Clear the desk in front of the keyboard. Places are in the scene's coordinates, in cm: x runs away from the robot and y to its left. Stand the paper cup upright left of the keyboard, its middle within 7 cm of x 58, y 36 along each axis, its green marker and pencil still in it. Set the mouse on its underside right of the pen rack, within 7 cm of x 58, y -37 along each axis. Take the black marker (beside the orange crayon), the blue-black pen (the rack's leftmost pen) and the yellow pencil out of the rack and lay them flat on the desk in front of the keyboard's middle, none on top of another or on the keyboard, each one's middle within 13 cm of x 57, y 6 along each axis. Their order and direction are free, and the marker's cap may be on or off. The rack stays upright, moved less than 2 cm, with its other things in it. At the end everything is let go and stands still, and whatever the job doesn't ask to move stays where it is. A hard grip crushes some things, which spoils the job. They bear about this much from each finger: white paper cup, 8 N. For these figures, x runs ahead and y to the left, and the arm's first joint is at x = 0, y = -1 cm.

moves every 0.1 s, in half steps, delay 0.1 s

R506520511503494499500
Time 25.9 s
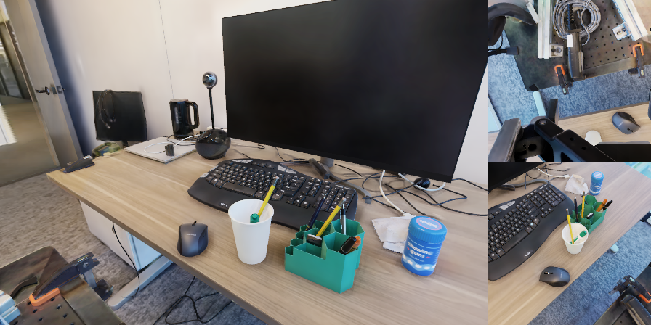C522 R433488303506599486439515578088e364429213

R511540520504488500500
R523580539510476497500
R532610554512466498500
R536634564514458497500
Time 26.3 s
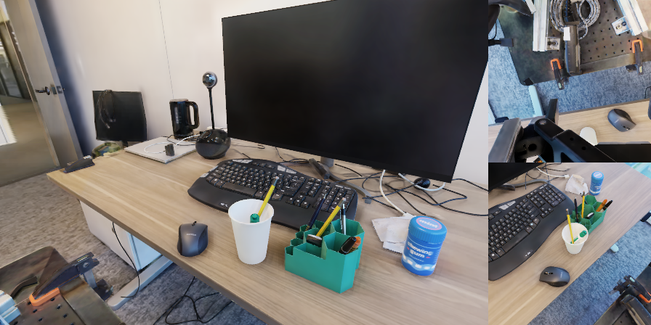C522 R436498310509599491431512571088e367426215

R541646569514454497500
R543650574514454497500
R547648575512454496500
R552644579512454498500
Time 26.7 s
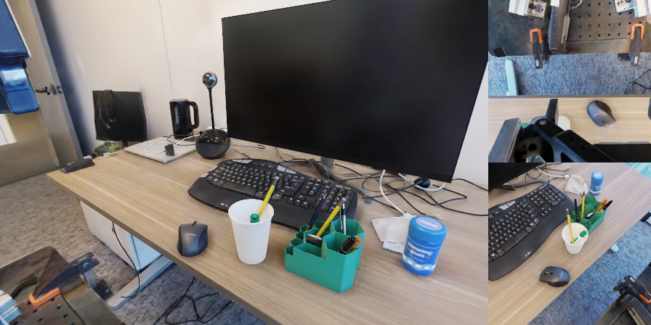C522 R443520321512599502417508556088e376420223

R556642585510456497500
R560640591509458499500
R562640597506460500500
R566638602506462502500
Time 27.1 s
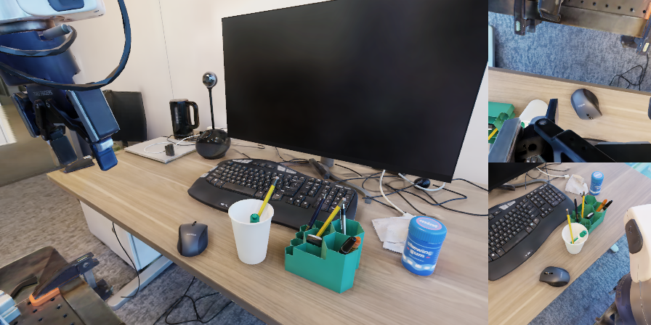C522 R449537332512599510409506541088e389414239

R572636609504464502500
R576628615503468503500
R576624617503470503500
R571612613502476505500
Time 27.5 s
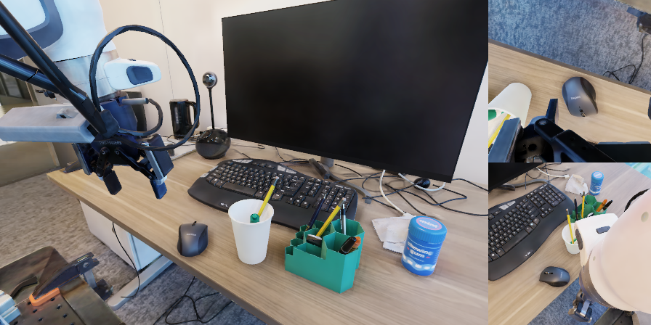C522 R458555345508599515403505525088e407414264

R567602605501478503500
R559584593501482503500
R551570581504484502500
R540552566504488502500
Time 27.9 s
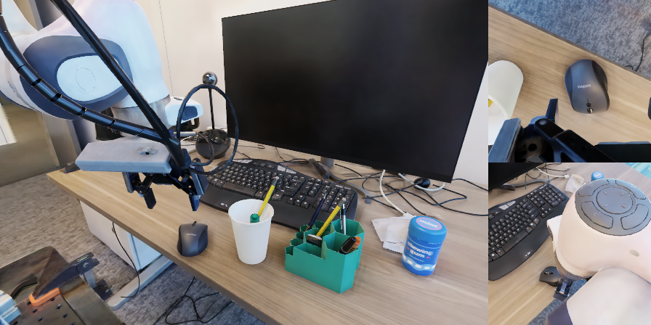C522 R467570359505599515401503515088e420422283

R533538552504492502500
R522522537504494502500
R514510525
R508502516
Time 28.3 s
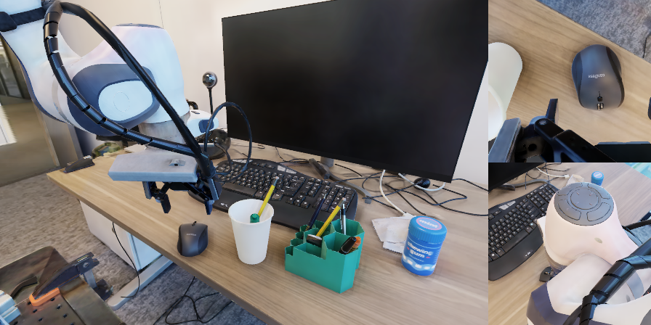C522 R470574363505599515401503513088e424426289

R506498511
R505496509
R504498506
hold
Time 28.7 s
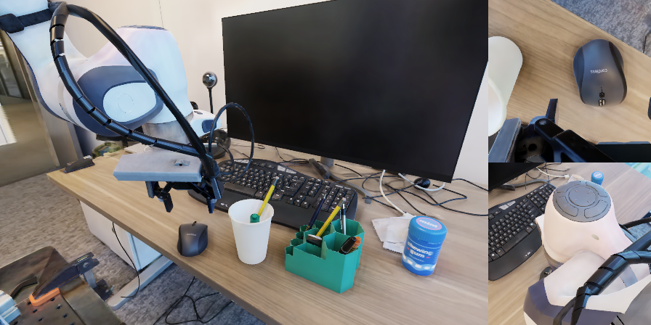C522 R470573364504599516401502512088e425426289

hold
hold
hold
hold
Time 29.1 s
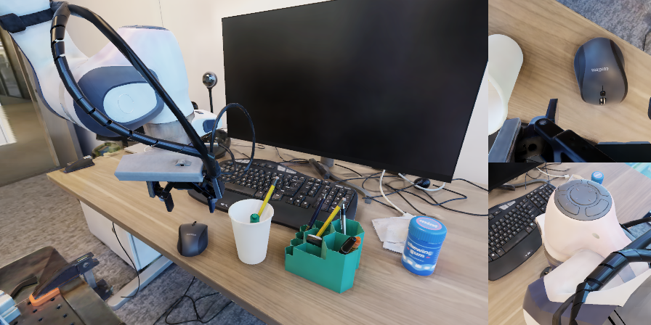C522 R471574364504599517401502512088e426427290

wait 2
R497508503493494501500
R491516505486486503500
R487528506477478504500
R486538507470472505500
R494550504471474501500
R501560503474478500500
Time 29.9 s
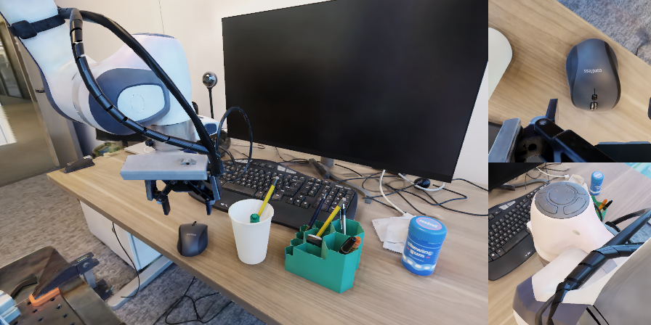C522 R467579367499600507400499500088e427431294

R506568496481486499500
R510570491486492498500
R511558489488494497500
R515548491491496496500
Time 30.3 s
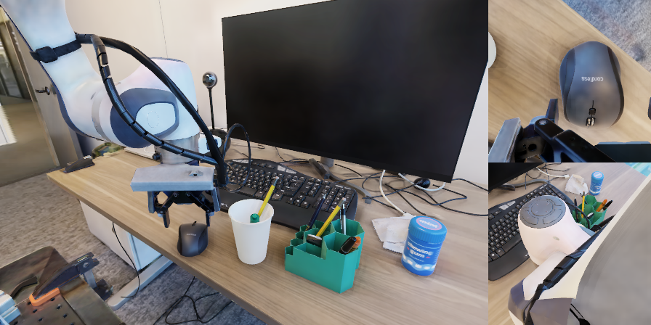C522 R466589366497600502400497496088e430436299

R513528494494496493500
R514512497496496494500
R512502496496496494500
R510498496496496494500
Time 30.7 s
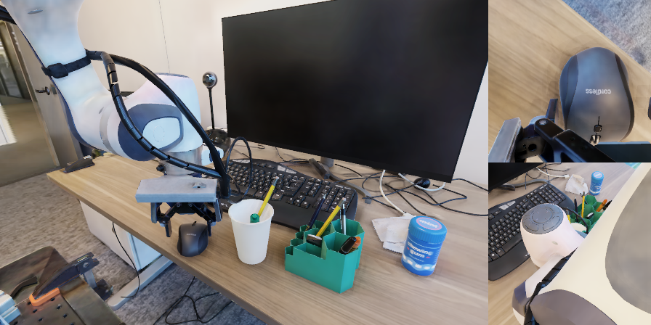C522 R467592367497600502400497496088e431439301

R511498494496496494500
R509498493496496494500
R507498492496498494500
R504498495
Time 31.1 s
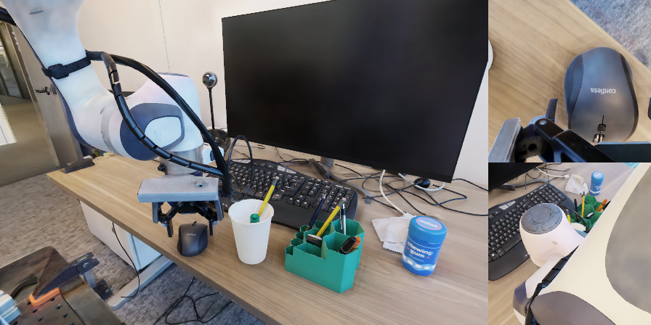C522 R468592366499600500400499494088e430439302

hold
hold
hold
hold
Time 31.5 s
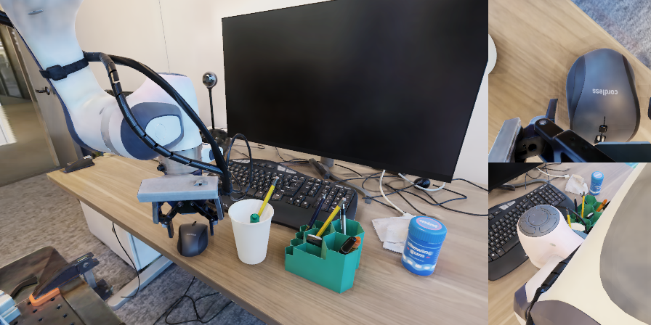C522 R468592366500600500400500494088e430439302

hold
hold
hold
hold
R498498499499500502460
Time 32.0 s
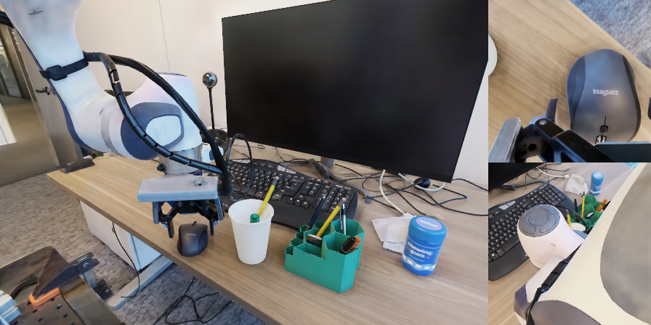C522 R468592366500600500400500495088e430439302

R498498499499500502460
R498498499499500502460
R498498499499500502460
R498498499499500502460
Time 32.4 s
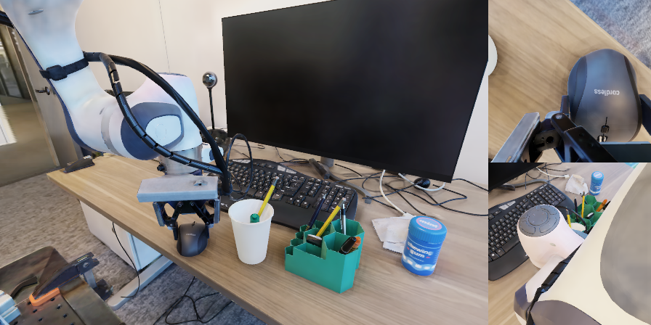C522 R468592366500600500400500495066e430439302

R498498499499500502460
R496472498506498502460
R496448498509496504460
R494406500517492505490
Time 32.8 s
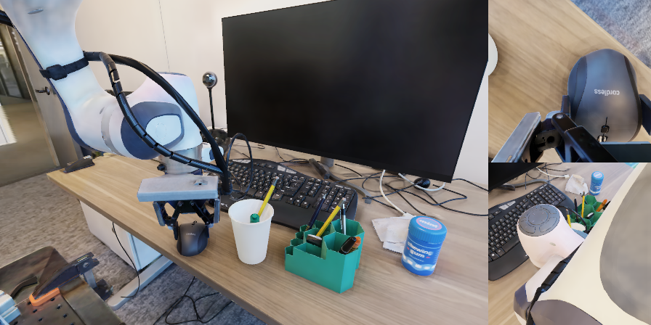C522 R468590367500600501400500495066e430437300

R491372496524488505490
R496350488526486506490
R500338478524486505490
R531350456513482505490
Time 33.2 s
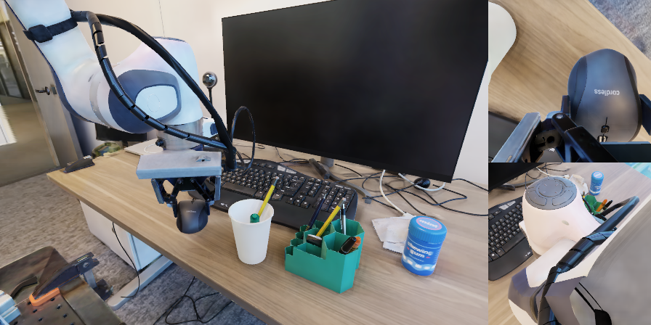C522 R470572368498599512401499490066e428428289

R558364442503480503490
R595394426488478502490
R620418423478476500490
R639444423475476498490
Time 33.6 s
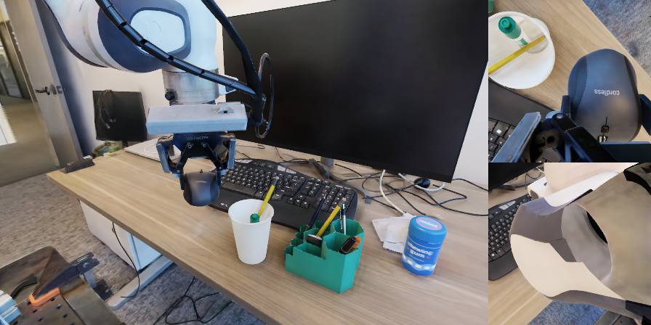C522 R484552356496600505402497480066e425421277

R652460424475478498490
R655478421481480499490
R657492421486482498490
R657508417492486499490
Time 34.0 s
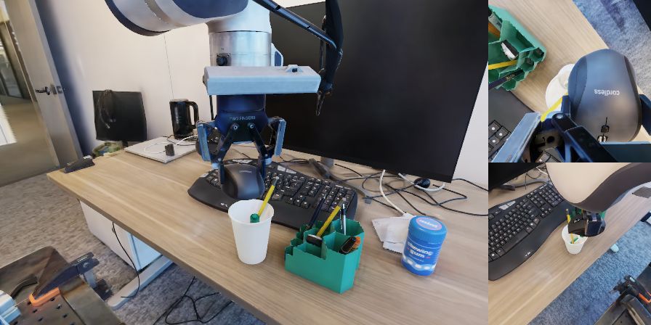C522 R504546343498600495404496474066e429422275

R655518416496488500490
R654524414502490501490
R653528411504492500490
R653530411507494499490
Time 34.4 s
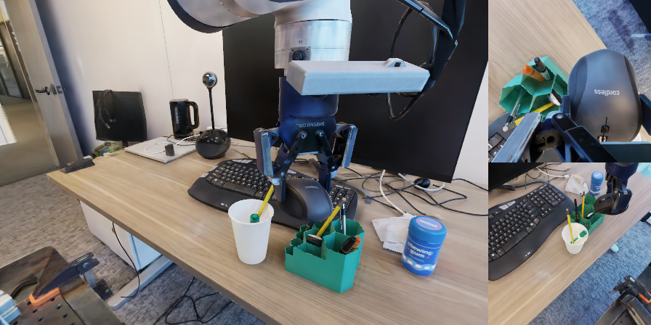C522 R526547326499600493404497471066e438426273

R650532412509494499490
R646546421511494500490
R641562430513494501490
R622594450513496501490
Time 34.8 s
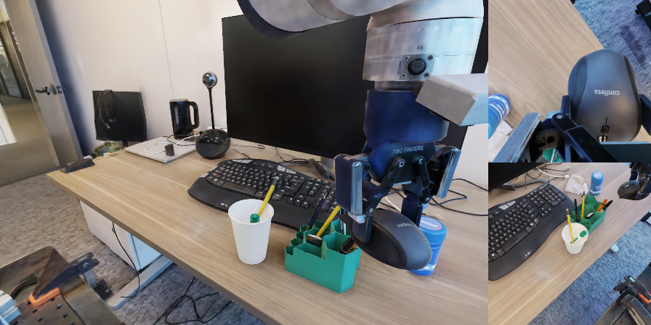C522 R549552307500600495404498471066e450434270

R604620467513496501490
R578640493512496498490
R561650510510494497490
R543640522510496497490
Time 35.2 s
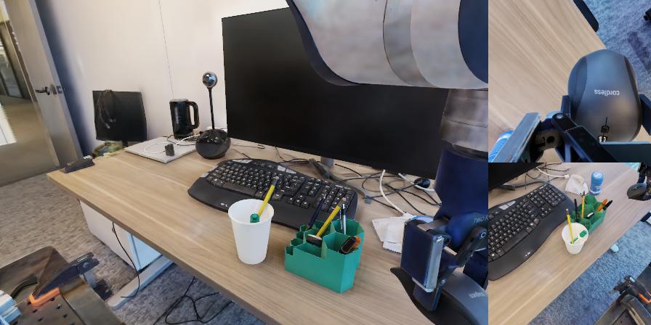C522 R557567301498600496404497471066e459443270

R533628526510496497490
R528606527510496496490
R526590526509496495490
R523572524509496495490
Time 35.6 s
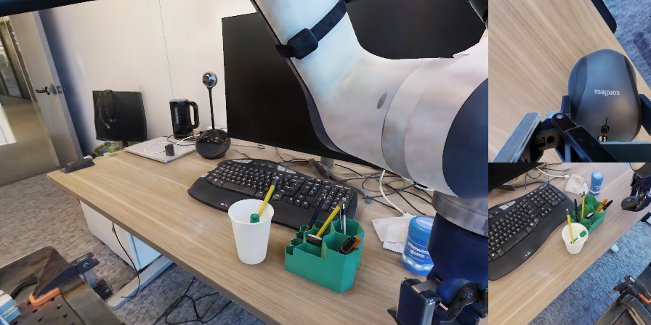C522 R559584301498600496405497470066e465453272

R521558522509496495490
R520540521508496497490
R518526520508496497490
R518518520508498497490
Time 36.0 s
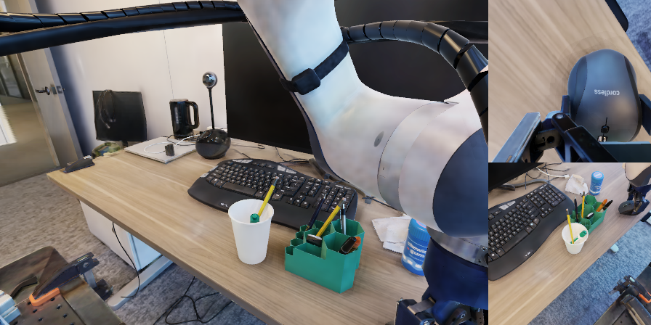C522 R559589302498600496405497470066e468457272

R514514519508498497490
R512514518508498497490
R510516517508498497490
R508516516508498497490
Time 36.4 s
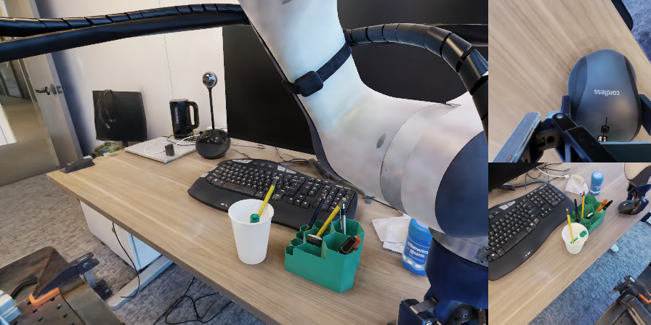C522 R561590303499600498405498470066e468458273

R506512511505498498490
R503506508
R503500503
hold
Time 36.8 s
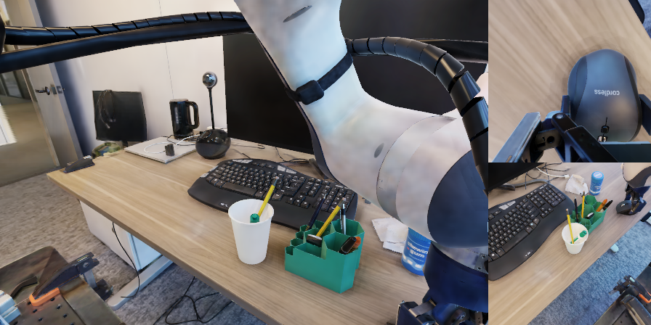C522 R561591304500600500405500469066e469459273

hold
hold
hold
R498498499500500500522
R498498499500500500522
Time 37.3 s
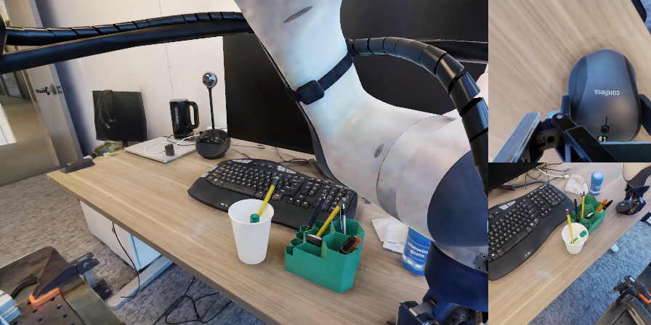C522 R561591304500600500405500469068e469459273

R498498499500500500522
R498500499500500500516
R496476498498498499508
R496450498
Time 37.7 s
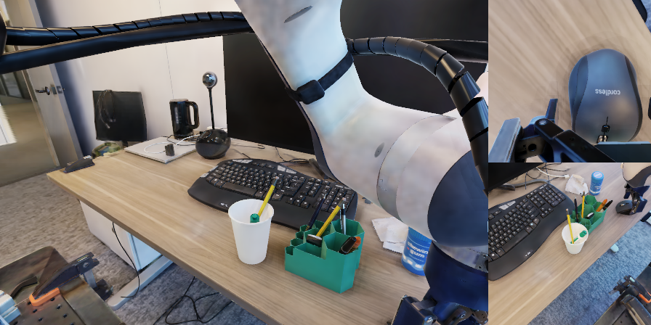C522 R562591304500600500405500469088e468458273

R494406498497494497500
R489368495493492495500
R461346499485484494500
R435336502478478491500
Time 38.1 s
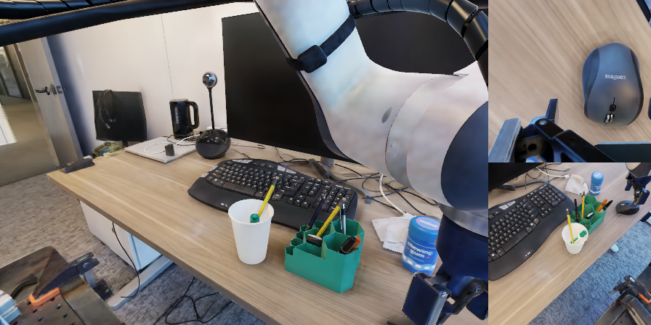C522 R565577306505600501406505466088e464451273

R393354513469466485500
R361378517460460482500
R338412521455456477500
R330438526455452473500
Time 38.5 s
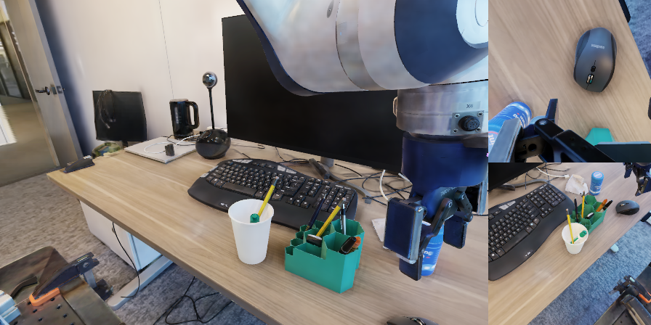C522 R553557313515598488416506446088e450436274

R330454526456450469500
R332460525459450468500
R337458524462450467500
R344454527463450468500
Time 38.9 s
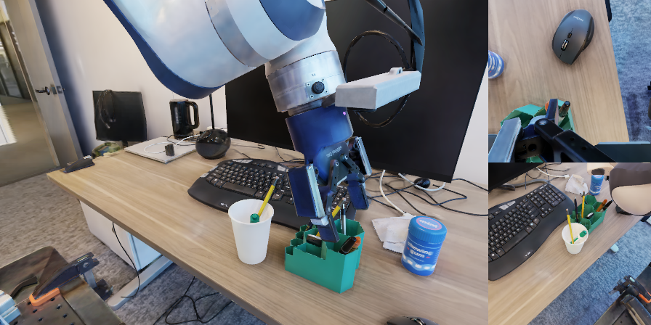C522 R529552322534590473436502423088e434425277

R350458530465450464500
R356460530464452462500
R366476538468452457500
R375490548472452452500
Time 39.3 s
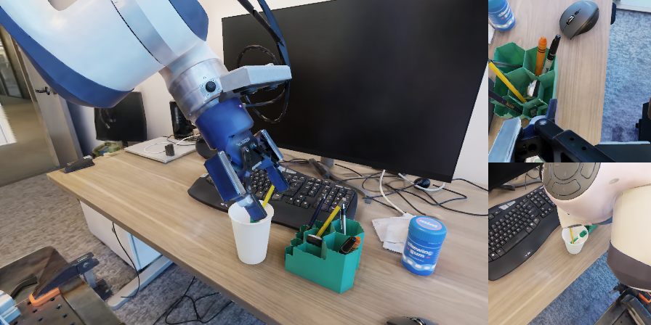C522 R504550333559576472464494407088e421420279

R392512560481454445500
R405530569489454442500
R427546574497458443500
R444560579505462446500
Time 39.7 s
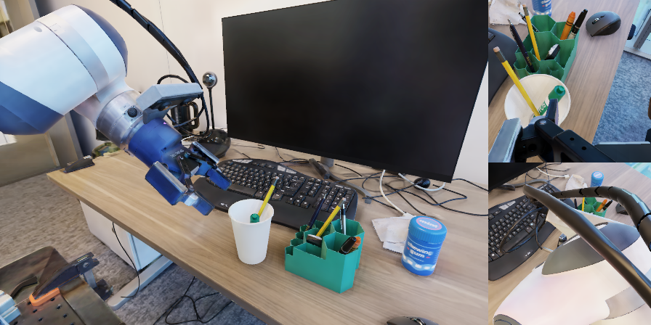C522 R488554342579559483484492402088e416422285

R465560574509470452500
R478558571511474457500
R490542563512480464500
R496530557512482470500
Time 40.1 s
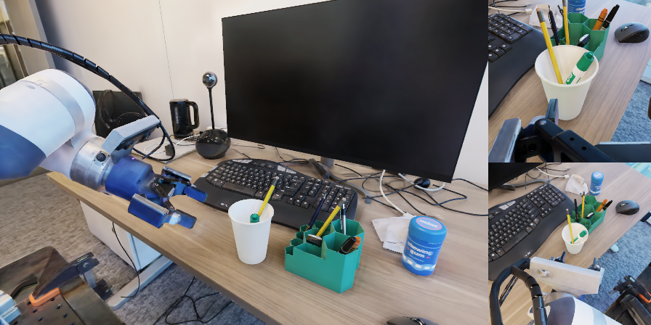C522 R480565350591542496498495400088e415430299

R503512545511488479500
R510498534510492485500
R513488527509494489500
R513482522509494489500
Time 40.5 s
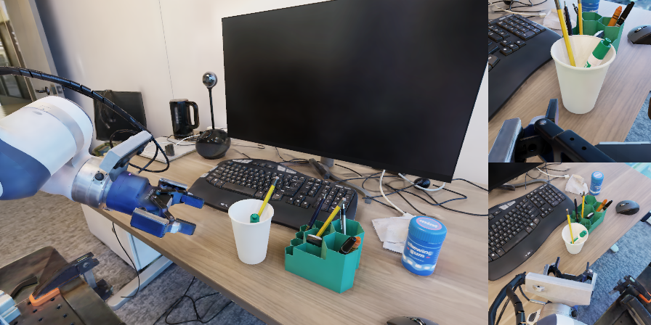C522 R480568352592539498500496400088e415434304

R511482520509496489500
R510484517508496490500
R507490514507496492500
R503494510504498495500
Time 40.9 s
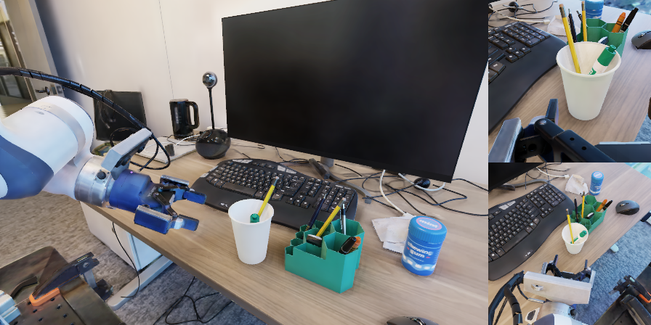C522 R481566355594535501502499400088e415434304

R501498503
hold
hold
hold
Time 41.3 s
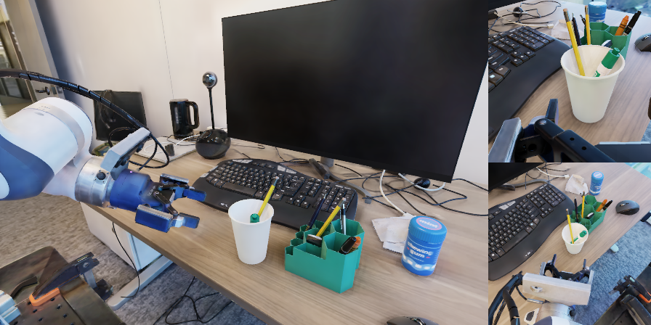C522 R481566355594534502502500400088e414434304

hold
hold
hold
hold
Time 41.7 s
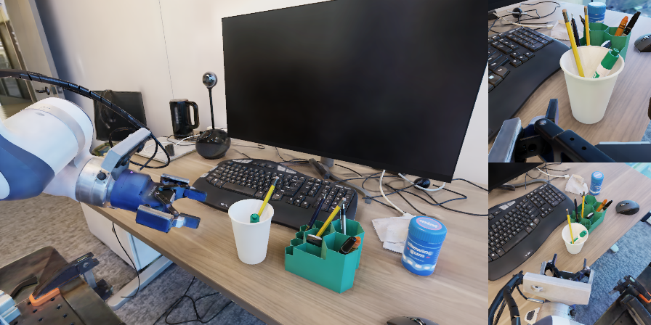C522 R482566355594534501502500400088e415435305

hold
R514510502
R531520504
R544530503
R550540503
R553548502
R553552502501500507500
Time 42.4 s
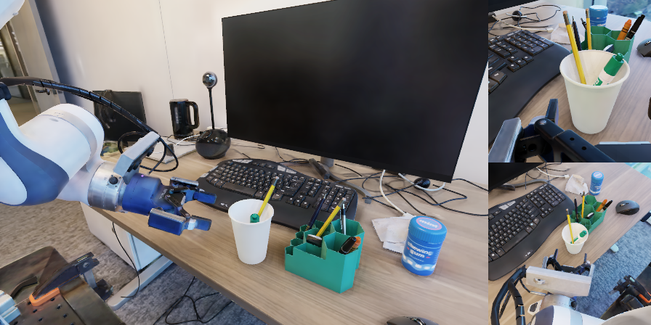C522 R489569355595532502502499400088e417438307

R553552502501500507500
R552552504501500507500
R550550503501500507500
R550550503501502507500
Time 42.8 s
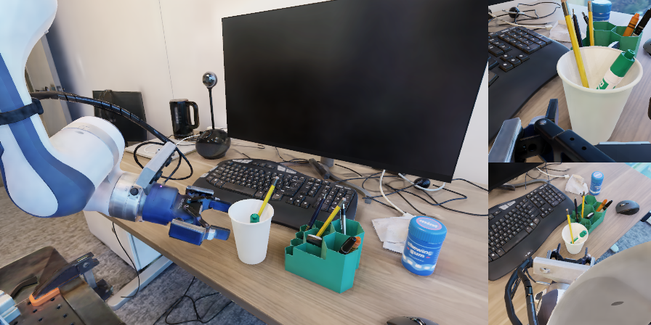C522 R497575355595532502503499400088e421443310

R549550502501502507500
R546548504501502507500
R540544503501500507500
R533540503501500507500
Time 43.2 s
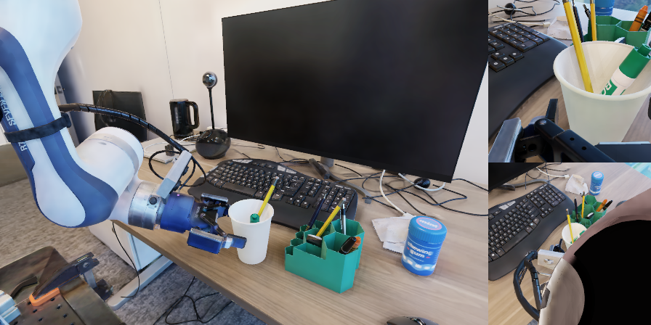C522 R503579355595532502502499400088e424447312

R521530502501500507500
R510522502501500507500
R504516502503500508500
R502514501503500508500
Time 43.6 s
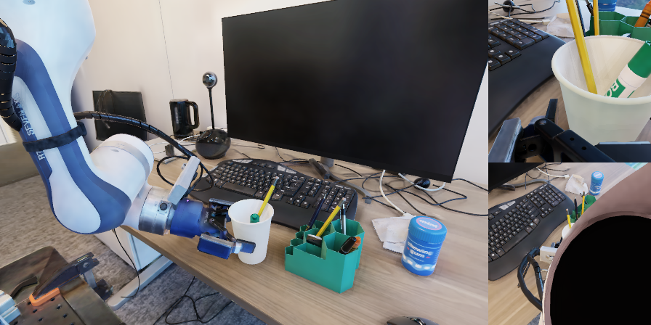C522 R506581356595532502502499400088e426449313

R500512500501502507500
R501512498501502507500
R501510498
R501508498
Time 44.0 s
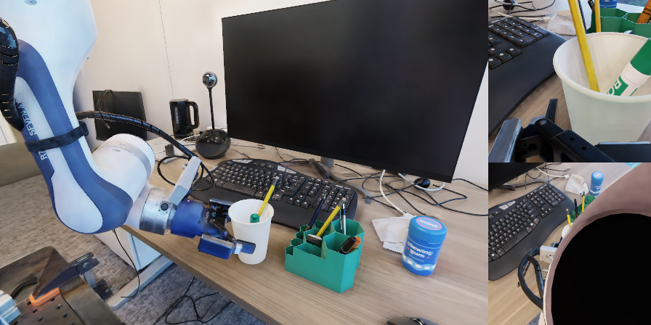C522 R506582356594534502502500400088e427449313

R498504499
R497502501
R495502502
hold
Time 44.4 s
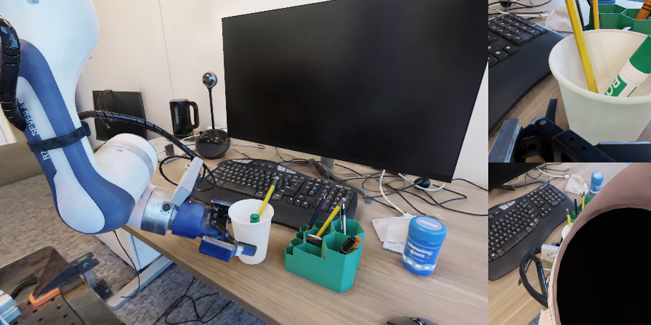C522 R506583356594535502502500400088e427449313

hold
hold
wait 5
R500498500499500497495
R503498499499500497495
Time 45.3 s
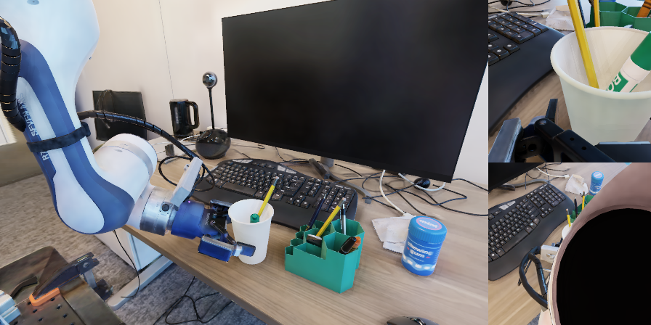C522 R505583356594535502502500400087e427450313

R501482498501500498495
R501468498
R501454498
R499442497
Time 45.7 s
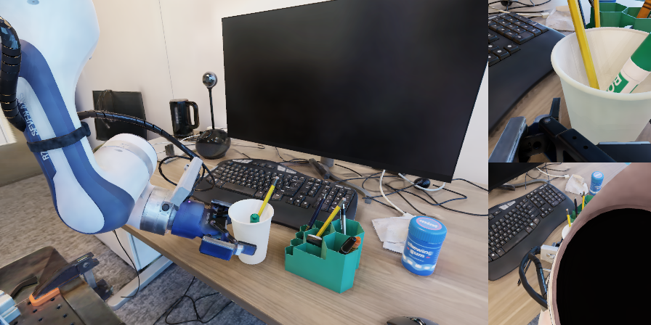C522 R506581357594534502502501400082e427448312

R497436492
R494434487
R487426488497498501500
R481418492497496501500
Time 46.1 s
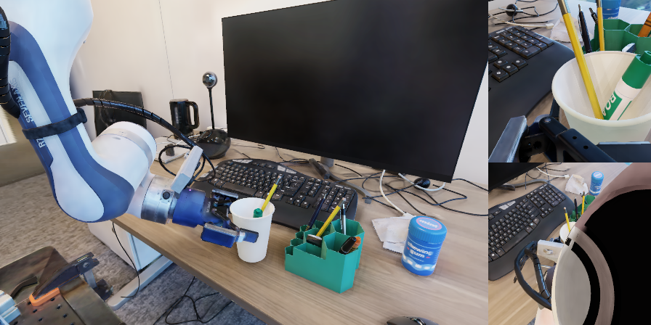C522 R507573358594533503503501400082e425444309

R449432518497478503500
R420448543498464504500
R394468565498448504500
R381478575498442504500
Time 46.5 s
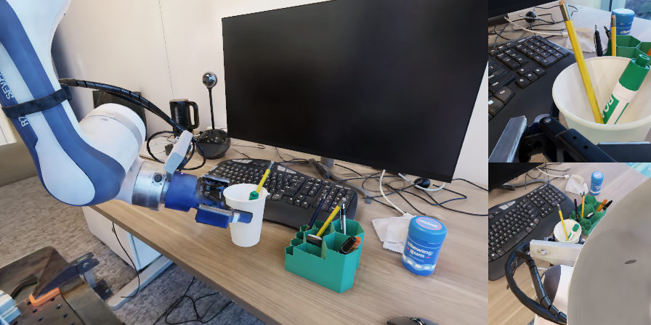C522 R500568365593533516517499401082e423439306

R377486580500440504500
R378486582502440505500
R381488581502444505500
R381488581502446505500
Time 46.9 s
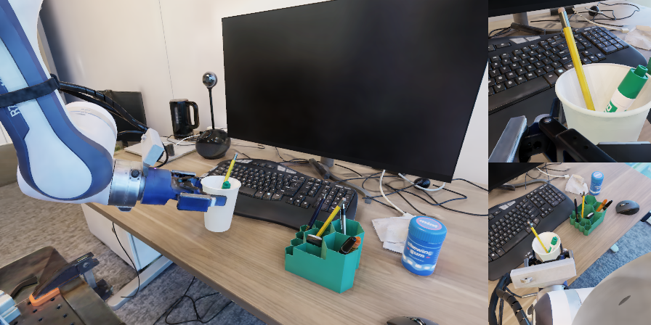C522 R482567379583533544547498412082e419436305

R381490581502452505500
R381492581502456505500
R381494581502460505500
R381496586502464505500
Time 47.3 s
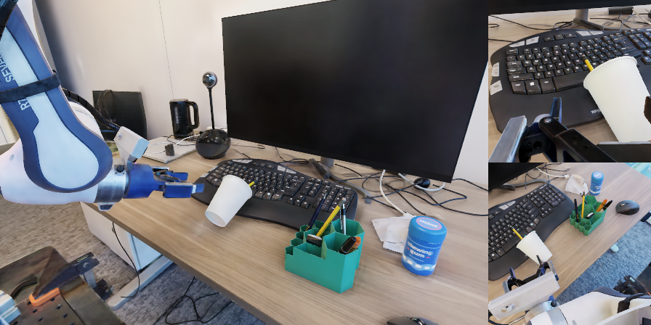C522 R463566395569533564569498427082e415436306

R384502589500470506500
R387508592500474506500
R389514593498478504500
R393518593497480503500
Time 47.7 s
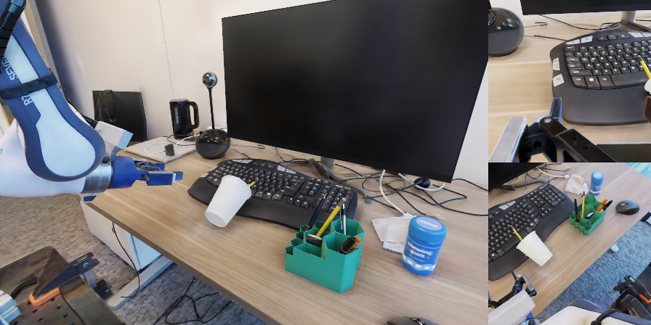C522 R448565407561532573577501436082e412437308

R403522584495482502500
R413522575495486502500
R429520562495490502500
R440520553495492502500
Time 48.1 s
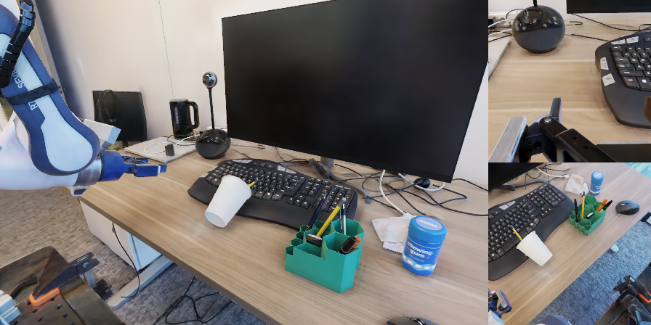C522 R433566420553532579583501444082e408442313

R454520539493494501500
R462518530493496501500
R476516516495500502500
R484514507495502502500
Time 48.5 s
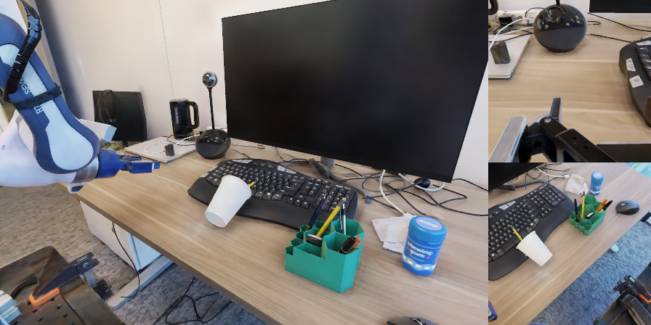C522 R428567425551532580584500447082e407444315

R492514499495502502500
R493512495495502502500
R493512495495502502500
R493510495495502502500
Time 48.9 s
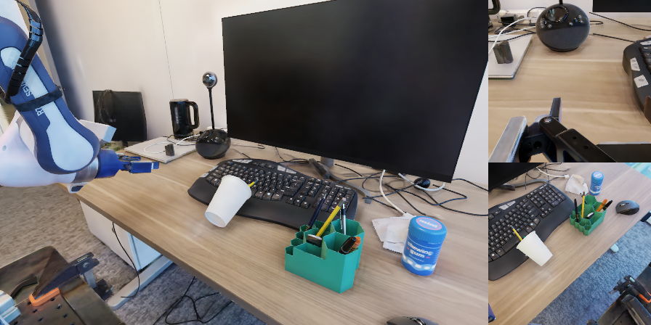C522 R428567425551532580584501446082e407444315

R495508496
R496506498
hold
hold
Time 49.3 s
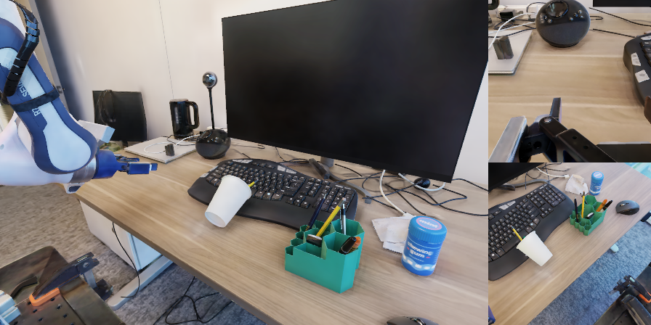C522 R427568425551534579584500446082e407445315

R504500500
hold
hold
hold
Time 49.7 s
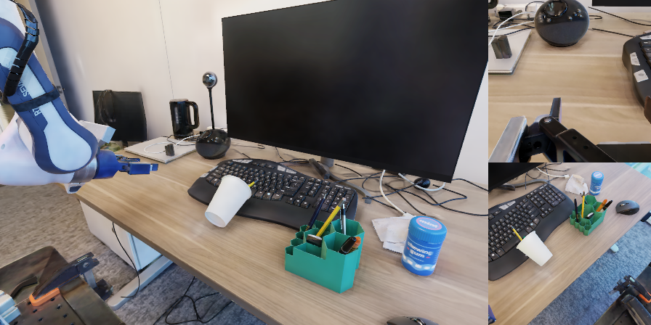C522 R427568425551534579584500446082e406445315

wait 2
R512500498506512507500
R523502496512524513500
R543504494525542523500
R559506492537556532500
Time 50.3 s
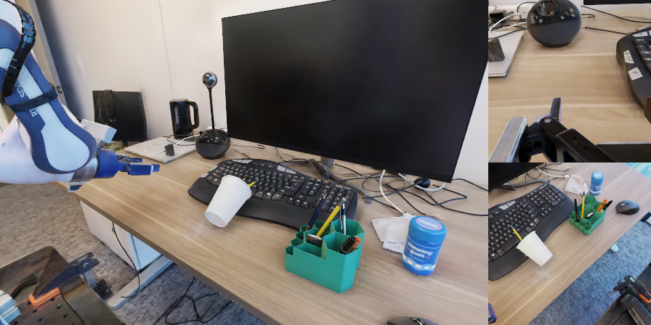C522 R430569424557535575578506438082e406445316

R578508489544568535500
R590510485548574537500
R610508480550576536500
R625506473550578536500
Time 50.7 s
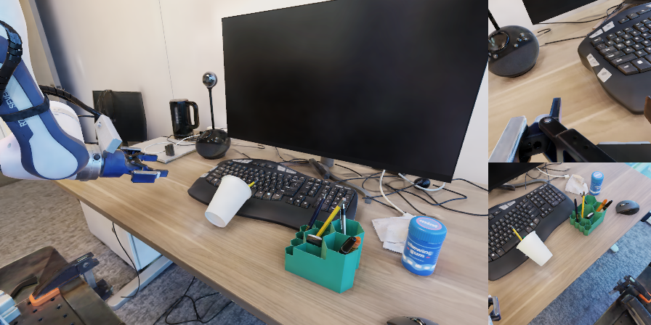C522 R442569422575533558549533419082e408449318

R644504465551578534500
R656502462552578532500
R649502463552580532500
R635502466553580530500
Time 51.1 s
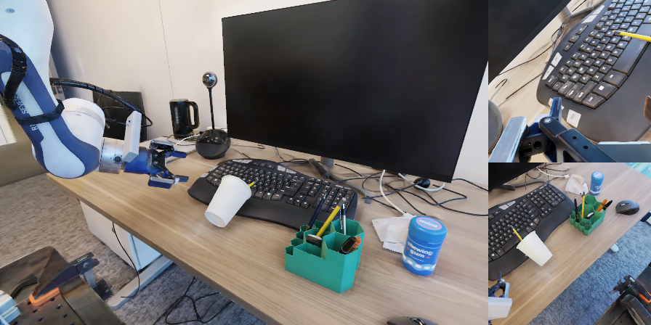C522 R467569416587538530502560420082e415453319

R607502476552580532500
R587504483554578533500
R564504491554578533500
R552506493553578534500
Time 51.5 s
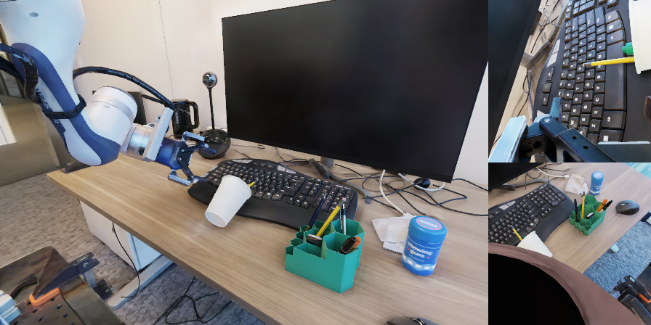C522 R480568414586550508462575445082e422457319

R539508499550578536460
R532508500550578536460
R530510501550578537460
R529512499548578541460
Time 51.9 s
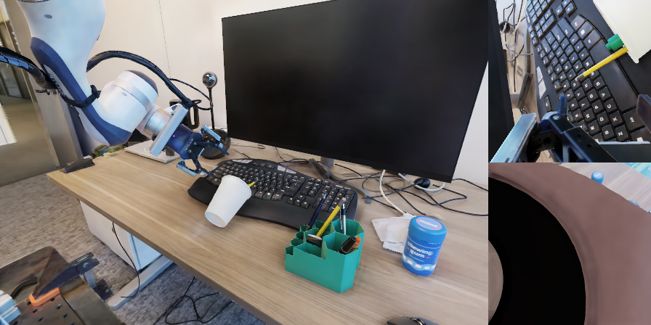C522 R484568416574567494433573485056e428460319

R534514496547576545463
R539516494544574550472
R548520494545570555481
R554522494545566559490
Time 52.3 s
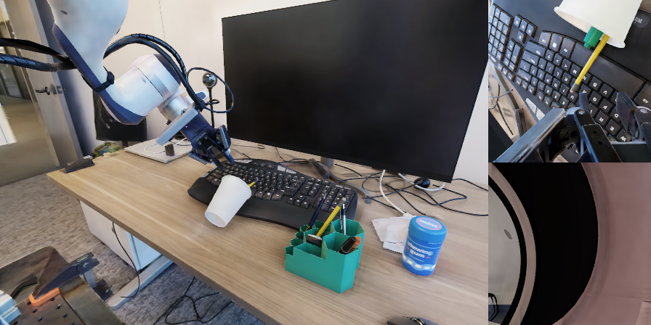C522 R488568417554583489420555522024e435463316

R558524489542556560500
R557526487539550559500
R551524486532540554500
R542524487527530550500
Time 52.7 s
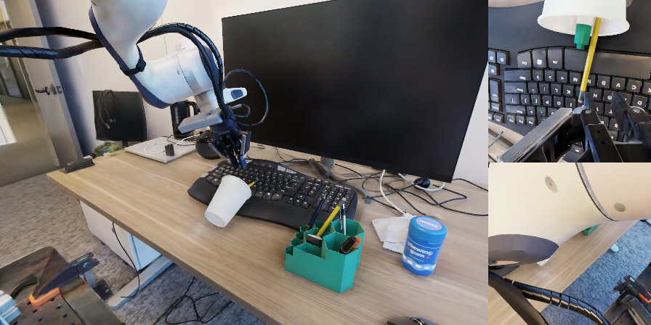C522 R498570415522597500419519555023e448466309

R530520490521520539500
R521518491515514532500
R507514494509508521500
R498510495504502512500
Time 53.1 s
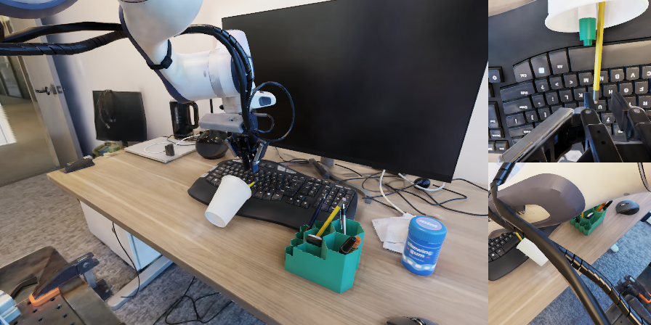C522 R503572415509599508422502563023e454469305

R493508495501500509500
R491506494498500506500
R495504491
R498506488
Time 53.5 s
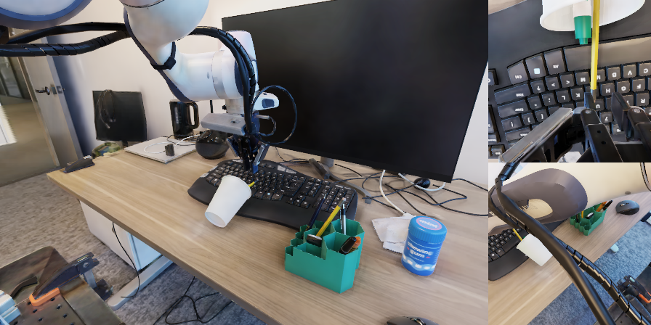C522 R502572416508599509422501563023e455470304

R498506488
R499504487
R498502488
R499498493
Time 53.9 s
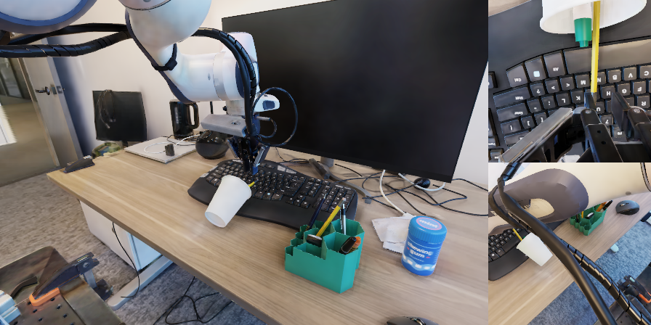C522 R502573415506599508422500563023e455470304

R498498495
hold
hold
hold
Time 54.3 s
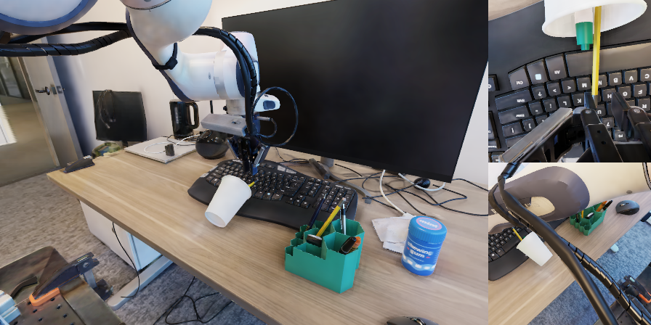C522 R502573414506600507422500563023e455471304

hold
R502510501
R504522502
R505534504
R507540505
R510540508
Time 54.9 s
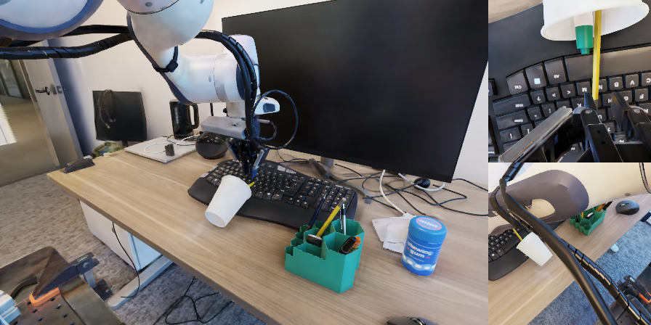C522 R501577413504600506422499563023e456473304

R511536511
R512530513
R512524513502498494500
R512516513502498494500
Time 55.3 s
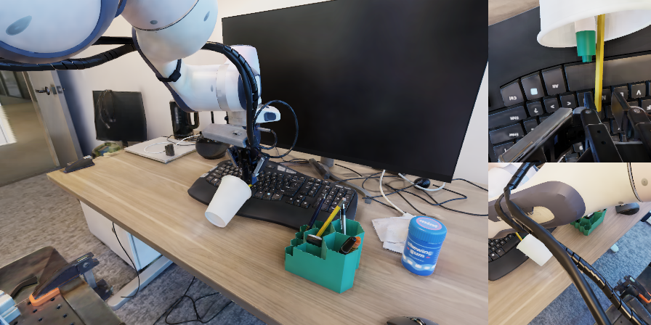C522 R501581413503600506422499563023e456475305

R513510512503498493500
R513506512503500493500
R513504512503500493500
R513504512503500493500
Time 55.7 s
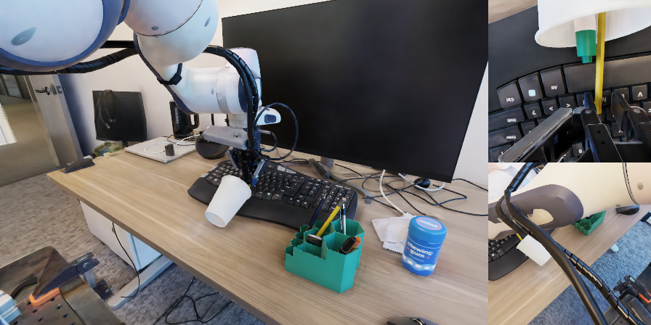C522 R501581414503600506422499563023e456476305

R513506512503500493500
R509506510502500494500
R506504507
R505502504
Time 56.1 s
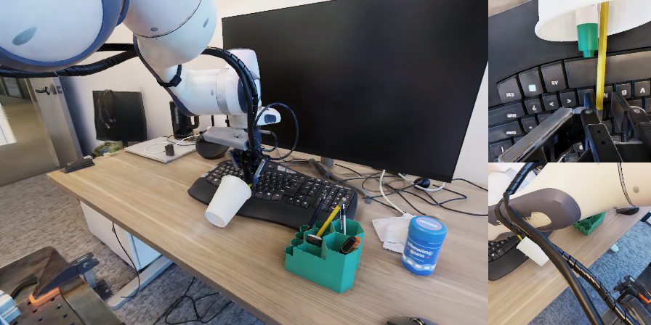C522 R502582415506600507422500562023e455476306

hold
hold
hold
hold
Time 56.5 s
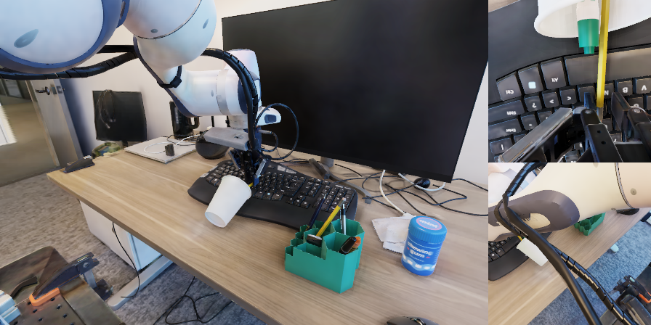C522 R503582415506600507422500562023e455477306

hold
R498502499
R498504499
R498506499
R500506500
R500504500500500500476
R500502500500500500476
R500500500501500498478
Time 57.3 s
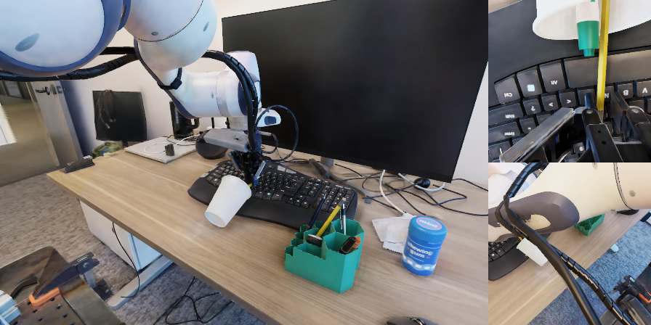C522 R502583415506600507422500562012e455477306

R502500501501500498488
R498498495501500498494
R494496489501500498494
R487496484503498497494
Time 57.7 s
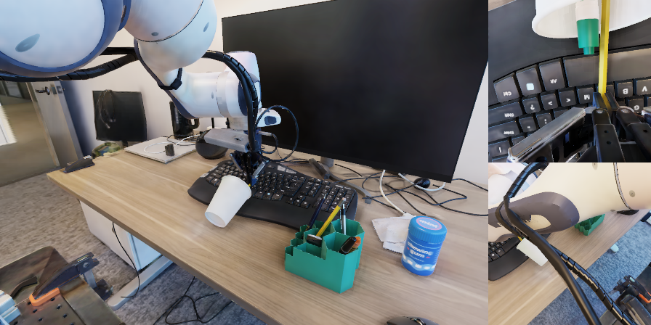C522 R503583416506600508422500562006e455477306

R484494476504498495494
R479494466505498493494
R475494460505498493494
R474494457505498493494
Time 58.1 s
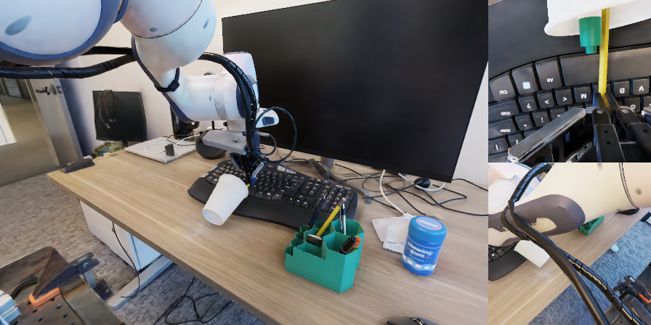C522 R502583416509599513421499561006e456474304

R473494455502498494494
R478494459
R483494463
R487492469
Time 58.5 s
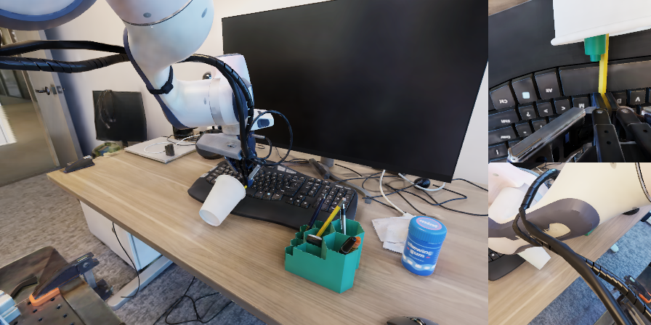C522 R500583413510598515420499560006e457470302

R491492475
R493490475
R493492480
R493494484
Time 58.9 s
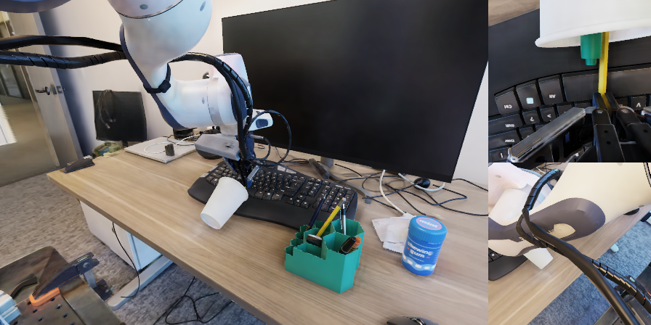C522 R499582411511598514421500561006e457468301

R493498491
R494500498
hold
R500502504
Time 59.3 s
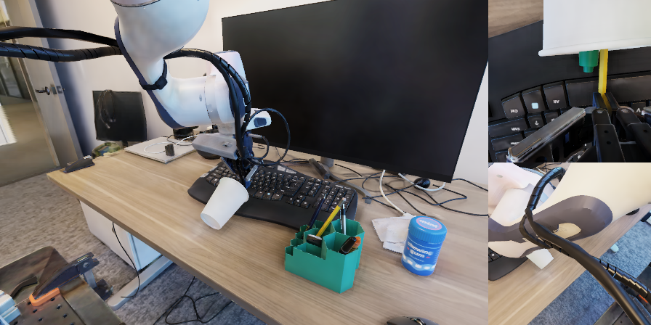C522 R498582410511599513420501561006e457466300

R502502505
R502502505
R502502505
R502502505
R502502505
R502502505
R502502505
R502502505
R502502505
R502502505
R500504504
R499504502
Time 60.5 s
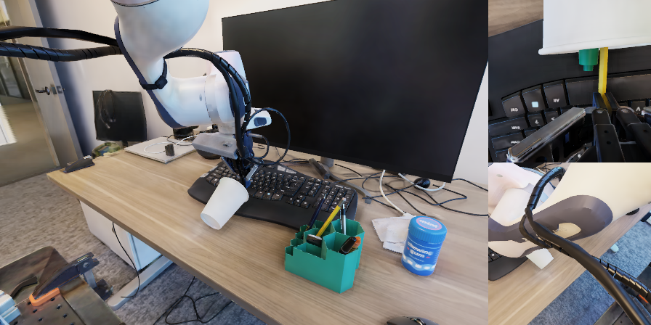C522 R499581410511598514421501561006e457466300

R499504502
hold
hold
hold
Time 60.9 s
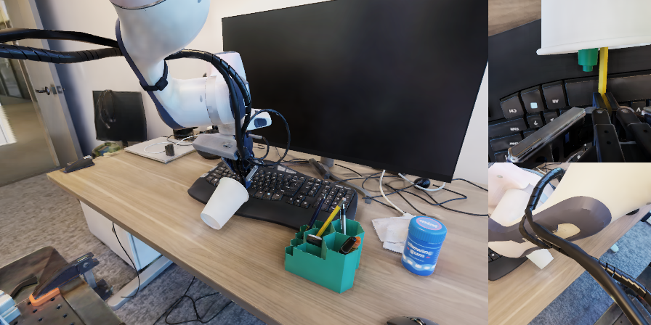C522 R498582410511598514421500561006e457467300

hold
hold
R500500500500498500518
R500500500500498500518
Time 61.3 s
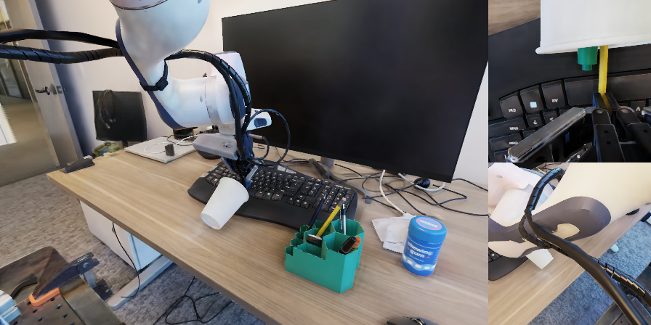C522 R499582410511598514421500561006e457467300

R500500500500498500517
R500500500500498500509
R498476499499490493500
R498450499496480488500
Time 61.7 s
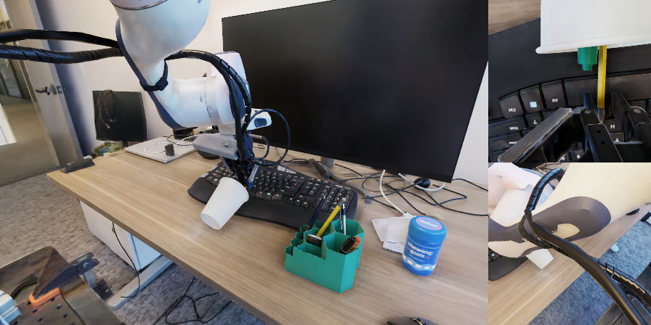C522 R499582410511598514420501560024e456466300

R490420498490462477500
R481394492485446468500
R470400479478432463500
R462414465471424460500
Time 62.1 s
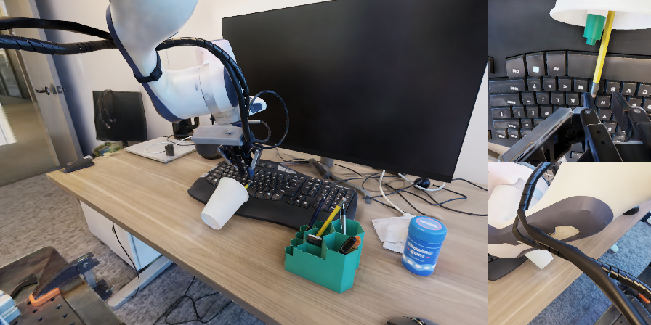C522 R498569414524596515407518533024e453460300

R458436455466420460500
R459454451466420460500
R461466447466418460540
R463472448466418460540
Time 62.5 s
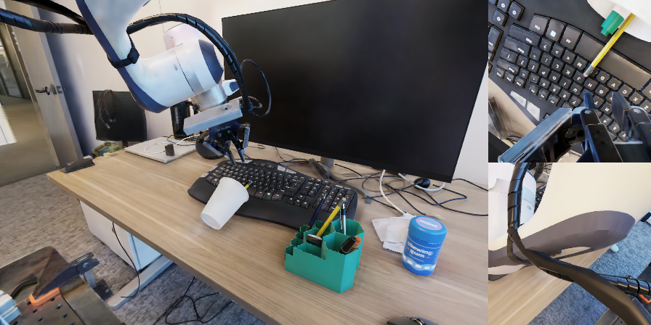C522 R492563412537592514408539489030e448451299

R464476451468416461540
R465476453470416462540
R466480452470416462540
R466480450471416465535
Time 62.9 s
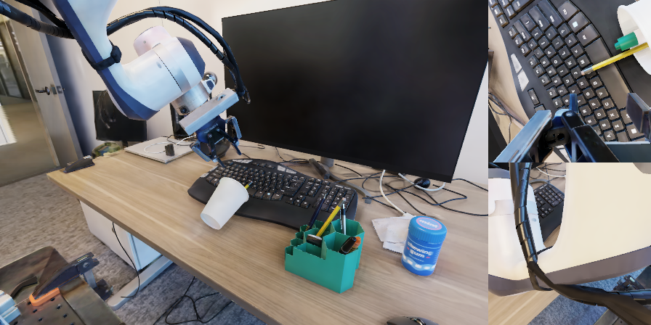C522 R488562410548586520432550446065e444446298

R469484449470414466527
R470486447470414466518
R473488444470414468510
R474492442469414470500
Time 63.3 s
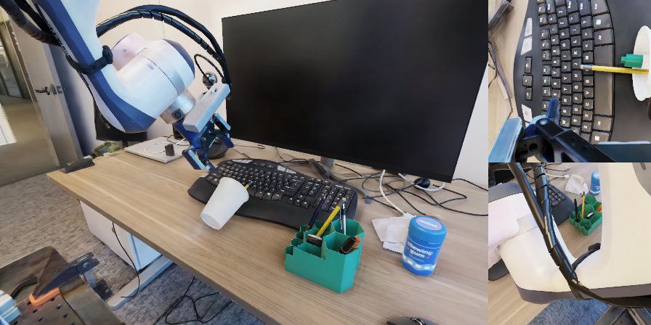C522 R485562406551581529468549419088e442441296

R475494440469414470500
R477496439468414472500
R478502437468416472500
R479504435466416473500
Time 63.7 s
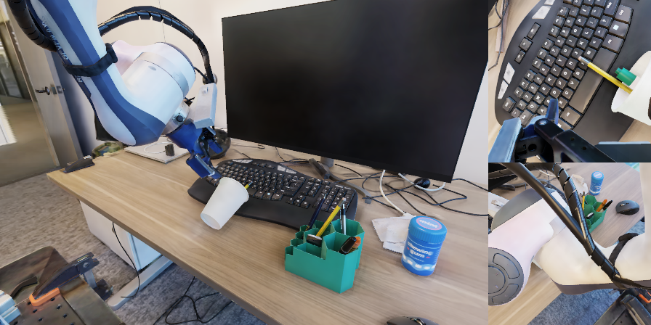C522 R483563401549578539515536408088e441438293

R480508433464418472500
R478512433462418472500
R478514433462426472500
R478516433463432470500
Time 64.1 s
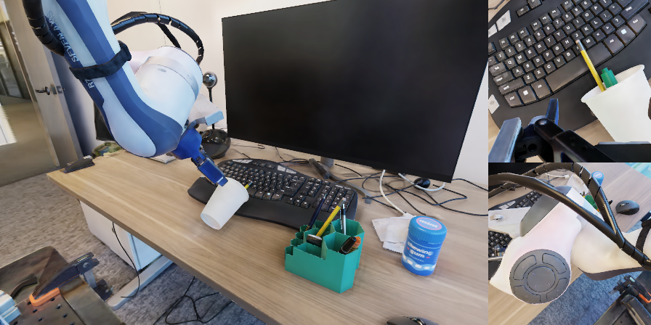C522 R482568392543579544561510421088e441437291

R478516437466446473500
R476514443469456475500
R476510453474468479500
R478504459480476481500
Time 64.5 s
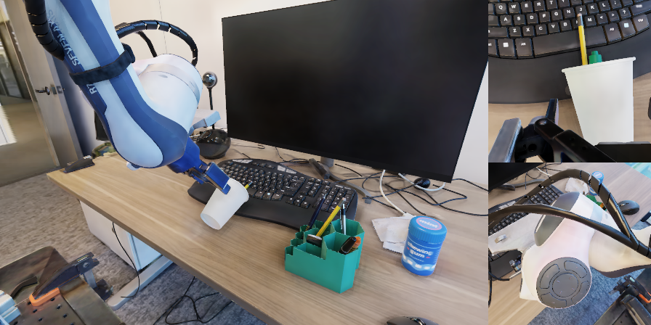C522 R480572386543580541577491437088e440437291

R485496468486488486500
R491490475493494491500
R494486478496498494500
R495486481
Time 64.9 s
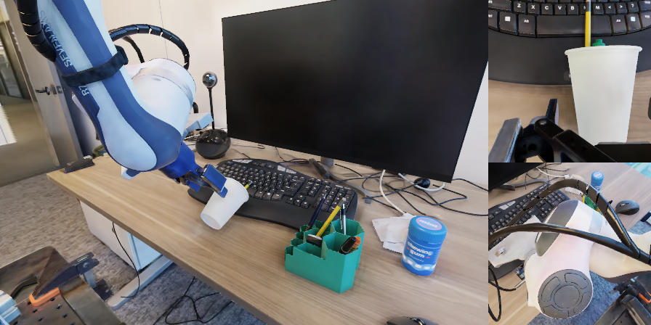C522 R479573385544580541580485442088e439436292

R495486481
R492488482
R493488484
R496490490
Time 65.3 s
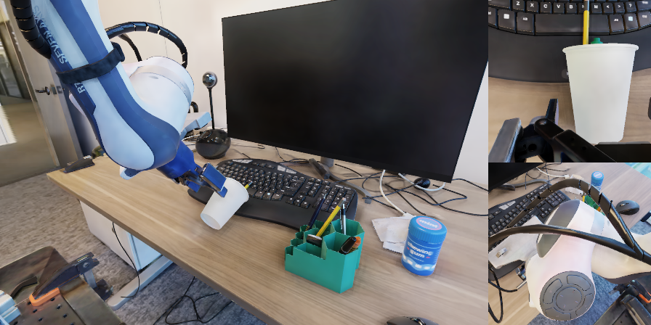C522 R479572383545580540580484442088e438435291

R499494493
hold
hold
R499504502
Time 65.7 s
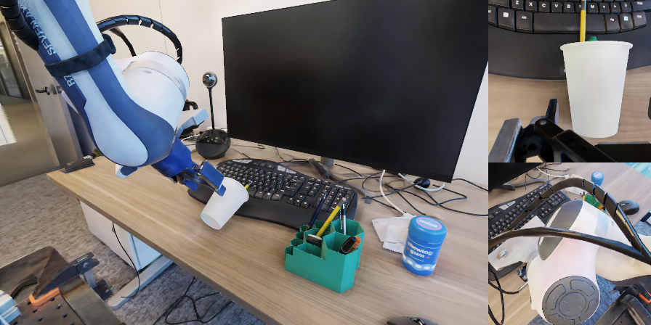C522 R479571382546580540580483442088e437434290

R498504504
R498504504
R498504504
R500504504
R501504503
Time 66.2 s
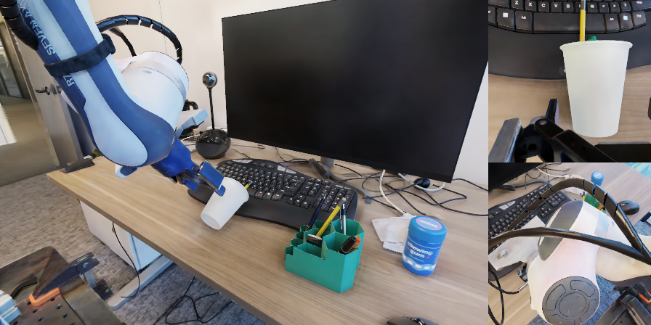C522 R479571382546580540579483442088e437434290

R501504503
R501504503
R501504503
R501504503
R501504503
R501504503
R501502503
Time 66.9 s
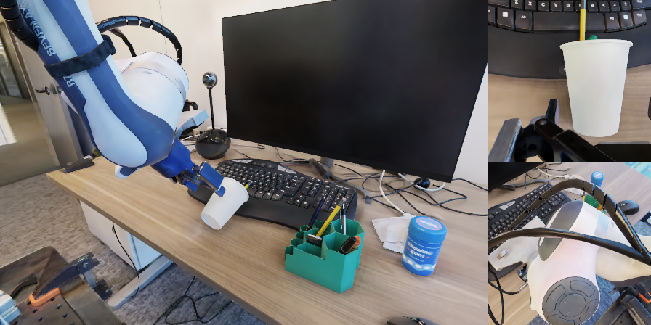C522 R479572382546580539579483441088e437434290

R500500504
R501500503
hold
hold
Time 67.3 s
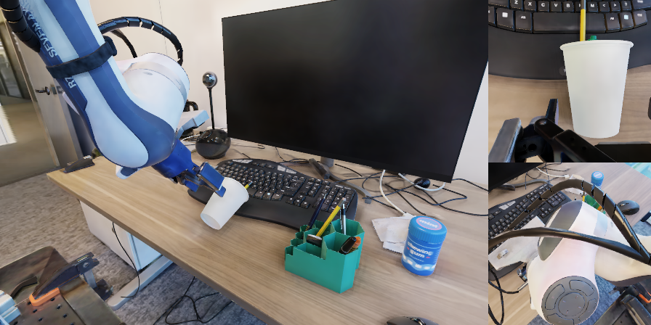C522 R479572383546580540579484441088e438435291

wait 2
R508510507
R516522513
R522534520
R526542521
R528544522
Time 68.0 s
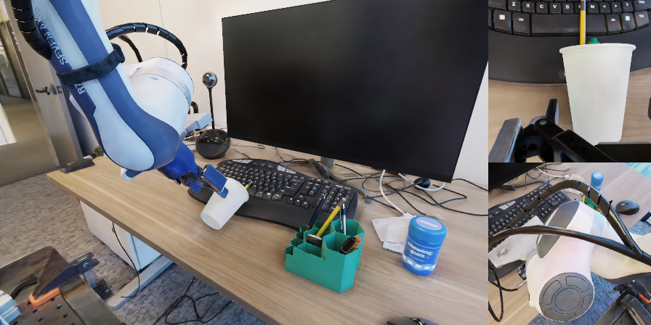C522 R481575384546580539579484440088e440437292

R528542522501496498500
R526540521
R525536523501494498500
R524534521
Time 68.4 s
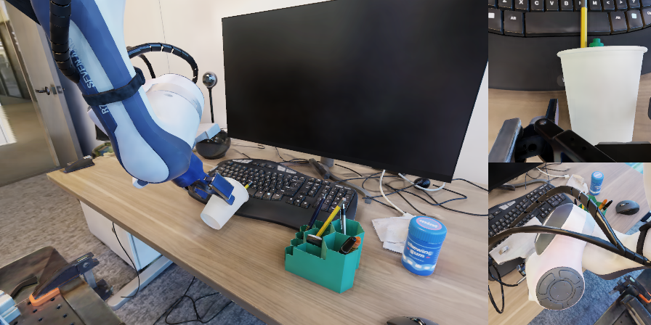C522 R484581387546580539579484440088e443442295

R524532521
R519526516
R518522514
R511514509501494498500
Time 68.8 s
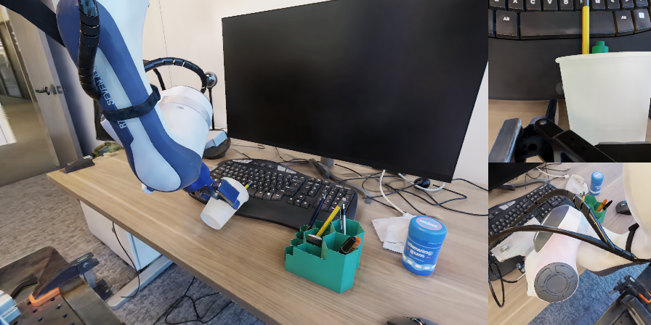C522 R487585389546580539578485440088e446447297

R509508506501494498500
R506502502501494498500
R506498500
R504498500
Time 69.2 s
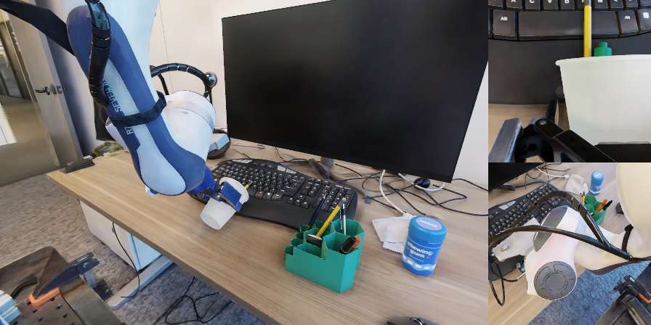C522 R487586390546580540579485440088e446448298

R504498500
hold
hold
hold
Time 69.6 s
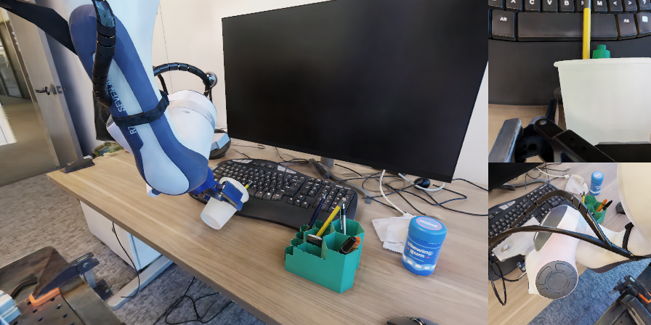C522 R488586390546579540580483442088e447448298

R496500500
R495500502
R495500502
R495500502
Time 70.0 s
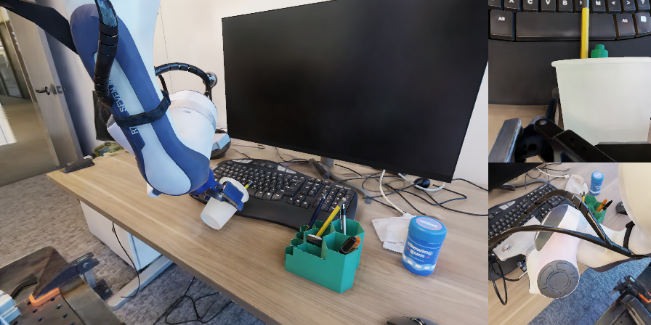C522 R488586390546579540580484442088e447448298

hold
hold
hold
hold
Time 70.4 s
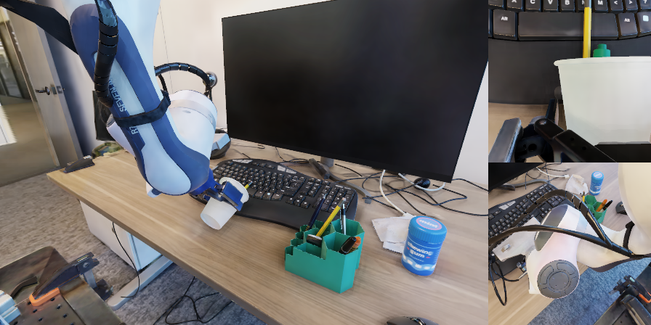C522 R488586390545579541580484442088e447448298

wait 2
R500500500500500500495
R500500500498500499495
R503498503498500499495
R505496509
R509494515
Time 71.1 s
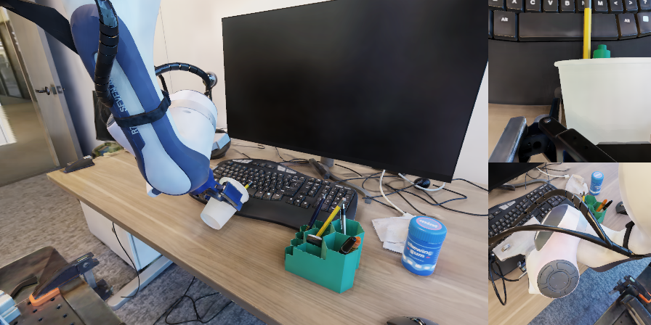C522 R488585391545579541580485442082e447448298

R510492517
R511494520
R511494520
R511496520
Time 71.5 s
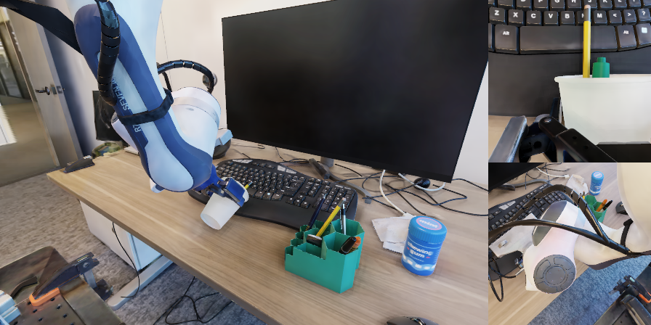C522 R490584394545579542580485441082e447449298

R510498517
R508496512500500496500
R505496504501500492500
R503492499505502487500
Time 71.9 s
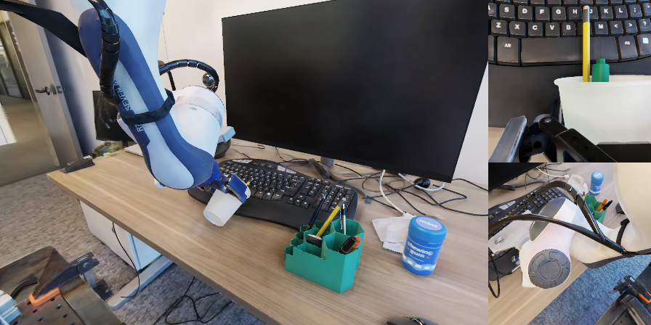C522 R491583395545579542580485442082e447450298

R502488496509504484500
R500484496513506479500
R497482490513506477500
R497478486513506477500
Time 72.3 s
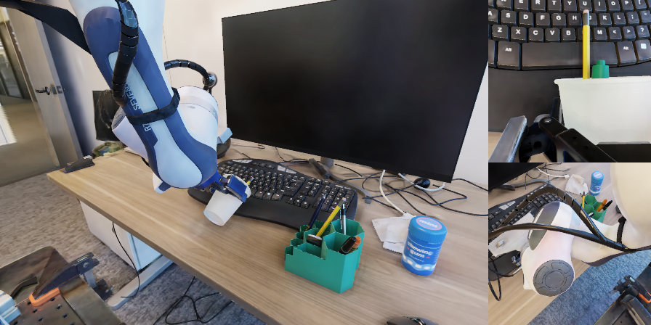C522 R491583396551573546579483440082e447449299

R497474481515506480500
R498472480511506483500
R499472480510506485500
R501472481507506488500
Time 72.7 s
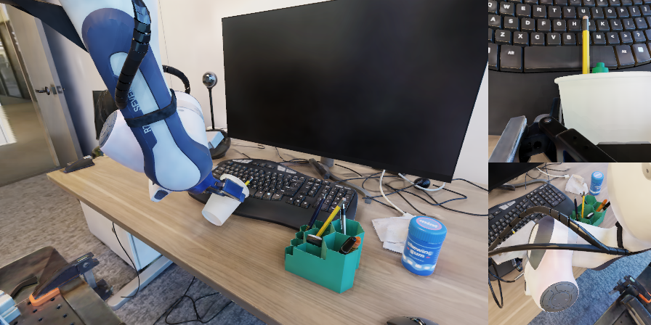C522 R490582396556566550576482438082e446449299

R500474483505504489500
R502476484501504492500
R502476484501504492500
R502476486501504492500
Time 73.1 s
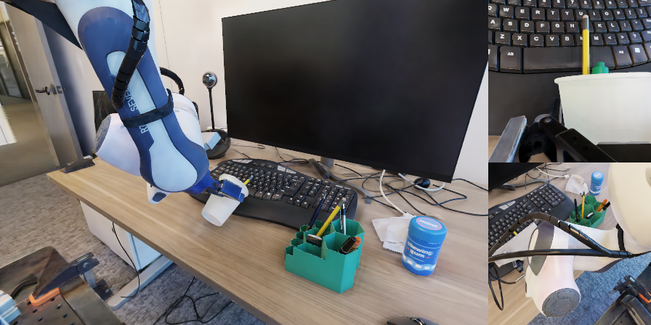C522 R491581395558564550575481437082e446447298

R501480487500502494500
R497486490
R498492495
hold
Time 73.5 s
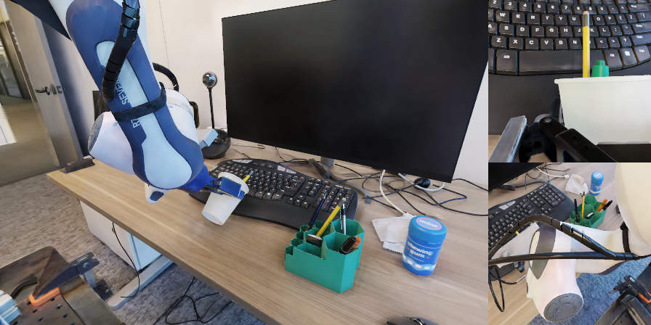C522 R490579394560563550575480437082e445446297

hold
R501504503
R500504504
R500504504
R500504504
R500504504
R503504503
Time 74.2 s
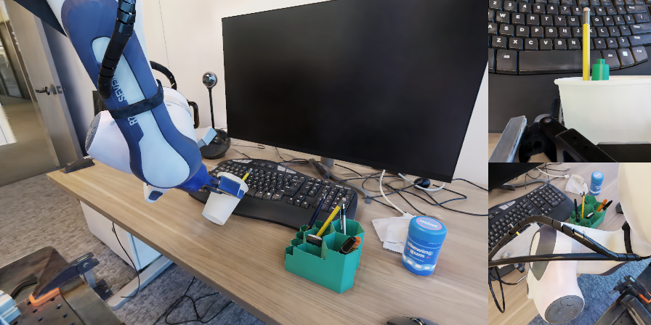C522 R490579394560563550575480437082e444445297

R503504503
R504504502
R504504502
R504504502
R504504502
R502506501
R501504503
R499504502
hold
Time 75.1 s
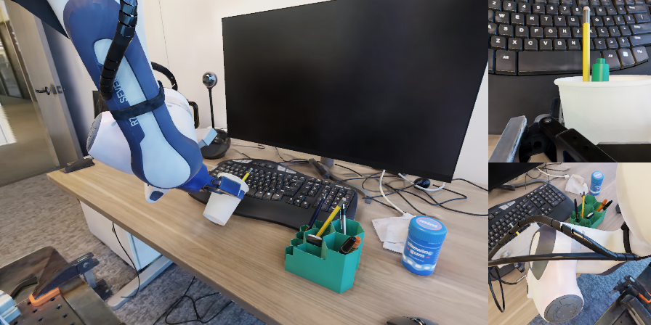C522 R491579394560563550574480436082e444446298

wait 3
R499498497502500501500
R499496497503500499500
R498492495506500496500
R496490494507500492500
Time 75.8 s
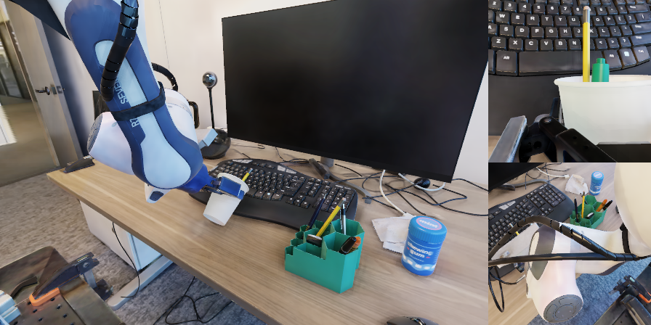C522 R491579394560563550574480436082e444446298

R492486493511500489500
R489482491513500488500
R485476490516500487500
R481472488519498486500
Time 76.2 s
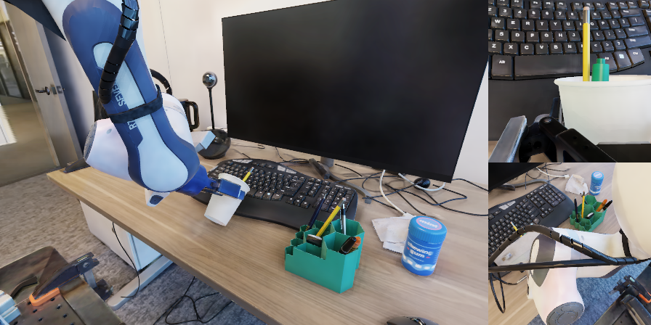C522 R491579394564557551572480433082e444446298

R476466486521500485500
R471460486524500484500
R461456489526502485500
R454454490529504488500
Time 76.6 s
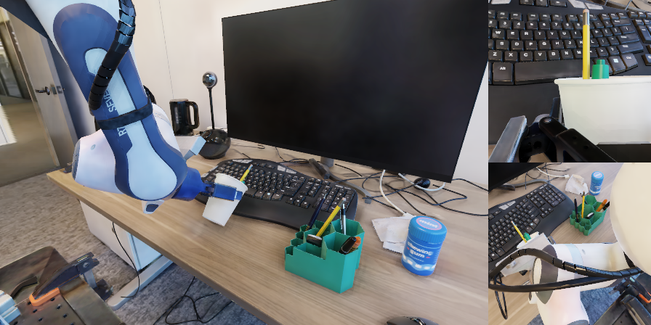C522 R489577393569547555568482429082e443445299

R446456495528506494500
R441458497527506498500
R441460502523508501500
R443462503523510503500
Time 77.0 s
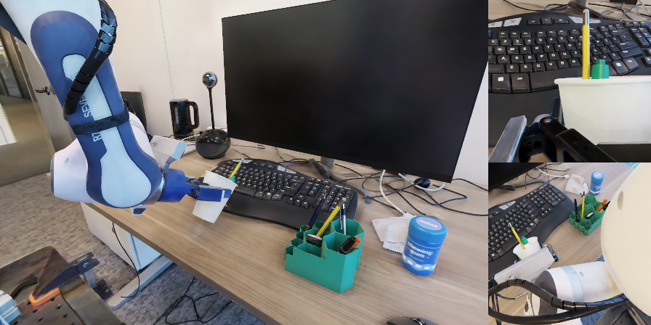C522 R482574394572539557565490425082e440445301

R439464507521510502500e465482512
R436468515519508501500e464486515
R428472529516504498500
R426474539513502494500
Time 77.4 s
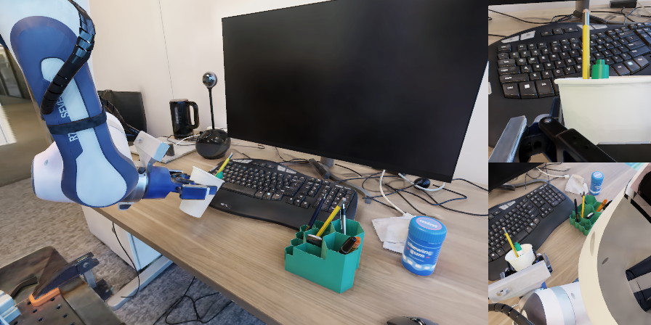C522 R472571398574534558562499422082e435445304

R425480547509500493500
R427490552509498493500
R431496558507498492500
R436500562507498492500
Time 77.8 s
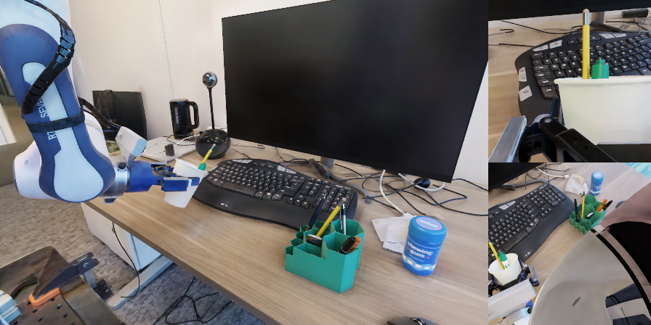C522 R460569406574528562564501423082e431447309

R438502563506500490500
R439502566506500490500
R438502568505498489500
R440502568505498489500e469548544
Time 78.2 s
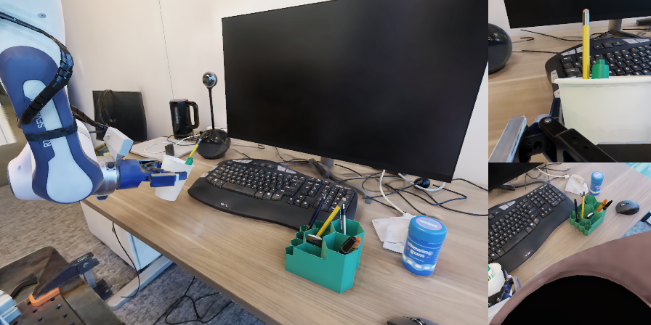C522 R450569416573522565566502425082e427452315

R444502570505498487500e466550542
R446502569505500487500
R451502567505500487500
R457504563505500487500
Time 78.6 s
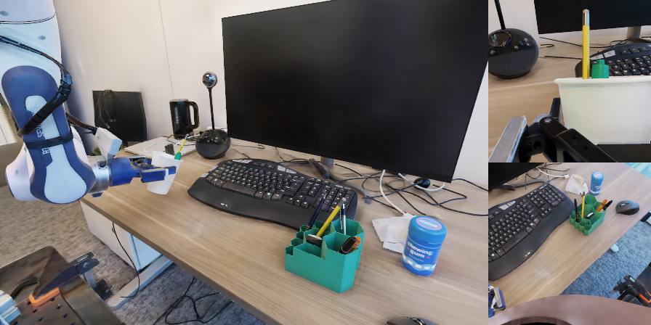C522 R440568426572516567568502427082e422458320

R465504555505500487500
R472504547505500489500
R480504537502500490500
R487502532502500490500
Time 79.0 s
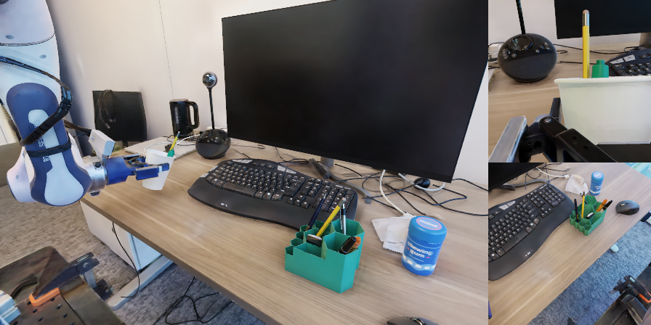C522 R435569432572512568568502427082e419463323

R495498522501500492500
R500496515500500494500
R503496510499500493500
R504494506499500493500
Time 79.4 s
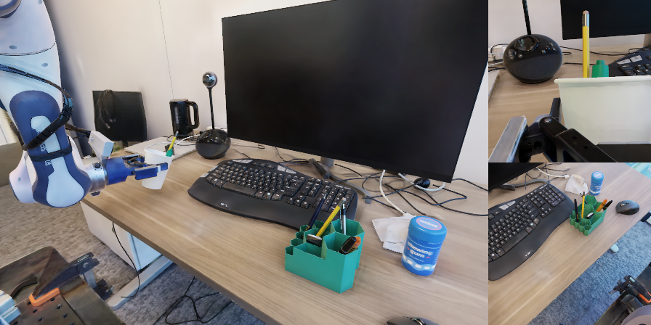C522 R434570434572511568568502427082e417466325

R502494505499500493500
R501494503
R500496504
R498498504
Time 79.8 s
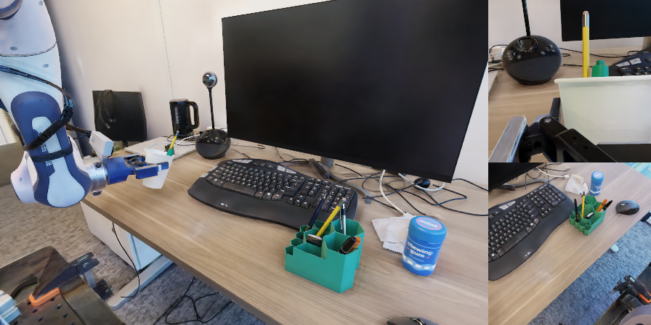C522 R435569434573509568568500427082e417466325

hold
hold
hold
hold
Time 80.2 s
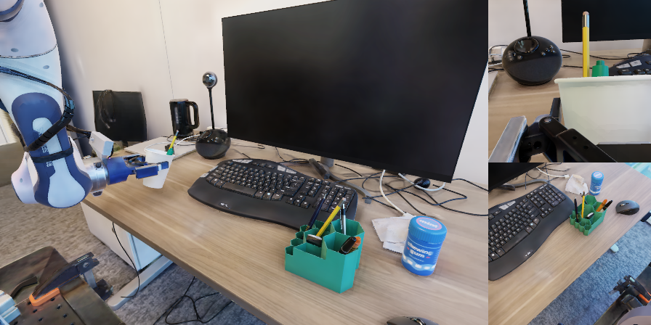C522 R435569435573509568568499427082e417467325

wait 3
R501500498
R499500497502498501500
R498500495
R499502493502496501500
R497504490502494501500
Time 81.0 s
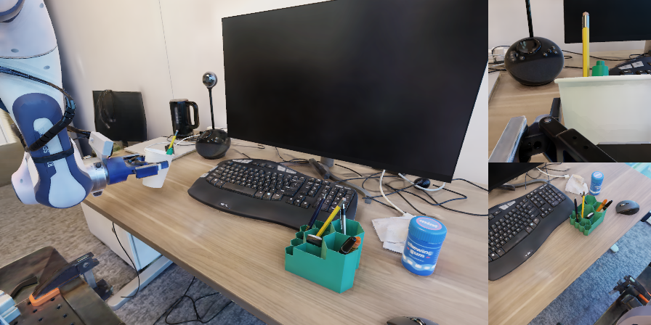C522 R434569435572508569569499428082e417467325

R496504488502492501500
R496504483503490499500
R498504480504490500500
R496504477506490500500
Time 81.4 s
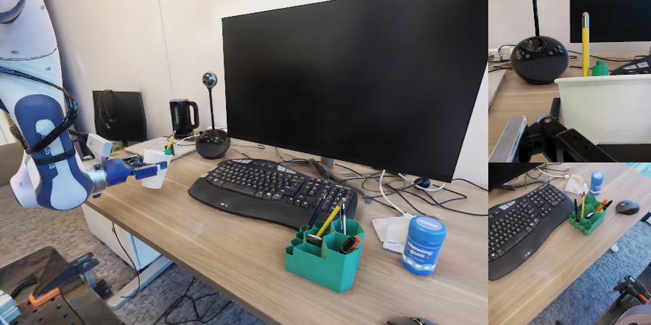C522 R433570435569507572572498431082e418467325

R495502476506488500500
R493502475507488499500
R493500474507488499500e477480499
R493500474509490499500e470482501
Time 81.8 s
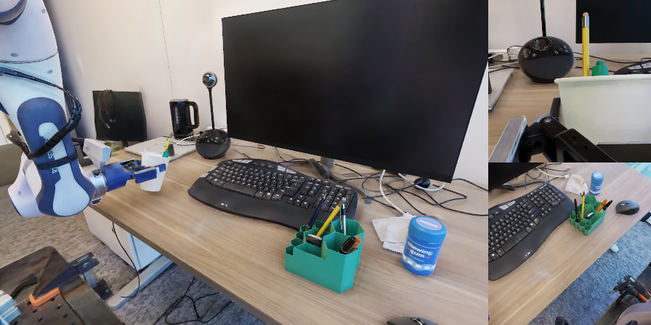C522 R432572432565504576576498435082e417467325

R492496477510490497500
R489488480510490497500
R490488481510492497500
R494490483507492499500
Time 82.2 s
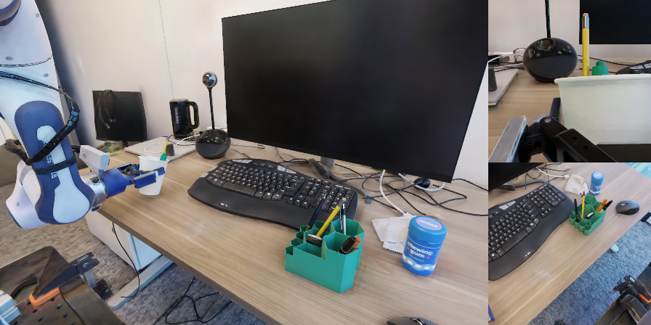C522 R430572431563500578578498437082e414468326

R497492481507494499500e465482501
R496494483506494500500e461484501
R496492483506494500500
R496492483506496502500
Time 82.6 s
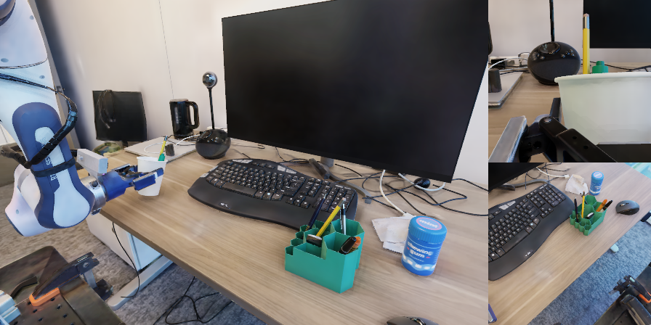C522 R429573430560497580580498440082e412468327

R502490484
R506490485
R506490485e477480497
R506490485e478480495
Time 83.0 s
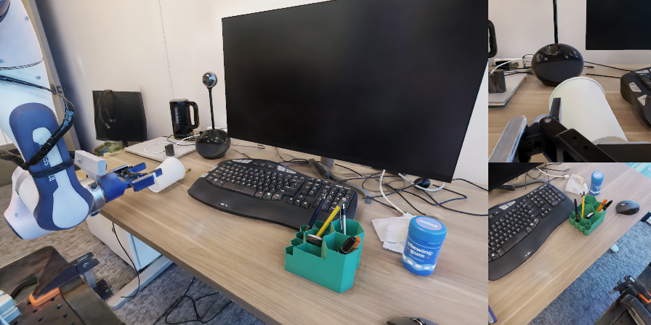C522 R429573430560496580580499440082e410468327

R503490486
R503492488
R501496492
R502500496
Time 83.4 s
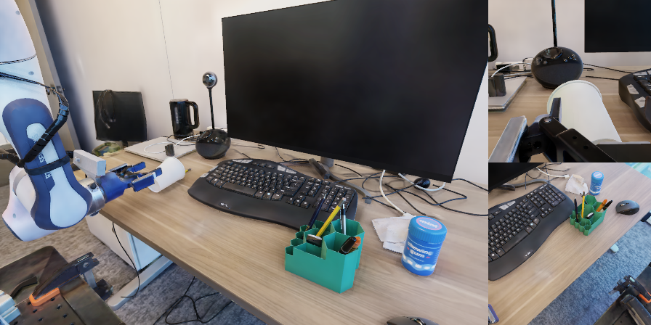C522 R429571428560495580580500440082e408466327

R503506499
R501508503
R501508503
R500506504
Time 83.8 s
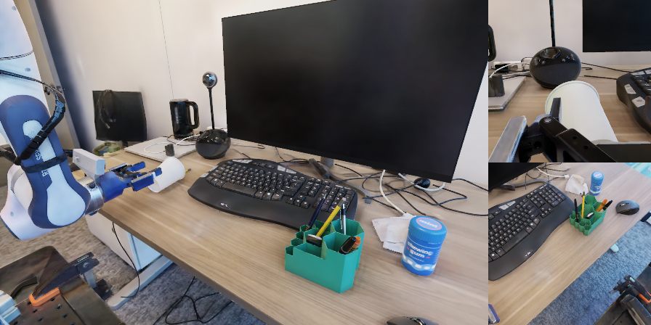C522 R429571428560496580580500440082e407465326

R500504504
R500502504
R500502504
R500502504
R500502504
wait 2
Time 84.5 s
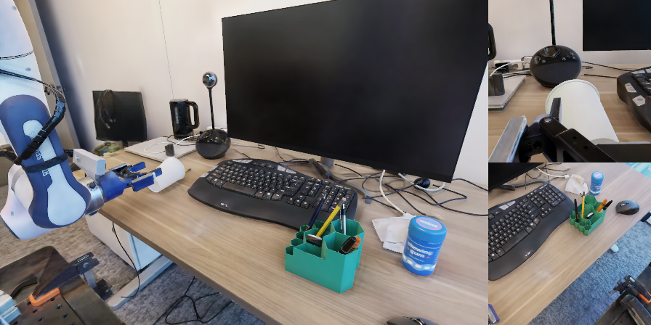C522 R429571428560496580580501440082e407465326

hold
hold
hold
hold
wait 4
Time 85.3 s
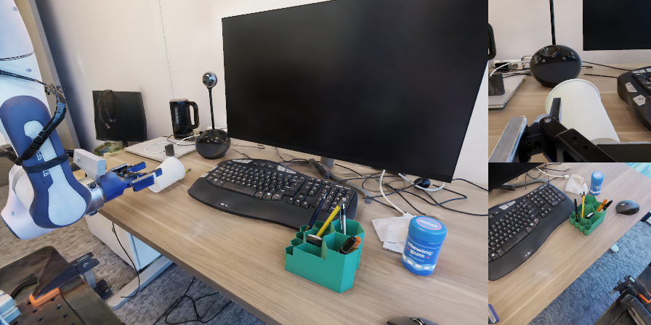C522 R429572428560496580580501440082e407465326

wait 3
R498494499492504503506
R497490501485510509506
R495484502471516518505
R491472505461520527500
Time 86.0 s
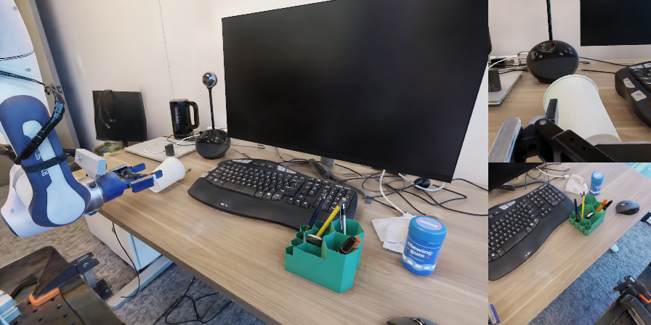C522 R429574429564506576576500435088e408462325

R494466510456520534500
R499466513454518539500
R505476515453516541500
R507486516452514543500
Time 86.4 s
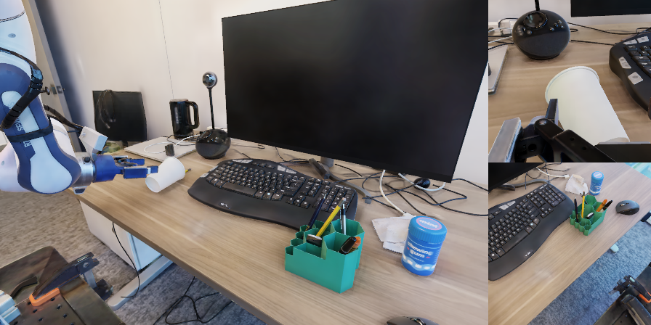C522 R428570432568537564569499427088e412455321

R507494516452504543500
R504500517452496543500
R506502513451486541500
R507502509452478539500
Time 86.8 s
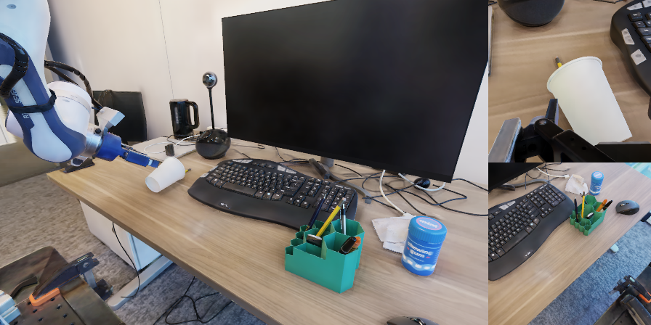C522 R428571434556566551569497428088e420452317

R507500505454470538500
R505502504457464537500
R504504502460462534500e566518481
R501508503463462532500e564528485
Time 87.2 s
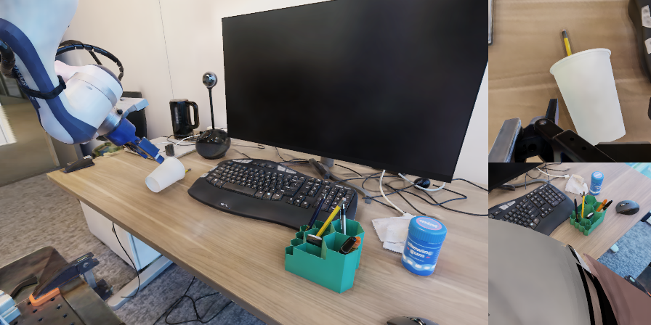C522 R429570435537583542579496439088e428452314

R499512502470466527500
R495512502473470524500
R496512500479474520500
R498512499483480515500
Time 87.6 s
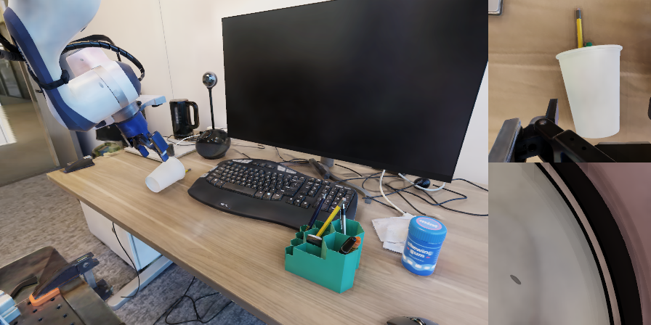C522 R429570435520592534587500451088e435455312

R502510496488486508500
R500508494490492503500
R501506492493494501500
R502504490494496500500
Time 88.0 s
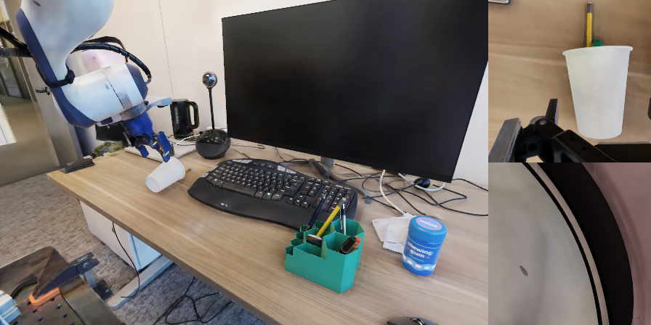C522 R428571436515593533589502455088e438458312

R505504489494498500500
R506502490494498500500
R505502493
R502502496
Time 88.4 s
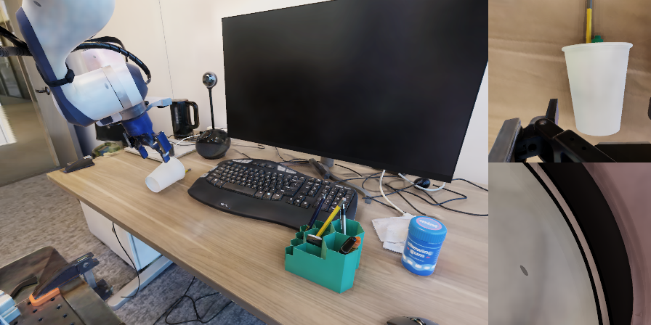C522 R429571435515594531590500456088e438458312

hold
hold
hold
hold
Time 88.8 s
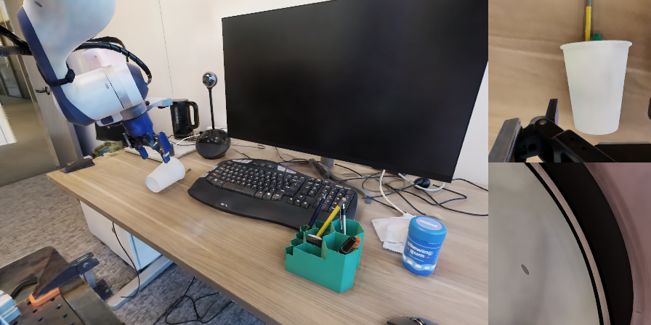C522 R429572435514594530590500456088e439459312

hold
R504514506
R506532511
R508546516500498500500
R511558522
R513560527
R512558529502496494500
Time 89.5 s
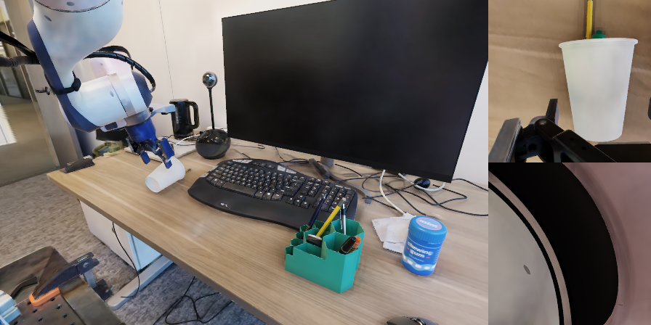C522 R430578435512595529590501456088e440464314

R511552531504496495500
R511546531505496493500
R511542531507498494500
R512540529507498494500
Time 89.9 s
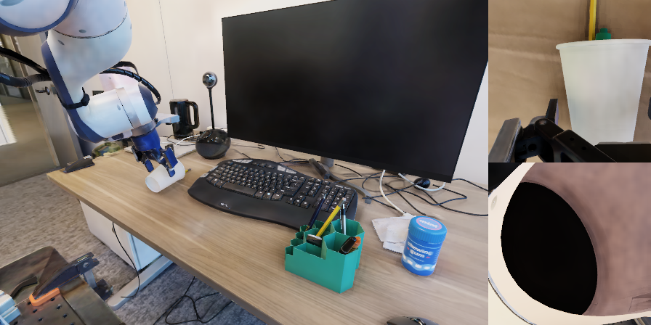C522 R431586437512595527590501457088e439470317

R510534528507498494500
R509528525507496494500
R508518523507496492500
R507510520507496492500
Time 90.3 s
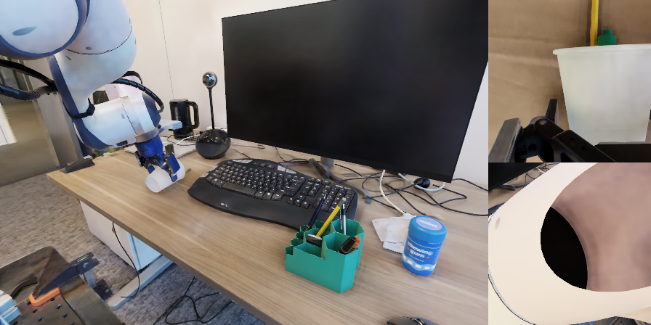C522 R431590439512596527590501456088e439474318

R506504517507496492500
R507502516507496494500
R507500514507496494500
R506502511507496494500
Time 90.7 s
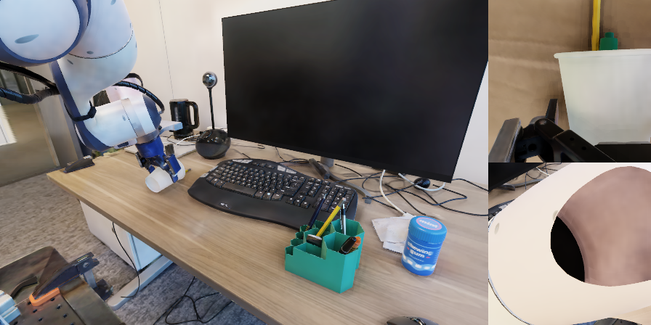C522 R432590440513595528590501457088e438475319

R503502510507498494500
R501502507
hold
hold
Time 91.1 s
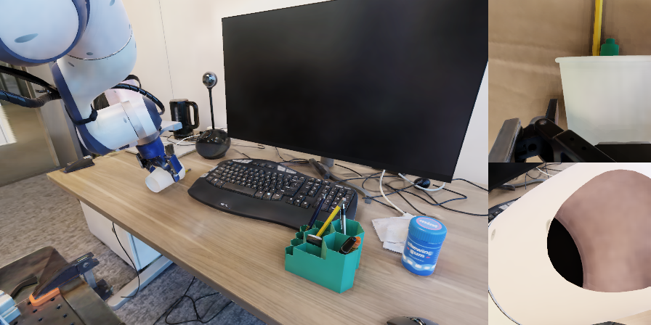C522 R432591441514594530591500459088e438475319

hold
hold
hold
hold
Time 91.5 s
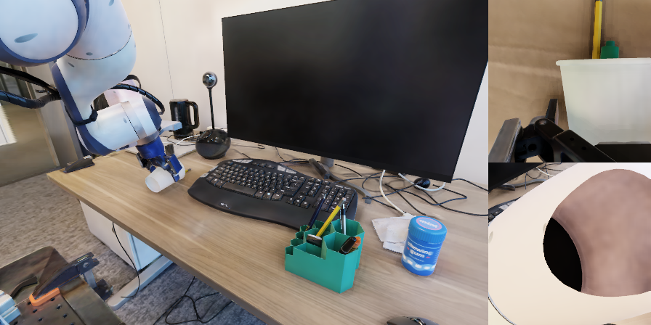C522 R432591441514594531591500457088e437475319

hold
R502498496
R504496495
R503496497500500500495
R503496497500500500495
R505496504500500500495
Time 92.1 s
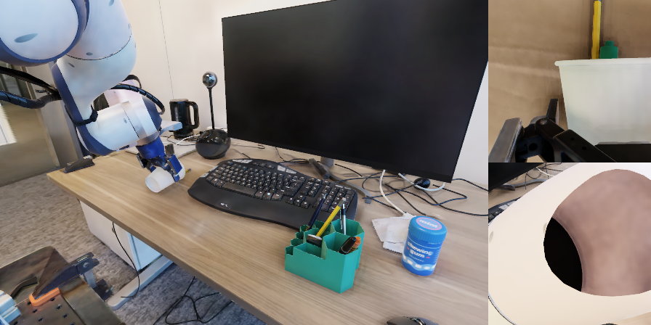C522 R432591441514594531590500457082e437475319

R508494507
R511494515
R511496520
R511498522
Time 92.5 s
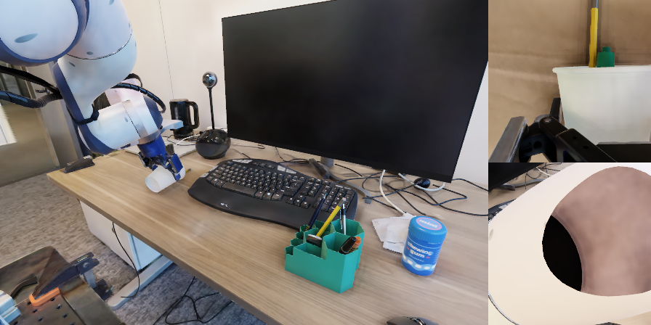C522 R434589443515593532590500456082e437476320

R508502523
R504506521495496502500
R503508519492496503500
R502508512495496502500
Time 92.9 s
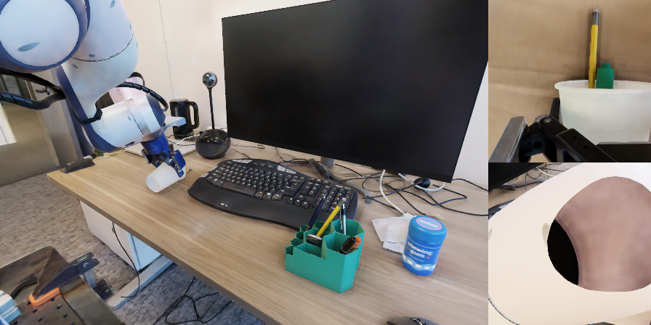C522 R436588446516593533590500457082e437477320

R498508506497498501500
R496502500504498500500
R494498500510498496500
R494492498516498492500
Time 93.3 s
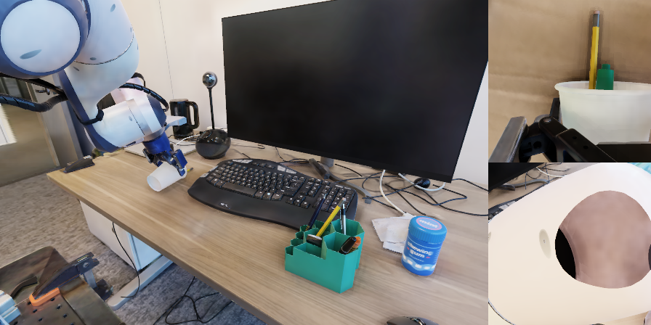C522 R436588448517592536590500457082e436478321

R496488490519500490500
R498480484522500489500
R499474480522500487500
R500472478520502489500
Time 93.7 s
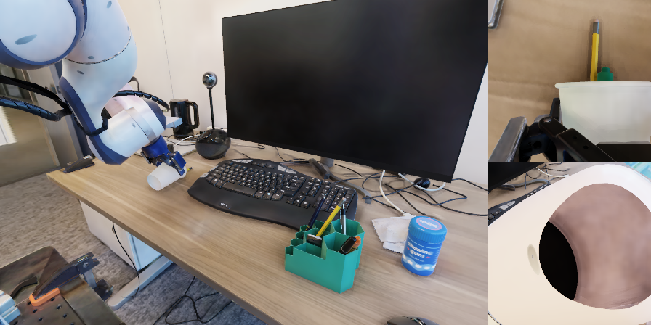C522 R435587449522584549591501458082e434475321

R498472478517502490500
R498476480511502494500
R499482482504502495500
R500488483
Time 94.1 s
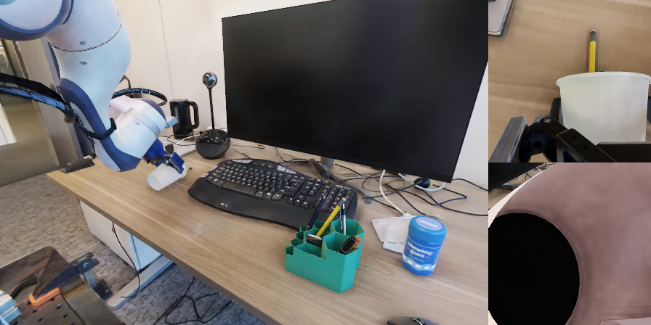C522 R435585449525580555591501458082e433472321

R500492485
R500494485
R499494487
R498494488
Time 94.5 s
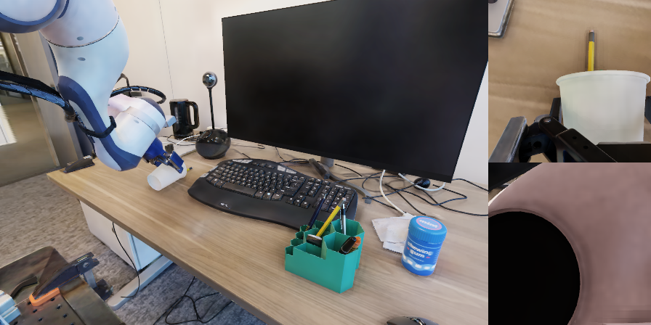C522 R435584448525580554591500458082e432470321

R499494491
R500496496
hold
hold
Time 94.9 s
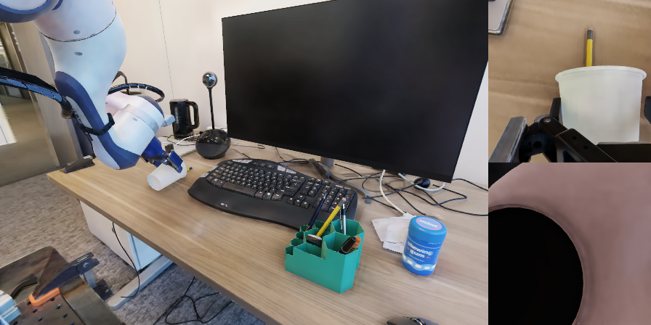C522 R435584447525580554591500458082e432469320

hold
hold
hold
hold
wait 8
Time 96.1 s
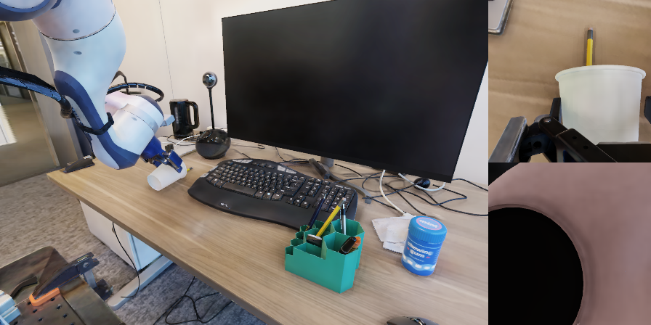C522 R435584447526580554591500458082e432469320

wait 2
R499480502498500506500
R498460499495500513500
R497434497490500520500
R497412492487498523500
R499410491482496523500
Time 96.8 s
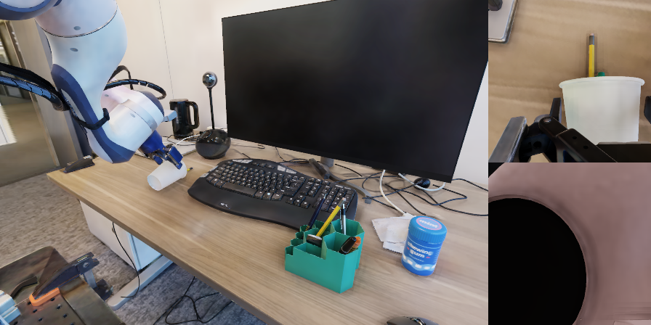C522 R435577449521583552589505455082e434467318

R499414493478494523500
R501436503473494519460
R504456517472492517460
R509474532473492513460
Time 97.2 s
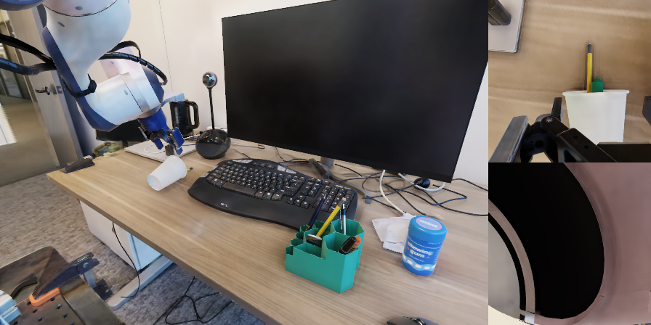C522 R437565449514591539589506454066e438466316

R510488545475492514460
R509510547480494511460
R507526546483494510460
R505542536487496510460
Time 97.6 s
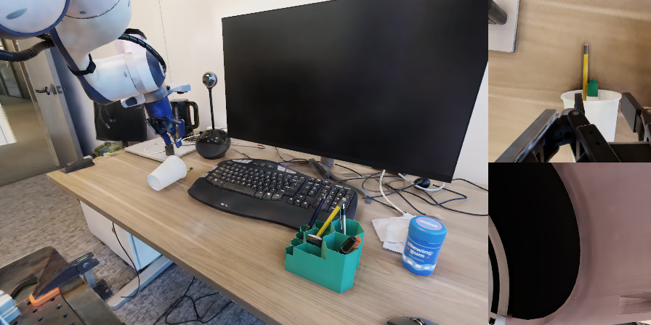C522 R439564453512595529589503455034e435471319

R503548529490496509468
R504548523491496507478
R507546520491496505487
R506542517492496503500
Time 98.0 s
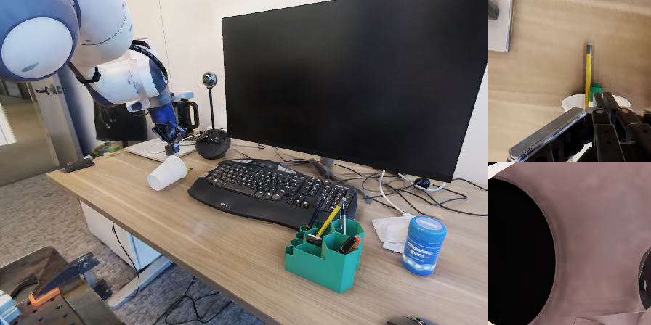C522 R439571455511597524589501454002e431480323

R506542517494496504500
R507536516494496504500
R509532515495496502500
R511520511497496503498
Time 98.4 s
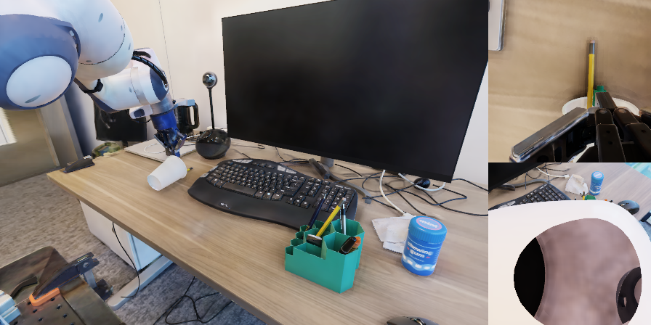C522 R438577456512597520589498455002e427487326

R509510510
R508504507500496504498
R509502504500496504498
R507502503500496506498
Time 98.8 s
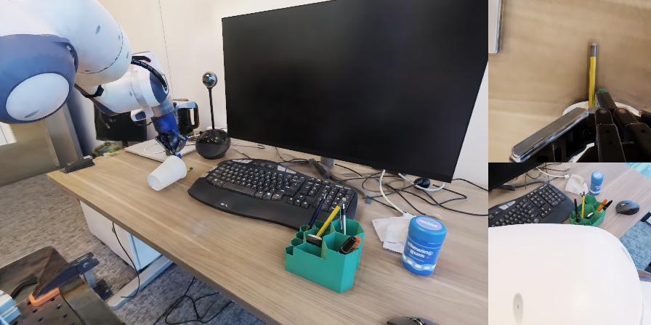C522 R439578457512597520589498455002e425489327

R506502500500496506498
R506502500
R504502502
hold
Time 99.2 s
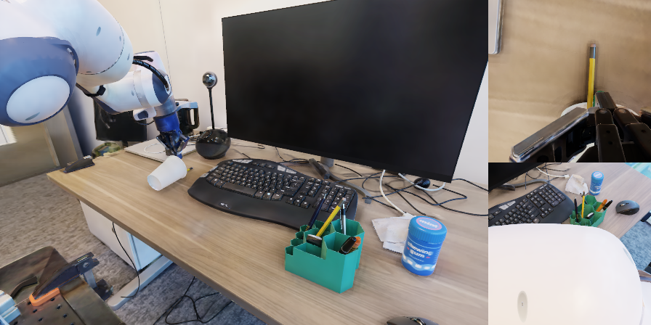C522 R440578457510597520590500456002e425490327

hold
hold
hold
hold
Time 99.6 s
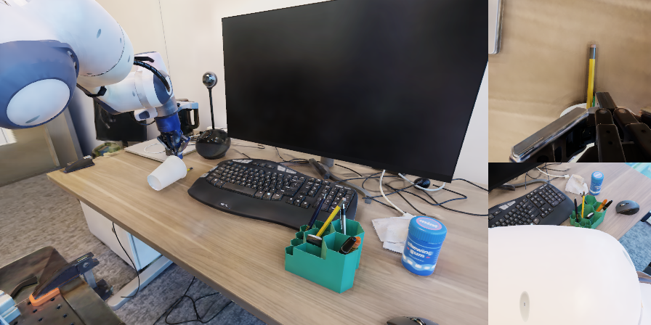C522 R440578458509597520590500456002e425491327

hold
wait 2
R498502495497500501498
R496502490
R494502489
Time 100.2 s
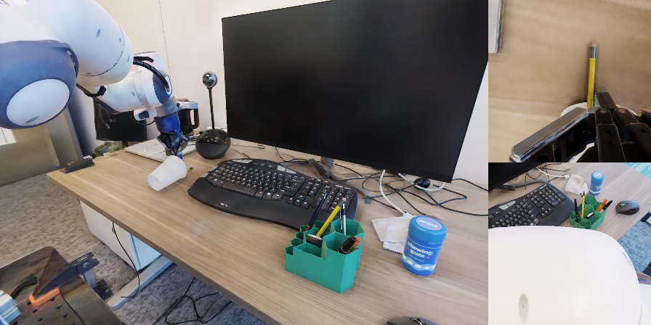C522 R439578457509598519590500456002e425491327

R493502486
R491500485
R492494484
R494486483497500501498
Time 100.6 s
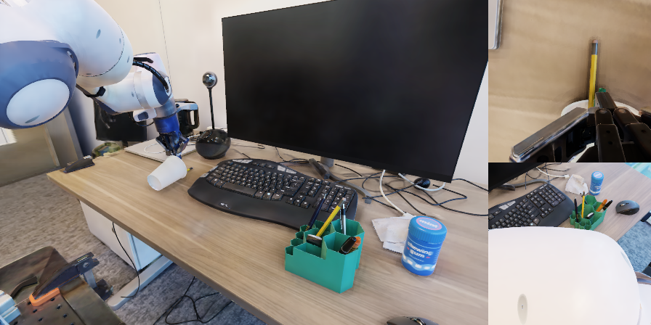C522 R438579456509598519590500457002e425490327

R495480481
R495474476
R492474473
R489472469497502503498
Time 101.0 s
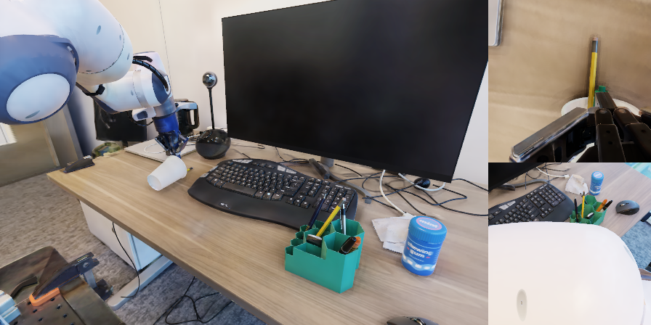C522 R438578456509598518590499457002e426488327

R487472469
R486474466
R485474464
R486476466497504503498
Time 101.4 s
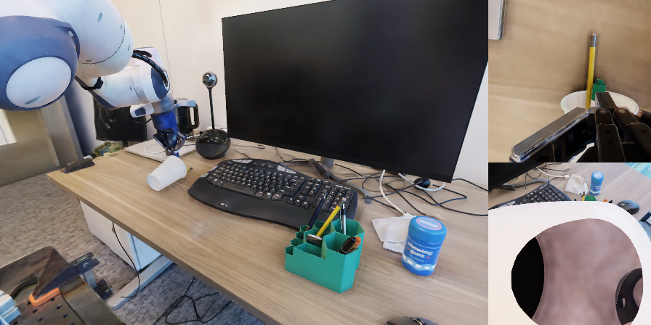C522 R437575454508598517591500458002e428485326

R485478468
R488480471
R487484473
R490486477
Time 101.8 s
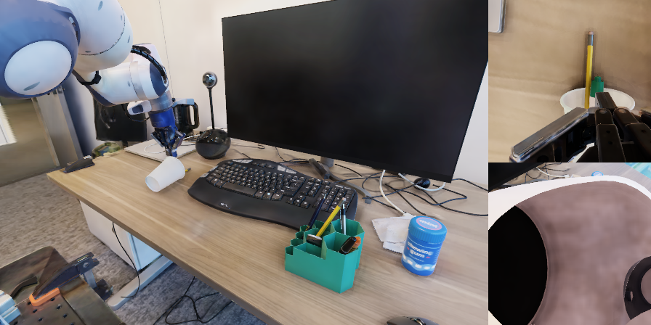C522 R437574452508598516590500457002e430482325

R491488479
R492488482
R492488484
R491492485
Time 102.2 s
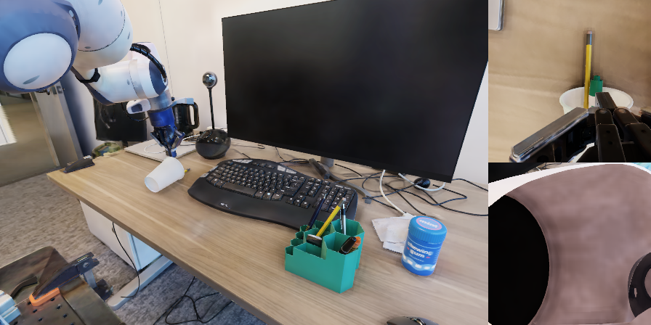C522 R437571451508598516590500455002e431479324

R488500487
R485510490
R487514495
R491512501
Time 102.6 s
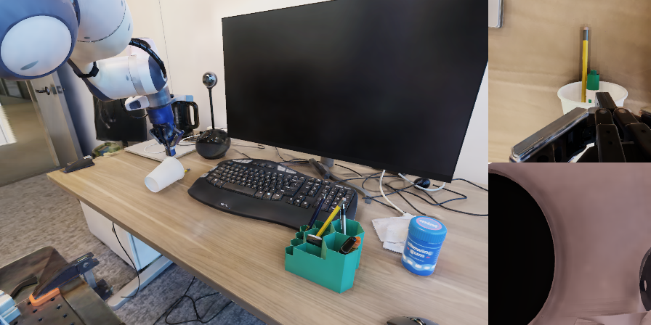C522 R435572449507599515590501456002e432477323

R498506504
R504500506
R507500505
R507500505
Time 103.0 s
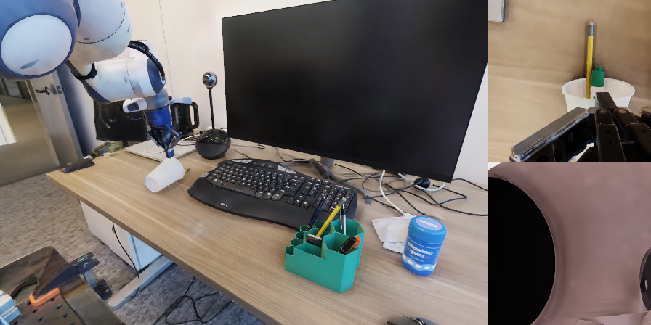C522 R435572449507598516590501456002e432477322

R505500504
R505500504
R505500504
R505500504
R503500503
R503500503
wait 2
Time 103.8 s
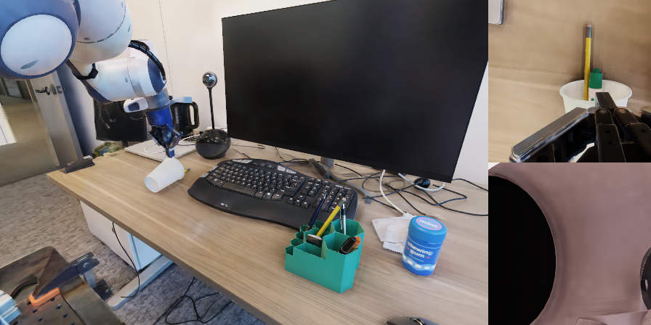C522 R436572449507598516590500456002e432477323

hold
R497504501
R497504501
R497504501
R503496510
R508488518
R512494529503498499498
R515504532503496497498
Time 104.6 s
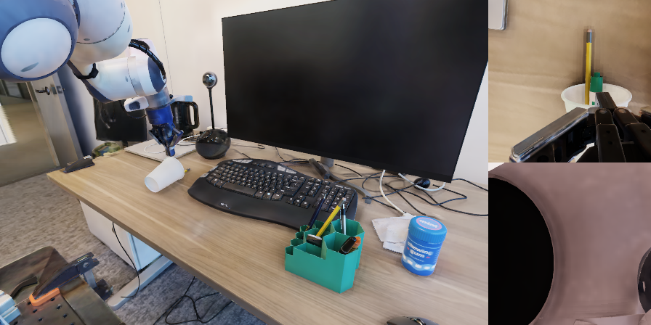C522 R437570452508598518590501456002e431479323

R511526522
R506542511
R501542498
R497536490
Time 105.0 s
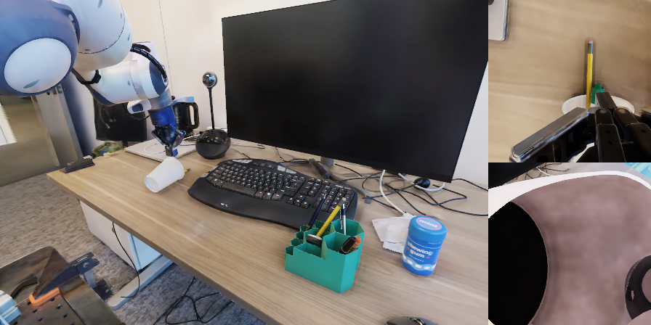C522 R437574453509598518590500456002e430482325

R495520485
R491508479
R487502473
R488498465
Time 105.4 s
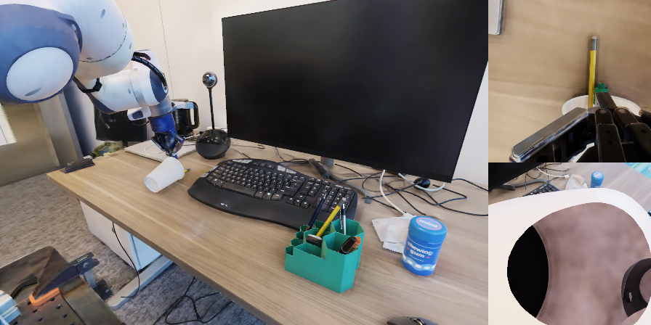C522 R436578452509598519590500457002e431483324

R491492459
R490488455
R490488455
R489488457
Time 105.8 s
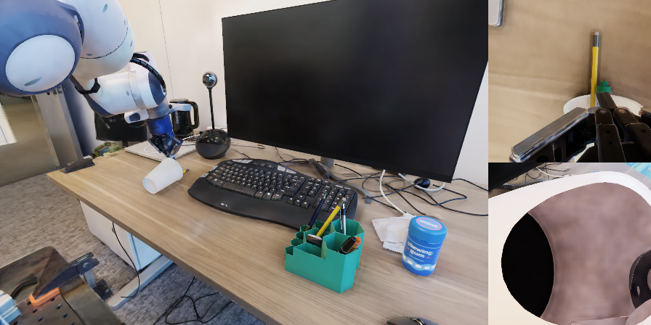C522 R435578450509598519590500457002e432480323

R494488467
R498488478
R507488499
R515490517
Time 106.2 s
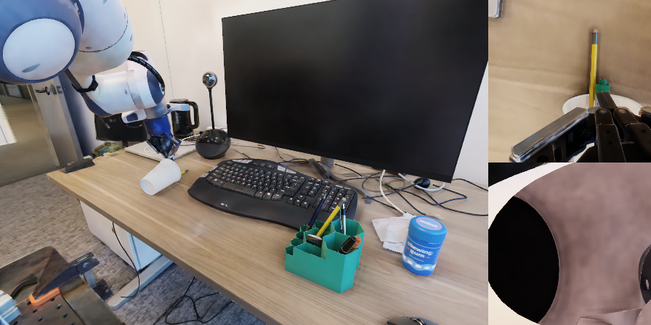C522 R434577449509598519590500457002e433479323

R518498529503504499498
R519512538503506497498
R513530538506506496522
R508542538509508495522
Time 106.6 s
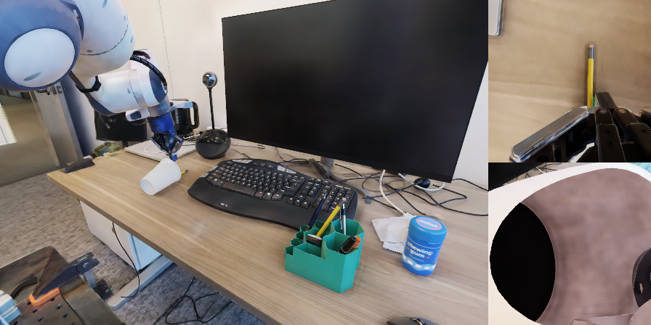C522 R437577453511597522589500455004e431482324

R508540533509508495520
R509534532510508496511
R508522523508508497500
R507510516507506499500
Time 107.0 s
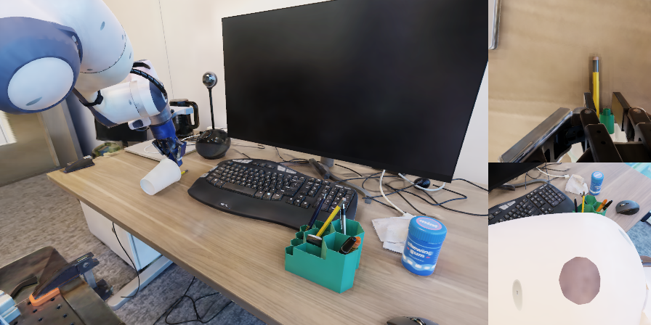C522 R437583457514596525588499453024e428487326

R504502510504504500500
R504500506
R505500504
R503500503
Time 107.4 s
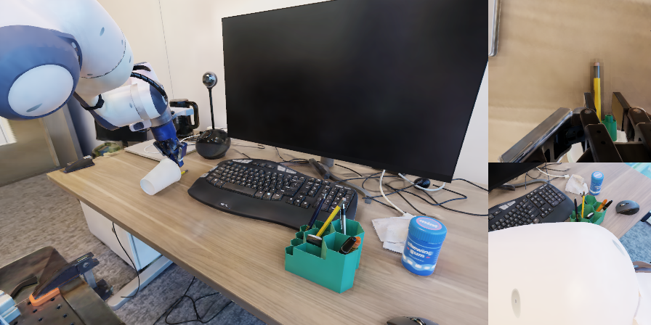C522 R438583458515596526588499452024e427489326

hold
hold
hold
hold
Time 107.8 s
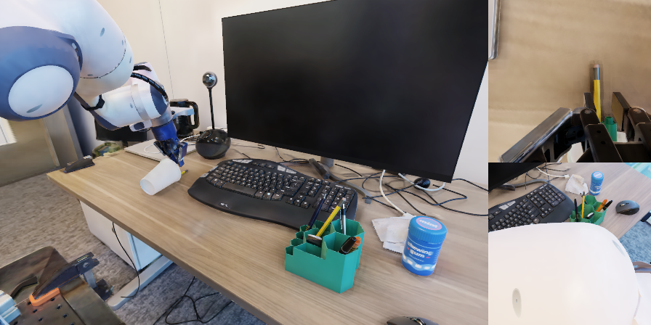C522 R438583458515595526587500452024e427489326

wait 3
R502508505
R504518510
R506526513
R506532513498496499500
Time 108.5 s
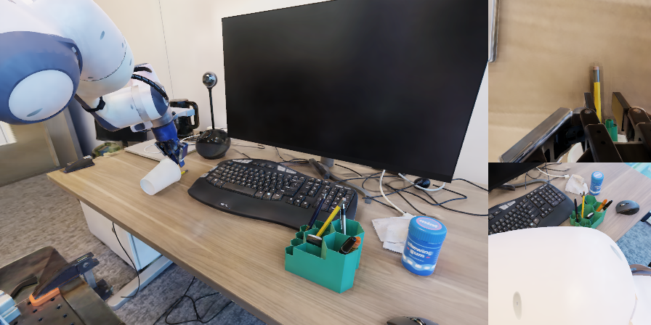C522 R439585459515595527587500450024e426492327

R505532509
R504530506497494501500
R504526502
R504522502
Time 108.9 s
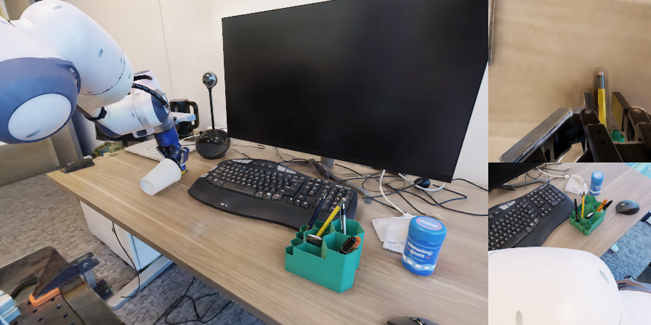C522 R439590460515595527587500451024e424497328

R503518499
R501516498
R499510497
R499506497
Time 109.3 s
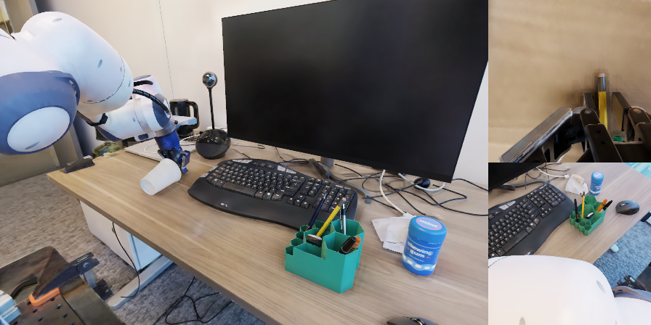C522 R439592460515595527587500451024e423499328

hold
hold
hold
R497502497
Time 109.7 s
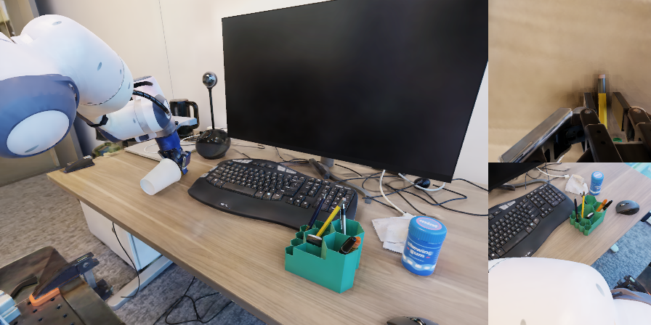C522 R440592461515595527588499453024e422500328

R495502496
R495500496
R495500496
R497500497
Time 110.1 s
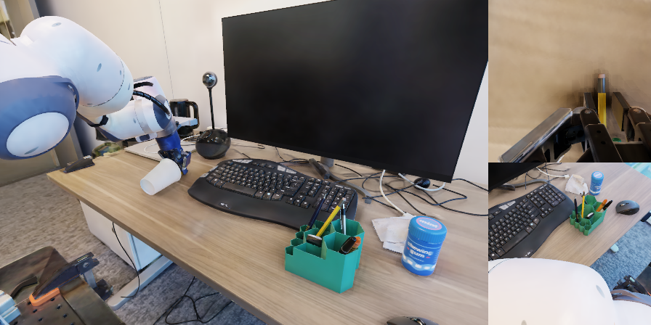C522 R439592460514595527588500453024e422501328

hold
hold
hold
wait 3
R500498500500500500476
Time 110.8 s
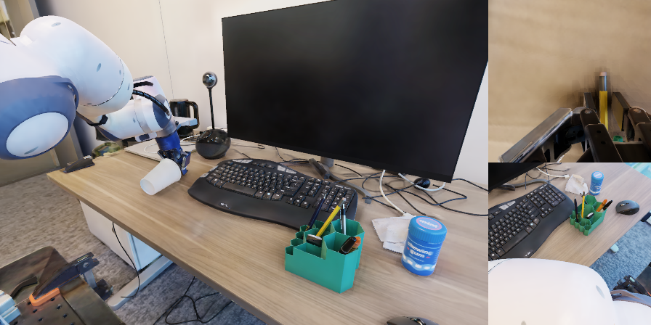C522 R439592460514595526588500453024e422500328

R500498500500500500476
R502498501500500500478
R503500499500500500487
R503500499500500500494
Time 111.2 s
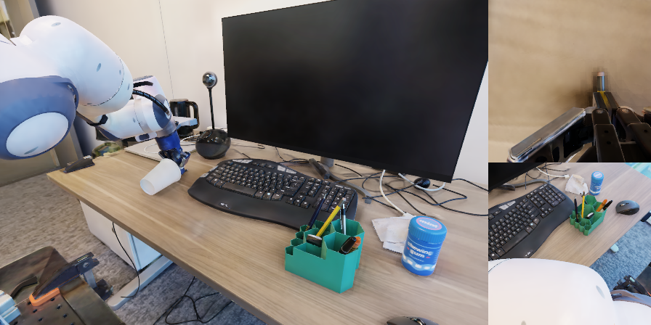C522 R439592460514595526588500453006e422500328

R500500500500500500494
R500490500502500494494
R499480502504500491494
R499468502507500483494
R501456503507500477494
R503448499510500470494
R507446494510502465494
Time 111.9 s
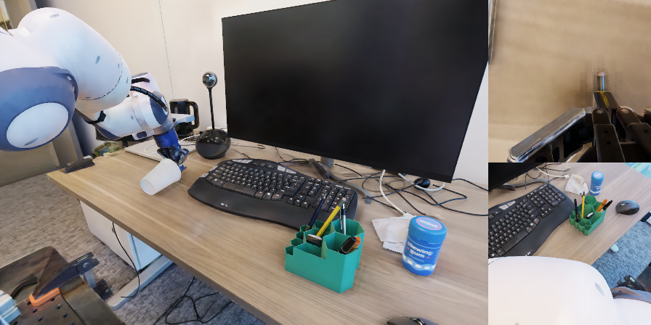C522 R438588461519594528588496454006e422496328

R507448488509502463494
R507448483509504461494
R508450480509504461494
R509452478509504461494
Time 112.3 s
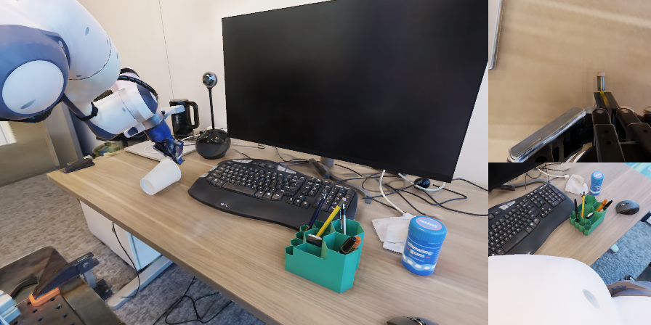C522 R438581461536588530586481453006e420487328

R510454476508504464494e471422497
R512456477507504466494e468428498
R511458479506504468494
R511458479506504468494
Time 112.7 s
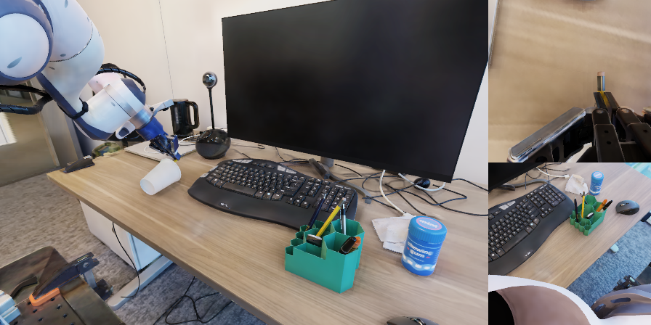C522 R438577460547582531583471452006e417481329

R513462479507504473494
R513462479508504475494
R511460479509504478494
R509458478510504480494
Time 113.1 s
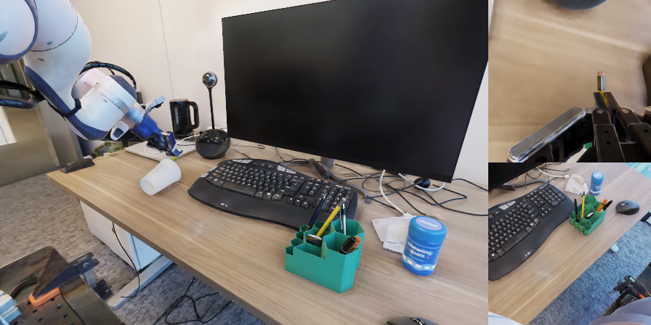C522 R438573458555577532579464450006e414477329

R507458477515504480494
R505458476516504481494
R502458473516504481494
R501460470518504482494
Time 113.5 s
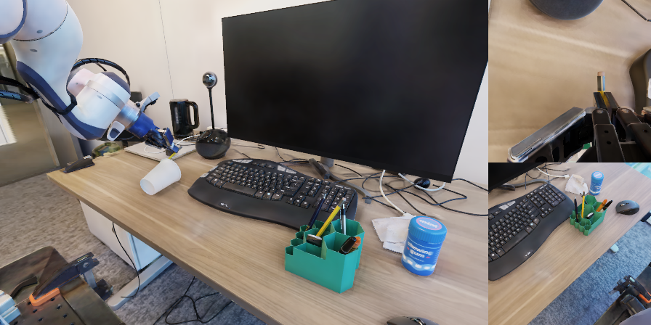C522 R438569457561571535576461447006e412473328

R499460470519504480494
R500460468519504480494
R498460467519504480494
R498458467519504480494
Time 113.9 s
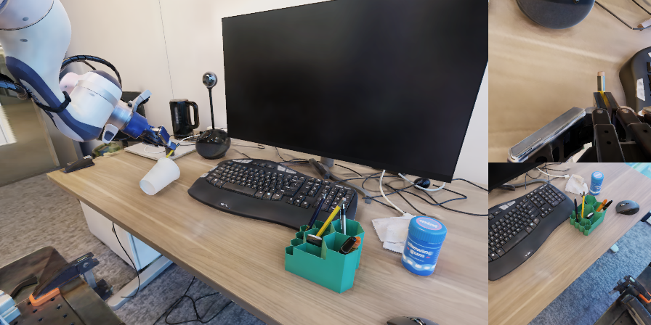C522 R437566455567564538571460443006e409468327

R498458467521502480494
R500458468521502480494
R500458468520502482494
R499458470520502482494
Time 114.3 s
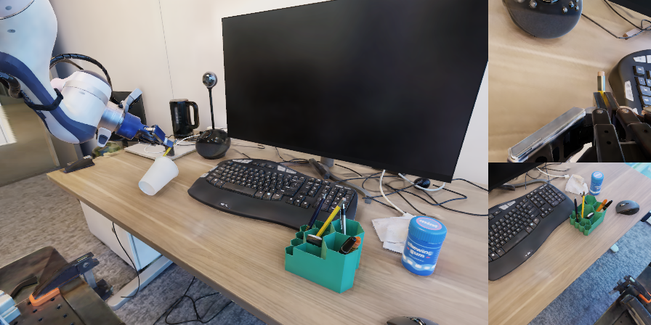C522 R436562452573555541566458438006e405463326

R498458469522502483494
R497458471521502485494
R495458470522500487494
R496458472523498490494
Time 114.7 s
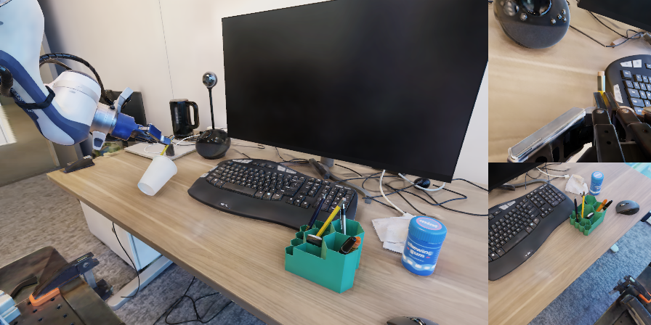C522 R435559450576548543563459434006e403460325

R498460473523494492494
R500462474522494494494
R501466477519494495494
R500470478517494496494
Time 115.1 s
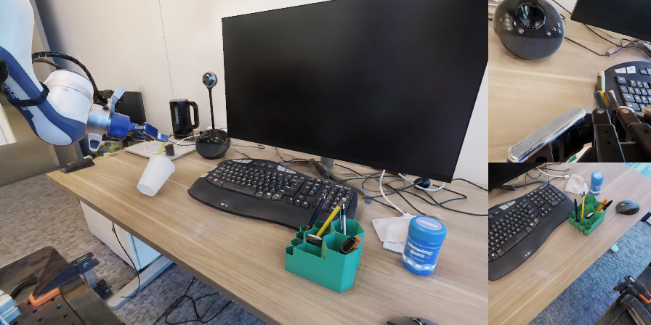C522 R434555448577542548563463431006e401457323

R499476482512494496494
R500480485510494497494
R499482487507494499494
R500484489507496499494
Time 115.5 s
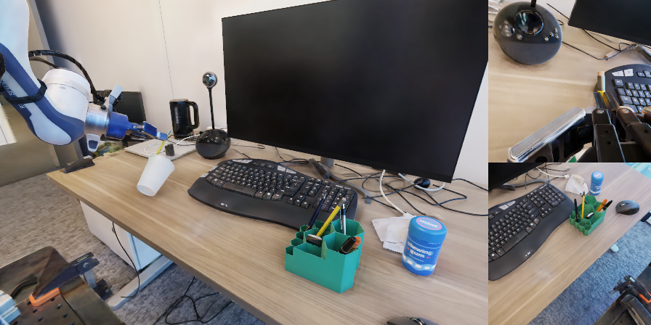C522 R434554447577541549563464431006e401455323

R499486491507496499494
R499486491507496499494
R499490491507496499494
R499492493
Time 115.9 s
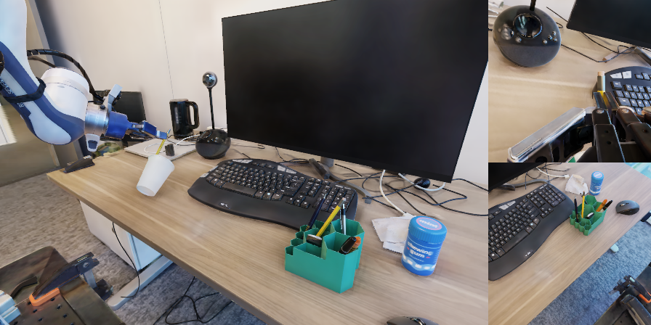C522 R435553446577538551563465431006e400454322

R497496497
hold
R498502504
R500504504
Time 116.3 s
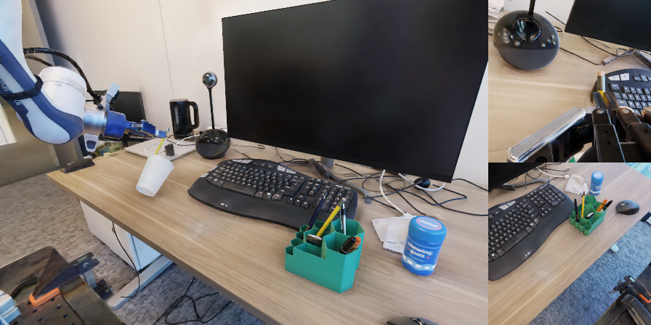C522 R434552445577538551563466431006e400452321

R500504504
R500504504
R498504504
R500504504
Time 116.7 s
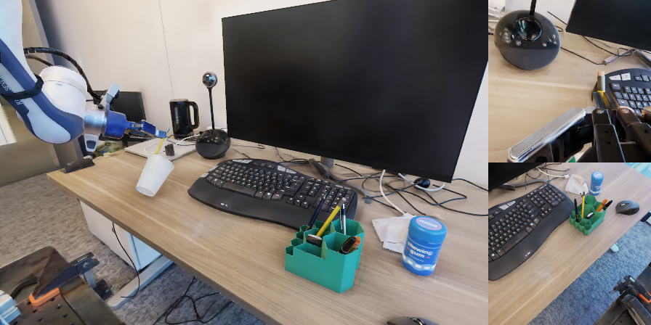C522 R434552445577538552564466431006e400452321

R500502504
R500502504
R500502504
R500502504
R500502504
R500502504
R500502504
R500504504
R501504503
R499504502
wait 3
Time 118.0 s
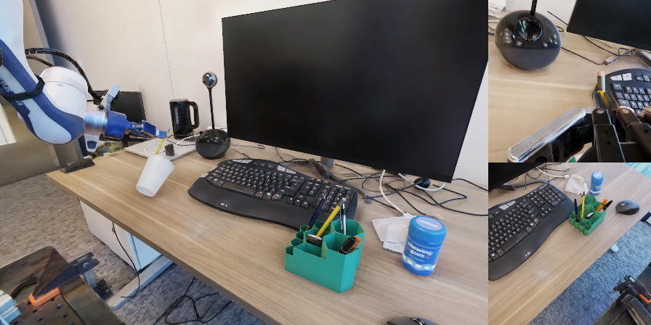C522 R434553446577538552564466431006e400453321

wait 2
R498496495500496500494
R495492491502492501494
R491486485506488500494
R491482475510486502494
R493476465514486502494
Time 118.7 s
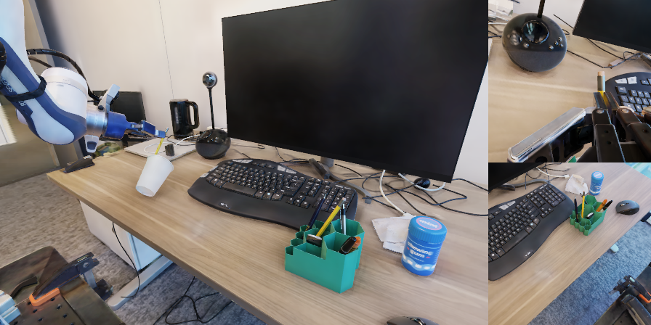C522 R433552447574537557567467434006e400452321

R496468457514488502494
R497464455516490502494
R495462453516490504494
R495460455516490504494
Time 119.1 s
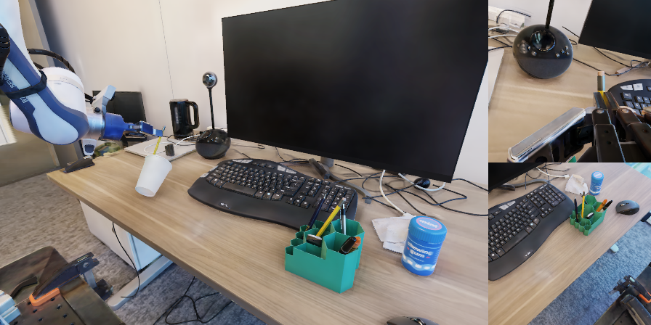C522 R431550445570532564571472436006e400448318

R495460453516492504494
R495462453516492502494
R495462453516492502494
R495462453516490502494
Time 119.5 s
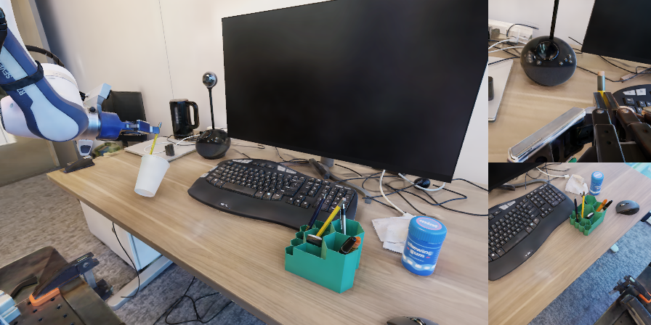C522 R430547441565528570576479438006e400443315

R495460453516490502494
R495458453516492502494
R497458454514492502494
R497460454514494502494
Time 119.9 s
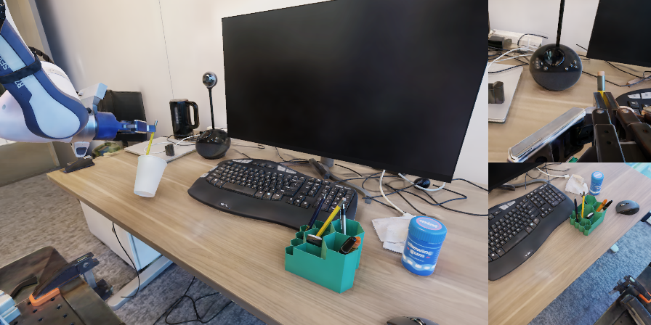C522 R428544438560525576580484442006e400440312

R499460454513494501494
R500464457513496501494
R501466461512498498494
R505470467510500497494
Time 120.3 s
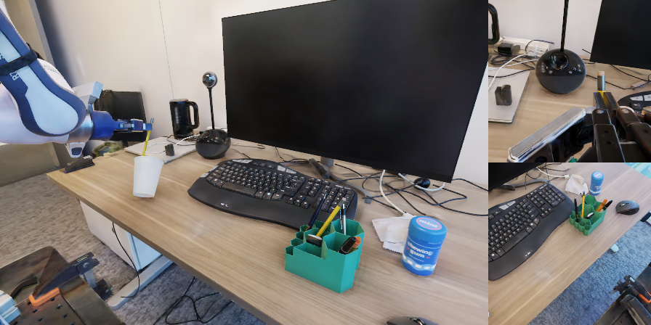C522 R427542435558523578581486444006e400437310

R504472474507500499494
R503476477507500499494
R504476480507500499494
R506478481507502499494
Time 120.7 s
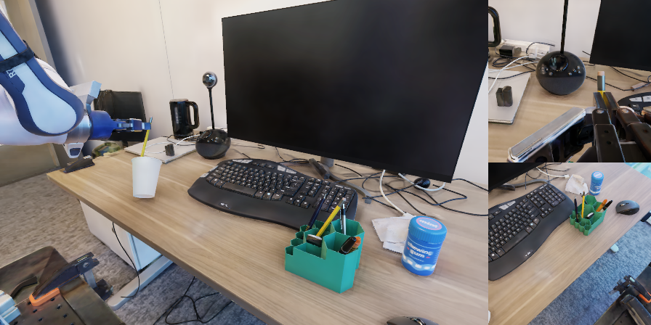C522 R427541434558522579582487444006e400436308

R506478481505502498494
R502480484
R501484487
R500490494
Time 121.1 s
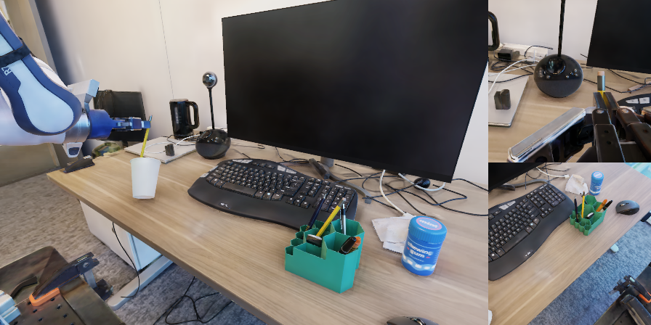C522 R428539432558521579581487443006e400435307

R499496497
hold
R499504502
R500504504
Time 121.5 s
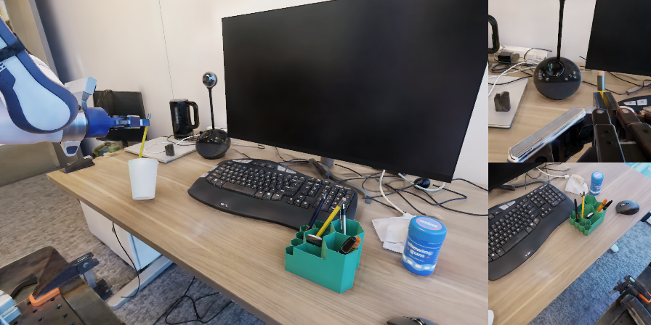C522 R428538432558520579581487443006e400434306

R500504504
R500504504
R500504504
R500504504
R500504504
R500504504
R500504504
R500504504
R500504504
R500502504
R500502504
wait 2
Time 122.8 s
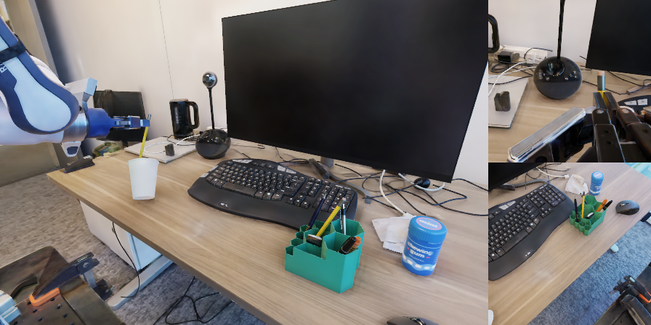C522 R428539432558520579581487443006e400434307

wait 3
R497504497501498498494
R496506494500498496494
R492510493500496494494
R491512490501496492494
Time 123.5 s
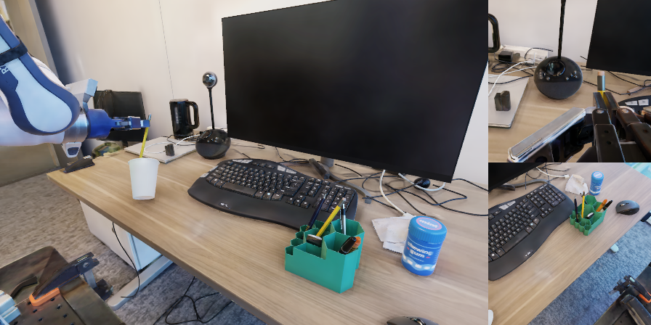C522 R427540432558519579582486444006e399435308

R490512487501496492494
R490512483501496492494
R492512482
R497512481
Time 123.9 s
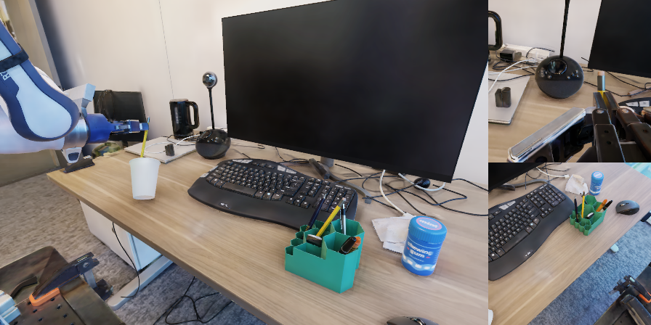C522 R426542431557517580582483445006e399436309

R499510480
R501510481
R502510479506500502494
R504510480506502502494
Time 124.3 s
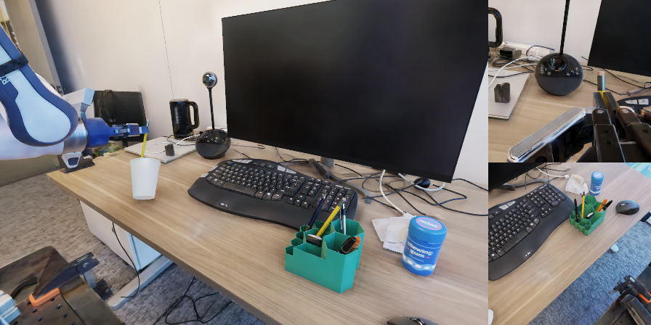C522 R426544430557517580582483445006e399436309

R505512478507502505494
R505512478509504506494
R505512476508504507494
R505512476508504507494
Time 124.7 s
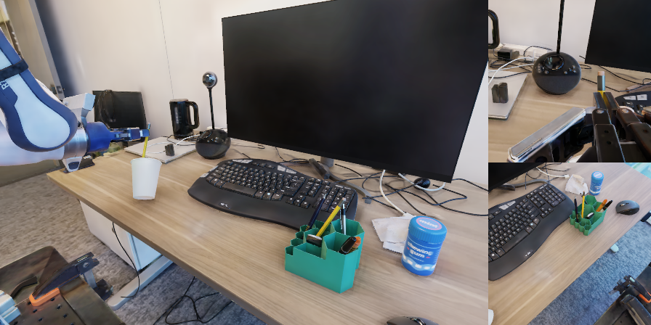C522 R428546429558516580581487443006e399437310

R505510478508504507494
R504508480508504507494
R501508481506504507494
R501506481507504505494
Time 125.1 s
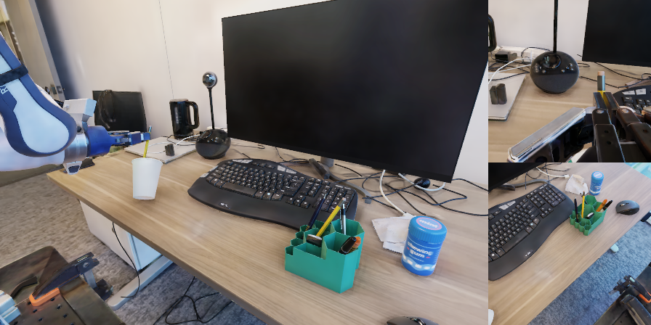C522 R428547427559516579581491441006e399438310

R501506481505504504494
R501506481505504504494
R499504482505502504494
R498502484
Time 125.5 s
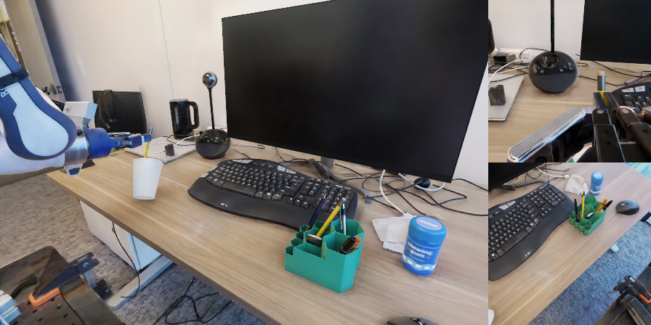C522 R429548426560515579580494440006e399438311

R497500486
R496498488
R496498488
R496498490
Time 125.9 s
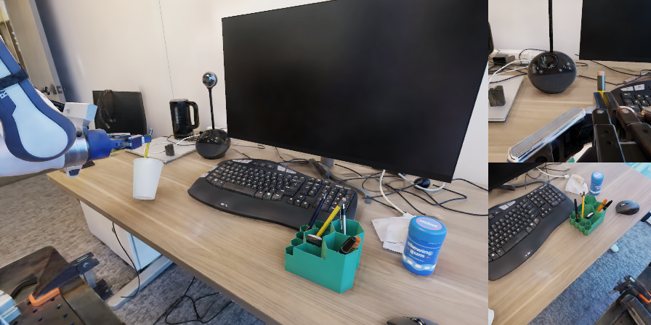C522 R429549426560514579580495440006e399438311

R497498492
R498496495
R502494496
R501494498
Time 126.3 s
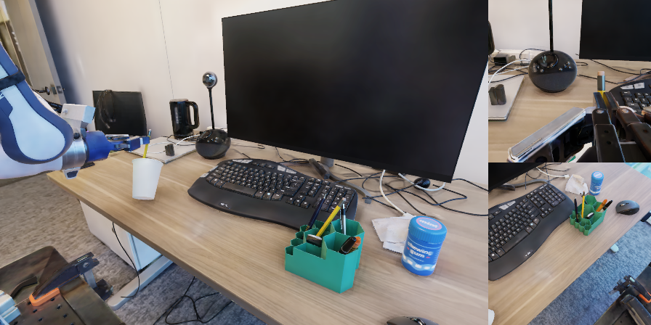C522 R428549425560514579580495440006e399438311

R503494499
R503496499
hold
hold
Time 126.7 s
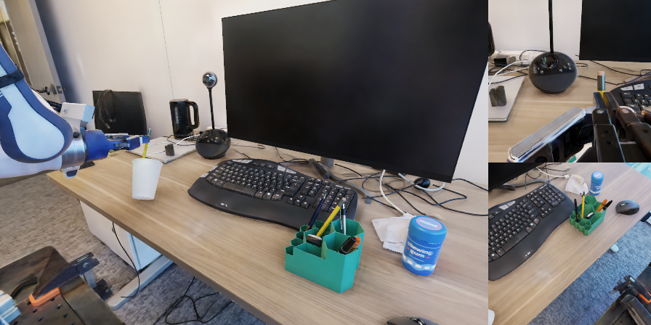C522 R429548425560514579580495440006e399438311

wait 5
R498502499
R499502497502498501494
R500502496506498502494
R500502496507498503494
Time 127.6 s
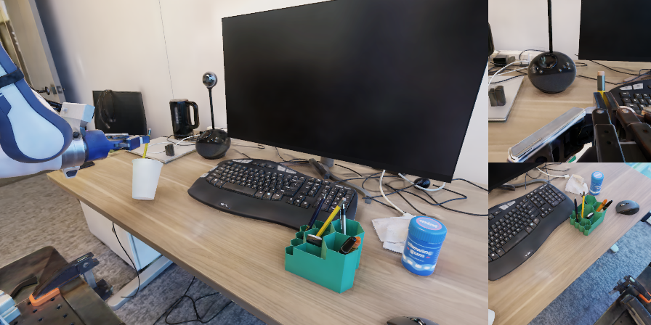C522 R429549424560514579580496440006e399438310

R502502494508496501494
R502502494510496502494
R503502493510496502494
R505502493510498502494
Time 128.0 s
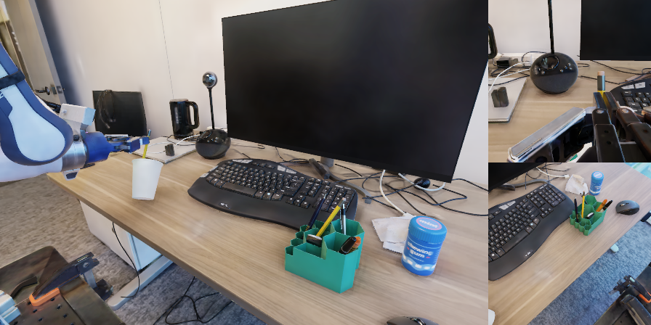C522 R429549423558513580581499441006e399438310

R504504495510498502494
R504504495510496502494
R502506494510496502494
R504506495508496501494
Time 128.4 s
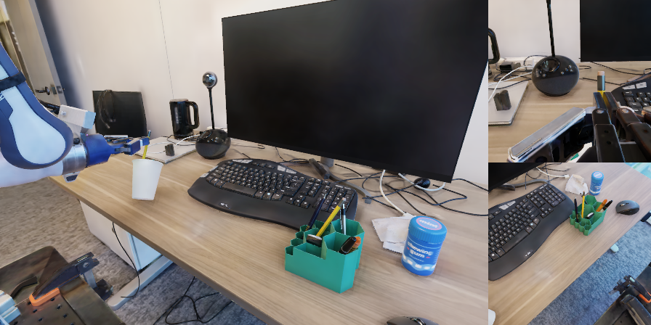C522 R429549422557511581582502442006e400438310

R503508497508496501494
R503508499509496499494
R503508499509496499494
R503510499507496499494
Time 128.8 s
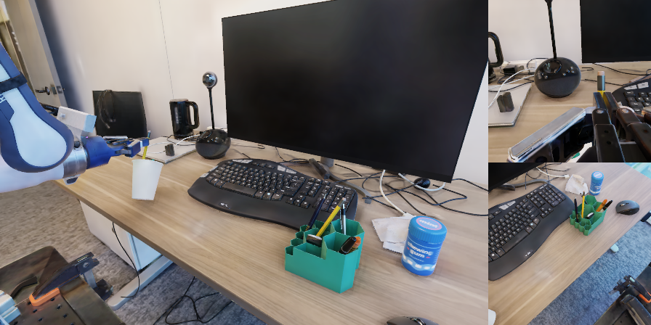C522 R429549421556509582582505444006e400438310

R502510501505496498494
R503510503
R502508505
R504508506
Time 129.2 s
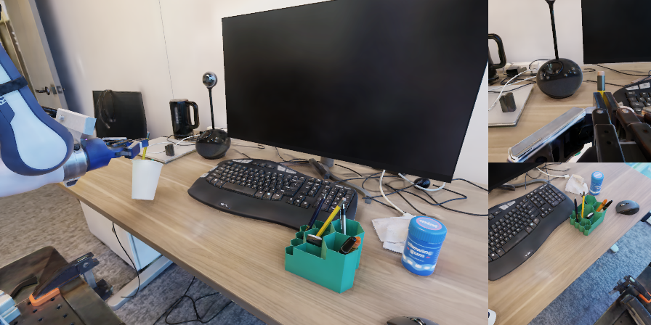C522 R429550420555508583583505445006e400438311

R504506506
R505508504
R502506505
R500504506
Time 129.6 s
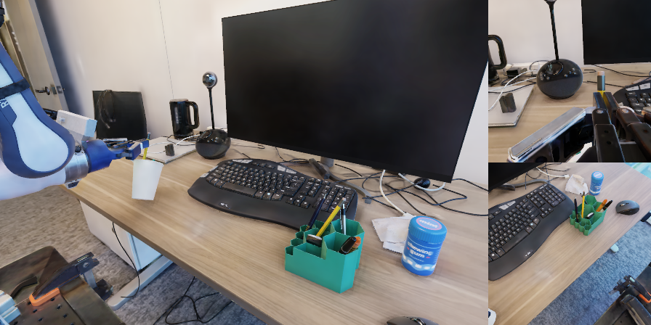C522 R430550420555507584583505445006e400439311

R499500508
R497498507
R498498506
hold
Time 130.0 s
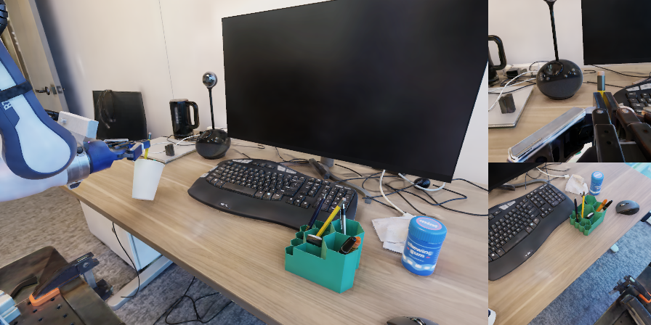C522 R430550421554506584584505445006e400440312

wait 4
R498502499498500499494
R498504499496498498494
R496506500493498495494
R495506502491496494494
R493506501490496492494
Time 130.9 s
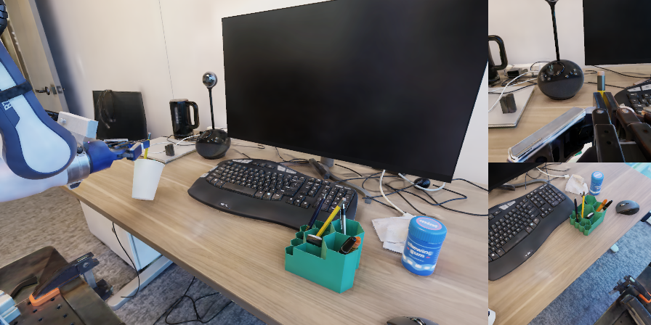C522 R429551421554506584584504446006e400440312

R494508504489494491494
R494508504487494490494
R494510504487494490494
R494508498490496492494
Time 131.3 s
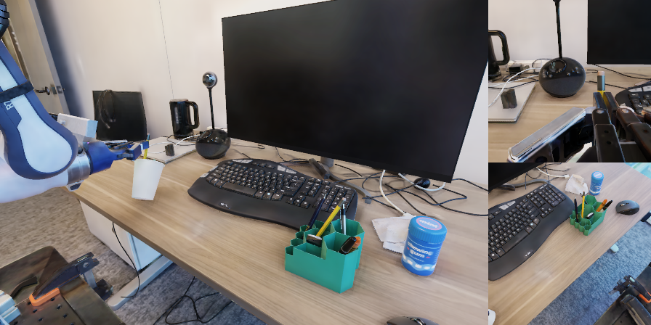C522 R429551421553507585585500447006e399440312

R492508493496498494494
R492508488499498493494
R492506484501498492494
R492504482503500493494e481506505
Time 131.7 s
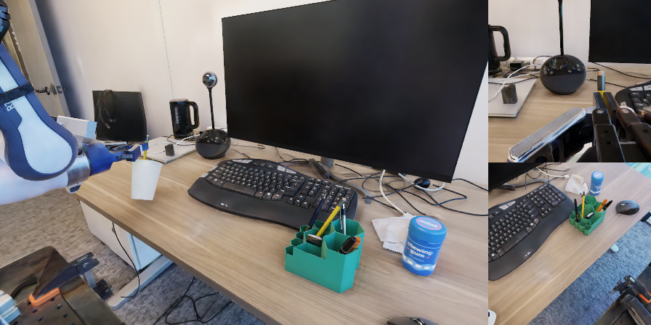C522 R428553421552506585585498448006e399441313

R494502478505500493494e479506504
R494500478507500494494
R497500475509502495494
R500500474508502497494
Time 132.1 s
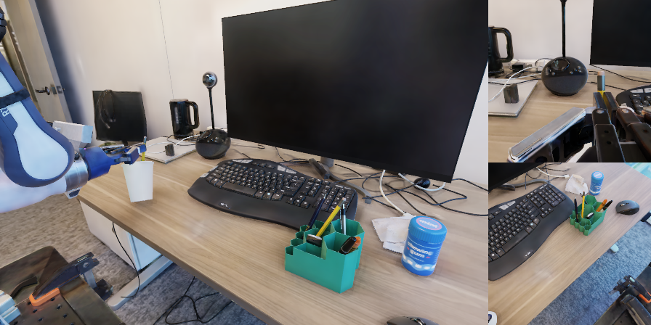C522 R426553420551503586586497449006e396442314

R500502474508504497494
R500502474508504497494
R500502474508504497494
R500502474508504497494
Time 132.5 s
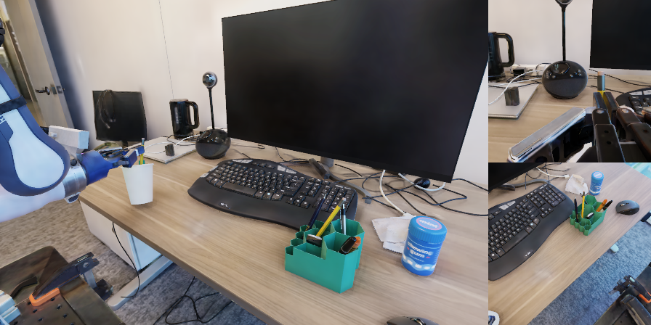C522 R426554418551499586586497449006e395444315

R500502474508504497494
R502502475508506497494
R502502475508506497494
R502502475508506497494
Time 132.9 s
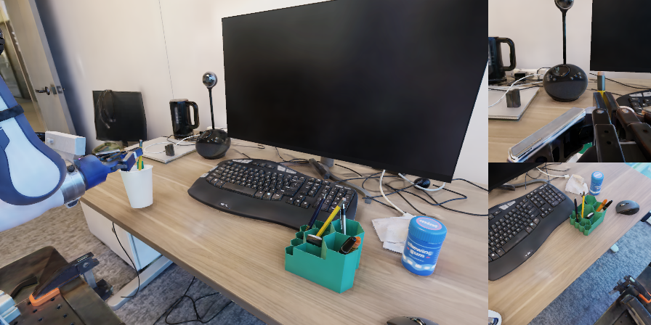C522 R425555416550494586586498449006e394446317

R502502473508506497494
R503500476507506499494
R505500478504506500494
R506500481502506501494
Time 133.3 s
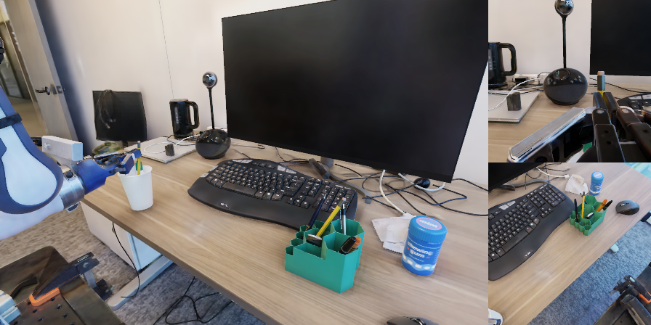C522 R425555415550491586586498450006e394447318

R505500483500506500494
R505500483500506500494
R504498484
R502498490
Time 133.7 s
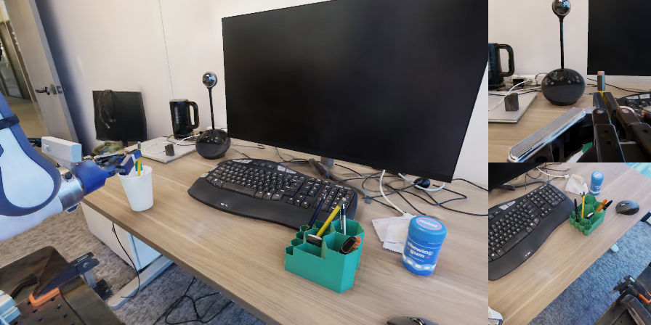C522 R425555414552491585585498448006e393447318

R500498494
hold
hold
hold
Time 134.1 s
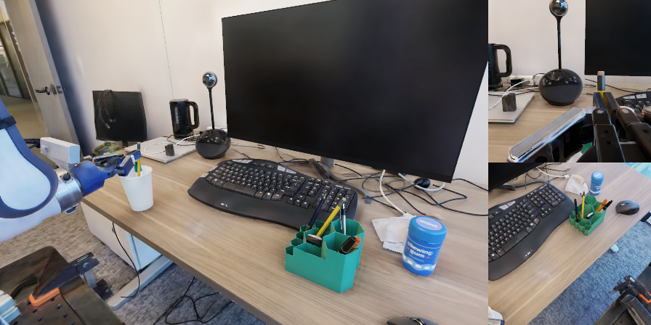C522 R425555413552491585585498447006e393447318

hold
R504498500501506507494
R509500499501512513494
R514502502502516520494
R517502507501518524494
R521506511500518526494
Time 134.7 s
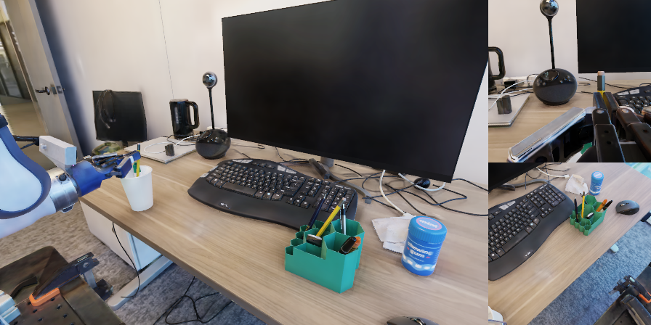C522 R426555411559493581581505442006e393447317

R523506513499518528494
R524508514499518528494
R523508513499518528494
R517508511501518524494
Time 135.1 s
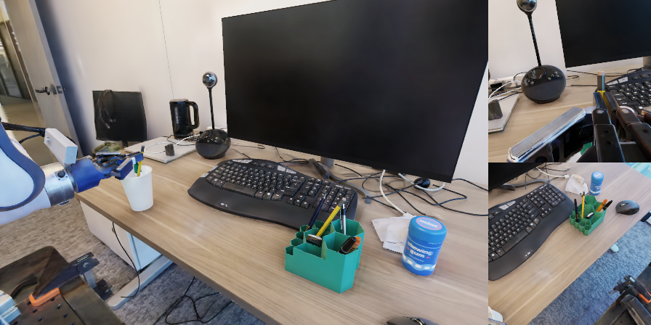C522 R429556411567500574573515433006e395445316

R513506510501516520494
R508508507502516516494
R506508507502516516494
R504510510500516515494
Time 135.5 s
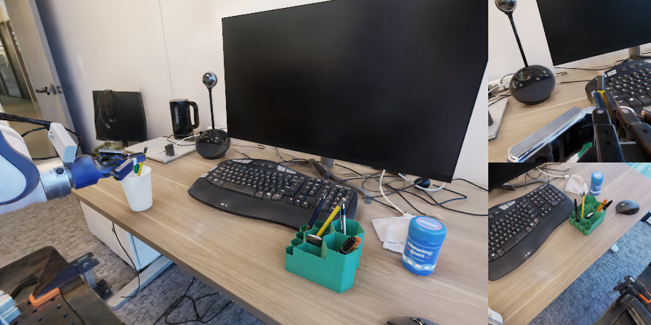C522 R430556410573503569567520428006e395445316

R504510512501514513494
R505512515499514513494
R505514515497514512494
R504516517495514513494
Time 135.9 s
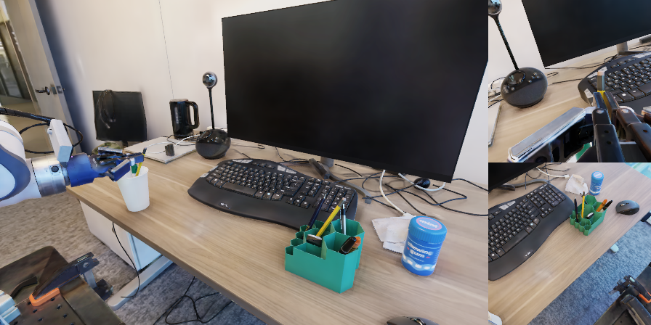C522 R429557408578506562559525423006e395445316

R504516517495514511494
R503516519494514510494
R503518519492514510494
R502518520493510508494
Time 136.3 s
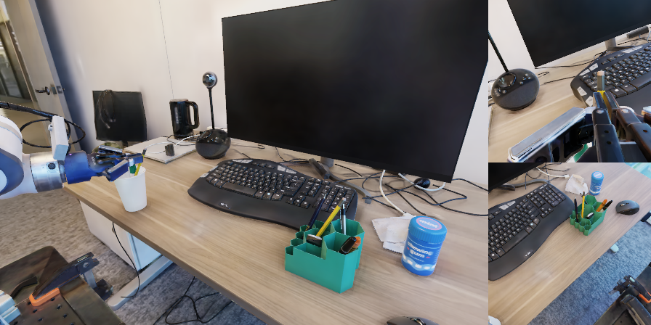C522 R429557408582510557553527420006e395445316

R504518521493506506494
R506516522494502504494
R507516520494502504494
R507514520495500502494
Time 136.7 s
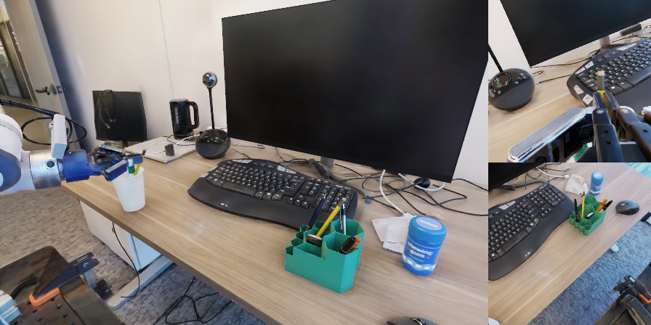C522 R429557408583511555551528418006e395445316

R505514519495500502494
R506512517
R503508514
R501504509
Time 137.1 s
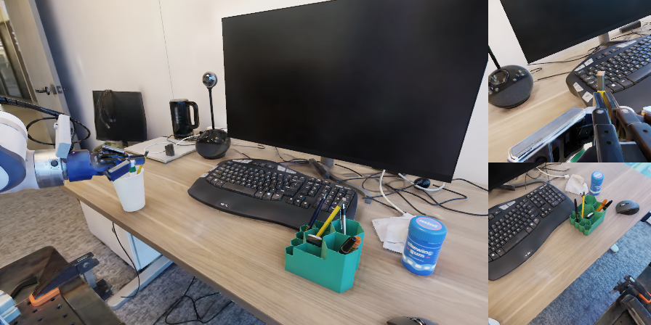C522 R430559410583513554550527417006e396446317

R498502504
hold
hold
hold
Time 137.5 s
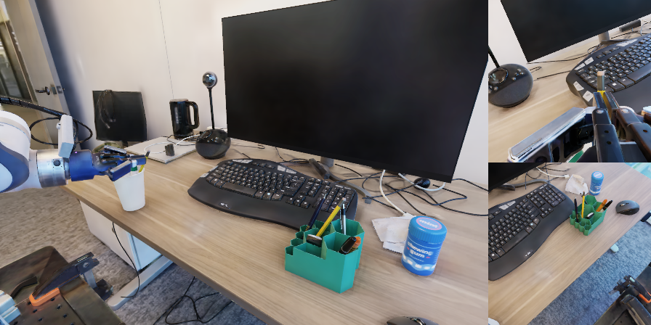C522 R430559411583513554550526417006e396447317

R498500499500498500518
R498498499500498500518
R498500499500498500517
R498498499500500500509
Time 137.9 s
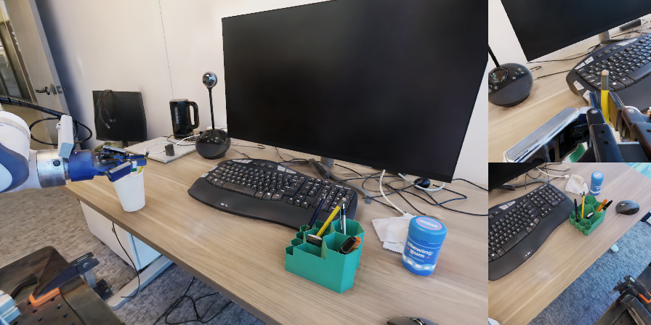C522 R430559411583514554550526417023e396447317

R486484486
R474470474
R476458436496506505500
R485444399490512509500
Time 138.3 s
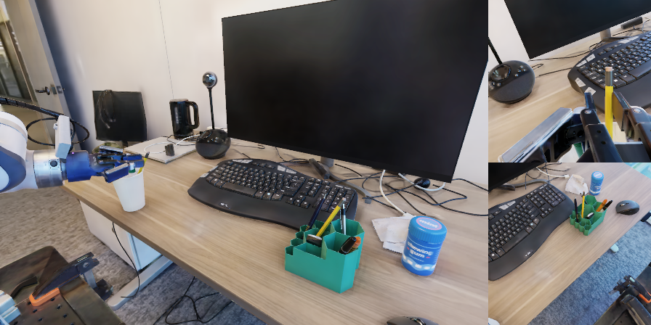C522 R427559409582515555550526418024e396444315

R517440358484522517500
R546444333481528525500
R580452325490542535500
R602456328501554541500
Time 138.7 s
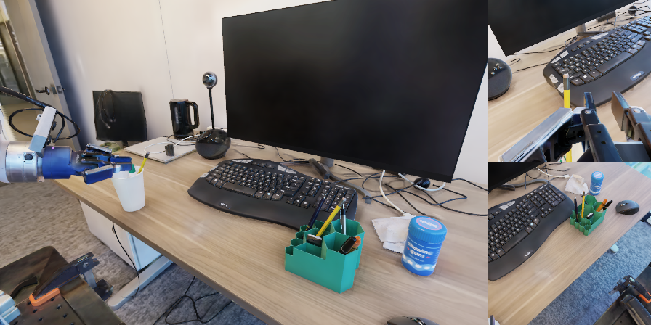C522 R430555390586528542536524410024e398434306

R611462349517566544500
R609468369532574543500
R608476395544578541500
R607484412551580540500
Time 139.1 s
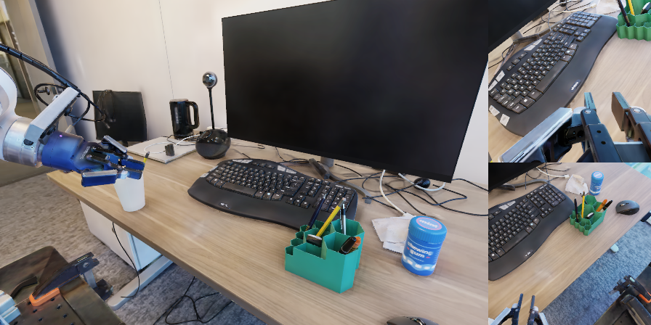C522 R449552370588547512491539408024e404424294

R614488427554580537500
R621490437557580536500
R634490453559580535500
R642490465562580534500
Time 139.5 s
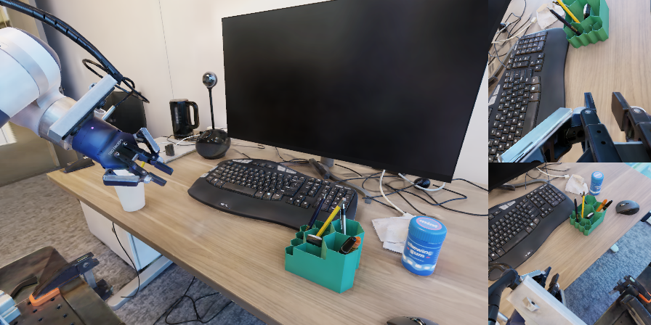C522 R466551362580560495455554429024e410422288

R653492480563580530500
R657494490564578528500
R650500498565576526500
R641510503566576524500
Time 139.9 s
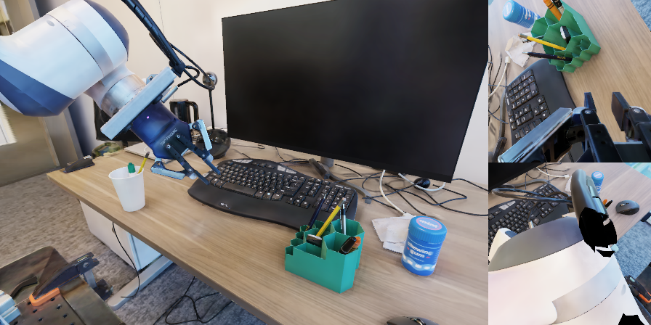C522 R491550358566575488426560470024e418422284

R623520505566578523500
R611528508565578522500
R599532510565578522500
R593532510567578521500
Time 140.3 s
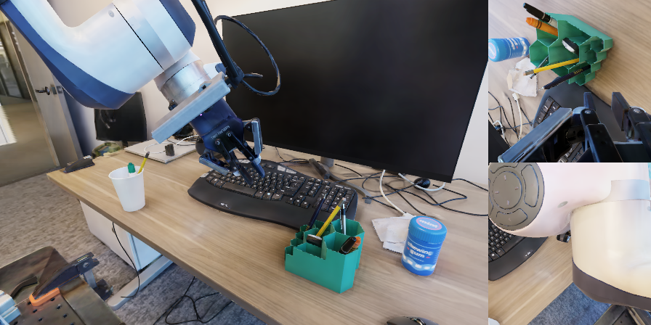C522 R510552358551586495417550526024e428425284

R587534509567578521500
R584534506565578520500
R574532504562572519500
R567530506558568517500
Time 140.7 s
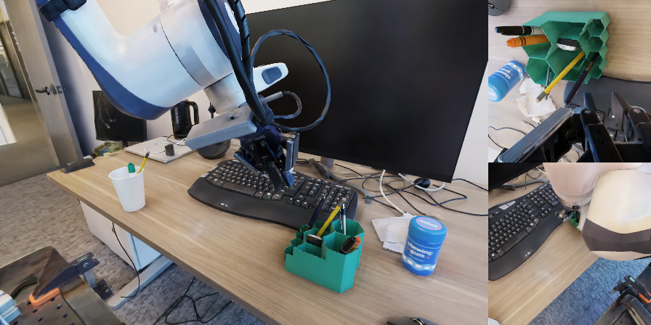C522 R521555358543590506428529563024e435428284

R554526505550560516500
R547524506542552515500
R534520507532542511500
R525516508526534511500
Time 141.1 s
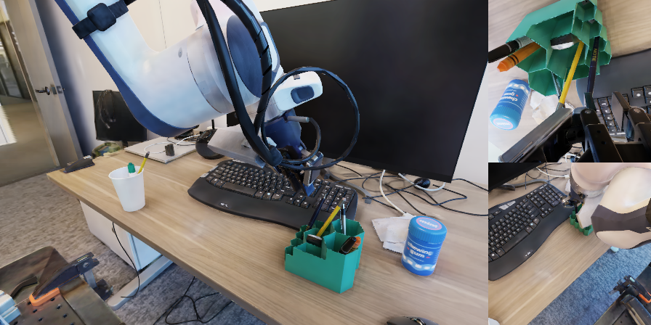C522 R529558358540590517446508584024e441432283

R514512508517524507500
R508508507510516506500
R504506506505510504500
R502506505503508503500
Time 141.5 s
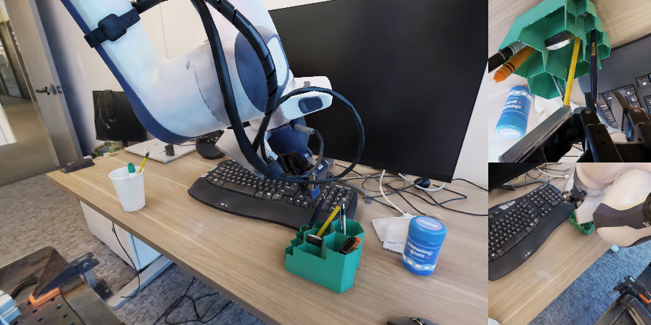C522 R531559358539590520451502587024e442433283

R500506504503508503500
R501508503503508503500
R501506503501506503500
R501504503
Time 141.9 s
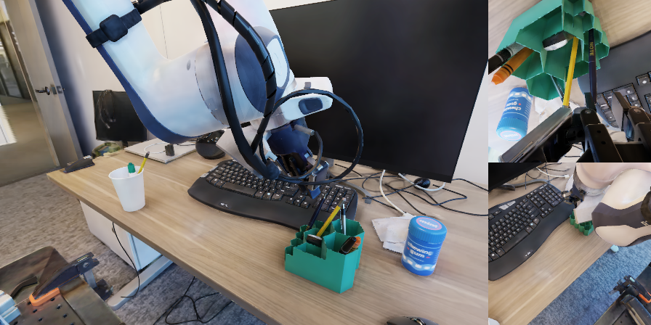C522 R531560359539590520454500589024e443433283

hold
hold
hold
hold
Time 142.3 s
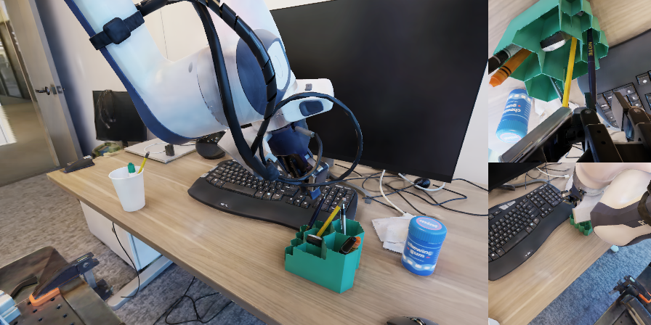C522 R531560359539590520454500589024e443434284

hold
R503512499
R509522499497504501500
R515534500
R521542502
R526546504
R528546505
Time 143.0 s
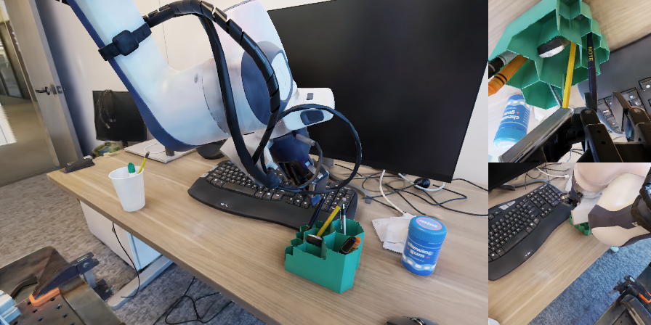C522 R532565359538591519456500590024e446437286

R527542507
R525536508
R519522506
R516510504
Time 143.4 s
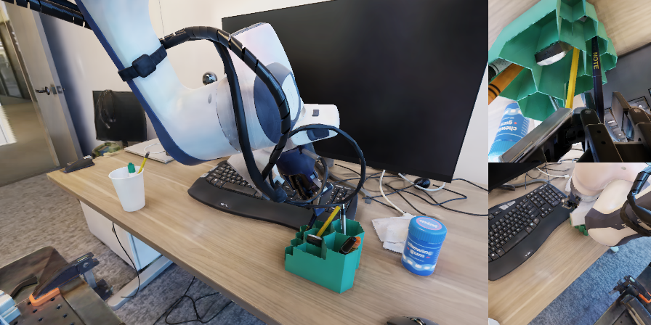C522 R535571360537591518457500590024e448441288

R512502503
R508498501
R507498499
R505498498
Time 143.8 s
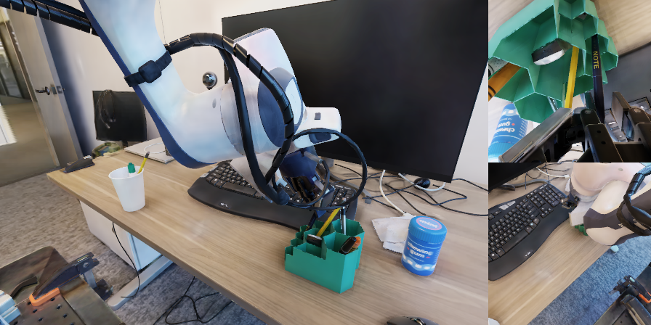C522 R536571361538591518457500590024e449442289

R505500498
hold
hold
hold
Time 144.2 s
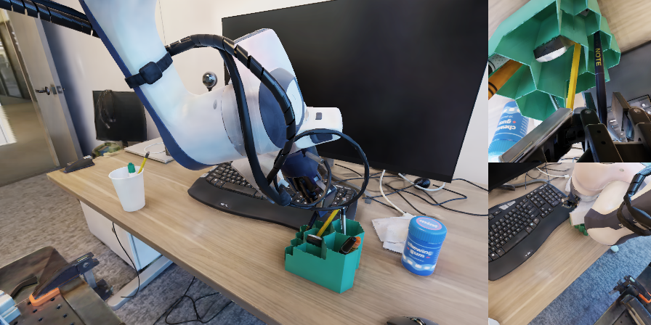C522 R536571361539590518456500590024e449442289

hold
hold
hold
R498498499500500500476
R498498499500500500476
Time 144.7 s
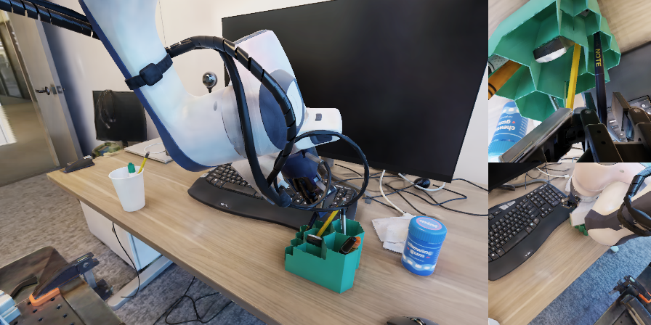C522 R536571361539590519456500590017e449443289

R498498499500500500478
R498498499500500500488
R498498499500500500492
R498498499500500500492
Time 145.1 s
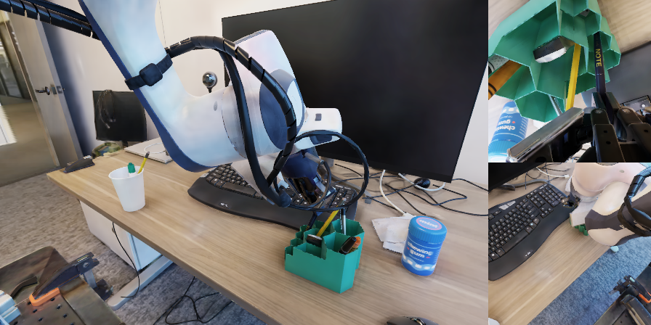C522 R536571361539590519456500590008e449442289

R506476502500500500492
R513454505
R522424509
R526402511
R498402514492502514492
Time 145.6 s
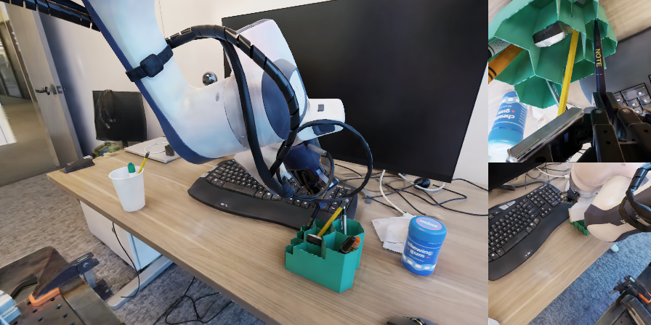C522 R539564363540589520456499590008e448440287

R468412520487502527492
R411456529481504546492
R367498535477506562492
R340528539476506570492
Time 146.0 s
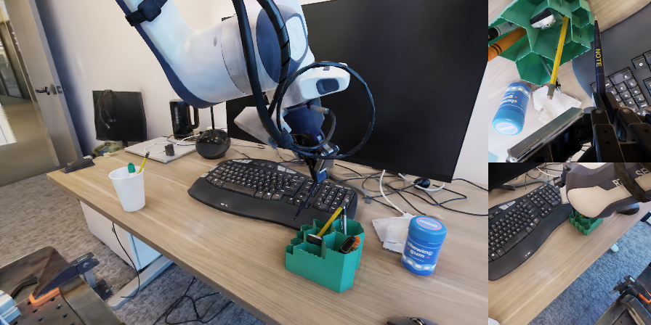C522 R531555366526596511461500592008e447437284

R332542542476506575492
R336548548478506575492
R341552552479508573492
R346554556482506570492
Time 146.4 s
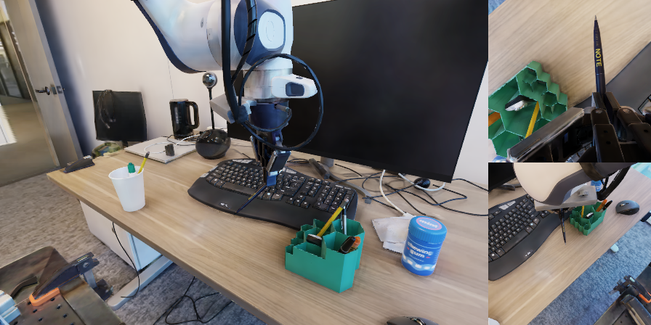C522 R503562371489599494467502594008e448442288

R347556563484508567492
R353556565487508559492
R358554568490508552492e518584561
R373554563493508545492e512578557
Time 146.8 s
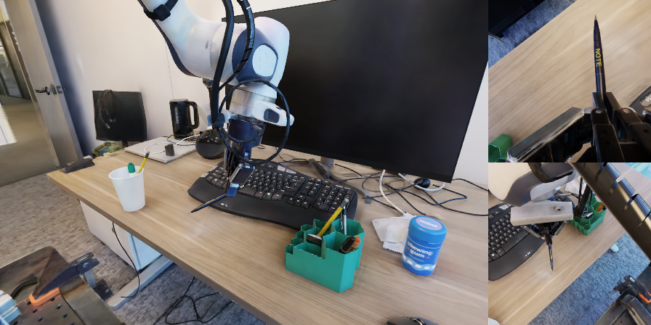C522 R484571376467593487469502595008e451450295

R383552558493506538492
R413556544494506530492
R436560535497504524492
R462558525499504519492
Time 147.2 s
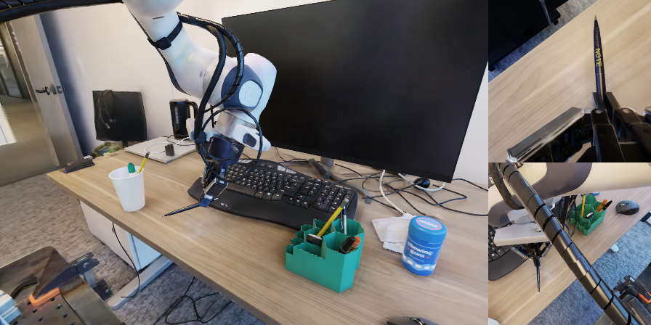C522 R470583382455588484471503596008e452461302

R477554519500504515492
R487542516504504512492
R491532518504504510492
R492516520505502509492
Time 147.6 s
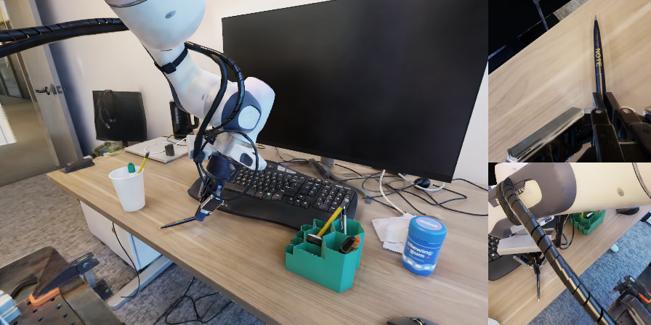C522 R469591382453587483472504596008e454466304

R491504522505502509492
R491498522506500507492
R490494520506500507492
R489494517506500507492
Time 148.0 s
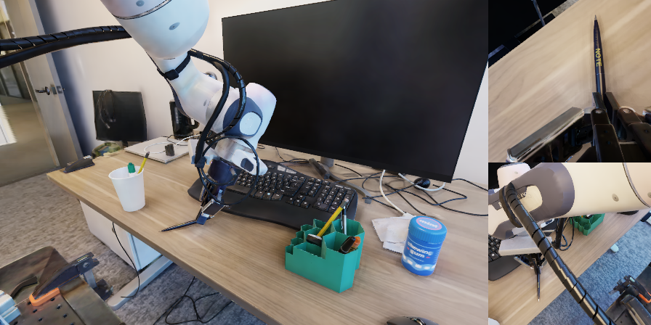C522 R469591383453587483472503596008e454468304

R490494515505500509492
R490496513503500508492
R494496509504500506492
R495498502
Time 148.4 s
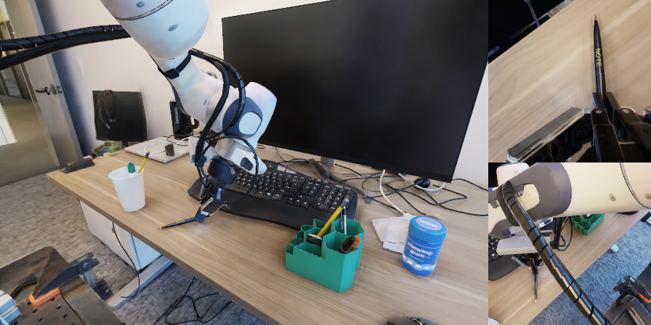C522 R468591385451586485473501596008e454468305

R497496497
R498496495
R500496496
R500496496
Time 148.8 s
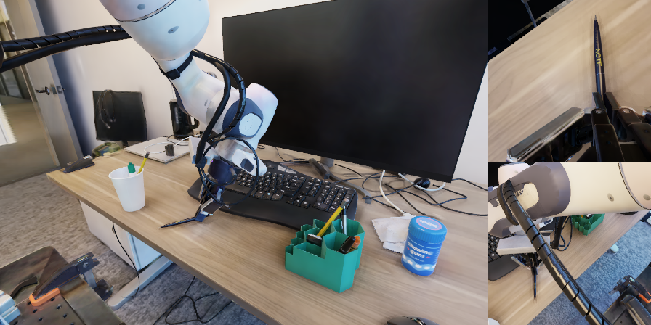C522 R468591385450585486473500596008e454469305

R499498497
hold
hold
R501498498500500500516
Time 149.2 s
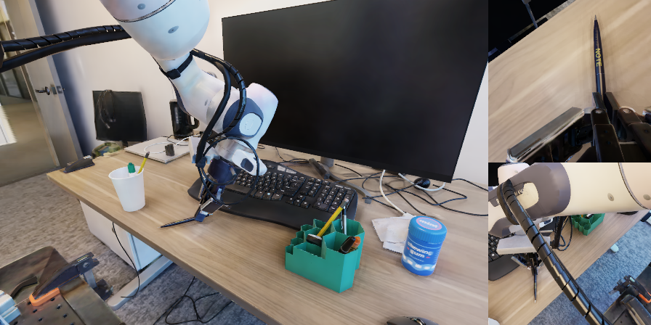C522 R467591385450585486472500596008e454469305

R501498498500500500516
R501498498500500500516
R501498498500500500508
R501474498501500498500
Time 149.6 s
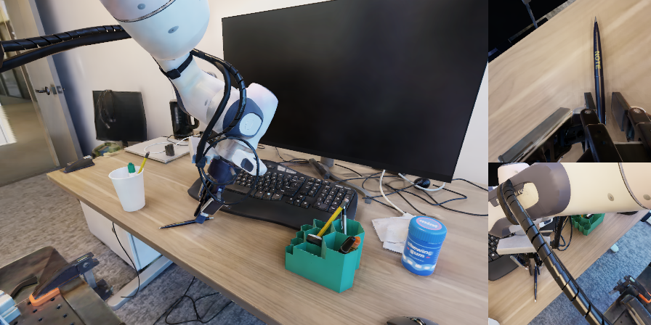C522 R467591385450585486472500596024e453468304

R501448498502500494500
R522410487509498484500
R539380473513498473500
R578382447522498457500
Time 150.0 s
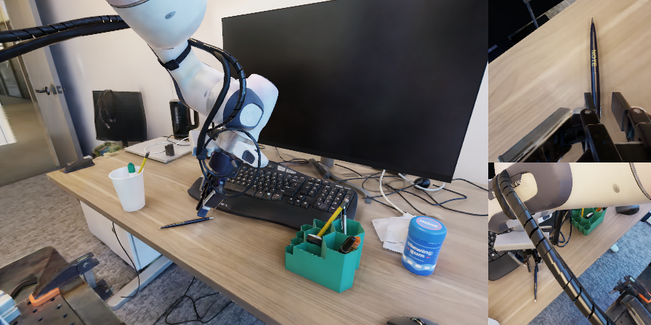C522 R473580386456589490472497596024e452459300

R610398421529496445500
R630422397531494435500
R638438383532492431500
R634444382532492431500
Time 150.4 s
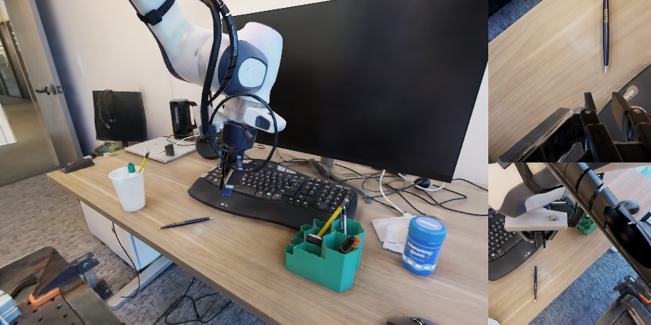C522 R492569378480598504471490595024e448444291

R629442389532492431500
R624446397532492433500
R618450406530490437500
R605462417528490442500
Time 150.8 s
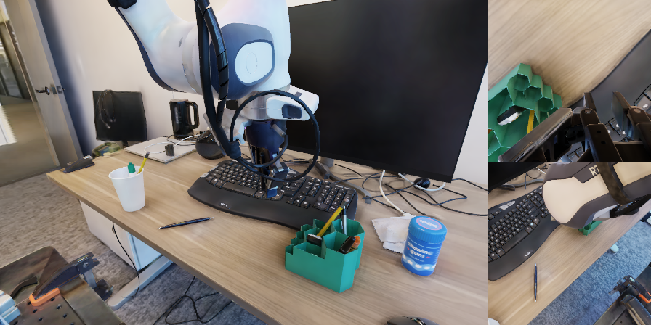C522 R519561362517596523465484592024e445433280

R597472427526490448500
R579484444520490456500
R565490457517490464500
R544496477515490474500
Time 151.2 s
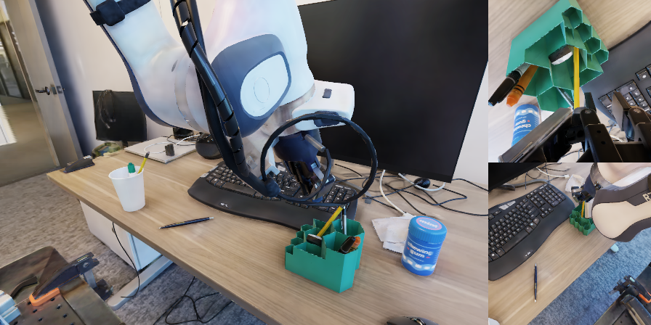C522 R534558351535588531461484591024e446432276

R532502491513490479500
R514504503510490487500
R500502511506492490500
R491500516505492493500
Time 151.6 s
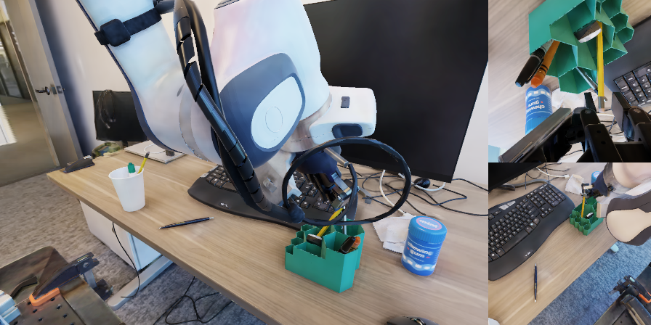C522 R539559348541585534460483590024e448434275

R489498517505492493500
R488498519504492495500
R487498516502492494500
R488500514502494496500
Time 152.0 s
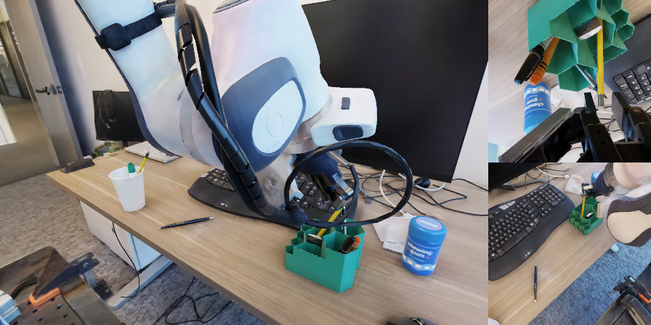C522 R539558349542584536458483589024e448434276

R490502509
R494500504
hold
hold
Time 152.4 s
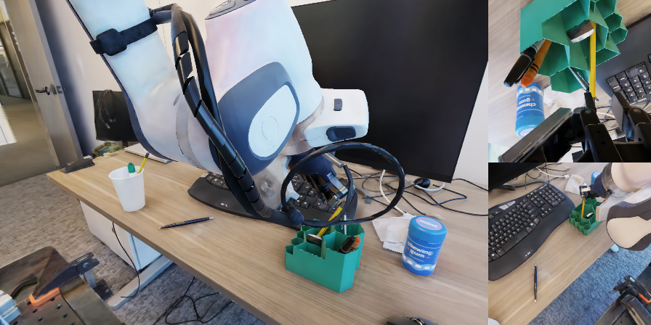C522 R538559350542583537455483588024e448434276

hold
hold
hold
hold
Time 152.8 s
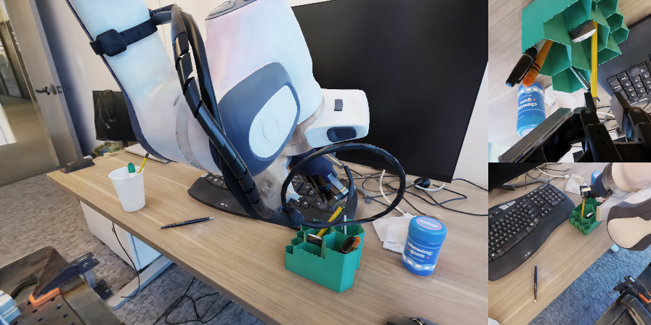C522 R538559350542583537456483588024e448434276

hold
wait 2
R507510505
R513522510500502500500
R521536517
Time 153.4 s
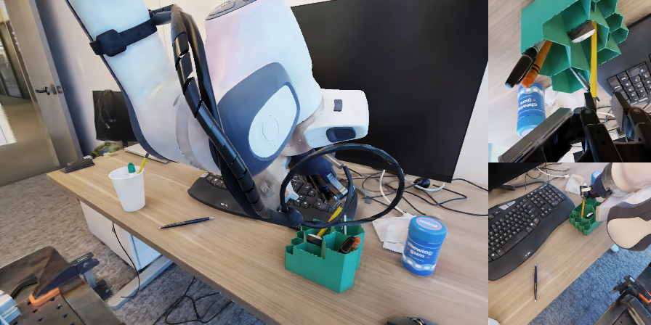C522 R538559350542583536456483588024e449435277

R527546524502504501500
R531548525
R533548526502506501500
R531542524
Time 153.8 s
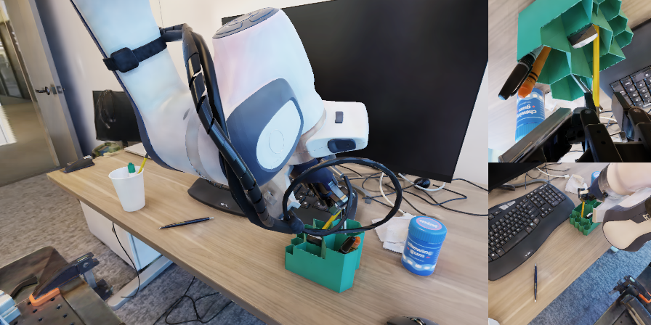C522 R540564352542584536458483589024e451438280

R530534523
R523524518
R519516512
R516510509
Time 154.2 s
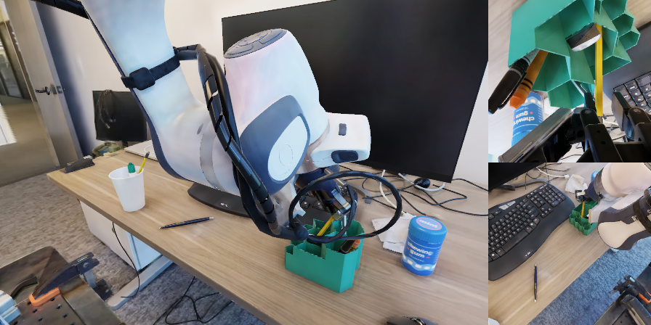C522 R542568353542584535458483589024e453442282

R512508507
R512508507
R510508506
R509508506
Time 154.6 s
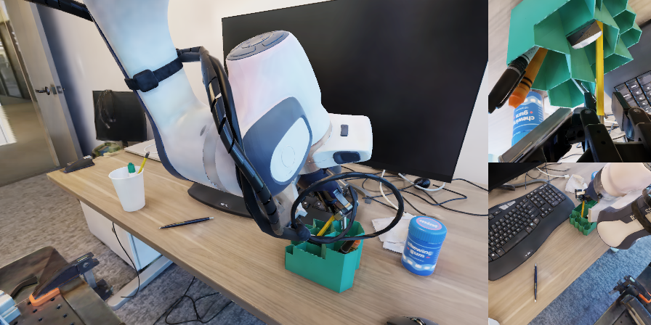C522 R543568354542583535459483590024e453442282

R505508504
R503504503
hold
hold
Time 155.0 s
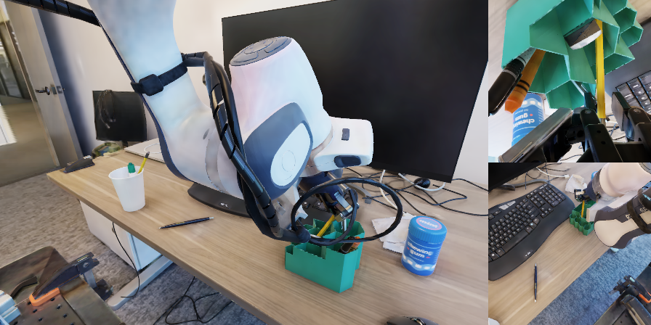C522 R543569354543583535460482590024e454443283

hold
hold
hold
hold
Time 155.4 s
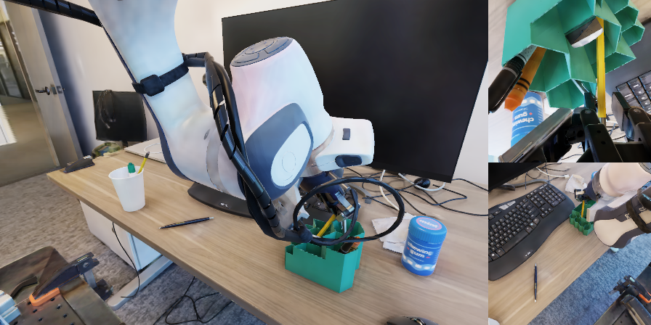C522 R544569354543583535459483590024e454443283

R498498499500500500476
R498498499500500500476
R498498499500500500478
R498498499500500500488
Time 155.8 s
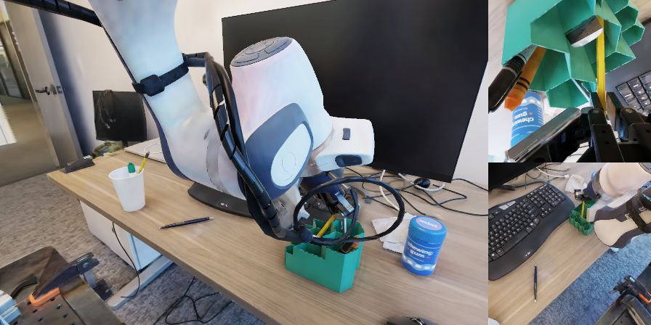C522 R544569354543583536459483590007e454443283

R498498499500500500493
R498498499500500500493
R504476500500500500493
R513454501
R523424501
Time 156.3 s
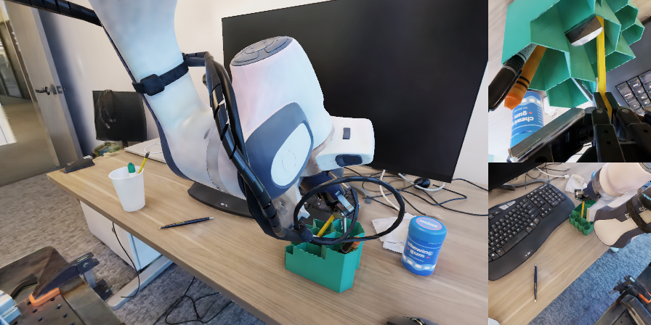C522 R545566355544582536459482589007e453442281

R530404499
R534392496
R535388495
R495416502488500519493
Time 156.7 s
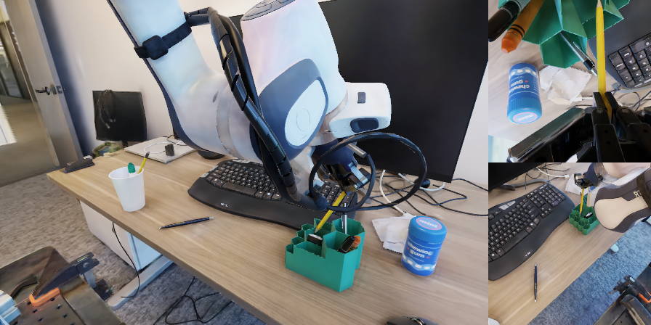C522 R550551357544582537459482589007e451437277

R455446510481502531493
R405496522473502545493
R371532530467502554493
R353556533465504559493
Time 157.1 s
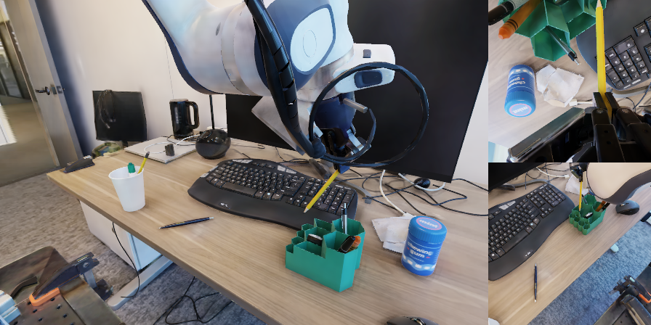C522 R536550361524594526462485591007e447433276

R350566534464508561493
R356566536463510558493
R364570538463510558493
R371572541467510554493
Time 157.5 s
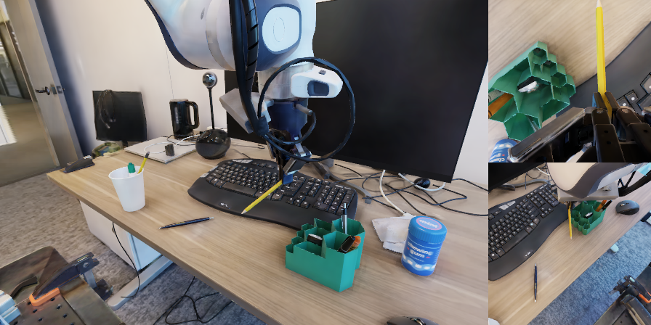C522 R510559366494600508466491594007e447437282

R378574541468510552493
R384574541471510544493
R389572544473510539493
R404572541476510531493
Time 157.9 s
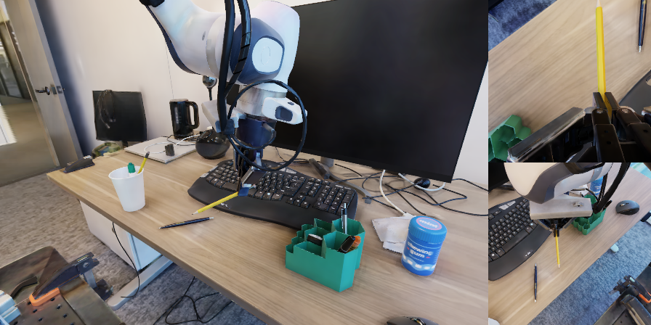C522 R489570373471596496468495595007e450445290

R416570537479510526493
R442574526482510518493
R465578516486508514493
R489574506488508508493
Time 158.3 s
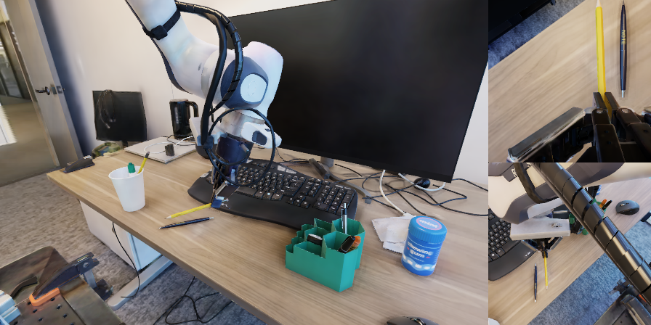C522 R478581378462592491469497595007e452454296

R503570499490508504493e512556529
R512556496491508501493e507546525
R516546498492508499493
R518528499494506498493
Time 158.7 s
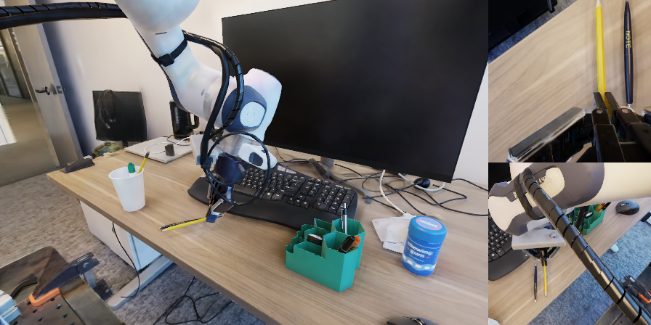C522 R476589378459591489470498595006e454459299

R520516499495506496493
R520510498495506496493
R520506498495506496493
R519508497495506496493
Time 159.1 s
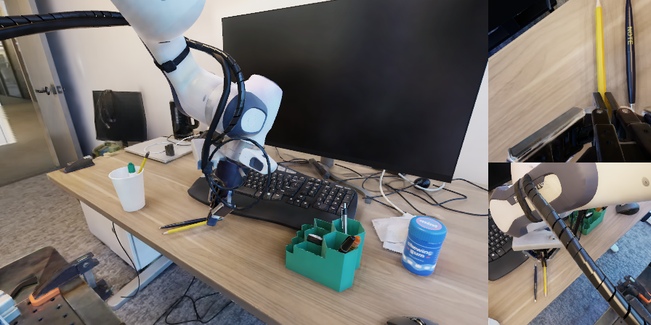C522 R476590378459591490470498595006e454461300

R517508494495504496493
R513508494494504498493
R508506497494504498493
R503502499
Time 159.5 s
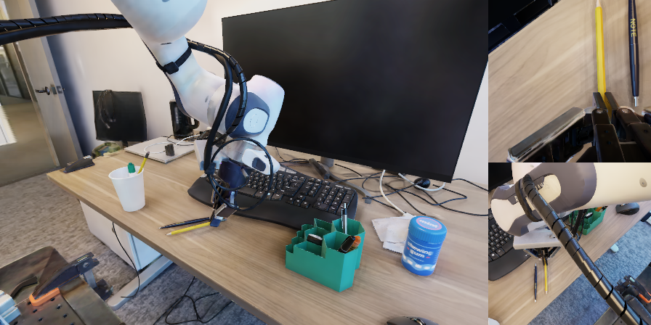C522 R479591378460591489472499596006e454461300

hold
R500498496
R500496494
R500498494
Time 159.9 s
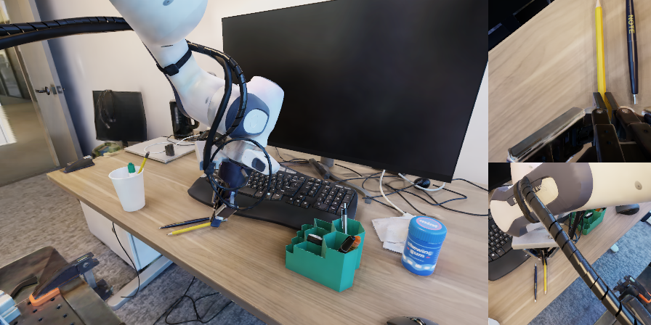C522 R479591378460591489473500596006e454462301

R500498494
R500498496
hold
hold
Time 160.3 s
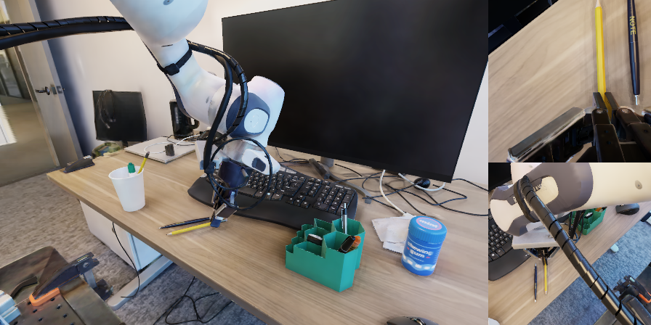C522 R478591378460591488473501596006e454462301

hold
R501498498500498500521
R501498498500498500521
R501498498501500498521
R501500498501500498512
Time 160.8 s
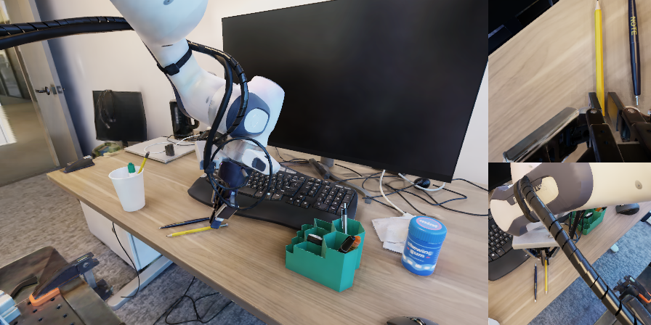C522 R478591378460591488472501596026e454462301

R501476498
R500454500502504494500
R513418488505512487500
R522390472506520479500
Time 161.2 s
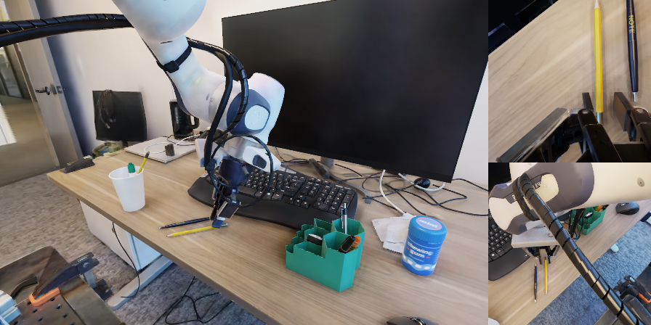C522 R481585378463592489475501597028e452456298

R544390445509532467500
R563402420511540457500
R574422396513546451500
R577438385512546449500
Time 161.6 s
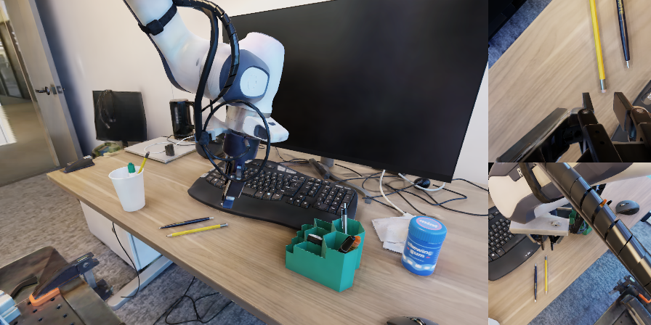C522 R493571371482598500494499600028e446442291

R576446382512548449500
R575448384512548449500
R575448390515548448500
R573446394515546448500
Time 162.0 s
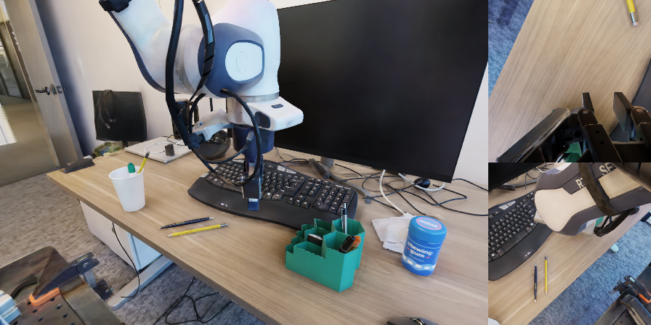C522 R509565355510599506517492598028e439431284

R574450398516546450500
R572452402516544450500
R568462411516542455500
R563470420517538459500
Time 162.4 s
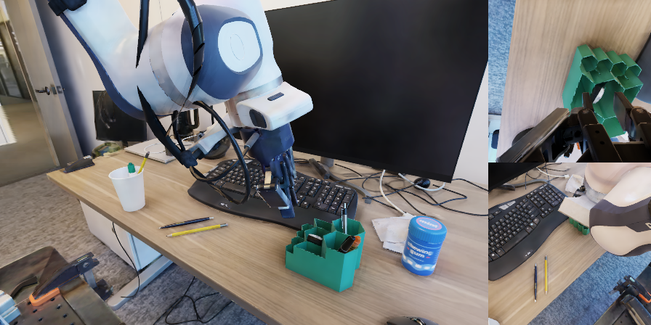C522 R524558339538593505536481591028e432426282

R550482436515530467500
R542488450515524474500
R532498468512518481500
R528504479510514485500
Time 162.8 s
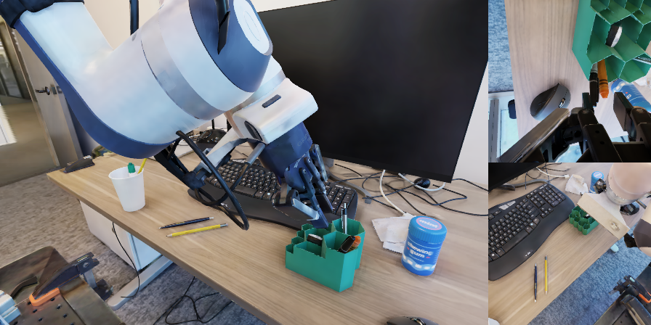C522 R531555330550586503544471585028e429426286

R516508493508508490500e485520548
R506508502505502493500
R499508508
R496506509
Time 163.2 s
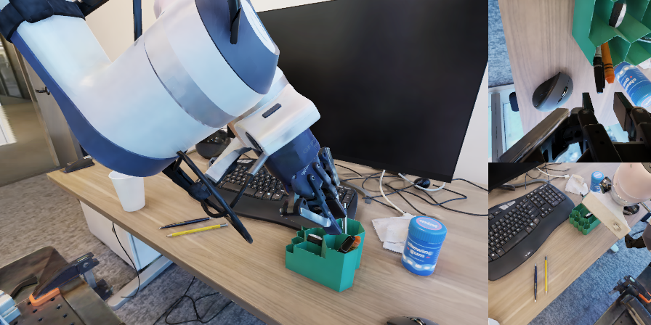C522 R534556328554584502545469584028e427428290

R497504507506500500500
R499502508506500500500
R498502506
R497502503
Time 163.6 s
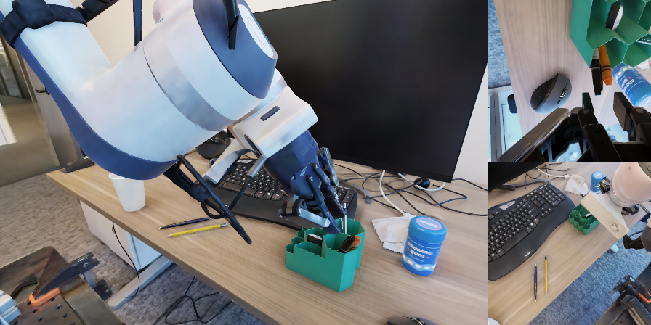C522 R534556329554584504546467582028e427429292

hold
hold
hold
hold
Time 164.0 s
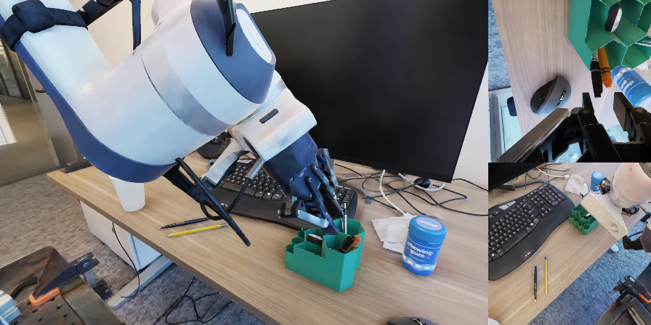C522 R533557329554584504546466582028e427429292

hold
R508510501
R516524502
R524536503
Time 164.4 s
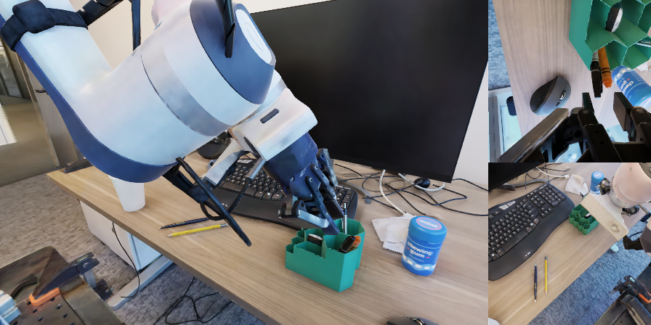C522 R533557329554584504545467583028e427430293

R532546506
R537548511
R538546513
R535540514
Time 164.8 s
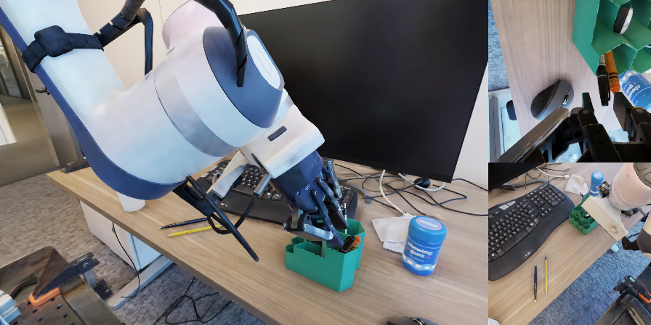C522 R536563328554584504546467583028e430433296

R531534515
R525522512
R519514512
R513508510
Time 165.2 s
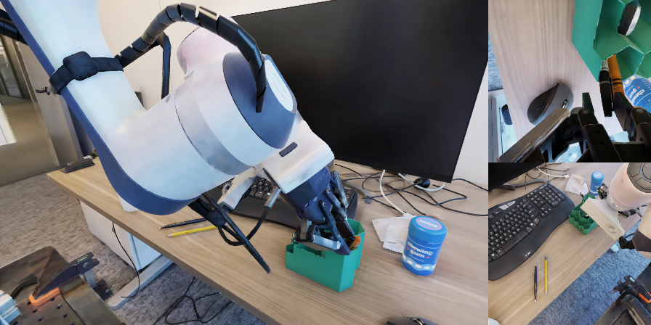C522 R539566329554584503545467583028e432437298

R511506511
R509506510
R508506507
R506504502
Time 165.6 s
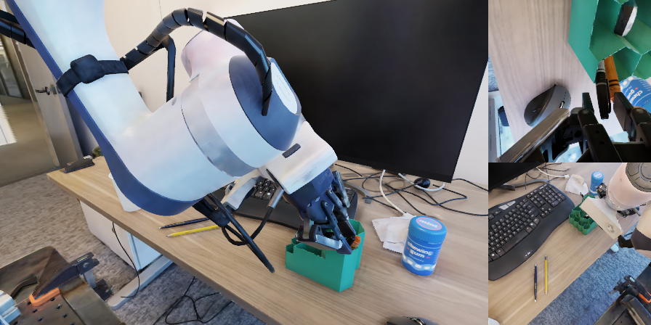C522 R540567330554584504545467583028e434437298

R504504502
hold
hold
hold
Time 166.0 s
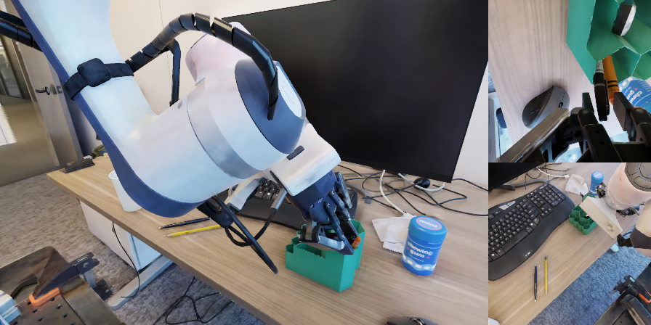C522 R540567330554584505545466583028e434438298

hold
hold
R498498499500502500472
R498498499500502500472
R498498499500502500474
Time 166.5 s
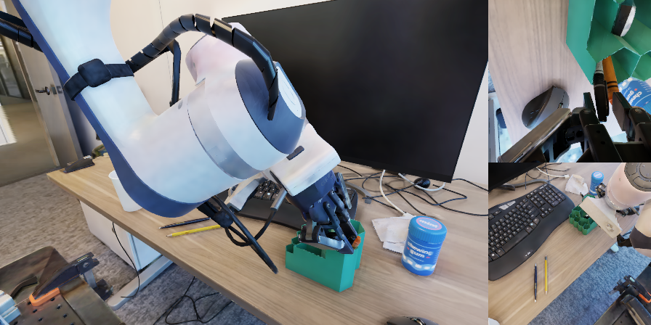C522 R540567330554584505545466583014e434438298

R498498499500502500484
R498498499500502500487
R498498499500502500487
R499476491500502500487
R502452486
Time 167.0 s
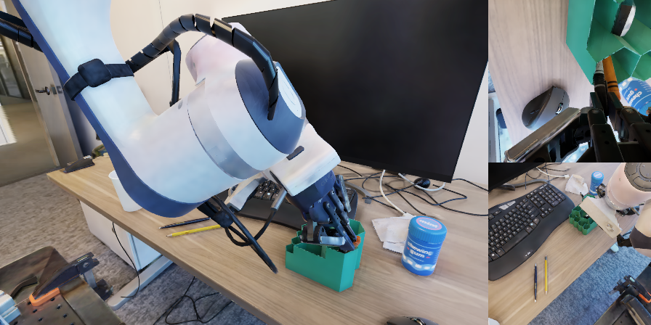C522 R540567330554584505545466583013e434437297

R503420476
R505394465
R499380459
R492376456498496504490
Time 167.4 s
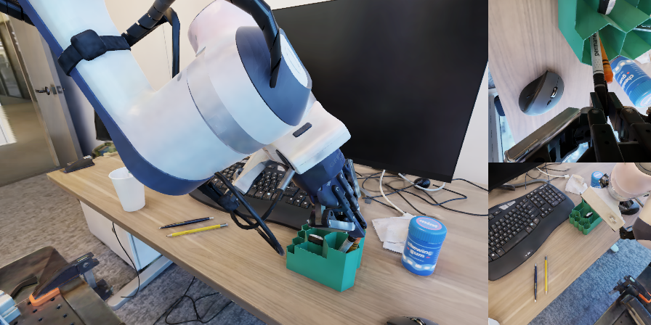C522 R544556328556583503547465581013e433432291

R472390469496486516490
R455406484494478526490
R434456514494468541490
R436484519495470535490
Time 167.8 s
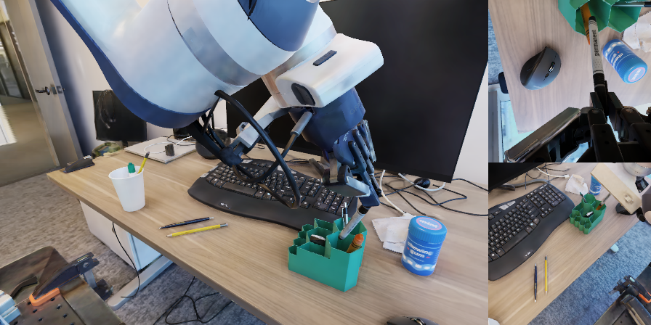C522 R541541327545589506544472585013e431423277

R425524541495464543490
R419552556492458553490
R416566569490452561490
R422568581491448565490
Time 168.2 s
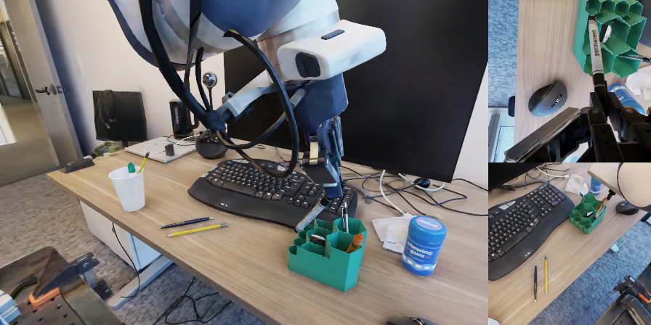C522 R528546333522597508535485593013e432423274

R430574586493448566490
R433578590494448569490
R437582591496450569490
R433586596496450569490
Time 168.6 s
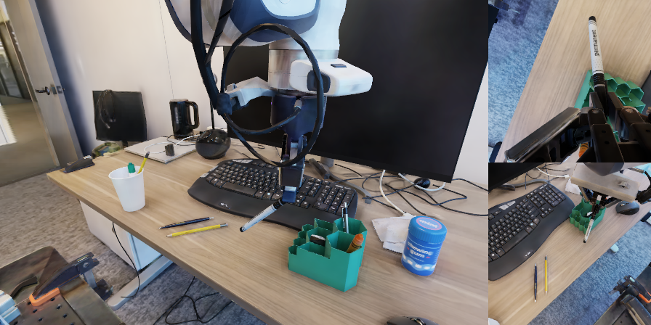C522 R514555345486599502512499599013e441431280

R431588601496450569490
R426590604497454566490
R424590607499458562490
R430590599499466551490
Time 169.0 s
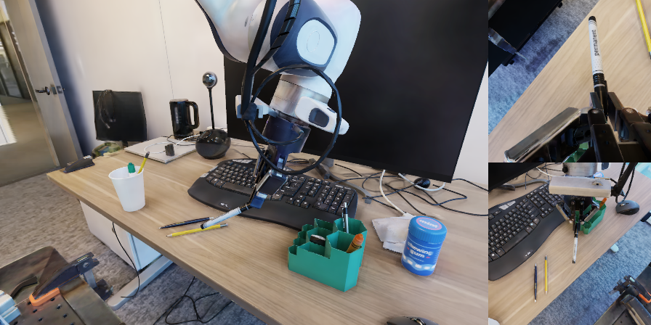C522 R500565358455589491487504599013e453449290

R435588590499472545490
R454592572500480532490
R469594554501486524490
R488590534502492516490
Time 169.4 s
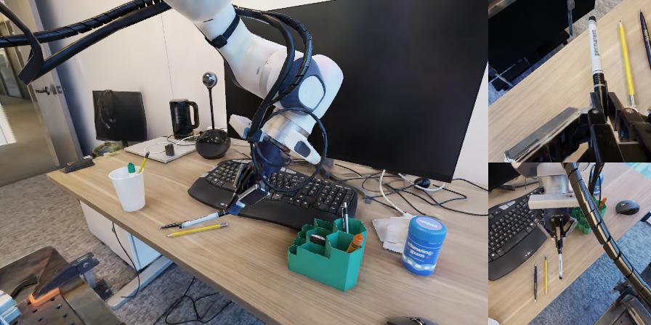C522 R489577368441579482474503597013e458469300

R501582520503496510490
R508568512502498505490
R508554507
R507534505
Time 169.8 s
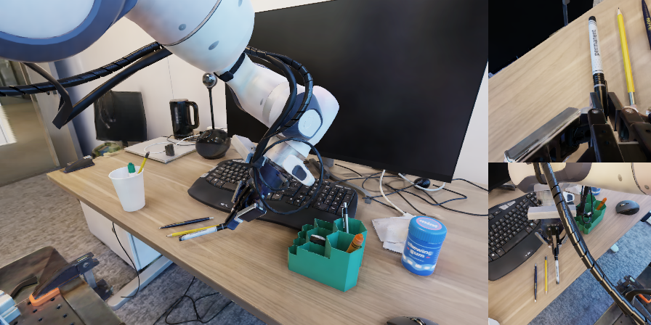C522 R489588370438577482474501596013e459481303

R503520503
R501512503
R499508502
R500510500
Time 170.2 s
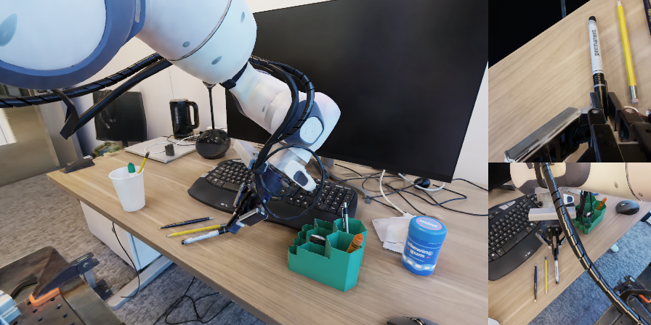C522 R489589371438577482474501596013e459485303

R498512499
R499512497
R499510497
R502506496
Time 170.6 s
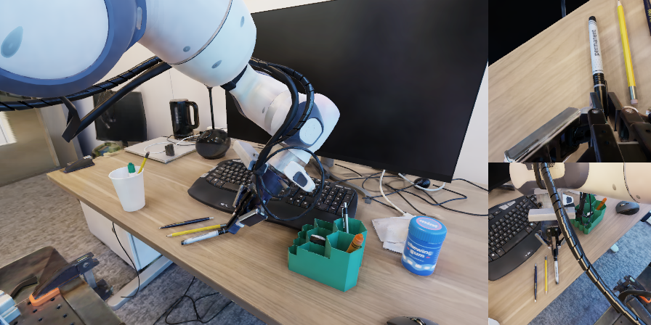C522 R489590371438576482473500596013e459486303

R503502497
R503500499
R503500499
hold
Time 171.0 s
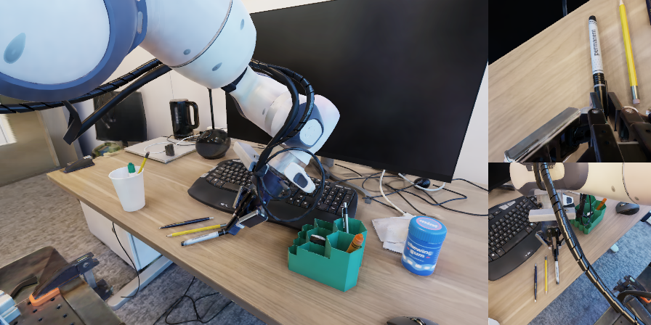C522 R489590371438576481472501596013e459486304

hold
hold
hold
hold
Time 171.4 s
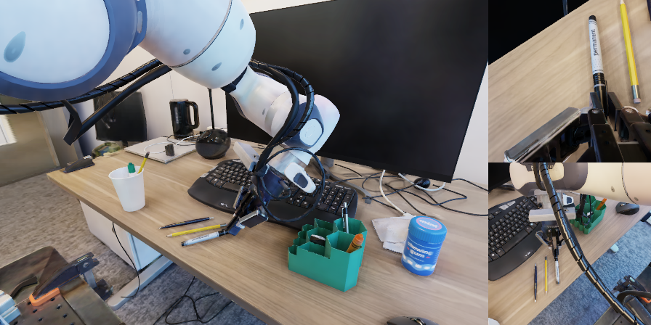C522 R489590371438576481472501596013e459486304

R499500502502500501517
R499500502502500501517
R499500502500500500517
R499500502500500500510
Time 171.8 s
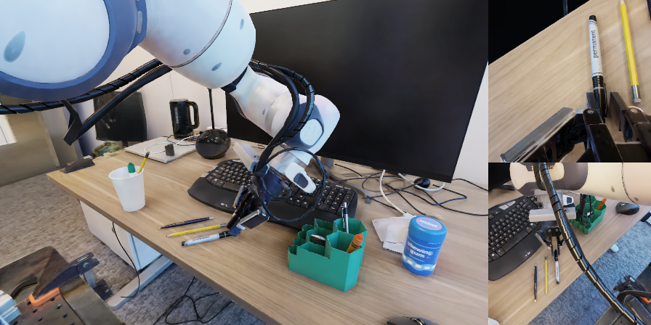C522 R489590371438576481472501596028e459486304

R499480502
R497458501
R492424493502498494500
R488394482504496491500
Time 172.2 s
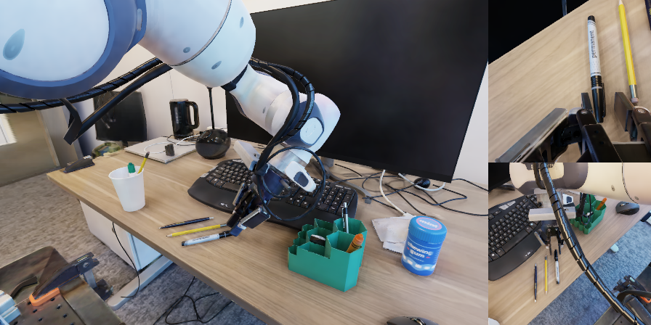C522 R490588372439577482472500596030e459482303

R475386460508492480540
R472408452508492480540
R460412423510488470540
R453422403512486466540
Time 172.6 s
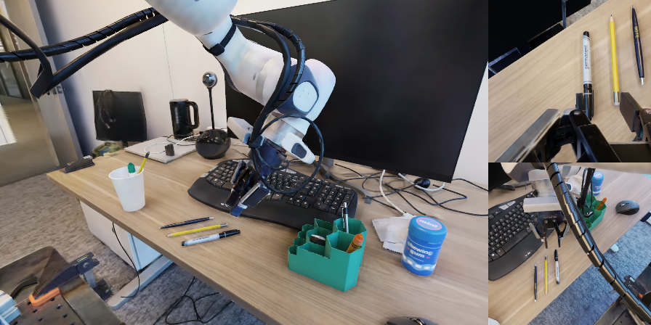C522 R490574372446583485469497595049e455464299

R448422388512482460538
R436432377507482462530
R425452370503482467521
R430474385501484472512
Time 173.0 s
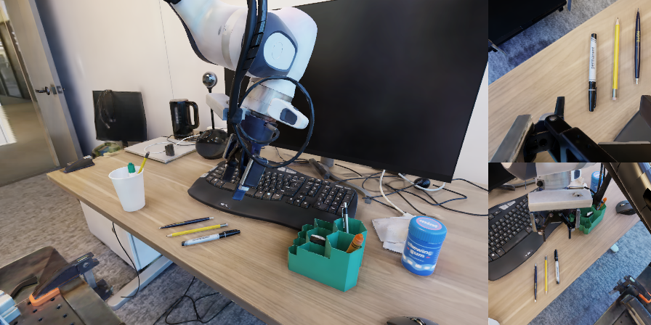C522 R487562364463592491464495593084e446442291

R451478409503486476500
R472480437501488481500
R483484456502490486500
R492490471500492489500
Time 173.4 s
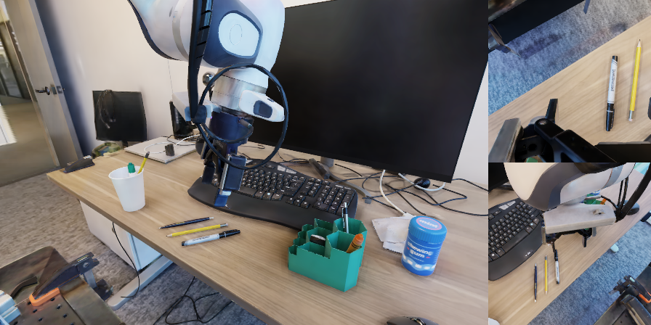C522 R481560355470595491461496592088e438431285

R496496479499494491500
R499498482499494491500
R500498485499494493500
R498496488500494494500
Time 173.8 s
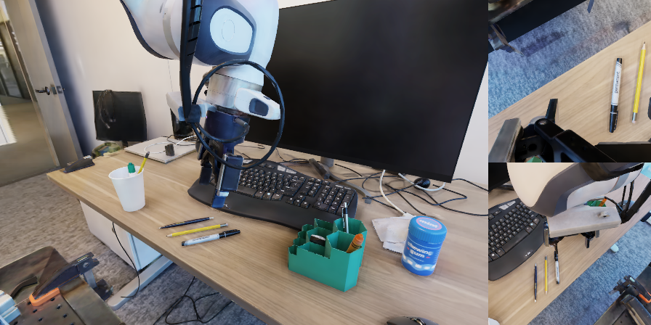C522 R481560353473596490459498591088e436429283

R496494494
R496494498
R497496501
hold
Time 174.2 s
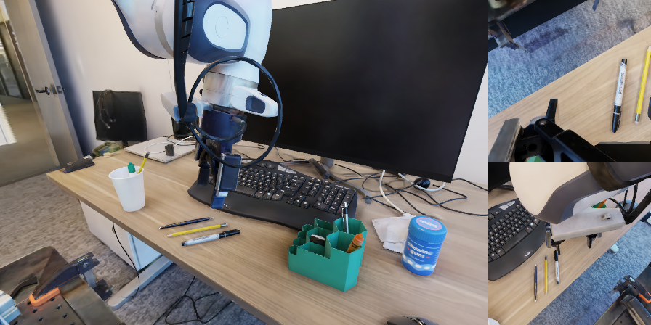C522 R481559352474596490457498590088e435428282

hold
R501504503
R501504503
R501504503
R501504503
R501504503
R501504503
R501504503
R501504503
R501502503
hold
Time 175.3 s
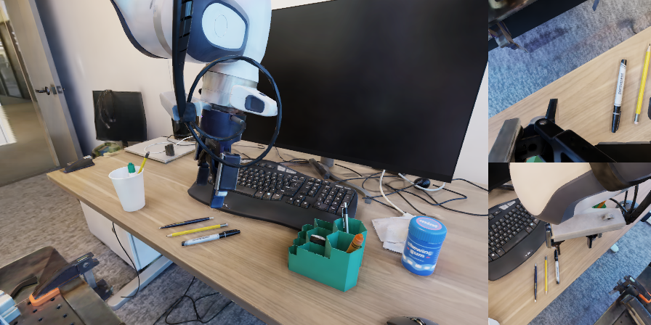C522 R481559352474596490458498591088e435428282

hold
hold
hold
hold
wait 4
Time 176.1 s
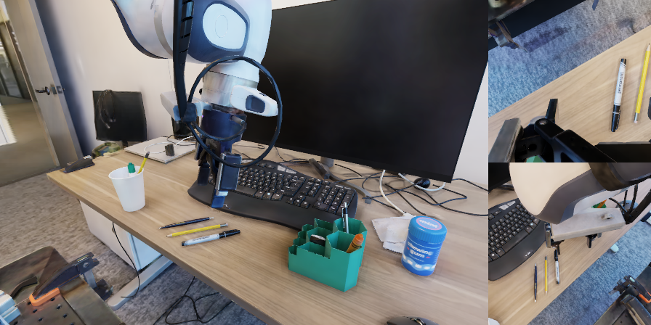C522 R481559353474596490458498591088e435428282

hold
hold
hold
hold
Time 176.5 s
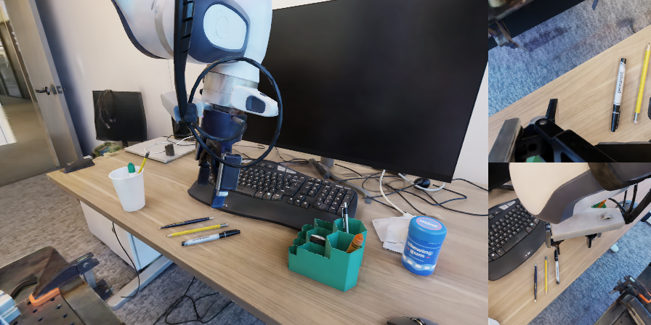C522 R481559353474596490458498591088e435428282

hold
hold
hold
hold
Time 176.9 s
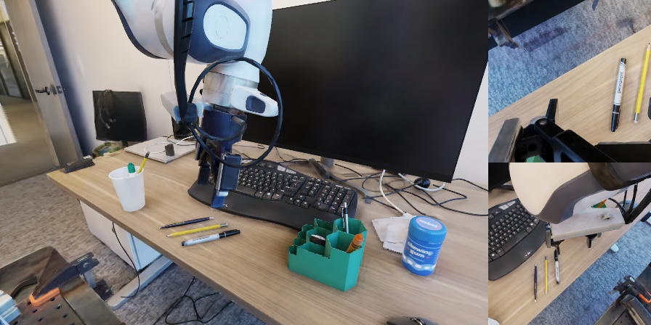C522 R481559353474596490458498591088e435428282

done
